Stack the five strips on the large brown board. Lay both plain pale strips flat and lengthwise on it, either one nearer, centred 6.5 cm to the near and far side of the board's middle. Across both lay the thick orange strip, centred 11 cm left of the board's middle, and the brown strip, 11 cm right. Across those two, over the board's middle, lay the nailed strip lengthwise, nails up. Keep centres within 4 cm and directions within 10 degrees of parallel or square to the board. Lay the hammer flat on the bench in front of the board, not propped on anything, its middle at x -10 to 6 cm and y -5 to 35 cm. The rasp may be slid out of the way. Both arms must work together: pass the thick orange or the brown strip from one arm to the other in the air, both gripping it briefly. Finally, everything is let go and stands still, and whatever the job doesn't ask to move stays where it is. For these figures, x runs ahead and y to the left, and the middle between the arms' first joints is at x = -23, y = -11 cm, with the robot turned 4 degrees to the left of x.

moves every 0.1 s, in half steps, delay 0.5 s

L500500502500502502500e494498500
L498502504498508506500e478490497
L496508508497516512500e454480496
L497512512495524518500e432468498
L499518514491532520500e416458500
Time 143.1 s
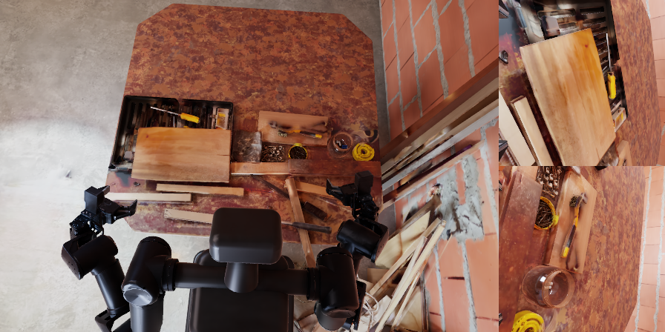C572 R584779334481556581598502521107e569776223 L397781318537557573590498456107e421768211

L501524516489540523500e402446507
L505528516489544525500e397434515
L509536512487546525500e395424523
L514542505485548523500e398416537
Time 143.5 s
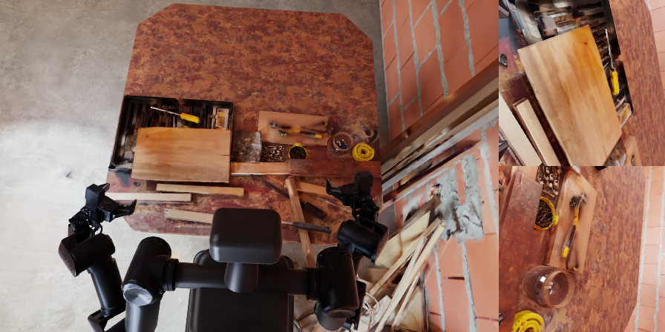C572 R584779334481556581598502521107e569776223 L396782320539561569585505447107e413763211

L516546501483550521500e404414549
L518548495481550519500e415414562
L520548491481548517500e428418570
L519548487481544513500e442424573
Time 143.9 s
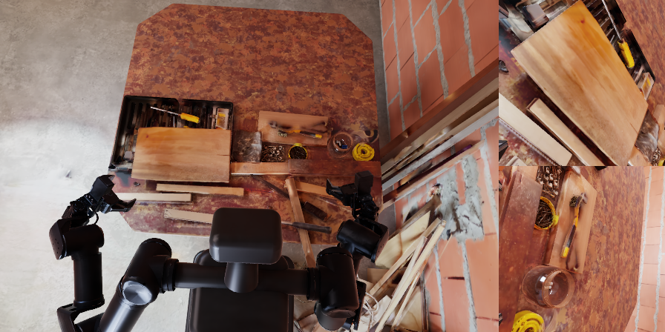C572 R584779334481556581598502521107e569776223 L397786324546572551563514423107e394751214

L519544483483540511500e456432574
L515540481484534509500e467444568
L513534481486528507500e479456559
L509526486490520505500e486470545
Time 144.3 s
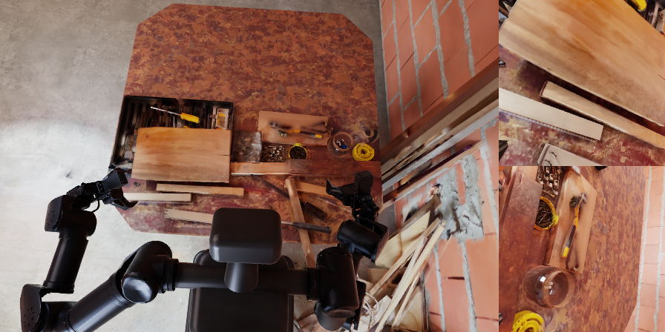C572 R584779334481556581598502521107e569776223 L401794324549583525530511405107e377735225

L505516490494512502500e493482528
L502508494496504500500e497492512
L500504498
hold
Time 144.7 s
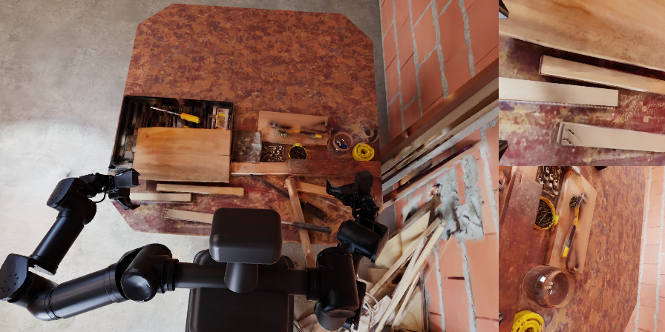C572 R584779334481556581598502521107e569776223 L405802321548588505505503400107e369724238

hold
hold
hold
L500508500500502500460
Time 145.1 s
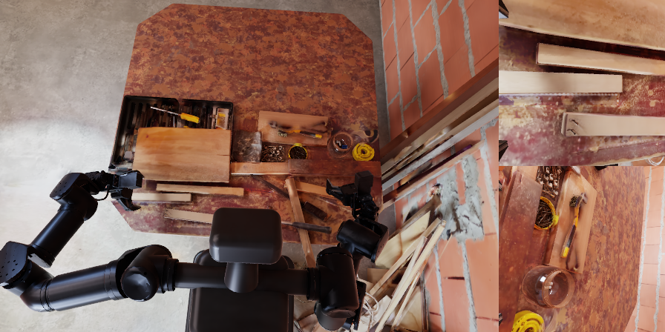C572 R584779334481556581598502521107e569776223 L405803320547588500500500400107e367720243

L500516500500502500460
L500520498500500502460
L500518498500500502471
L500516498500500500484
L500514500500500500492
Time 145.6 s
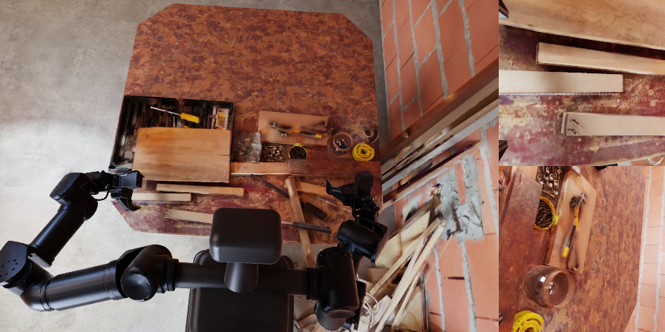C572 R584779334481556581598502521107e569776223 L405804320547588500499500400099e367720243

L500512500
L500510500
L500510500
L500510500
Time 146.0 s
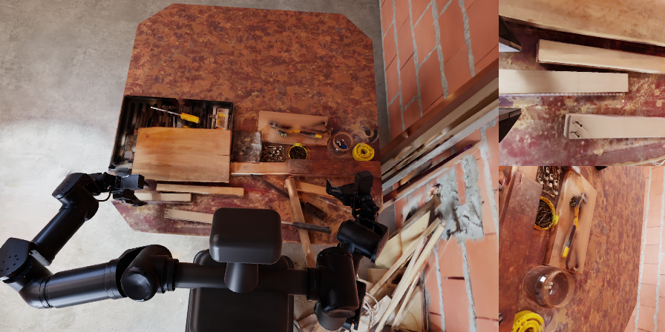C572 R584779334481556581598502521107e569776223 L406808320547588500499500400052e367720245

L500508500
L500508500
L500506500
L500506500
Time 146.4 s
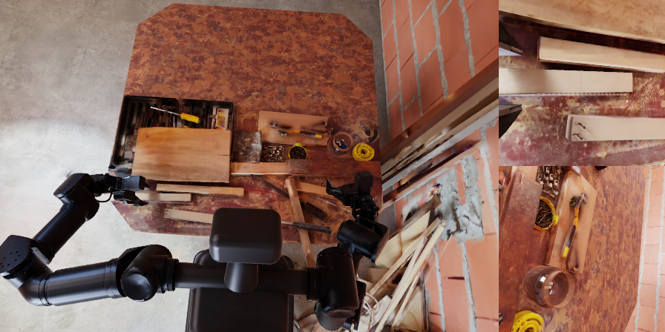C572 R584779334481556581598502521107e569776223 L406810320547588500499500400050e367719246

L500506500
L500506500
L500508500
L500508502
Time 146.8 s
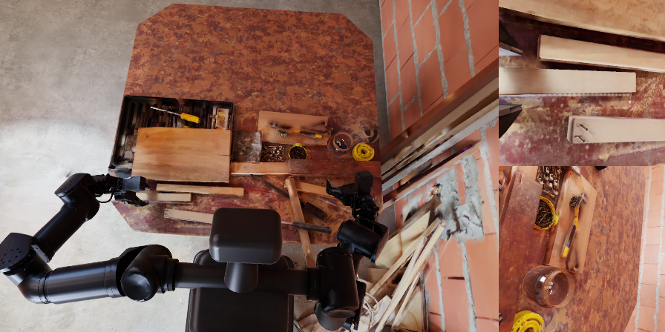C572 R584779334481556581598502521107e569776223 L406812320547588500499500400050e367719248

L500506500
L500506500
L500506500
L500504500
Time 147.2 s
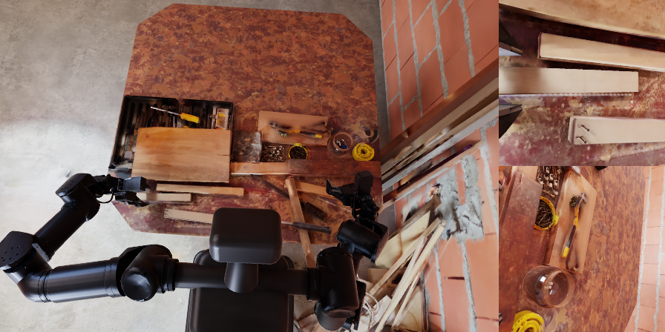C572 R584779334481556581598502521107e569776223 L406813320547588500499500400050e367718249

hold
hold
hold
hold
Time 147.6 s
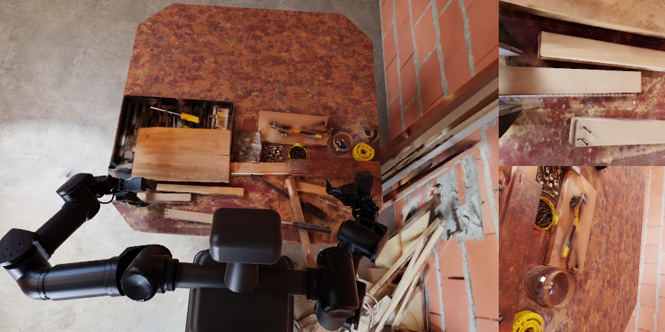C572 R584779334481556581598502521107e569776223 L406814320547588500499500400050e367718250

L500500502500502500460
L500500500500502500460
L500500500500500500461
L500500498498500500472
L500500500498500500472
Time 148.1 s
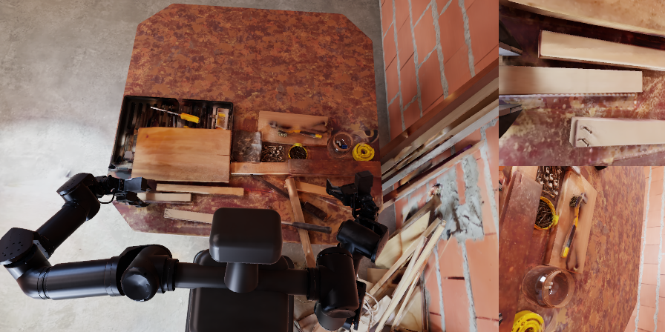C572 R584779334481556581598502521107e569776223 L406815320547588500499500400050e367718250

L500500500500500500472
L500480500
L500460500
L509440518
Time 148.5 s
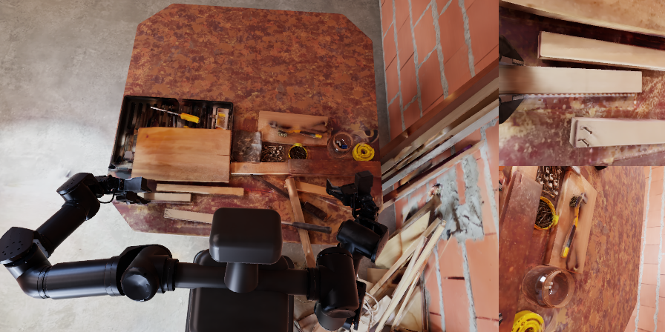C572 R584779334481556581598502521107e569776223 L406815320547588499499500400028e367718251

L513432527
L527430549
L537434564
L542434574502504502490
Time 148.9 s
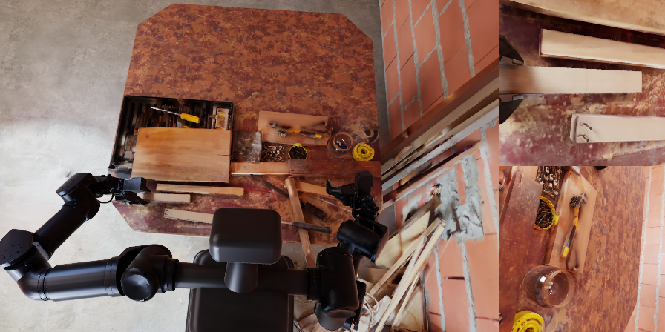C572 R584779334481556581598502521107e569776223 L405811319546589498499499400028e367718249

L542434576
L535444564
L527454553
L514476529
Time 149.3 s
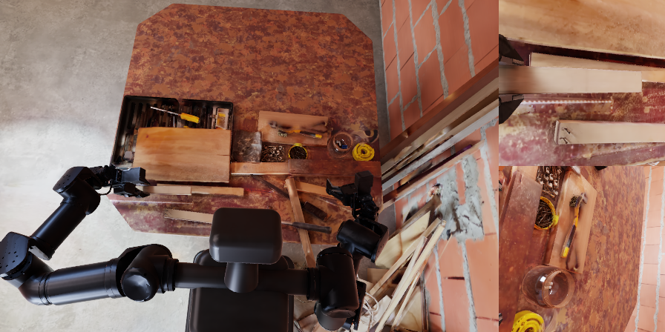C572 R584779334481556581598502521107e569776223 L409800325547588499500499400028e367718249

L503488512
L500498502
hold
hold
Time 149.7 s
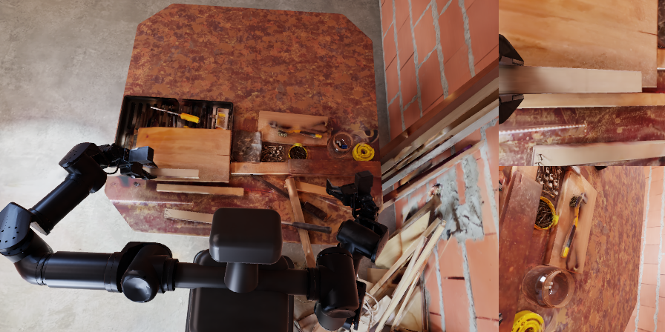C572 R584779334481556581598502521107e569776223 L417788339547588498499499400028e367710262

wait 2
L496500508500500502490e503494510
L487506529498498506490e508480536
L483512557497498510490e522468571
L492518585497498510490e537466602
L519526605498500508490e556476623
L552534611e575494630
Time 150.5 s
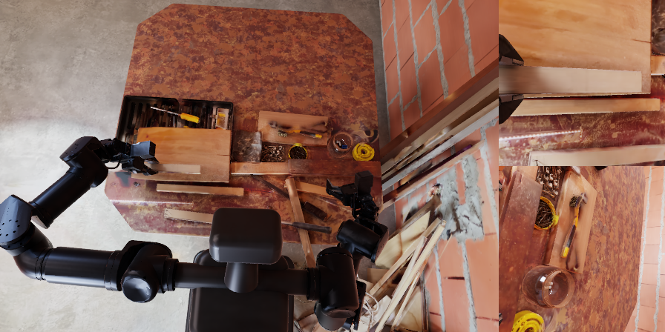C572 R584779334481556581598502521107e569776223 L418787341546589499498499400028e368706268

L586540606500504498490e584514622
L603544589502504494490e585530602
L597542565502504494490e574534576
L568530537500502494490e548526546
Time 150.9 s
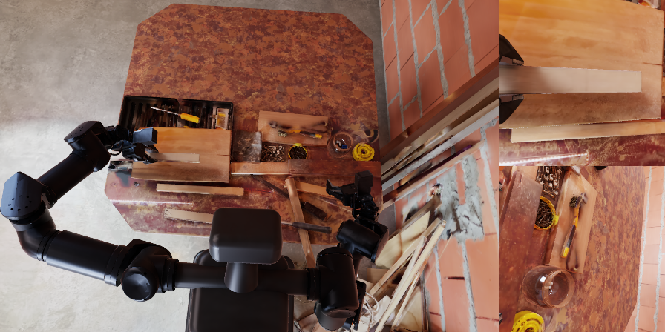C572 R584779334481556581598502521107e569776223 L417789358541591499500498400028e375702284

L529514513e521512517
L502506502
hold
hold
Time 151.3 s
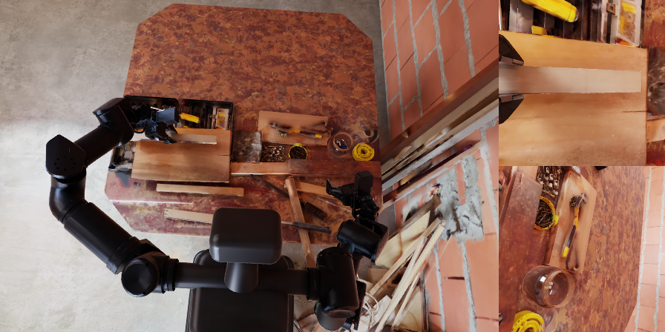C572 R584779334481556581598502521107e569776223 L436796377544590499498500400028e389704303

hold
hold
L500508500e502504502
L500520502e506512506
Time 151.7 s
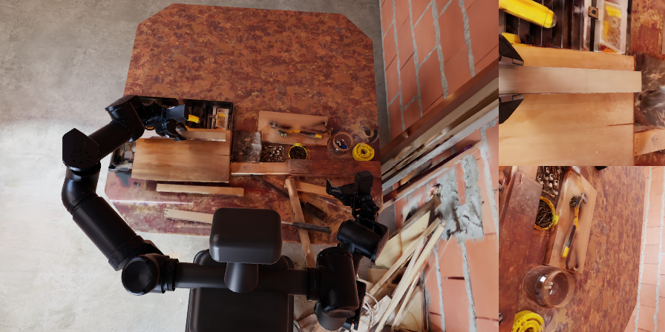C572 R584779334481556581598502521107e569776223 L439798379545589499498499400028e394707308

L500524500e508514506
L502514500e504508504
hold
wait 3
L500500500500502500531
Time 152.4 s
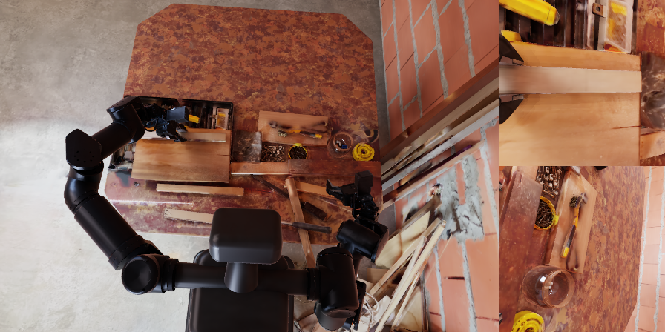C572 R584779334481556581598502521107e569776223 L439802379545589498498499400028e395708308

L500500500500502500531
L500500500500500500527
L500502498500500500509
hold
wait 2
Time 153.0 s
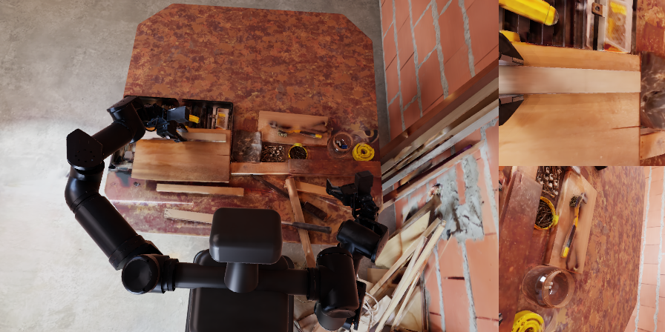C572 R584779334481556581598502521107e569776223 L439801379545589498498499400049e395708309

hold
L496482500
L492462500
L490432505502492498500
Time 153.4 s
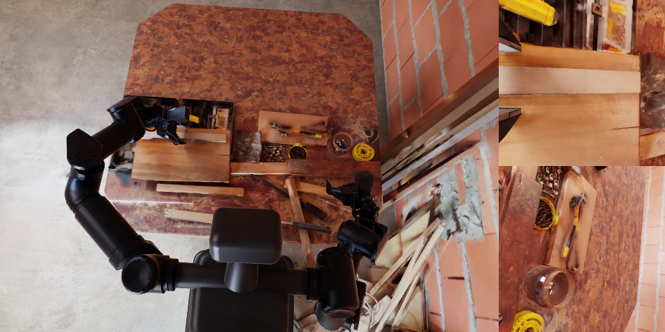C572 R584779334481556581598502521107e569776223 L440801379545589499498500400058e394708308

L492412502504484496500
L500410504506478492500
L506416506505474490500
L508424504503472490500
L510424503505470490500
L510436503506476492500
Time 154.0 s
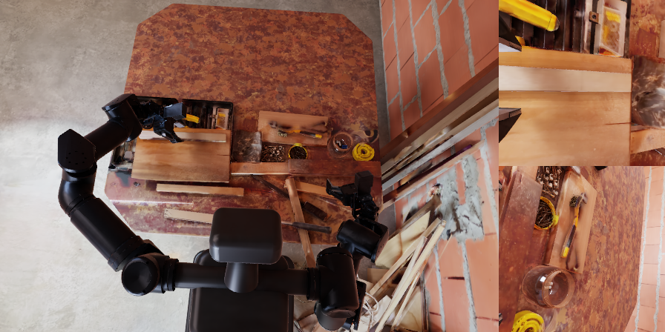C572 R584779334481556581598502521107e569776223 L438791378546589501503499400058e391703305

L508446502504482492500
L504470502502490496500
L500486502
L500496502
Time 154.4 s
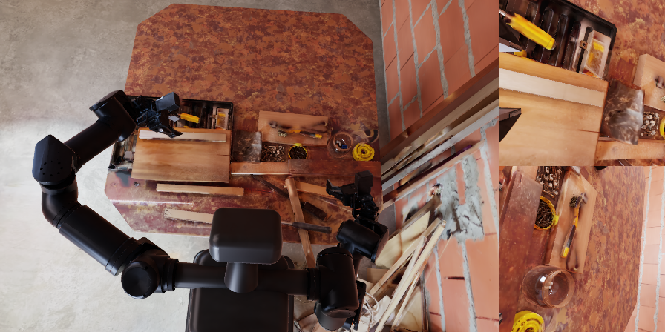C572 R584779334481556581598502521107e569776223 L439776379550585514525501403058e385697298

hold
hold
R492500504500498500500e500500504
R469502518500490502500e503502512
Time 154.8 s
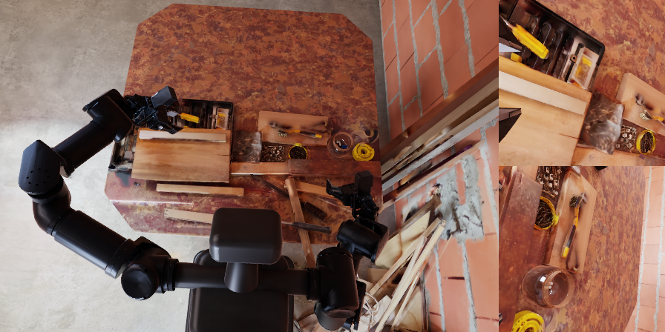C572 R584779334481556581598502521107e569776223 L440770379552583519532501405058e382695295

R438504533502478504500e505504524
R406506547504468504500e508506534
R378508550504460504500e508508544
R352510548502454504500e511506554
R336512541502448502500e513506559
R325516527502442498500e513504563
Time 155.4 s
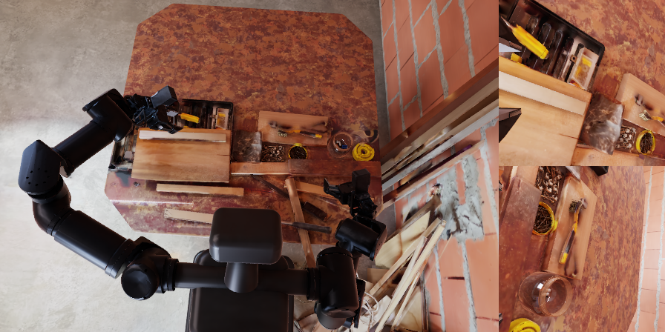C572 R578780337475555580596503529107e570777226 L439769379552583519532501405058e382695295

R322524507500440494500e513500565
R325530487499438490500e513498563
R340538470499440488500e515494561
R359548455497442484500e515492557
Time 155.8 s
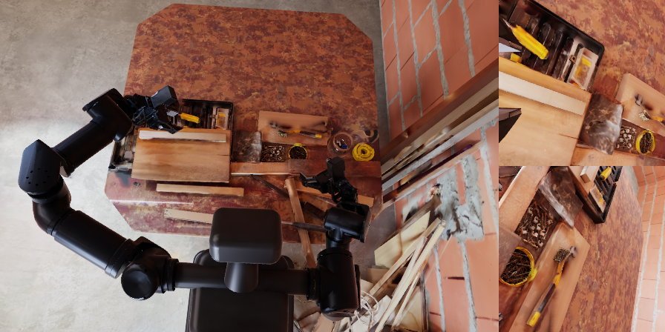C572 R550783346449553568582504557107e571778234 L440769379552583519532502405058e382695295

R381556442497446482500e513492553
R405556439497450482500e512490545
R431558439495456482500e512490539
R453550450497466484500e512490533
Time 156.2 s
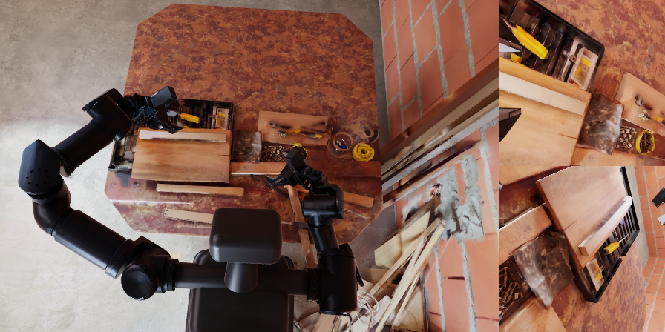C572 R515789344429556541551501586107e574778246 L440769379552583519532502405058e382695295

R470540461499476488500e509492524
R485524477500486492500e505496514
R496510492500494496500e502498508
hold
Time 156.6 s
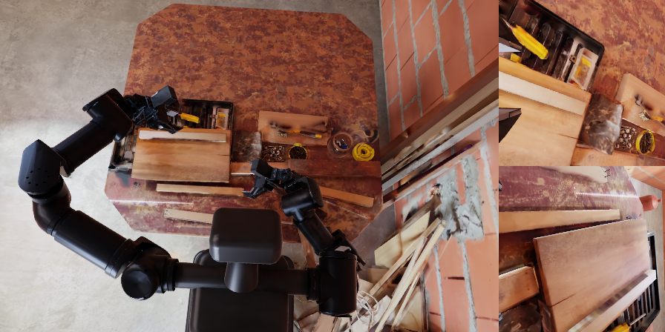C572 R494801332426566513517500598107e576776254 L440769379552583519532502405058e382695295

hold
hold
hold
R502508500500500500460
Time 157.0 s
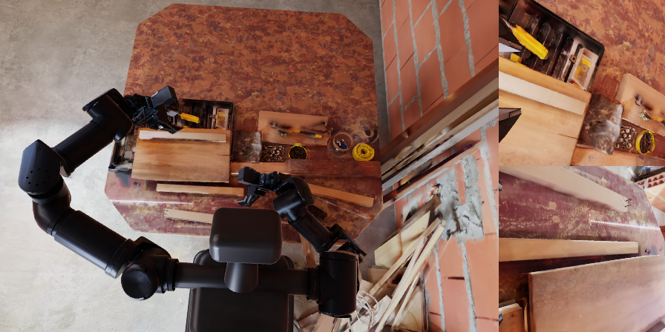C572 R490806326429570504506500600107e577775258 L440769379552583519532502405058e382695295

R502512500500500500460
R502516498498500500460
R502514498498500500476
R502512500500502500488
R500510500
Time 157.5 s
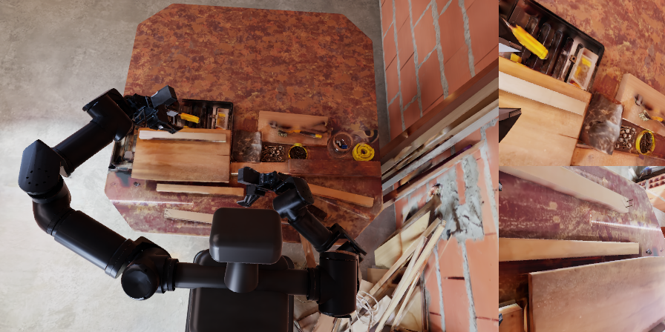C572 R490806327429570504505499600098e577775258 L440769379552583519532502405058e382695295

R500512498
R500512498
R500512498
R500510498
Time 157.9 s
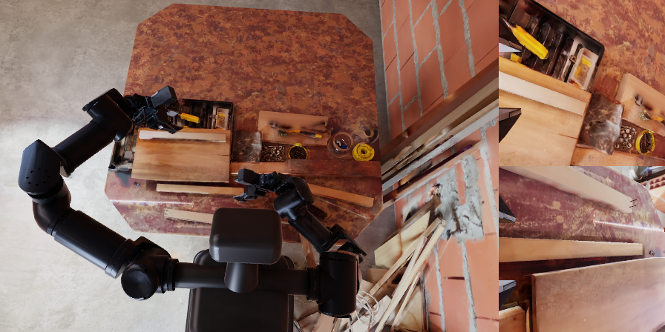C572 R490809327429570504506500600055e578775258 L440769379552583519532502405058e382695295

R500510498
R500510498
R502512498
R502512498
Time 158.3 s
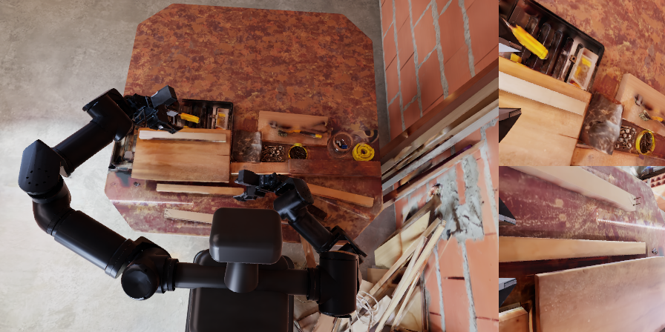C572 R490811326429570504506500600054e578776257 L440769379552583519532502405058e382695295

R502510500
R500506500
hold
hold
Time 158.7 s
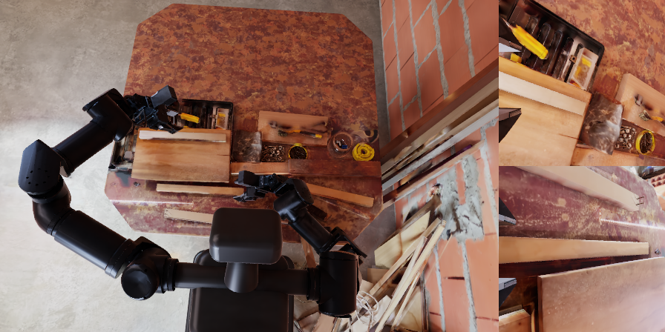C572 R490813326429570504506500600054e578776256 L440769379552583519532502405058e382695295

hold
R500500500500500500460
R500500498498500500460
R500500498498500500460
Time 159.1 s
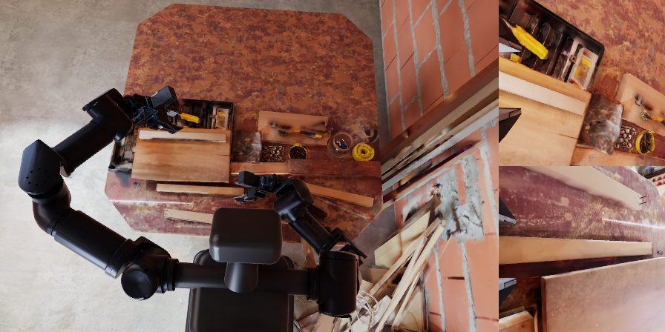C572 R491814326429570504506500600054e578776256 L440769379552583519532502405058e382695295

R500500500500500500472
R500500500500500500472
R500500500500500500472
R500492502500496500490
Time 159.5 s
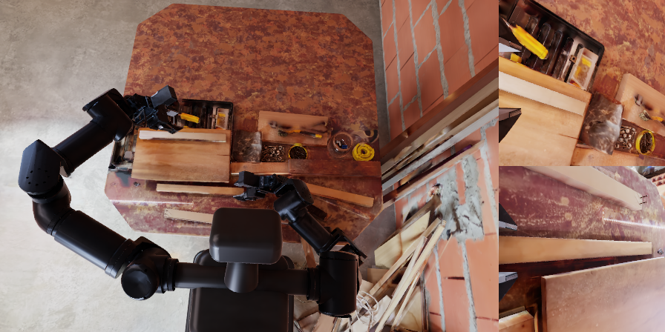C572 R491814326429570504506500600028e577776256 L440769379552583519532501405058e382695295

R500484504500492500490
R500454506502494500490
R500432506
R498416506
R498414504
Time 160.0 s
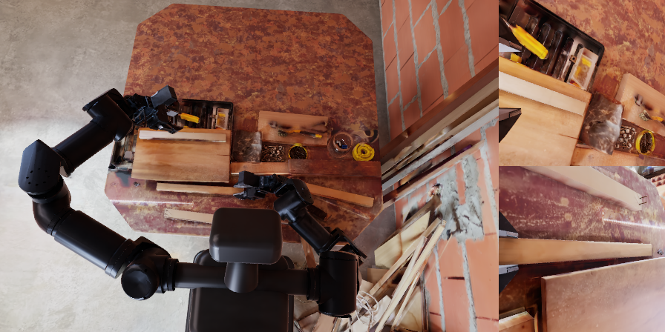C572 R491814326429570503505501600028e578775257 L440769379552583519532502405058e382695295

R498424504
R498438504
R498466504
R496484504
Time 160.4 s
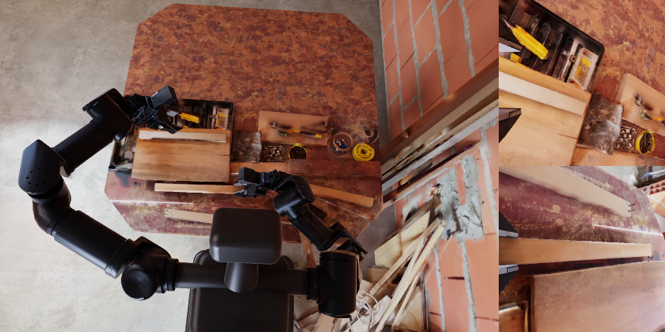C572 R491803326429571501503502600028e578774261 L440769379552583519532502405058e382695295

R498496500
hold
hold
hold
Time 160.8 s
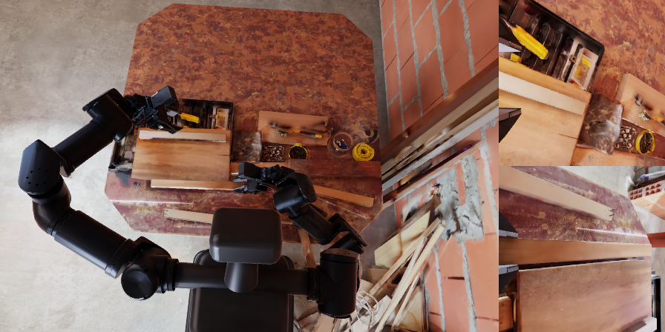C572 R491791327429571502503500600028e578773265 L440769379552583519532501405058e382695295

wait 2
R491500511
R483502519
R479502521
R479502521
R479502523
R479502523
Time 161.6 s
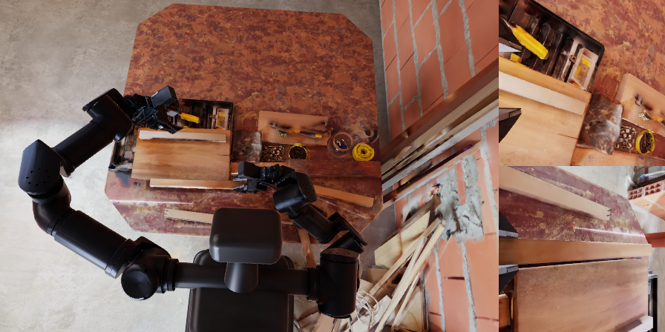C572 R490791327429570502502500600028e577773267 L440769379552583519532501405058e382695295

R477502523
R477502521
R477502523e491490524
R477502523500500502490e493490526
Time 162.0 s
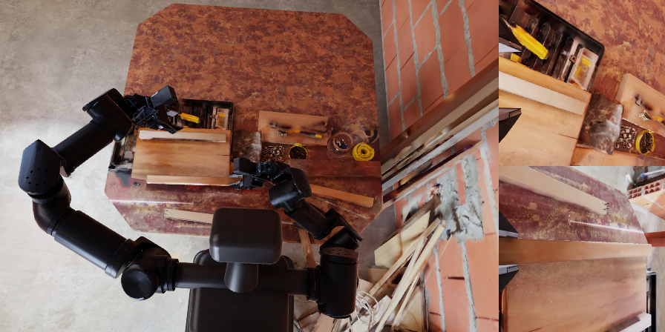C572 R486792331429570501502500600028e574773270 L440769379552583519532501405058e382695295

R481500525
R481502521
R479502519
R479504519
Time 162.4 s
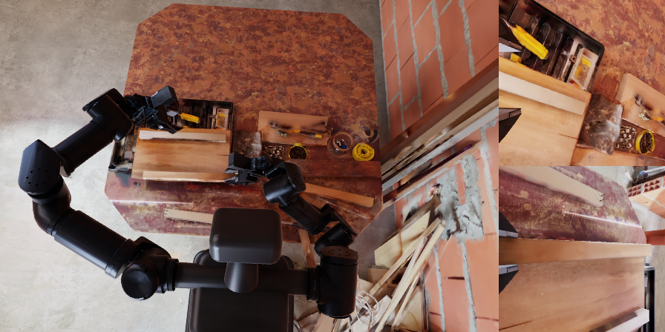C572 R481793335429570501502500600028e570772274 L440769379552583519532501405058e382695295

R481504519
R483504517500500502490e501488520
R485504515e505486522
R493504518
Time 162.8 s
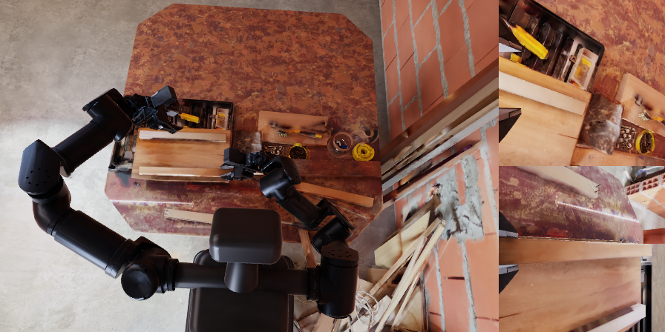C572 R478793340429570502502500600028e568770278 L440769379552583519532501405058e382695295

R495502512
R494504506
R494510504
R494512504e509492510
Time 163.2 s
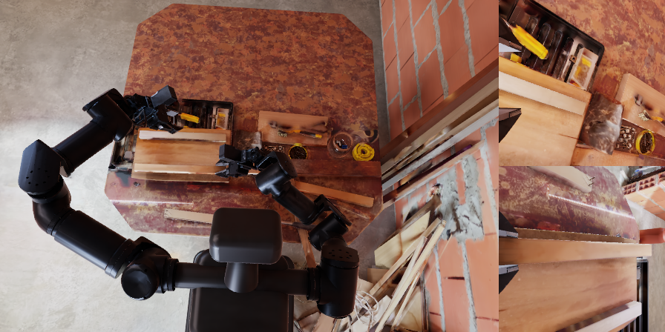C572 R474794343428569501502500600028e566769281 L440769379552583519532501405058e382695295

R494512504e511490511
R502510508
R502510506
R502510502
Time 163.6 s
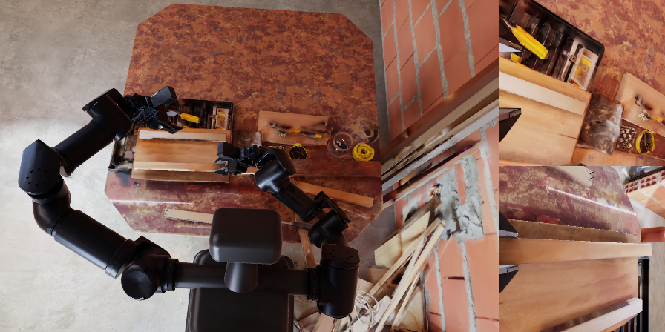C572 R473795345428569502502500600028e566768283 L440769379552583519532501405058e382695295

R502510500
R500512500
R502516500e514494505
R502514498e516492507
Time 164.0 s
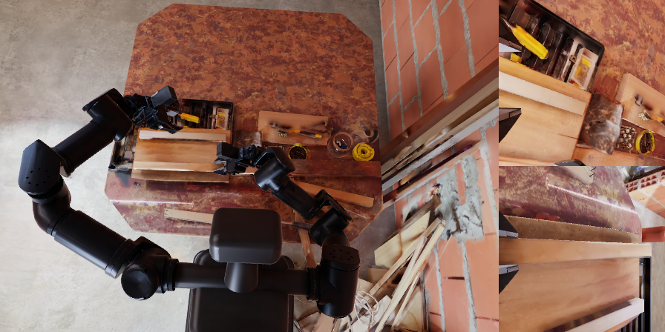C572 R472797345428569502502500600028e566767284 L440769379552583519532501405058e382695295

R506512504
R502510504
R502512502
R502508500
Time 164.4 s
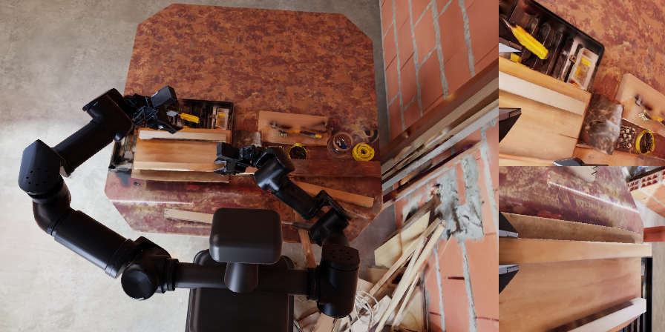C572 R471799345427569501502500600028e567767284 L440769379552583519532501405058e382695295

R500506500
R500504500e508496504
R500504500e508496504
R504502502
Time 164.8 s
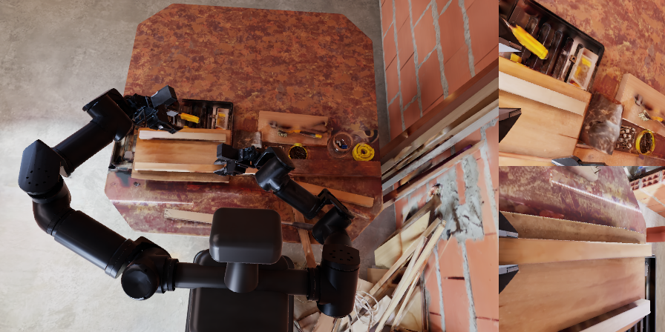C572 R472800345428569502502500600028e568766285 L440769379552583519532501405058e382695295

R504502502
hold
hold
hold
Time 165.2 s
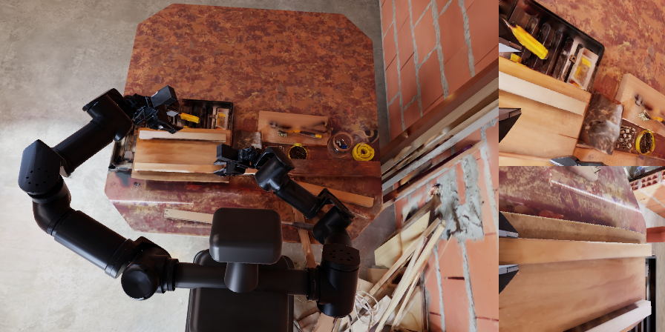C572 R471801345428569501502500600028e568766285 L440769379552583519532501405058e382695295

hold
hold
R500500500500500500514
R500500500500500500512
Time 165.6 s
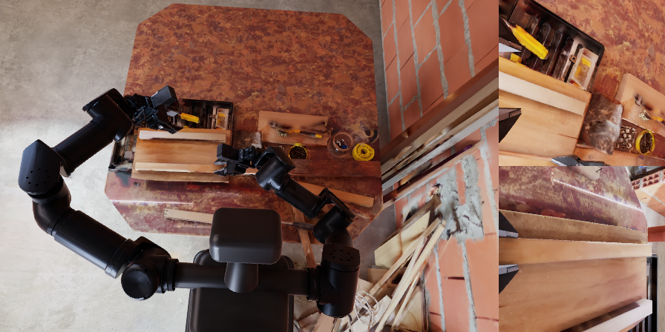C572 R472801345428569502502500600028e568766286 L440769379552583519532501405058e382695295

R500500500500500500510
hold
hold
hold
hold
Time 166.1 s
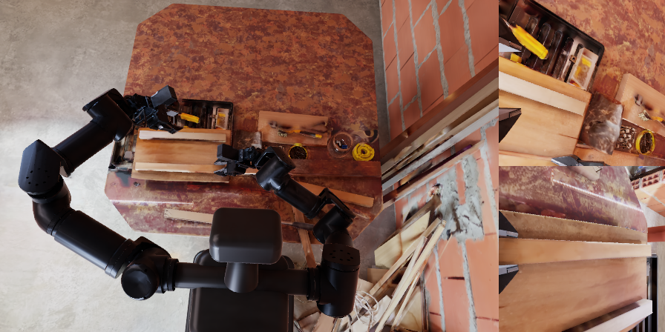C572 R472801345428569502502500600037e569766286 L440769379552583519532501405058e382695295

R504480500
R508458500
R510442503
R512438503
R508460504
R502484504
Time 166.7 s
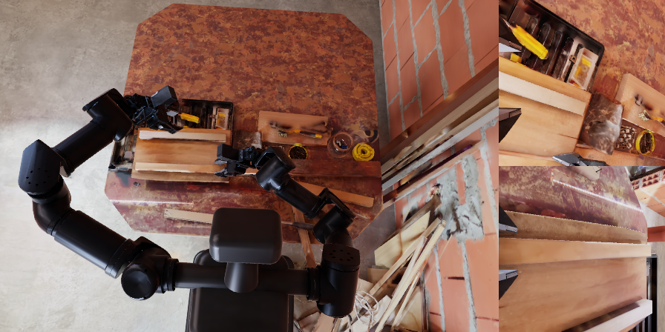C572 R472800345428570501502501600038e569765286 L440769379552583519532501405058e382695295

hold
hold
R506502500e506500498
R520508497504502498500e524498495
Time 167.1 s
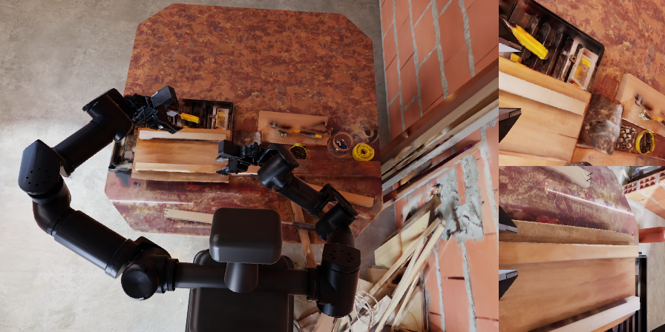C572 R474790345428569502502500600038e570763288 L440769379552583519532501405058e382695295

R542516492508502496500e548492490
R561524483508500492500e569486484
R579532476507500490500e587476477
R592534465509500489500e601466471
R606534452507502488500e610454460
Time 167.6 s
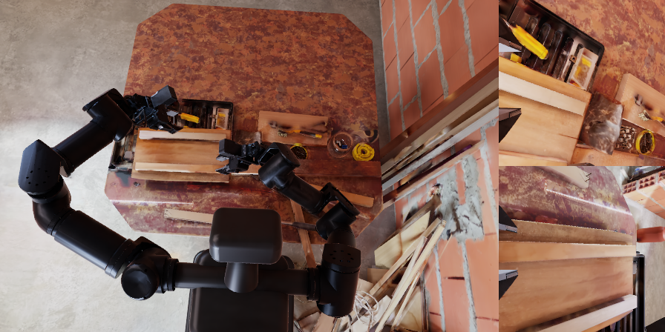C572 R476790345428569503503499600038e574762288 L440769379552583519532501405058e382695295

R611534436505502486500e612442454
R612530424503504486500e609432446
R614524412499506486500e603422439
R609518404495506486500e593414433
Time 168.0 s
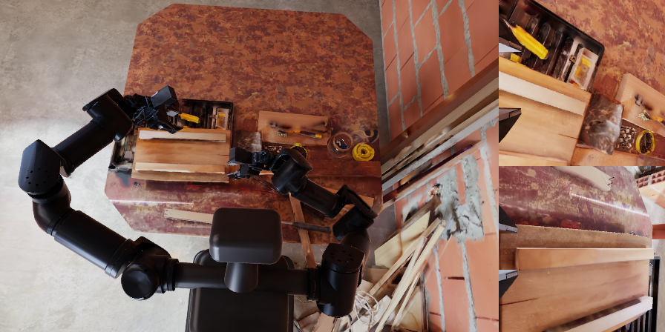C572 R489795340432573507503493600038e589757283 L440769379552583519532501405058e382695295

R599510403493508488500e579412432
R591502403491512490500e567410430
R579496408489514491500e553414433
R566492418492512492500e539422442
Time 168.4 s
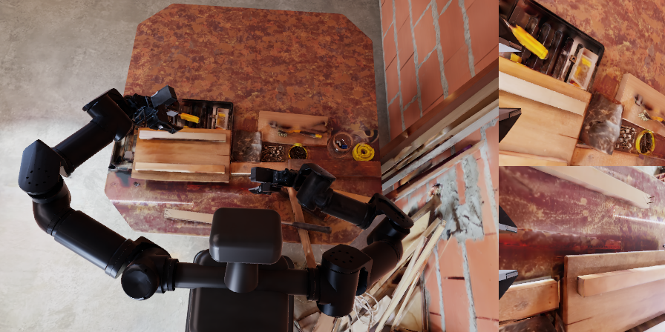C572 R511801325438578511506491599038e610745273 L440769379552583519532501405058e382695295

R549490433494510494500e525436451
R535492448494510494500e516452463
R518496469496506496500e509472478
R509498487e504488492
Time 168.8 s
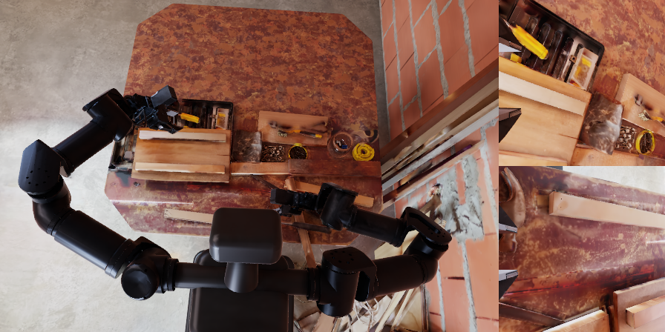C572 R529802305445583510513497599038e624729260 L440769379552583519532501405058e382695295

hold
hold
hold
hold
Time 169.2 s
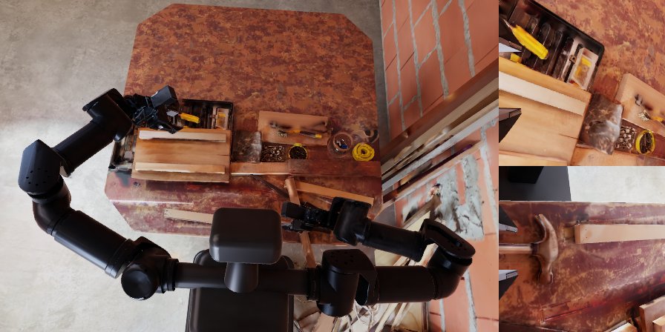C572 R536800295448585510519500598038e628718252 L440769379552583519532501405058e382695295

R498508502
R498518504
R498522502
R498520498
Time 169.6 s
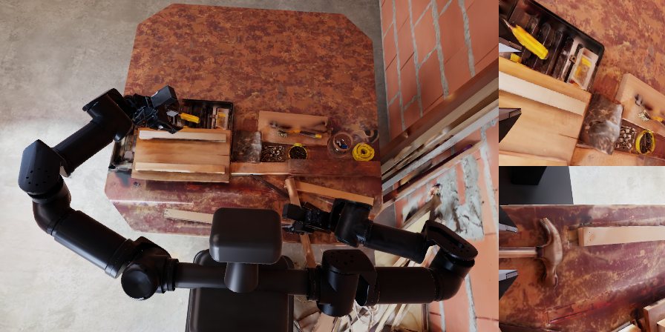C572 R537800294448585510519500598038e629717252 L440769379552583519532501405058e382695295

R498518500
R498514500
R498514498
R500514498
R500512498
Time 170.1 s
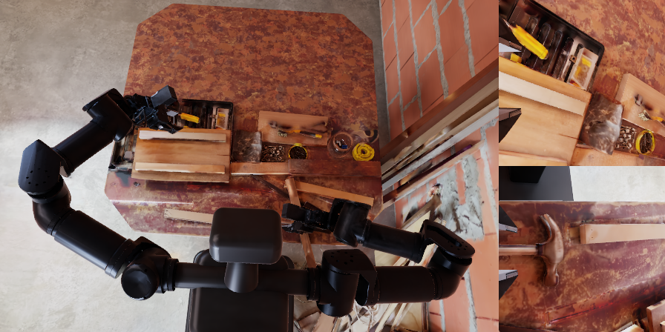C572 R536803295448585511519500598038e628719252 L440769379552583519532501405058e382695295

R500512498
R498512498
R498512498500502502500
R498512498
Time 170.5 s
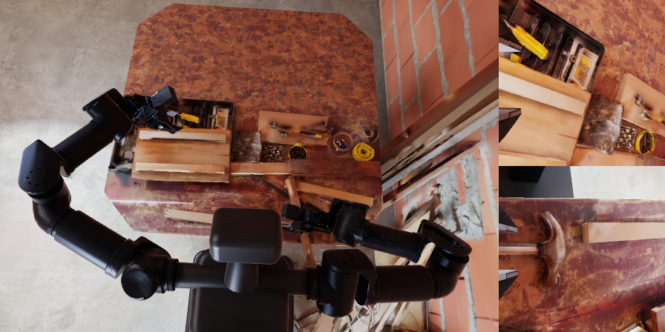C572 R536806296448585511520500598038e628720253 L440769379552583519533501405058e382695295

R502514498
R500512498
R498512498
R498512498
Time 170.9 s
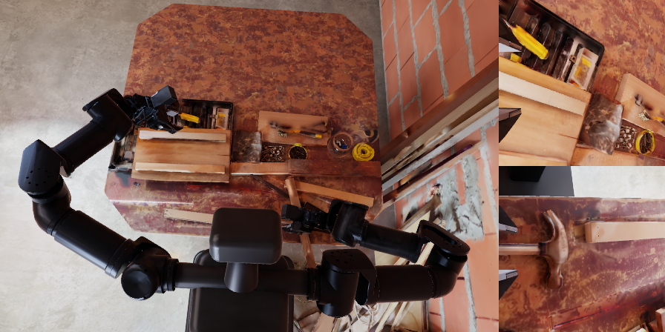C572 R536807296448584511520499598038e628721253 L440769379552583519533501405058e382695295

R500512498
R500508498
R500504498
hold
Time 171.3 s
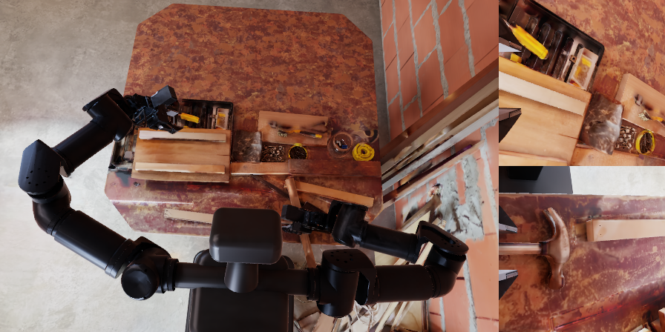C572 R536809296448584511520499598038e628722253 L440769379552583519533501405058e382695295

hold
hold
R498500500500500500461
R500500500500500500461
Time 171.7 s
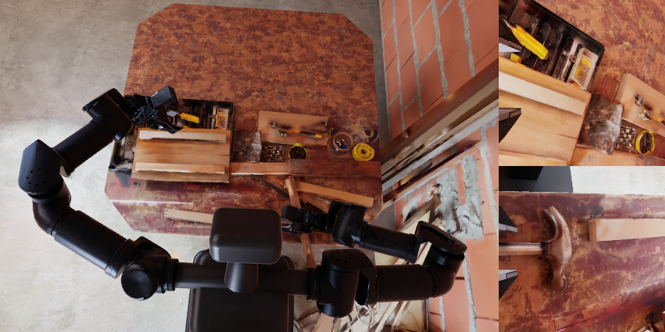C572 R536811296448584511520500598038e627723253 L440769379552583519533501405058e382695295

R500500500500500500474
R502500502500500500487
R502500502500500500487
R502500502500500498487
R500480502
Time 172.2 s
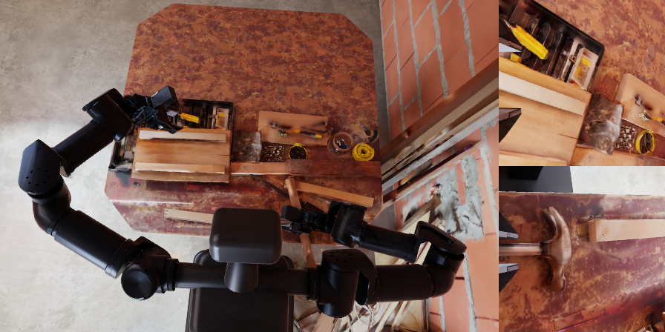C572 R536811295447584511520500598013e627723253 L440769379552583519533501405058e382695295

R500460502
R484438509502500504490
R473428511504500506490
R449428521507502510490
R431430526507504512490
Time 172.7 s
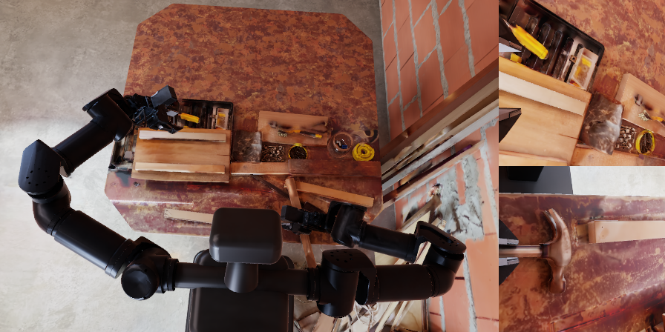C572 R537811295449585510521501598013e627722253 L440769379552583519533501405058e382695295

R415430526507504514490
R411428529507502516490
R423438526507500514490
R439450523507502512490
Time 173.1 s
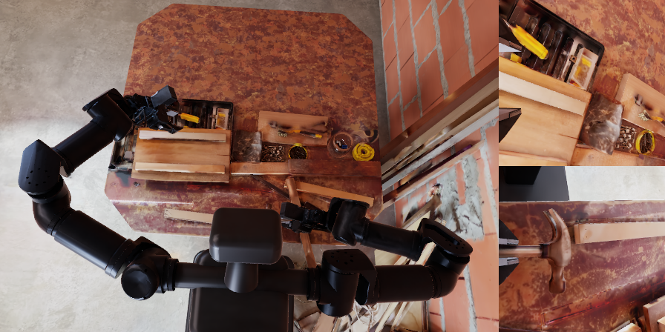C572 R532799296447584512523501597013e627721256 L440769379552583519533501405058e382695295

R467470512504500508490
R486486505
R494494500
R494494500
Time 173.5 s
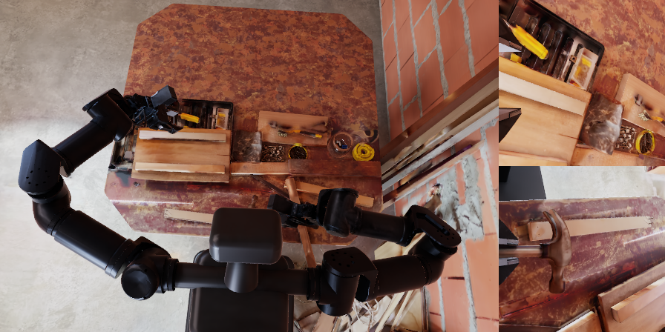C572 R517787301440579516527500596013e624727264 L440769379552583519533501405058e382695295

R496494500
R496496500
R496496498
R498498498
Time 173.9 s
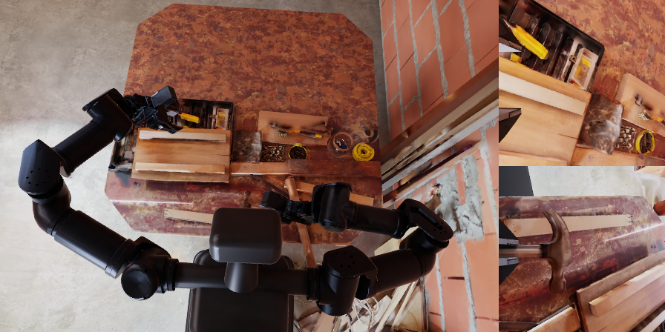C572 R514784303438577518527500596013e621729269 L440769379552583519533501405058e382695295

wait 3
R488502505498502502490e493508510
R457508518498504508490e476524533
R418516532499504514490e453540561
R388530534499504516490e432546582
R375542530499504512490e413542593
R379554518e403532593
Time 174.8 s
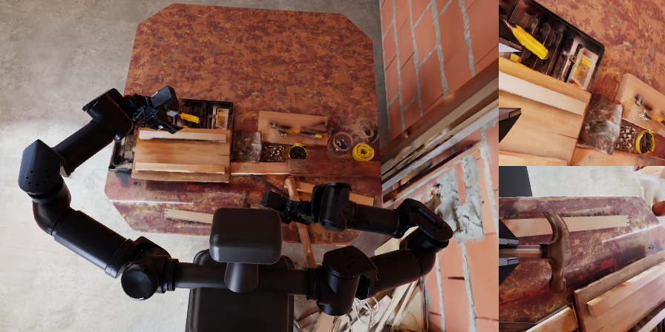C572 R512783303438576518527500596013e619731271 L440769379552583519533501405058e382695295

R392556512502500500490e404520585
R418550504506498496490e417508564
R452536500506498494490e446502541
R480516499e475500517
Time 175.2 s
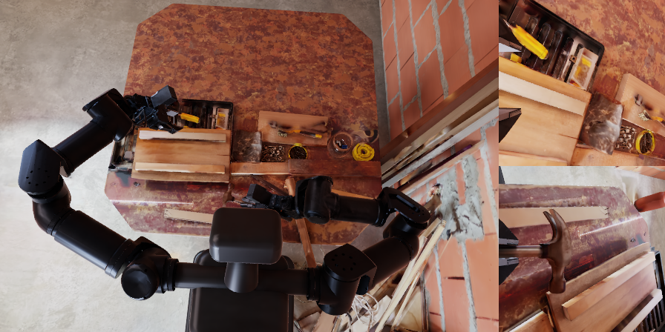C572 R492789310431570521532503595013e609737283 L440769379552583519533501405058e382695295

R496504500
hold
hold
hold
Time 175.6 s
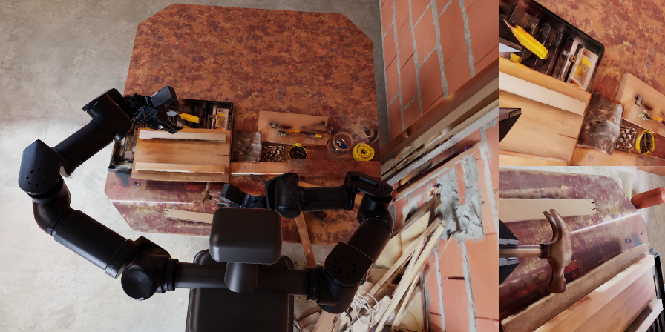C572 R476798312432570523532500595013e594741296 L440769379552583519533501405058e382695295

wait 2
R498530508e498512494
R499588518e491532482
R506610508e491538478
R509570489494500498490e495524484
R501520490
hold
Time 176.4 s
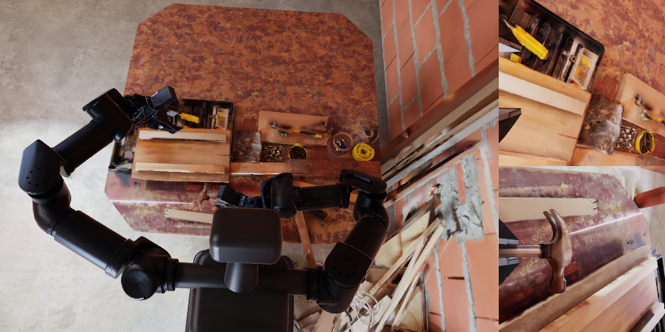C572 R475800313432570524532499595013e592742297 L440769379552583519533501405058e382695295

hold
hold
R500500500500500500527
R500500500500500500527
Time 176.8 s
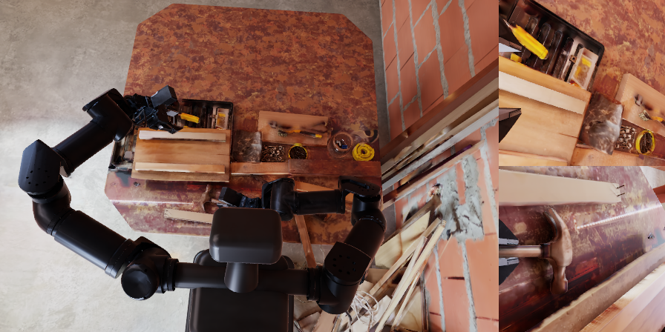C572 R475814314432570523532500595013e591746295 L440769379552583519533501405058e382695295

R500502498500500498522
R502504496500500498506
hold
hold
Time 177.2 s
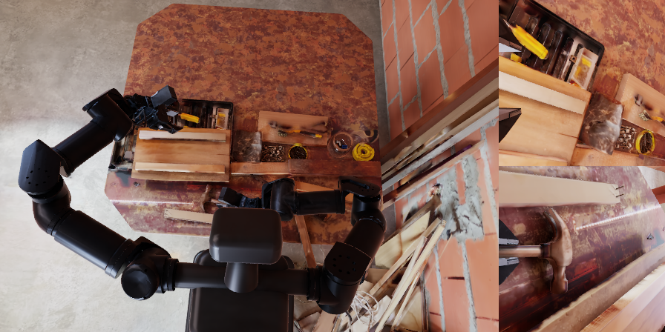C572 R475814314432570523532500595017e591746294 L440769379552583519533501405058e382695295

hold
hold
R506484500
R512464497
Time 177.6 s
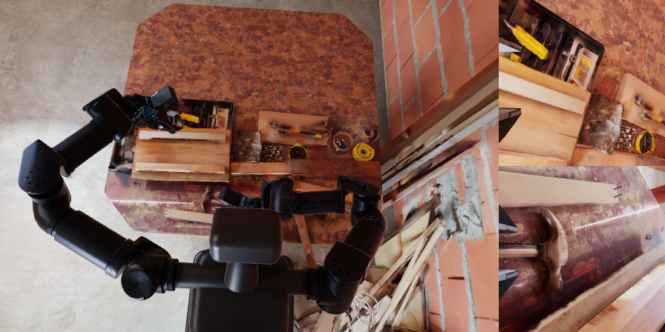C572 R475813314432570523532500595039e591746295 L440769379552583519533501405058e382695295

R528438503502492500500
R544426504504484500500
R563428513506478498500
R573436514508474496500
R577440518510474493500
R579440514508472494500
R565450513506478496500
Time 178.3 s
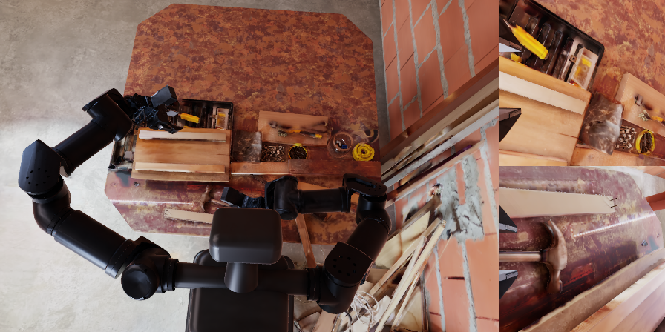C572 R480804312431571518526501597039e597740294 L440769379552583519533501405058e382695295

R553460513506484498500
R528478509504492498500
R510490507
hold
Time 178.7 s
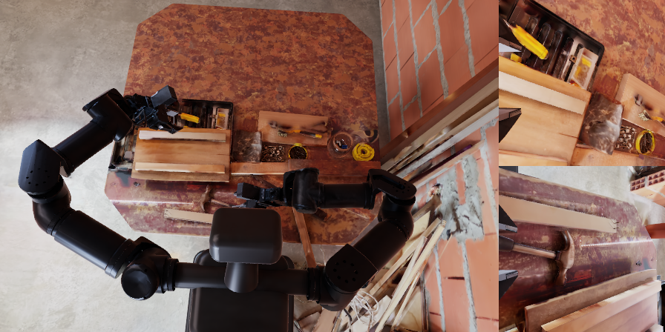C572 R495792312431572505504497600039e608727291 L440769379552583519533501405058e382695295

hold
hold
hold
hold
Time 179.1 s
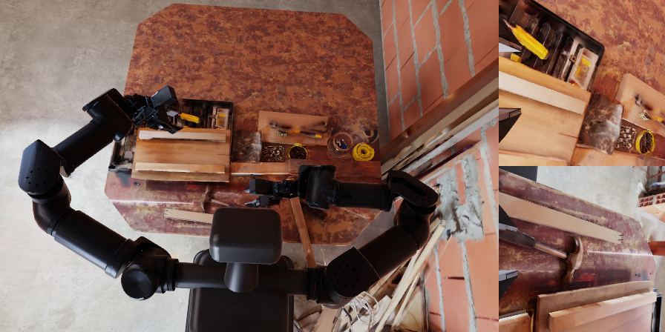C572 R501787314432573502498495600039e613720288 L440769379552583519533501405058e382695295

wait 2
R498498502500498502500e500500500
R490494507500496506500e498502502
R485490511502492508500e496502504
R477484513503488512500e494504506
R473478513505482516500e492504506
R473476515507478518500e492504508
R477478511507472518500e491504511
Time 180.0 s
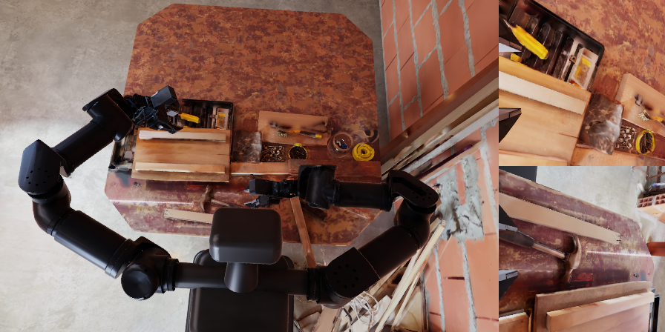C572 R500786314431572502496494600039e613720288 L440769379552583519533501405058e382695295

R482478507509466516500e489506513
R490482501513462513500e489506513
R500488492517456511500e487506513
R513502483516452505500e487508513
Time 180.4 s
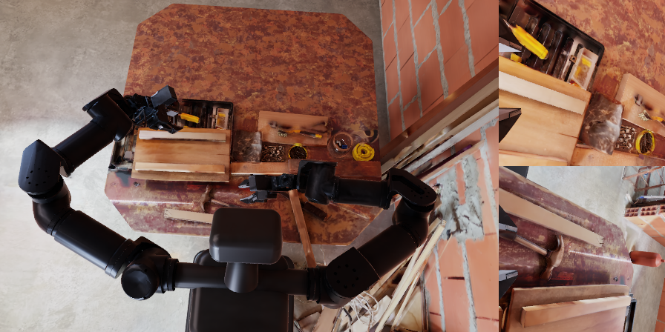C572 R495781317423564495485489598039e612720289 L440769379552583519533501405058e382695295

R529514480518448499500e485508513
R545524478520444495500e485508513
R559536477520444491500e487506513
R575548478521442485500e487506513
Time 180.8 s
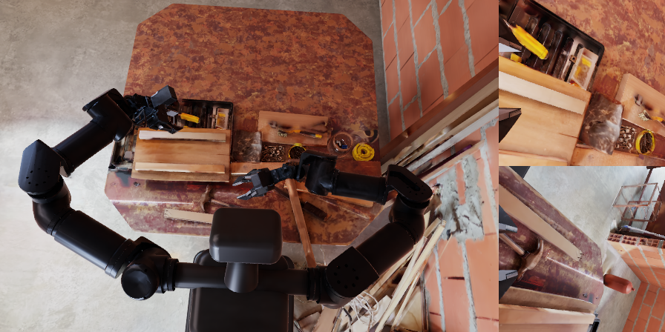C572 R493776316421557478459477588039e610721292 L440769379552583519533501405058e382695295

R587556483523442481500e487506513
R596556493521444477500e487506511
R602556501521448473500e487506511
R603552509519452473500e488506509
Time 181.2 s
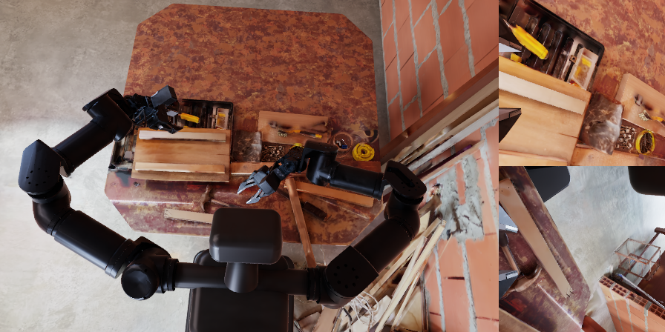C572 R501780311436564457427468560039e607722294 L440769379552583519533502405058e382695295

R603546513517454475500e488506509
R595540517515460475500e490504509
R583532520513466477500e490504507
R567524519511472481500e492504506
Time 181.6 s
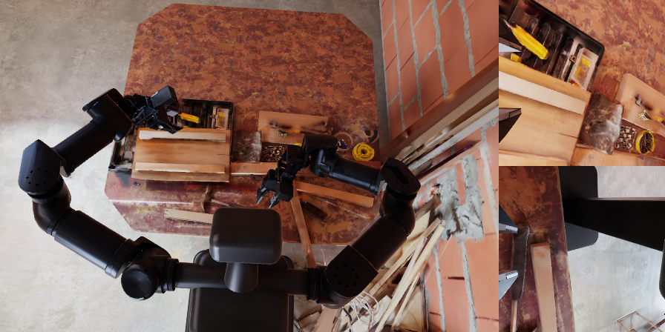C572 R521791309469580449405476519039e604723296 L440769379552583519533502405058e382695295

R551516515507480486500e494502504
R530510508504488492500e496502502
R514506503502494496500e498502500
R506504500
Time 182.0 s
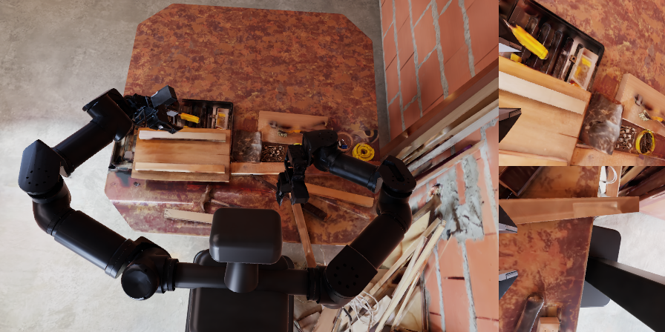C572 R541799313499589454401493487039e602724298 L440769379552583519533502405058e382695295

hold
hold
hold
hold
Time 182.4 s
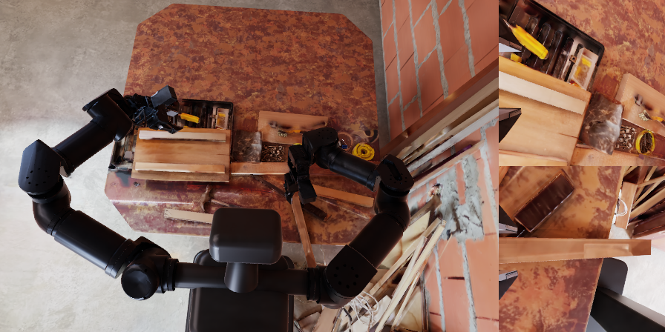C572 R548801315509590458402499478039e601724299 L440769379552583519533502405058e382695295

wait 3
R500506500500500500518
R498510500500500500518
R498512498500500500512
R498512500
R498512500e494490508
R498510500e494488508
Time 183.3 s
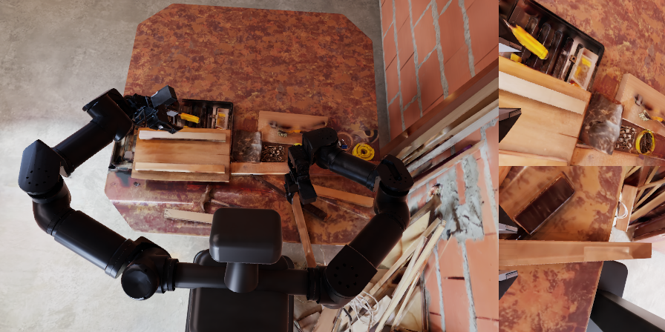C572 R548802315510590458403500477045e601725299 L440769379552583519533502405058e382695295

R502506502
R500506502
R500508500
R500510500
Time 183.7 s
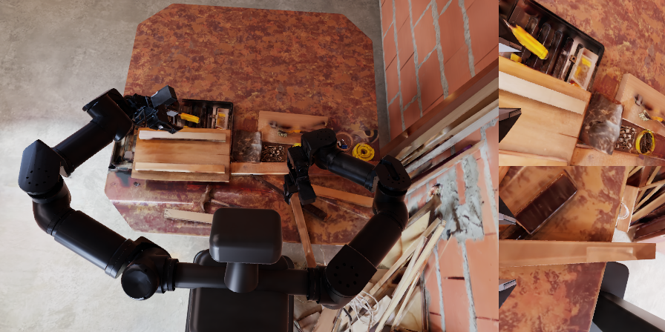C572 R548804315510590458403500477057e601726299 L440769379552583519533502405058e382695295

R500510498
R498510498
R498510500
R498510500
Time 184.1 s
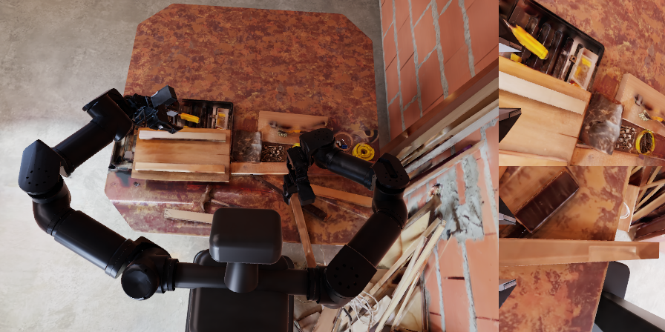C572 R548806315510590458403500477057e600725300 L440769379552583519533502405058e382695295

R498508500
hold
hold
hold
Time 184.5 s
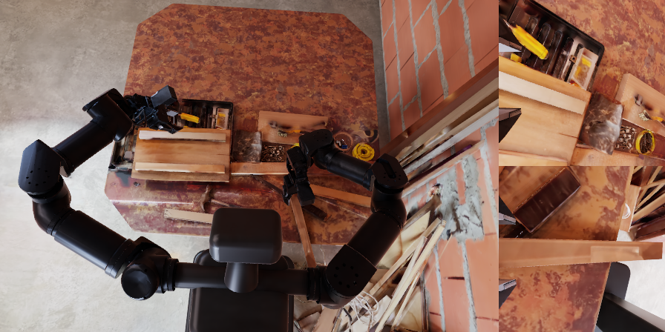C572 R548808315510590458403500477057e599726300 L440769379552583519533502405058e382695295

hold
R500500500500500500460
R500500500500500500460
R500500500500500500460
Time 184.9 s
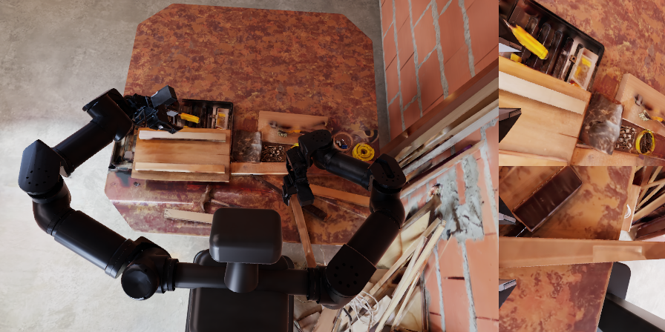C572 R548809315510590458403500477057e598727300 L440769379552583519533502405058e382695295

R500500500500500500470
R500500500500500500470
R500500500500500500470
R500476500
R500454500
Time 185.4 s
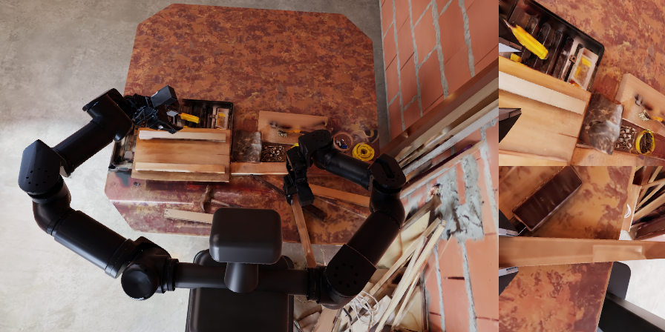C572 R548809315510590458403500477031e598727300 L440769379552583519533502405058e382695295

R502438504
R504434504
R504458504
R504484504e502480504
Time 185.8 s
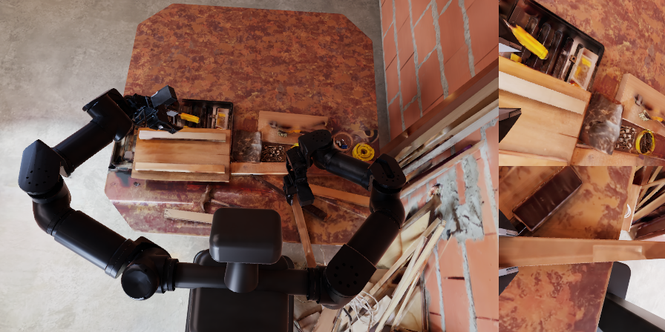C572 R547808314510590457403500477030e599725300 L440769379552583519533502405058e382695295

R502498502e498488504
R502498504
hold
hold
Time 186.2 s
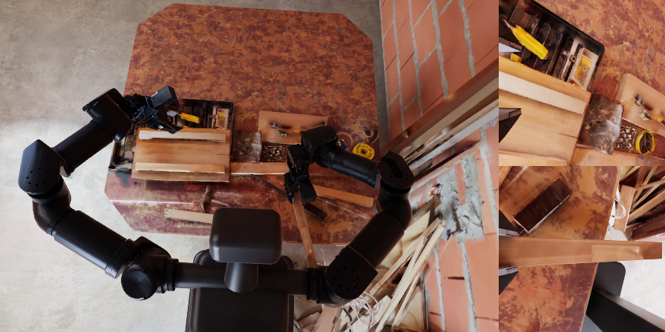C572 R547797315510590458403500477030e602720300 L440769379552583519533502405058e382695295

hold
R496496502500502500490e498498502
R482492509498512502490e498496502
R463486516498526504490e496492504
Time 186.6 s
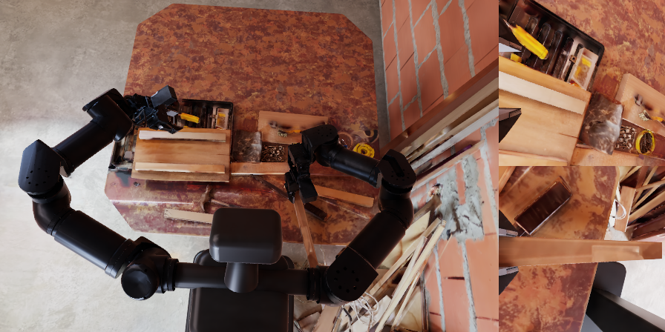C572 R548797315510590458403500477030e602719300 L440769379552583519533502405058e382695295

R447480529498538506490e496488506
R438472537496544506490e494486508
R432468548496552506490e493484510
R431464558496558506490e493482510
R435460565494560506490e493480510
R439462569494560504490e491480511
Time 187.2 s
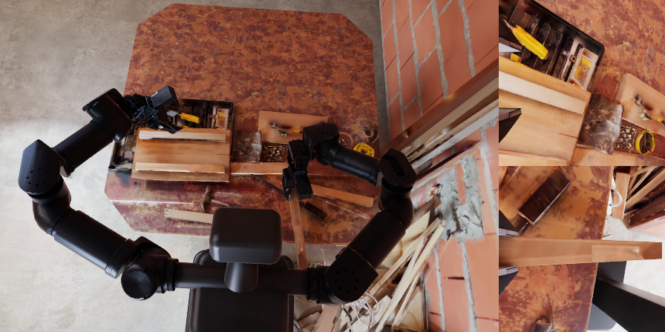C572 R541794318500589455400497495030e601717301 L440769379552583519533502405058e382695295

R452464573494558502490e491480511
R461466568494556502490e490480509
R471472564494552500490e492480508
R481476553494544498490e490482509
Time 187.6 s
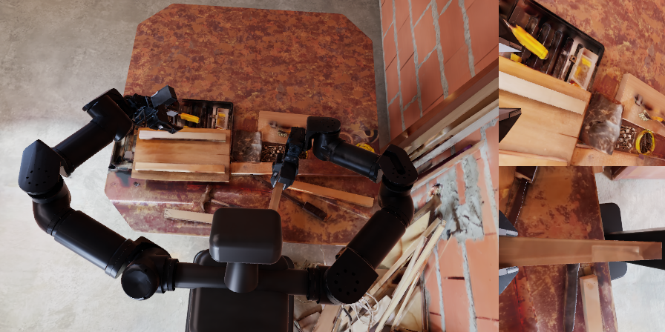C572 R527787329477587456407494537030e600714302 L440769379552583519533502405058e382695295

R488482543494534496490e492486506
R494486532496526496490e494490504
R495492520498516498490e496494502
R496494508e498496502
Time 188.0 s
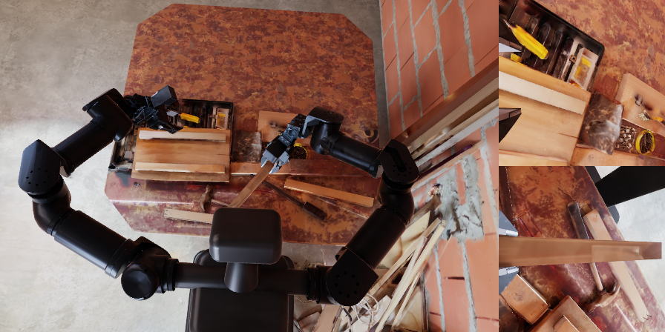C572 R518781343459584465431496572030e599710304 L440769379552583519533502405058e382695295

R496498502
hold
hold
hold
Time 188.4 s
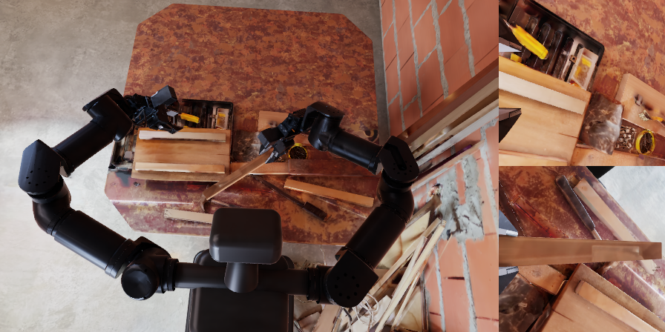C572 R517779350454584470446501584030e598708305 L440769379552583519533502405058e382695295

L508500500e500500500
L524498497502500496500e502500502
L550496493506500492500e504498504
L569498488506500492500e506496506
L589496479505498490500e509496510
L601494471507496488500e509496510
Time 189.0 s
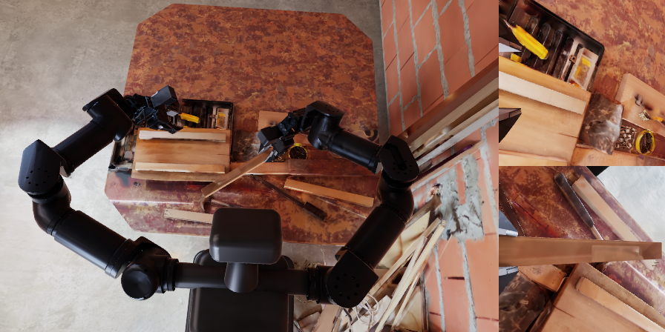C572 R517779350454584471447500585030e597708305 L440769379552583519533502406058e382695295

L606494458505496488500e509494510
L605494448503496488500e511494511
L603494439501494490500e513494511
L594498429500492492500e513494513
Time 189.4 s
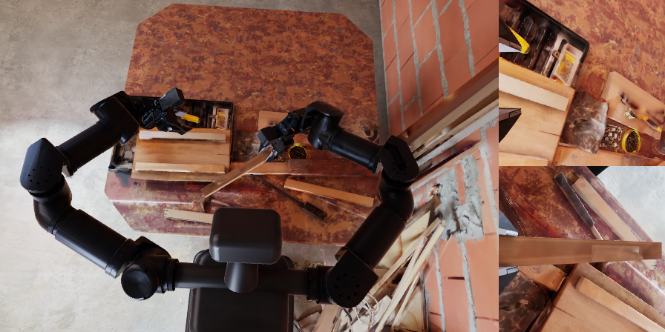C572 R516779350454584471447500585030e597708305 L453768378557579524535504406058e383694296

L584500422496492496500e513492513
L570504414494490500500e513494513
L558506413494492502500e513494511
L543510412494494504500e511494509
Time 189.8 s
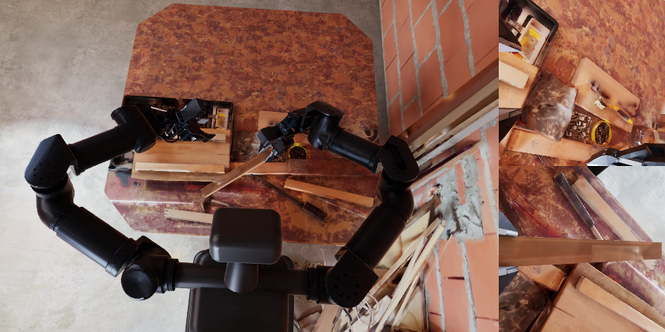C572 R516779350454584471447500585030e597708305 L474767369561573531541503409058e385693298

L530510418494494506500e510494507
L520508425494494506500e508496508
L511508437494496506500e506496506
L506506452496498506500e506498506
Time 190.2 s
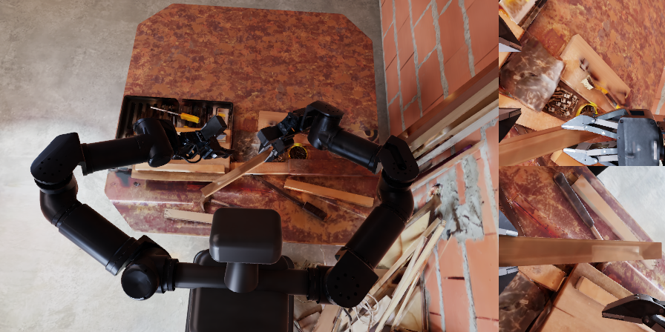C572 R516779350454584471447500585030e597708305 L488768353559573533549500413058e388692301

L503504472e504498504
L503500488e502500502
hold
hold
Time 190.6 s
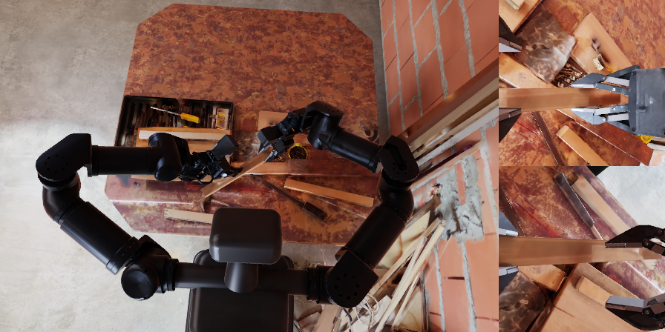C572 R516779350454584471447500585030e597708305 L492770338554577533554499416058e389691302

hold
hold
L504516502e506508508
L510546507e517522521
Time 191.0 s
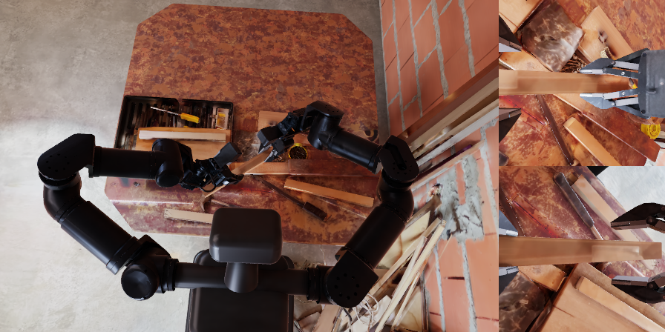C572 R516779350454584471447500585030e597708305 L493770335552578533554500416058e391692303

L510558507e521526525
L504538500e513516513
L500512500
hold
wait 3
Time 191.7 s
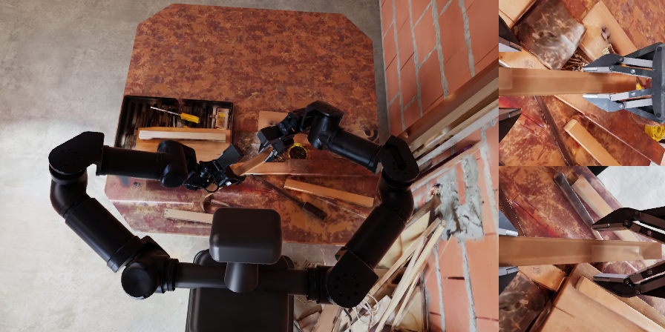C572 R516779350454584471447500585030e597708305 L495778336553578533554500416058e393694306

hold
L500500500500500500460
L500500500500500500460
L500502500500500500460
L498502502500500500470
L498500502500500500470
L498500500500500500470
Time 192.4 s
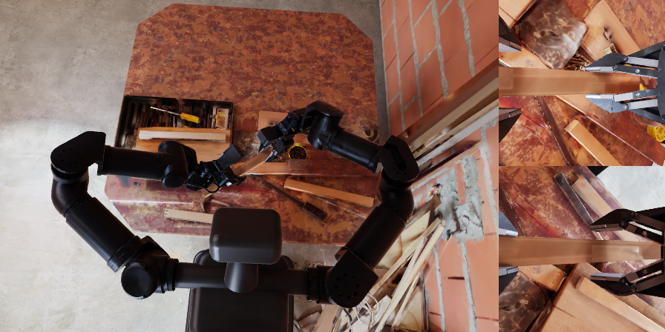C572 R516779350454584471447500585030e597708305 L495778336552578533554500416047e393695306

hold
hold
hold
hold
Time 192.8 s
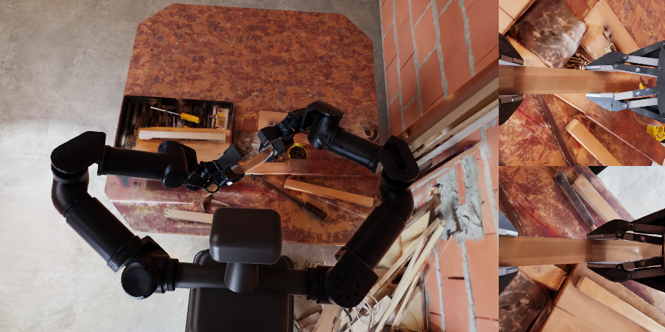C572 R517779350454584471447500585030e597708305 L495778336553578533553500415030e393695306

R500500498500498500530
R500500498500498500530
R500500500500500500526
R500500502500502500509 L504498500
L504498500
L504498500
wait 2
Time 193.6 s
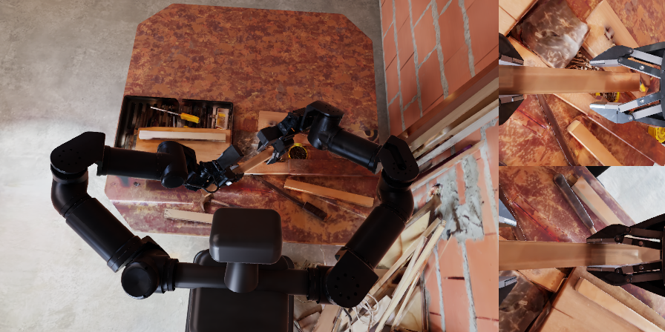C572 R516778349454584470446501584058e597708305 L494778336552579533554500416030e393695306

R513484509
R525468517
R543442528
R554426531
R563424517502514502500
R566428497502524502500
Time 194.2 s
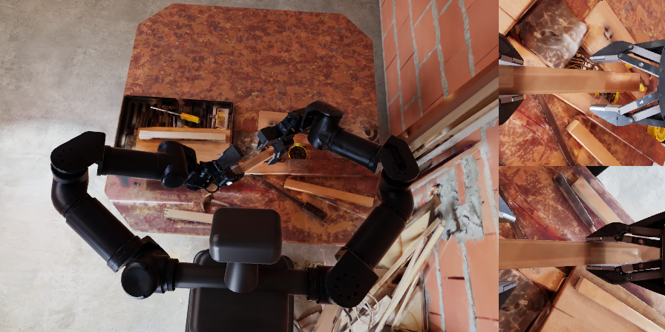C572 R517778350454584470446501584060e598707304 L494778336553578533554500416030e393695306

R563442483502524502500
R551452479502522502500
R529476486500512500500
R510490495
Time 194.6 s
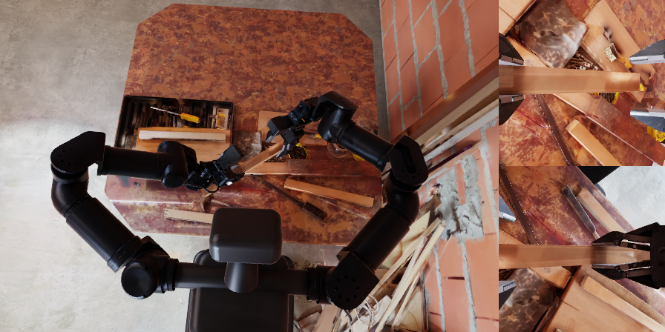C572 R527765354453584471449501586060e603703301 L495778336553578533554500416030e393695306

hold
hold
hold
L500500508500494500490e500502502
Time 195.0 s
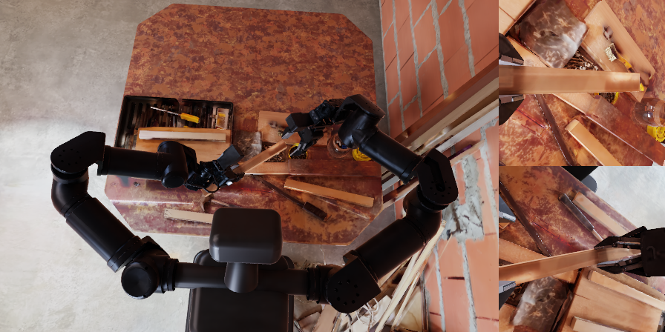C572 R536756351449583479461500592060e611699292 L495778336553578533554500416030e393695306

L497504526502480494490e498516500
L488510549503460490490e492532498
L465524560503442490490e488546495
L443536563500430492490e486556491
L415550554496424496490e485558489
L398558539492424502490e485556485
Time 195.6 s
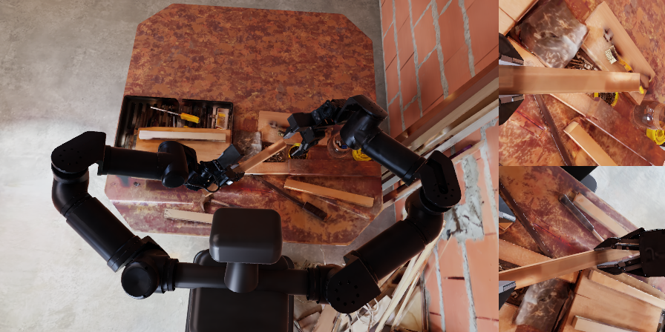C572 R537756351449583479462500592060e612698291 L495778339552577537559500419030e393697306

L393562518488430507490e487550485
L408552501488444507490e489538487
L442534493492466504490e493524490
L476514495498488502490e498510496
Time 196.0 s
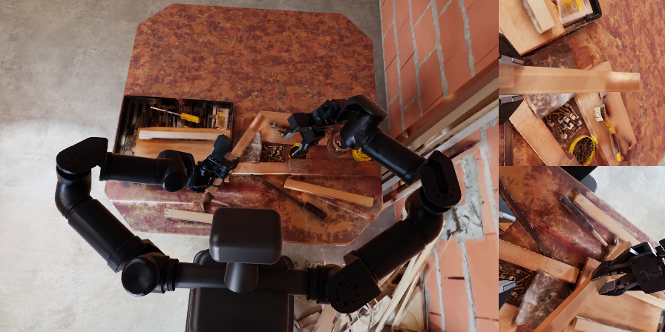C572 R537756350449583479462500592060e612698291 L484783353532573560590497457030e390705305

L494504498
hold
hold
hold
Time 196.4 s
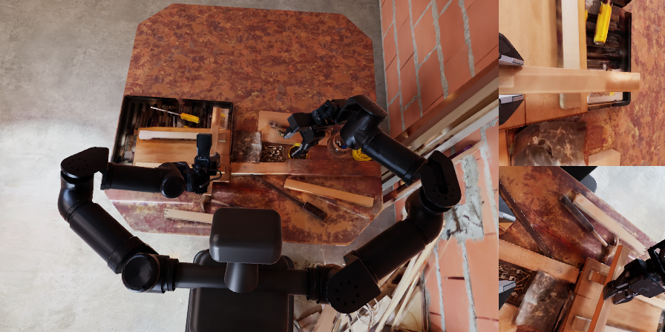C572 R537756350449583479462500592060e612698291 L466793355503578562600499496030e388713303

hold
hold
hold
hold
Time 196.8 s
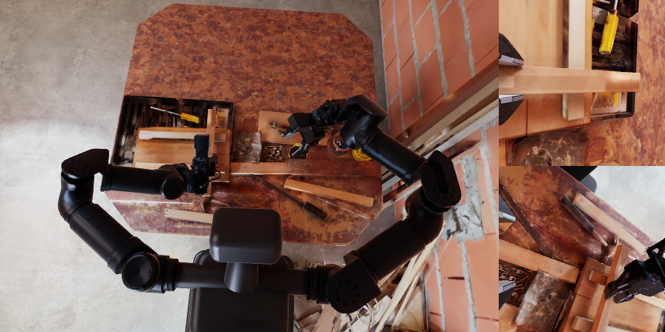C572 R537756350449583479462500592060e612698291 L465793355502578563600500497030e388714302

L500506500e502502502
L500520500e506510504
L500524500e508512506
L500518496e504508504
L500510496
L500508496
L500508496
L500508496
L500508496
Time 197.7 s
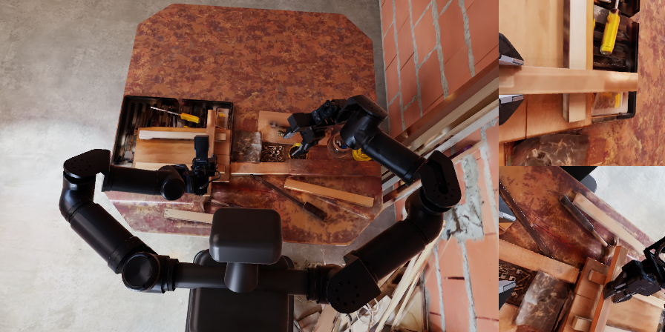C572 R537756350449583479462500592060e612698291 L465795355502577563600499497030e389715302

L500508496
L500508496
L500508496
L500508496496500500529
L500508496496500500529
L500506496498500502525
L500502498500500502508
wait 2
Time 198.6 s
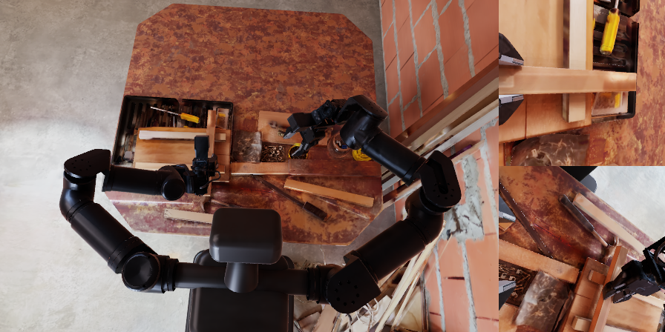C572 R537756350449583479462500592060e612698291 L465796355503578563600499497033e389715303

hold
hold
L500480496
L500460492
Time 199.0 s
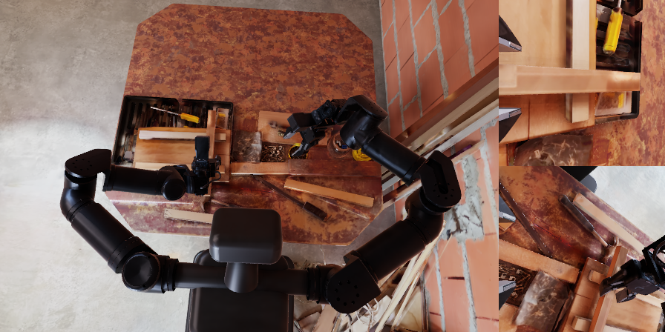C572 R537756350449583479462500592060e612698291 L465796355502578562600500497057e389715303

L511448489502510498500
L519448485502518498500
L527456481500528498500
L535460480500534498500
L533460480502536500500
L535460478502536500500
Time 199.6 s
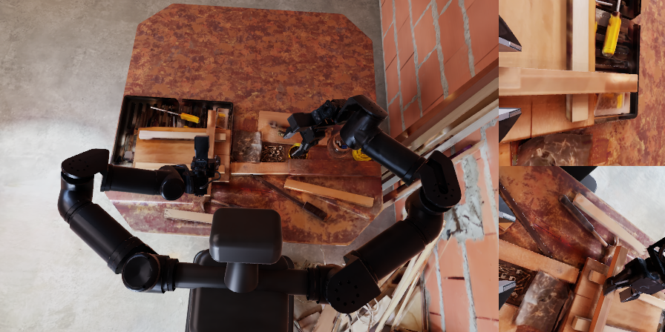C572 R537756350449583479462500592060e612698291 L465791352503579562600500494058e387712302

L533460478502536500500
L535462478502536500500
L533462480502536500500
L535462478502536500500
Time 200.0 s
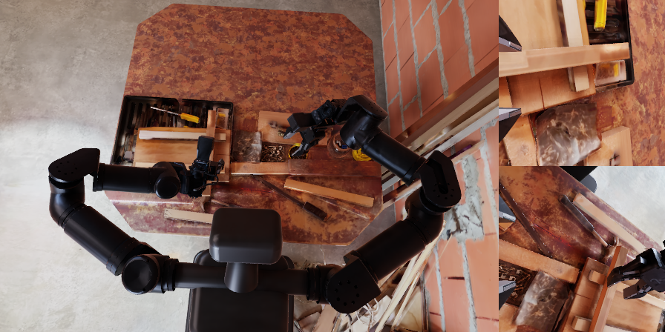C572 R537756350449583479462500592060e612698291 L472784347518579558596499471058e385707299

L535460478502536500500
L537462478502536498500
L535462480504536498500
L533462478502536500500
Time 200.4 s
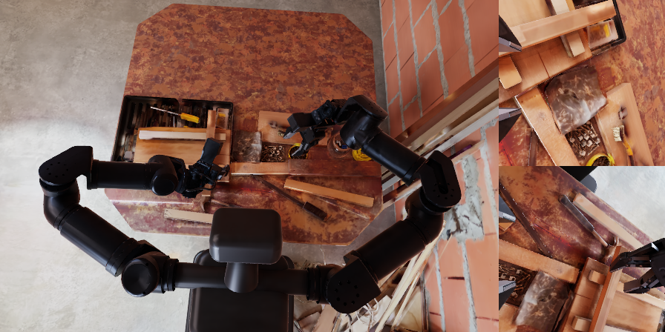C572 R537756350449583479462500592060e612698291 L479778341533580550585499447058e384701299

L529468482502530500500
L524472491504524500500
L512484495502512500500
L504492504
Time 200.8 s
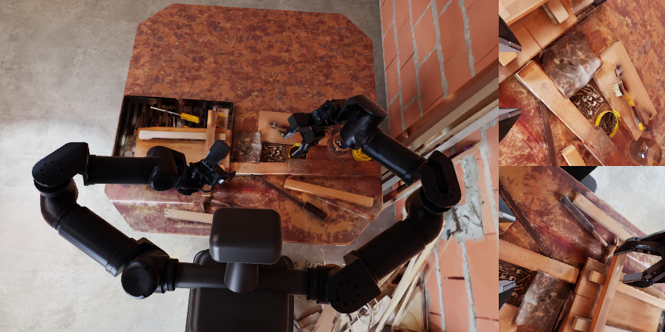C572 R537756350449583479462500592060e612698291 L486772336546580540568498427058e385696299

hold
hold
hold
hold
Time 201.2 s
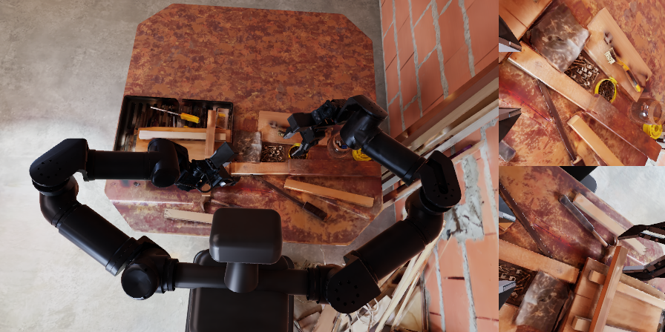C572 R537756350449583479462500592060e612698291 L490767333552580532554498416058e387693300

R512512501500504502500e508506492
R548546502500516504500e526520469
R594592493500530504500e549536437
R635632473498542504500e561548407
R657652444496548504500e562548383
R668658411494550504500e555542365
R656646388492550502500e543530364
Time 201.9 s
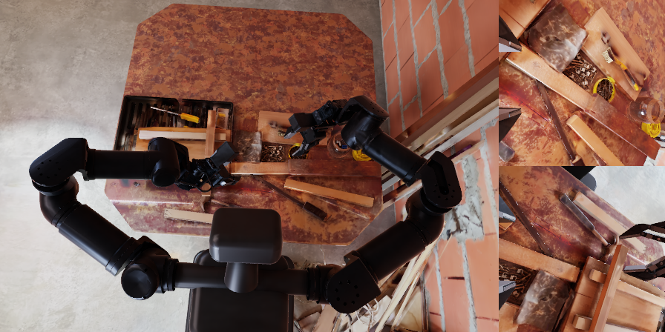C572 R540758351447583482466498594060e615700287 L490767333552579532555498416058e387692300

R636624379492546498500e527516372
R602592391494534498500e515506397
R560556423494522498500e507500436
R524526463496510498500e503498474
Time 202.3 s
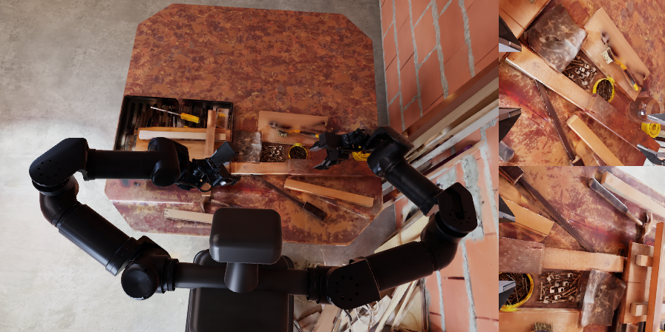C572 R569786343441581501497496600060e625707268 L490767333552579532555498416058e387692300

R503506490
hold
hold
hold
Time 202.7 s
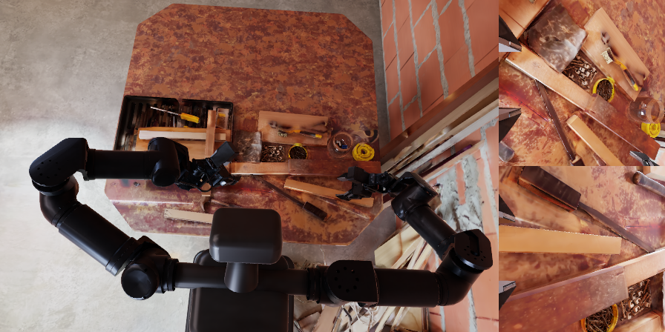C572 R591804324444582513523500597060e630710248 L490767333552579532555498416058e387692300

R500518500e499504510
R502548500e497514528
R502558496e496516532
R500536492e497510520
R498510496
hold
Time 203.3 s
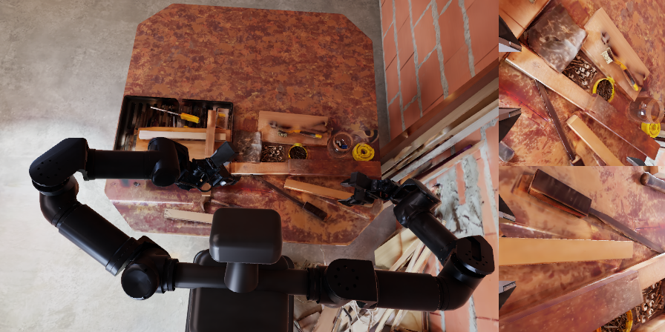C572 R591806323444582514524499597060e630711247 L490767333552579532555498416058e387692300

hold
hold
hold
R498500500500500500460
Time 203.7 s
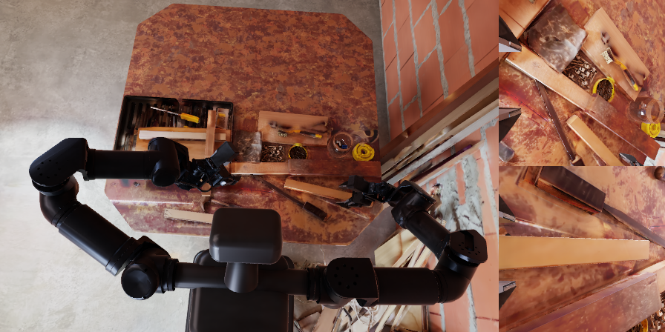C572 R592813322444582513523500597060e630712250 L490767333552579532555498416058e387692300

R498500500500500500460
R500500500500500500460
R500500500500500500467
R500500500500500500467
R500500500500500500467
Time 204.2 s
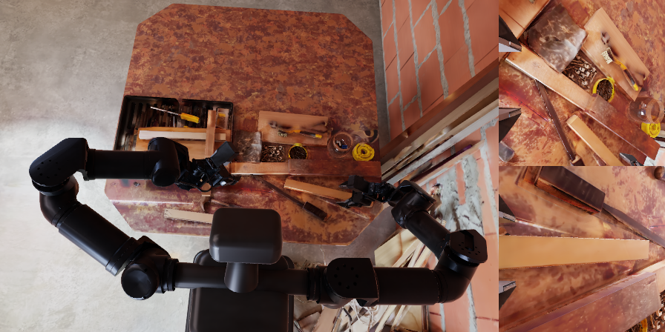C572 R592813322444582513523500597048e630712250 L490767333552579532555498416058e387692300

R500478500
R500456500
R502436506
R502428506
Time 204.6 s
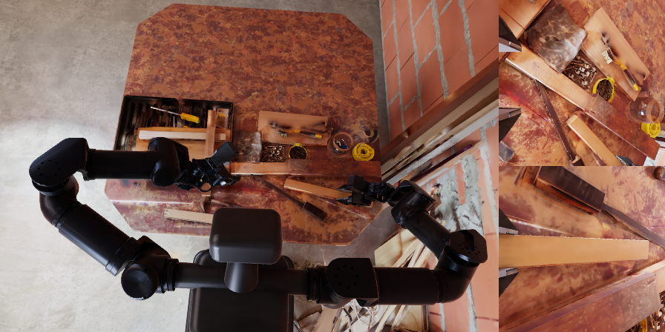C572 R591813322444582513523500597033e630712249 L490767333552579532555498416058e387692300

R502454506
R502482506
hold
hold
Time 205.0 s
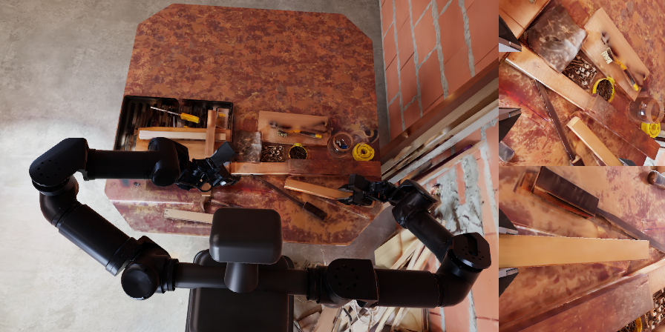C572 R591806322444582512523501597033e630711247 L490767333552579532555498416058e387692300

R494496506500498500490e500500506
R475494521500490502490e499504528
R446492541500480502490e497510558
R417486556500472500490e490512585
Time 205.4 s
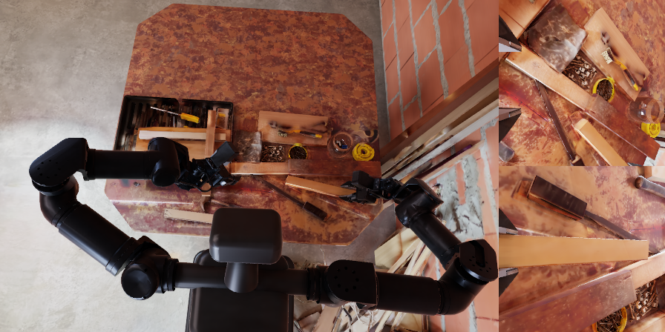C572 R591801322444582513523500597033e630709244 L490767333552579532555498416058e387692300

R391478568500466500490e481514605
R370466577502460502490e468512622
R350460574502456502490e455512629
R335454563502454500490e441510631
R326450549502454500490e428506626
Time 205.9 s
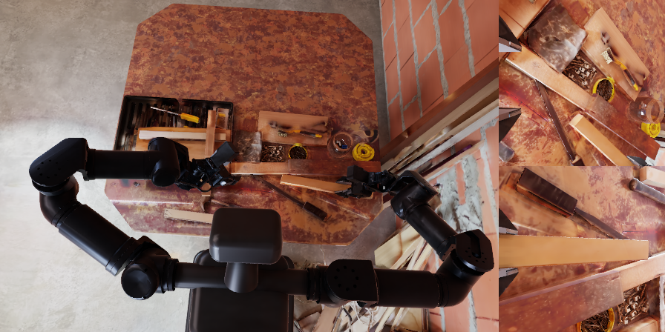C572 R583799329443582506512501599033e628711254 L490767333552579532555498416058e387692300

R326448535502456502490e420502616
R335448519502460502490e415498603
R350450506502464500490e418496584
R376456496502470500490e427496566
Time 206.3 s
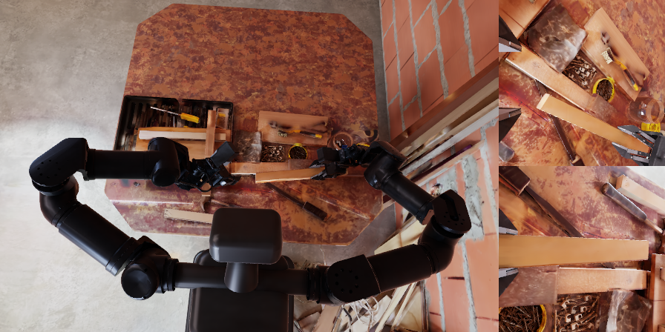C572 R554792342444582489483501598033e620713277 L490767333552579532555498416058e387692300

R406466493502478500490e442496547
R444480493502486500490e465496526
R476492497e485498511
R494498502
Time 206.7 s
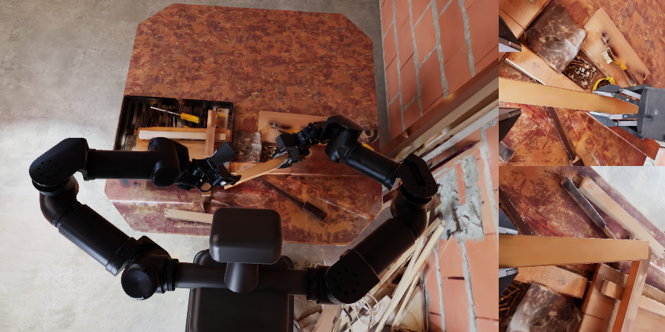C572 R522782346449582474456501590033e606713297 L490767333552579532555498416058e387692300

hold
hold
hold
L506522506e509508512
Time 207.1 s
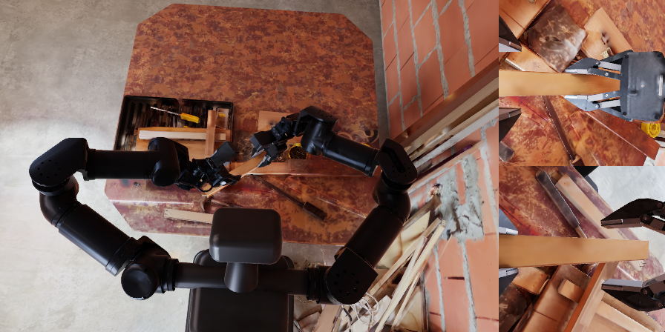C572 R509778345452582469446500584033e597713305 L490767333552579532555498416058e387692300

L519562515502500500500e524530531
L520580509500500500500e528538535
L510552495e515524519
L500518496
hold
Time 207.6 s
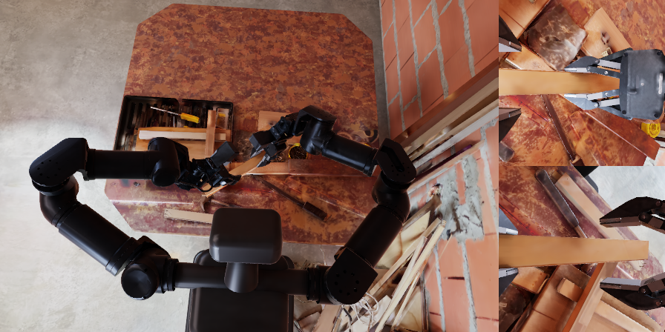C572 R509778345452582469446500584033e597713305 L491767334552579533554499416058e388694301

hold
hold
L500502498500500500460
L500502500500500500460
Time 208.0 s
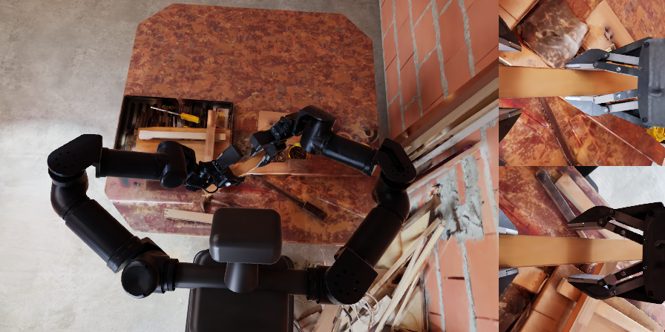C572 R509778345452582469446500584033e597713305 L494777335552579533554499416058e391697305

L500502500500500500460
L498500502500500502468
L498500500500500502468
L498500502502500500468
hold
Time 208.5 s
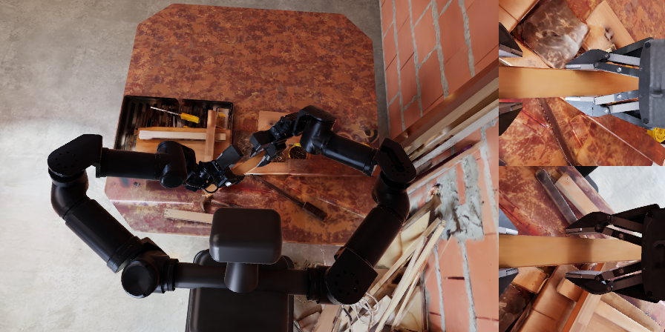C572 R509778345452582470446500584033e597713305 L494777335553579533554499416032e391698305

hold
hold
hold
R502502498498500500526
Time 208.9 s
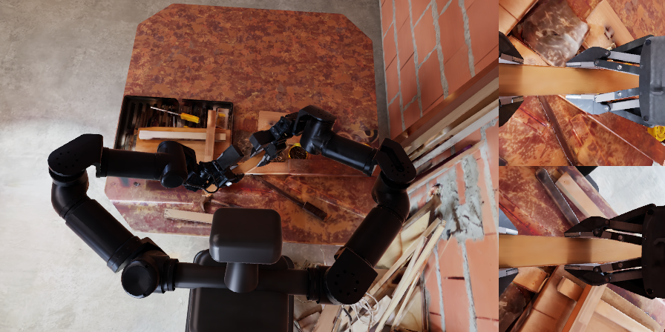C572 R509778346452582470446500584033e597712305 L494777335552579533554499416032e391697305

R502500498500500500526
R500502500500500500523
R502502504502502500507 L504498498
R502502504 L504498498
L504498498
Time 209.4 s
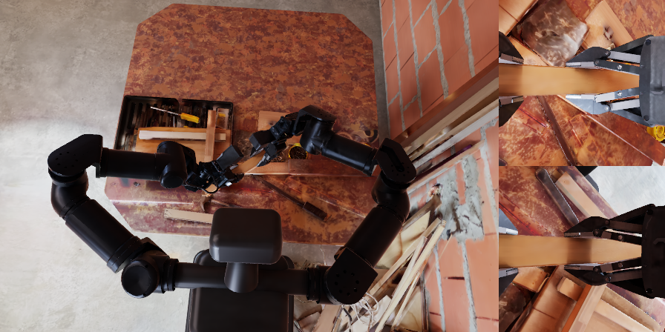C572 R509778345452582469446500584035e597712305 L494777335552578533554500416032e391698305

L504498498
hold
R510484507
R519468513
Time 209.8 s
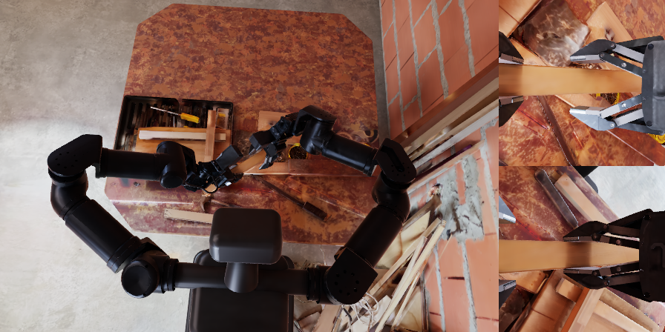C572 R509778345452582469446500584058e597712305 L493778336552579534554500416032e391698305

R535442522
R549426523
R565426517
R572434504
R578440496
R580440494
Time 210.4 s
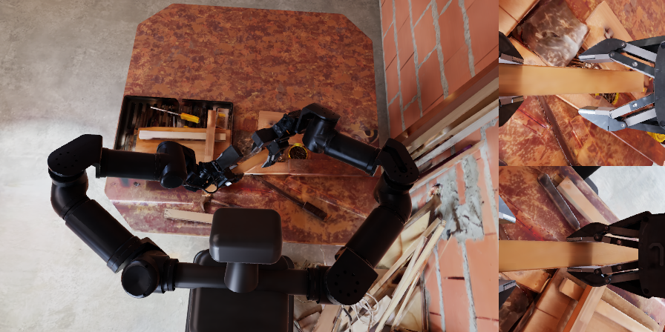C572 R513773346452582468446501584058e599710303 L494777335552578533554500416032e391698305

R568450494
R554458497
R526476499
R508490502
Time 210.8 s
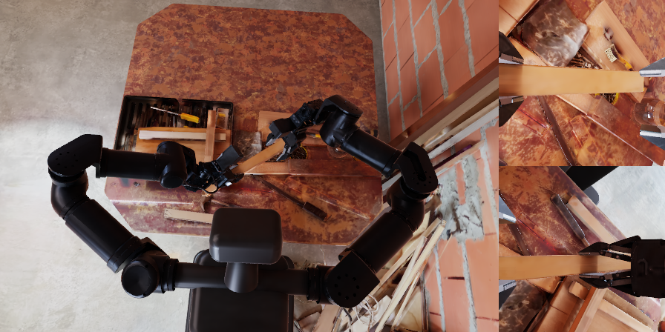C572 R527760348452582469446501584058e606705298 L494777335552578533554500416032e391698305

hold
hold
L488502509500496500490e494500494
L460504534500484500490e477506479
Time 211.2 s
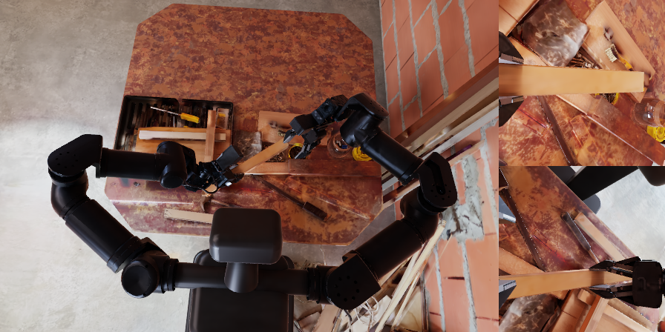C572 R538752347452582470447500585058e612703292 L494777335552578533554500416032e391698305

L415508564502466500490e454512454
L370512587502450500490e436520431
L332520589502442498490e427526410
L304526580502436498490e428530394
L285534557500432500490e436534385
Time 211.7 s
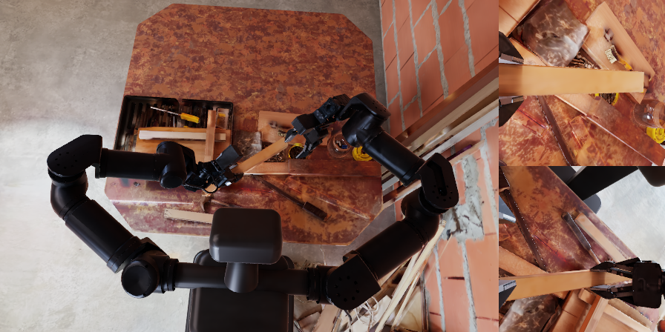C572 R538752347452582470446500584058e612702292 L491777338551578535557500418032e388699302

L285538531498434500490e448534383
L298540504498438500490e462534386
L325540485496446500490e475528399
L367534477496460500490e486520421
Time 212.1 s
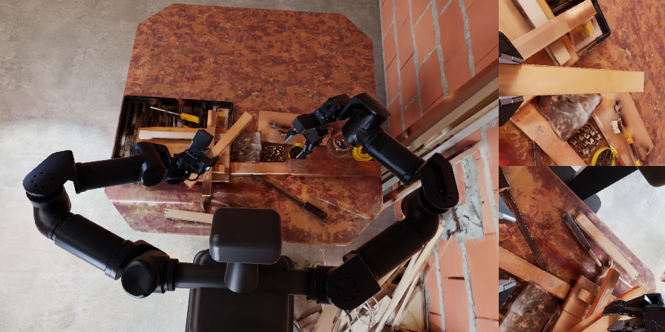C572 R538752347452582470446500584058e612702292 L460781355534577554584500446032e377703286

L417524480498476500490e493514450
L466510492500490500490e497508478
L492498500
L498498502
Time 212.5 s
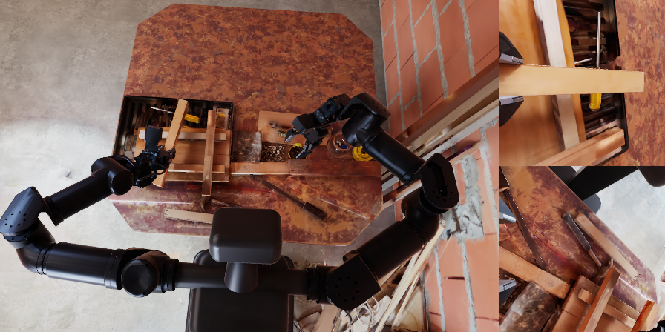C572 R538752347452582470446500584058e612702292 L420788358508577563599500487032e368709266

hold
hold
L498508500e500500502
L498520500e500500508
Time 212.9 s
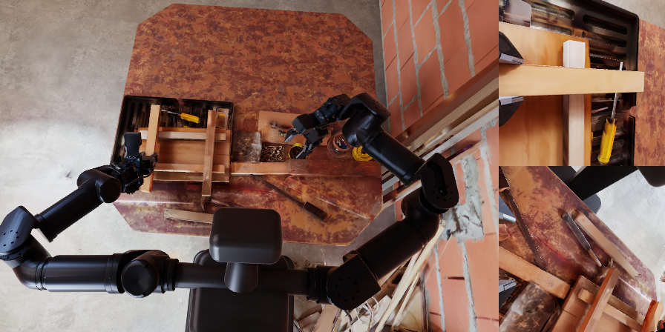C572 R538752347452582470446500584058e612702292 L410790355502578563600500497032e366711258

L498526498e501500510
L498518496e500500506
L500508496
L500502500
hold
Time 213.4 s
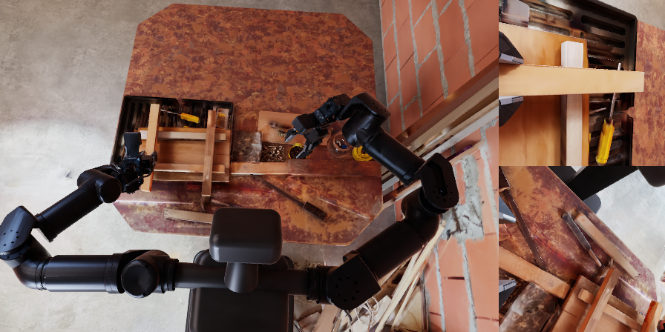C572 R538752347452582470446500584058e612702292 L410791356502577563600500498032e366711258

hold
hold
hold
L500500500500500500528
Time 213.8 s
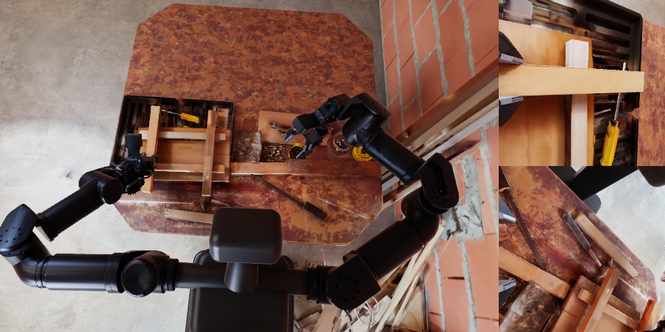C572 R538752347452582470446500584058e612702292 L410794355502578563600500498032e367711259

L500500500500500500528
L498500500500500500524
L500500498500500500508
L500502498
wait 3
L500480496
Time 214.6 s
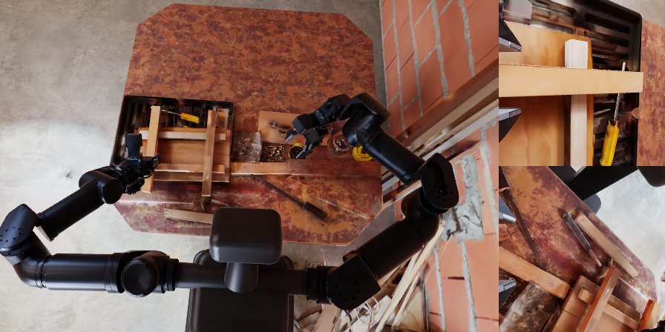C572 R538752347452582470446500584058e612702292 L410794355502578563600500498058e367711259

L500460492
L500438496
L502434494
L502456500
L500482504
hold
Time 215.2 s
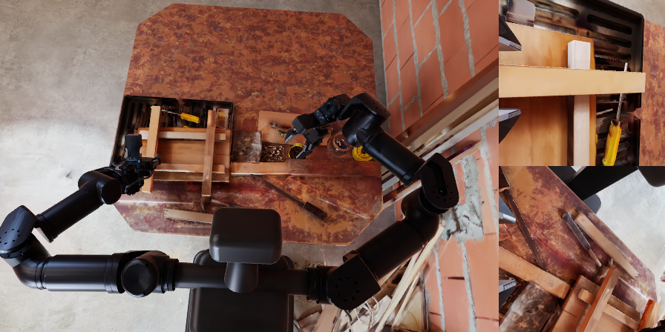C572 R538752347452582470446500584058e612702292 L410791354502579562600500498059e366711257

hold
hold
hold
hold
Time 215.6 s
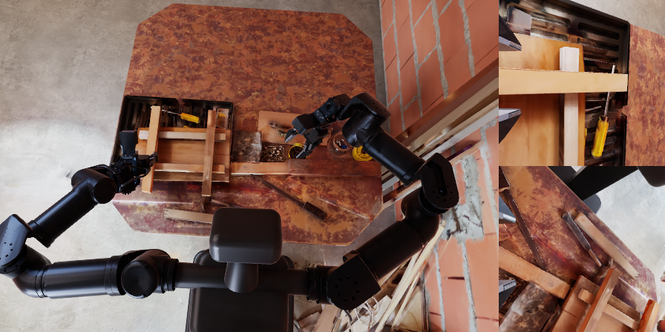C572 R538752347452582470446500584058e612702292 L410783353502578563600500498059e366712253

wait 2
L512500497500506500500e500500500
L537500488502522500500e500500498
L567504473504542500500e500502494
L588510451502556500500e499504490
L595514433500562502500e499504488
L592516419496566504500e499504488
L578518412492562506500e499504488
L556516419494552508500e499504488
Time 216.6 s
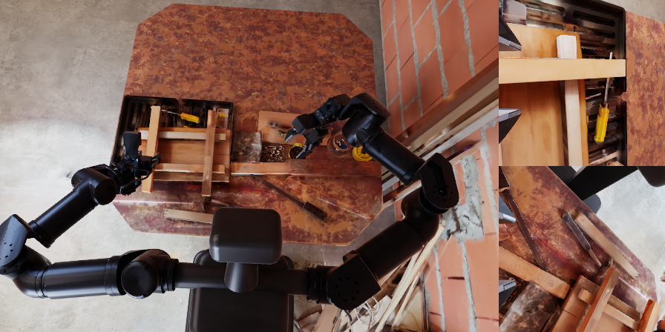C572 R538752347452582470446500584058e612702292 L417782351513576563598500481059e366712252

L539514434494538506500e499502488
L522510457494522504500e500502494
L507504482498508502500e500500496
L502502496
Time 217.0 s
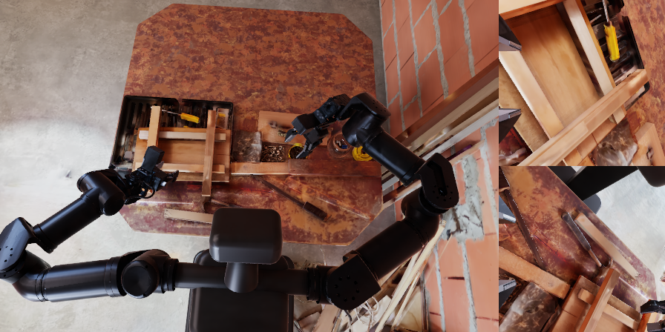C572 R538752347452582470446500584058e612702292 L435785335537578549579501438059e366712250

hold
hold
hold
hold
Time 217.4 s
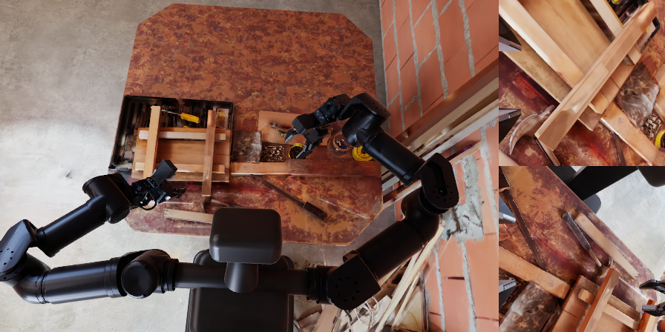C572 R538752347452582470446500584058e612702292 L441787326543581540566502425059e366713249

L506500502500504500500e500500506
L528500503502510498500e499496522
L556500503504516494500e500492544
L580502496504524492500e503486566
L594506489504530492500e510480586
L603510477502536494500e517474599
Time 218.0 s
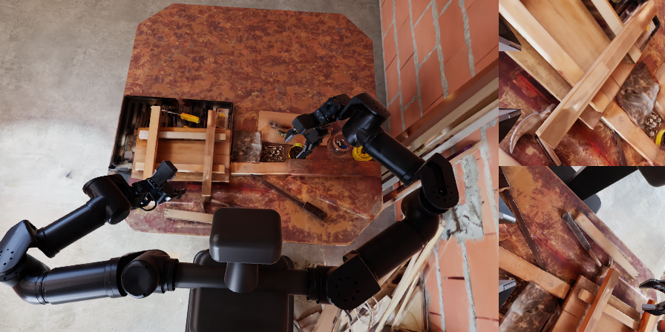C572 R538752347452582470446500584058e612702292 L441787326543581539565502424059e366712251

L604514461502538494500e528464609
L594514453502540496500e540448612
L575522442500540500500e552442609
L555528437498540504500e561436605
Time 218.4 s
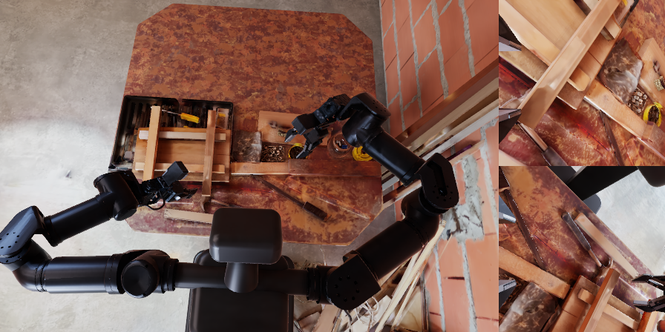C572 R538752347452582470446500584058e612702292 L454786327552577536555502416059e367710260

L531532432496536506500e571430594
L505532440499532510500e578426582
L483532447499530514500e584426568
L468528458499526516500e585430556
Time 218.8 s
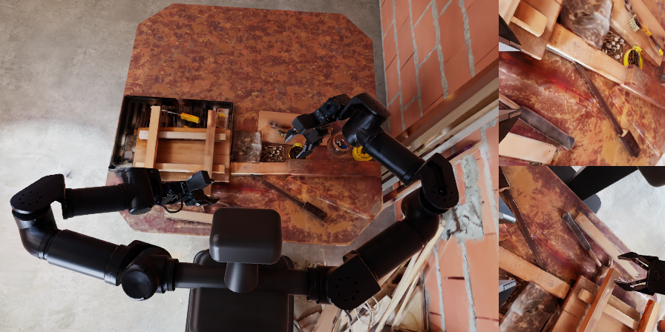C572 R538752347452582470446500584058e612702292 L477789317565574519526502404059e375701283

L456524470499520516500e580436542
L453518480501514516500e574444530
L455514490501510514500e561454519
L464508496501508510500e547466512
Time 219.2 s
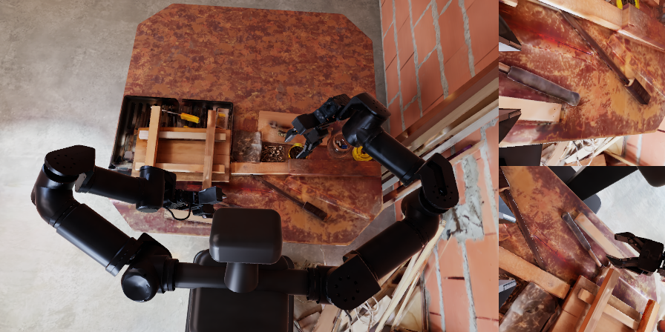C572 R538752347452582470446500584058e612702292 L481794304564577502502500400059e390688300

L474504501500504508500e528480505
L486502503e512490501
L494500502
hold
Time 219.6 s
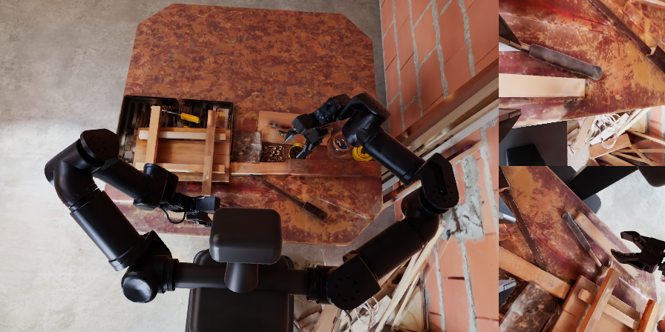C572 R538752347452582470446500584058e612702292 L475797299558582495491500400059e403677308

hold
hold
hold
hold
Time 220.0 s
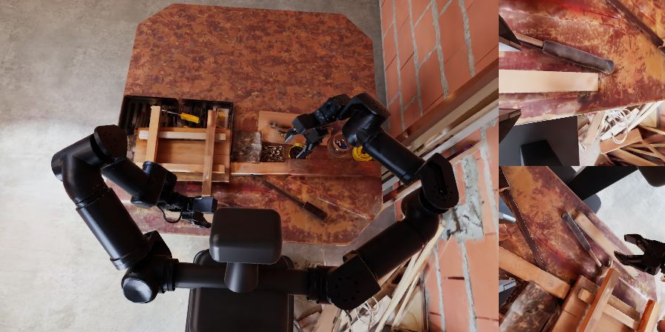C572 R538752347452582470446500584058e612702292 L471798299554584493488500401059e409674310

hold
hold
L500520502e501522512
L500564506e504566532
L500600500e504604544
L499590490e504594534
L501546488e501550514
L504512496
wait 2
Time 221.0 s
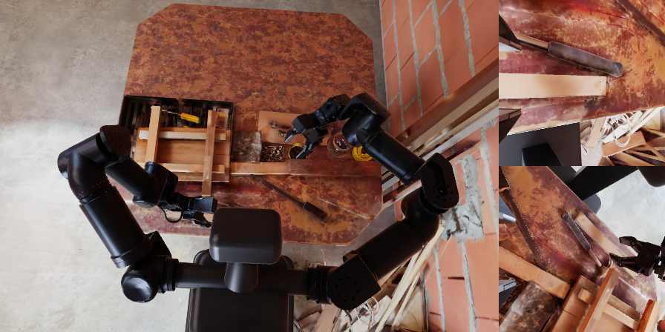C572 R538752347452582470446500584058e612702292 L471808300554584494488501401059e409681313

hold
L500500502502500498460
L500500502502500498460
L500500500500500500460
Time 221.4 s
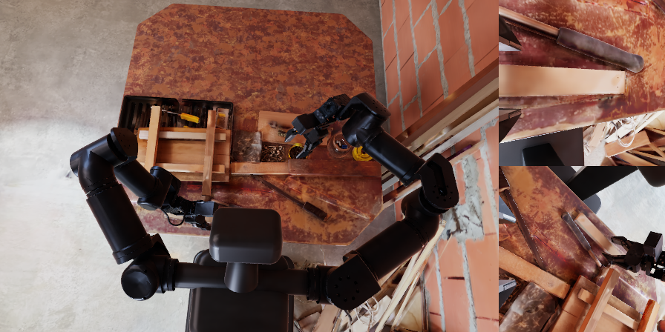C572 R538752347452582470446500584058e612702292 L471814299554584493488499401059e409690316

L496498500500500500469
L498498498500500500469
L498498498500500500469
L500478498
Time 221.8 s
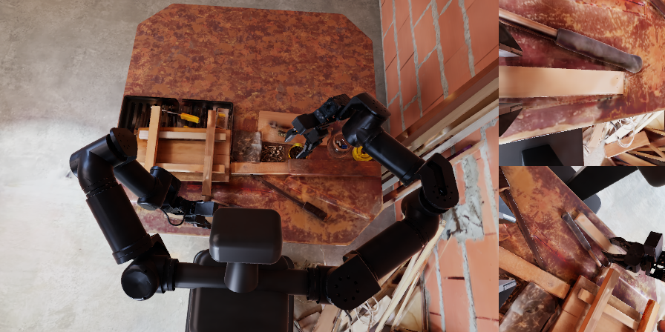C572 R538752347452582470446500584058e612702292 L471814299554584493488500401031e409690315

L500458498
L500428502
L498410504
L495414520
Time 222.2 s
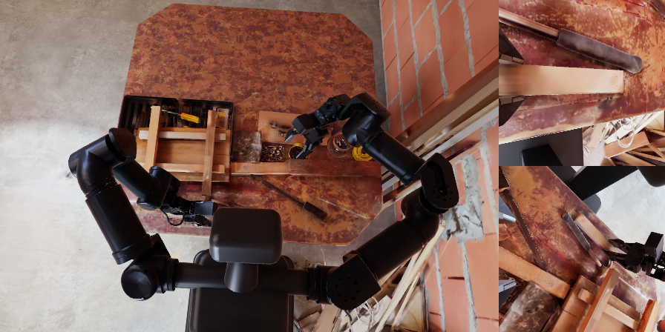C572 R538752347452582470446500584058e612702292 L470814299554584494488500401032e408688315

L490428531502498500490
L479436551504496502490
L473438567504494502490
L470438580504494504490
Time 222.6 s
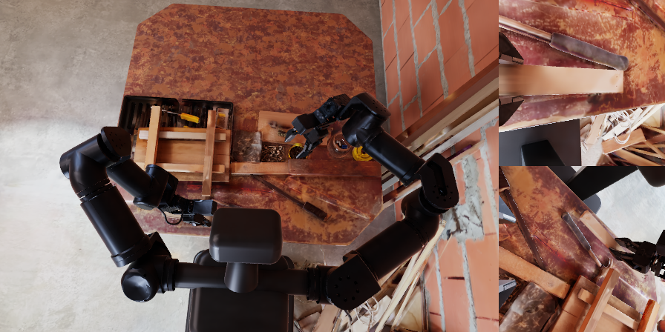C572 R538752347452582470446500584058e612702292 L470801298554584492488499401032e407678310

L468438582504494504490
L472446570506496502490
L477456557504496502490
L488476531
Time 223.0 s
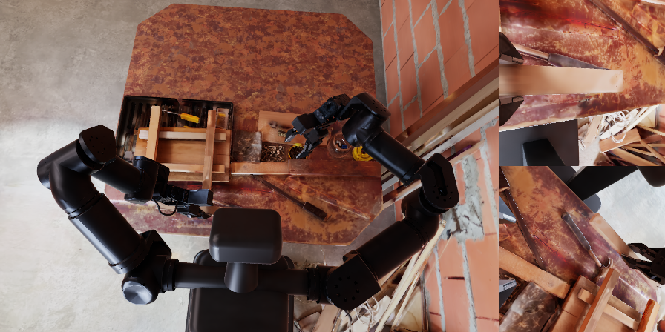C572 R538752347452582470446500584058e612702292 L467788306553584493490498401032e406664301

L497492512
hold
hold
L496502508e500502502
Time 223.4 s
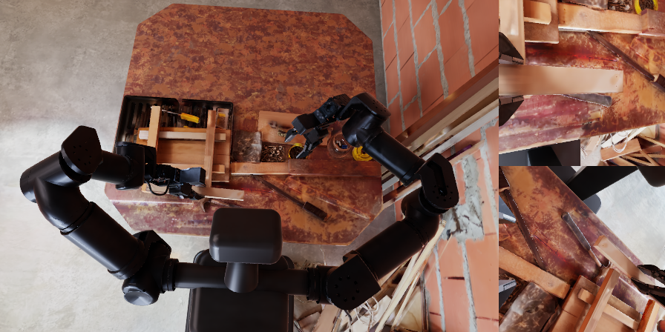C572 R538752347452582470446500584058e612702292 L461778319552585495493499400032e405656294

L491506528e499510510
L483512555e499520522
L476518577502498500490e498532530
L469524592e496540536
L465526600500498502490e496548540
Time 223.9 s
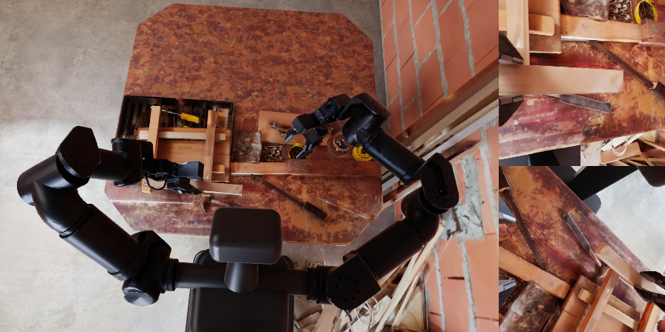C572 R538752347452582470446500584058e612702292 L461777321552586496494499400032e405656293

L461526602e498552540
L461524598500496502490e498552536
L458524586e496550532
L464520570502496502490e497544524
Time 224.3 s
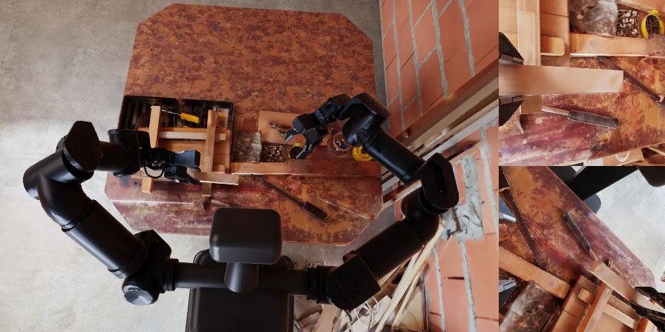C572 R538752347452582470446500584058e612702292 L456780335551586497494500400032e405661298

L471518554e497536518
L484510531e499524512
L495504512e498512506
hold
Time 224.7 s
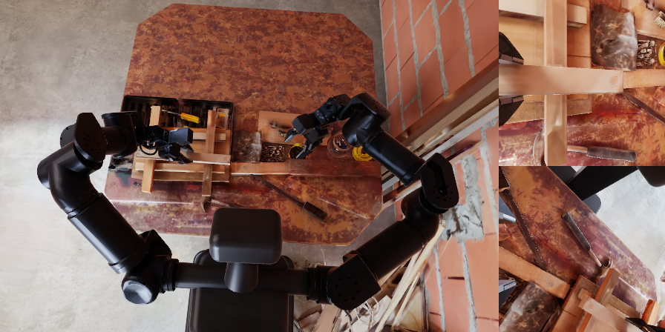C572 R538752347452582470446500584058e612702292 L447784355550587497496499400032e404670305

hold
hold
hold
L500506502e500506504
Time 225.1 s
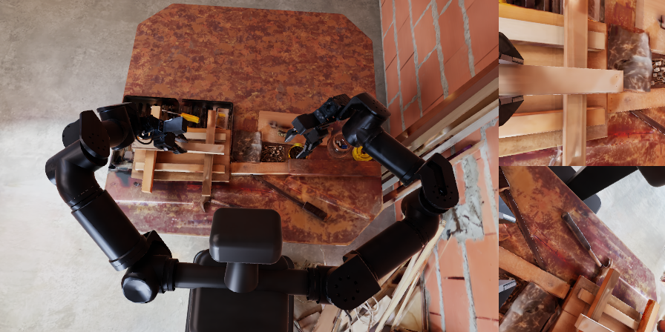C572 R538752347452582470446500584058e612702292 L443787362549587499497500400032e404675307

L500520502e502514508
L500524500e503516510
L500514498e500510506
hold
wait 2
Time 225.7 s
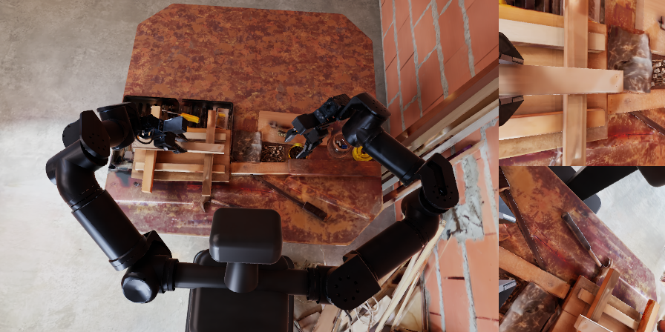C572 R538752347452582470446500584058e612702292 L443788362549587499498500400032e404676308

hold
L500500500500500500528
L500500500500500500528
L500500500500500500524
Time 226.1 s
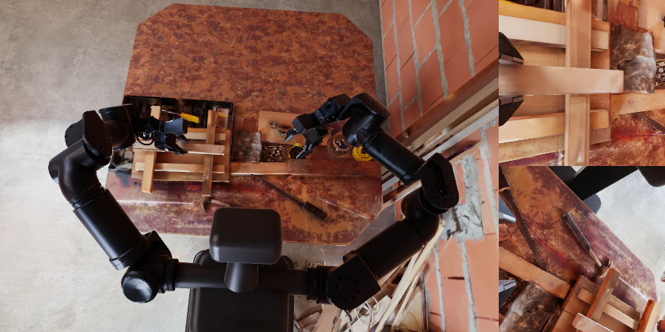C572 R538752347452582470446500584058e612702292 L443790362549587499497500400032e404678309

L500500500500500500507
hold
hold
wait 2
L496480500
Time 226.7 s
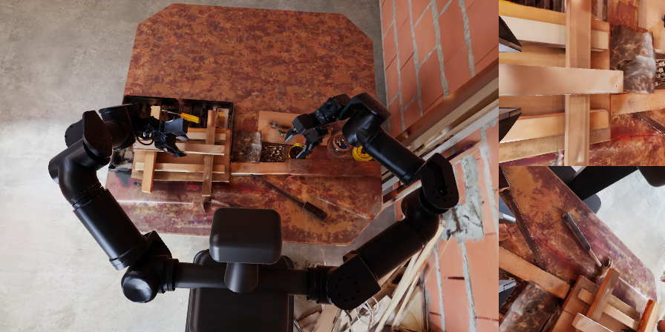C572 R538752347452582470446500584058e612702292 L443790362549587499497500400058e404677308

L492460500
L476432503
L460414504
L442412511
L433420513
L437436513
L448448511
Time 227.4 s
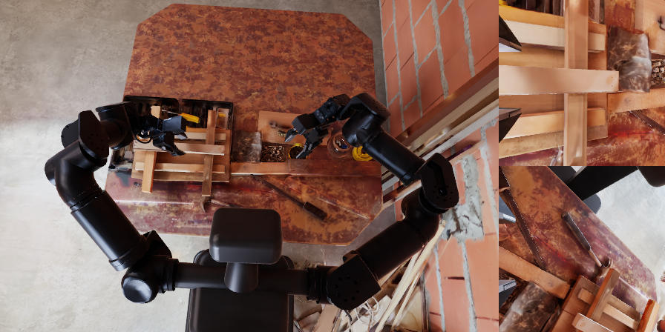C572 R538752347452582470446500584058e612702292 L441783362549587498496499400058e402674305

L474472505
L490492503
hold
hold
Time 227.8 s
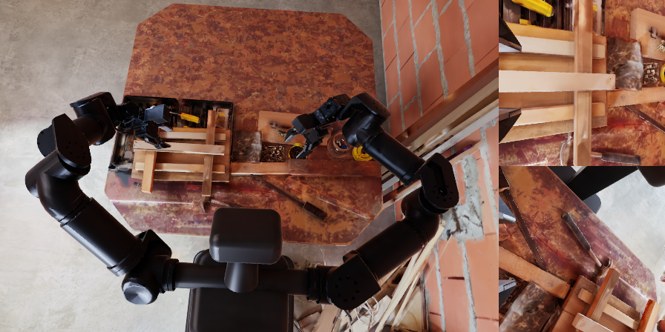C572 R538752347452582470446500584058e612702292 L430767364550587498497499400058e398668298

hold
hold
hold
hold
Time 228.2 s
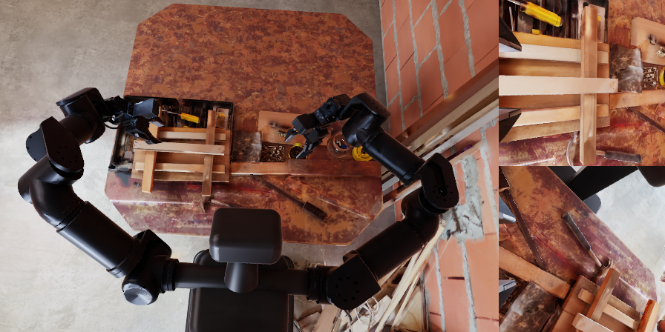C572 R538752347452582470446500584058e612702292 L426764364549587499497500400058e397667296

hold
hold
hold
hold
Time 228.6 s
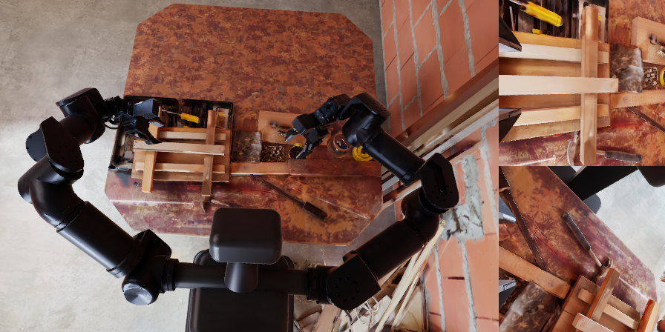C572 R538752347452582470446500584058e612702292 L426764364549587499497500400058e396667296

hold
hold
hold
hold
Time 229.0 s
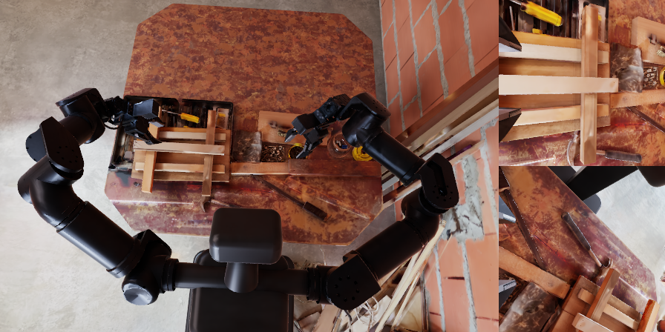C572 R538752347452582470446500584058e612702292 L426764364549587499497500400058e396667296

done
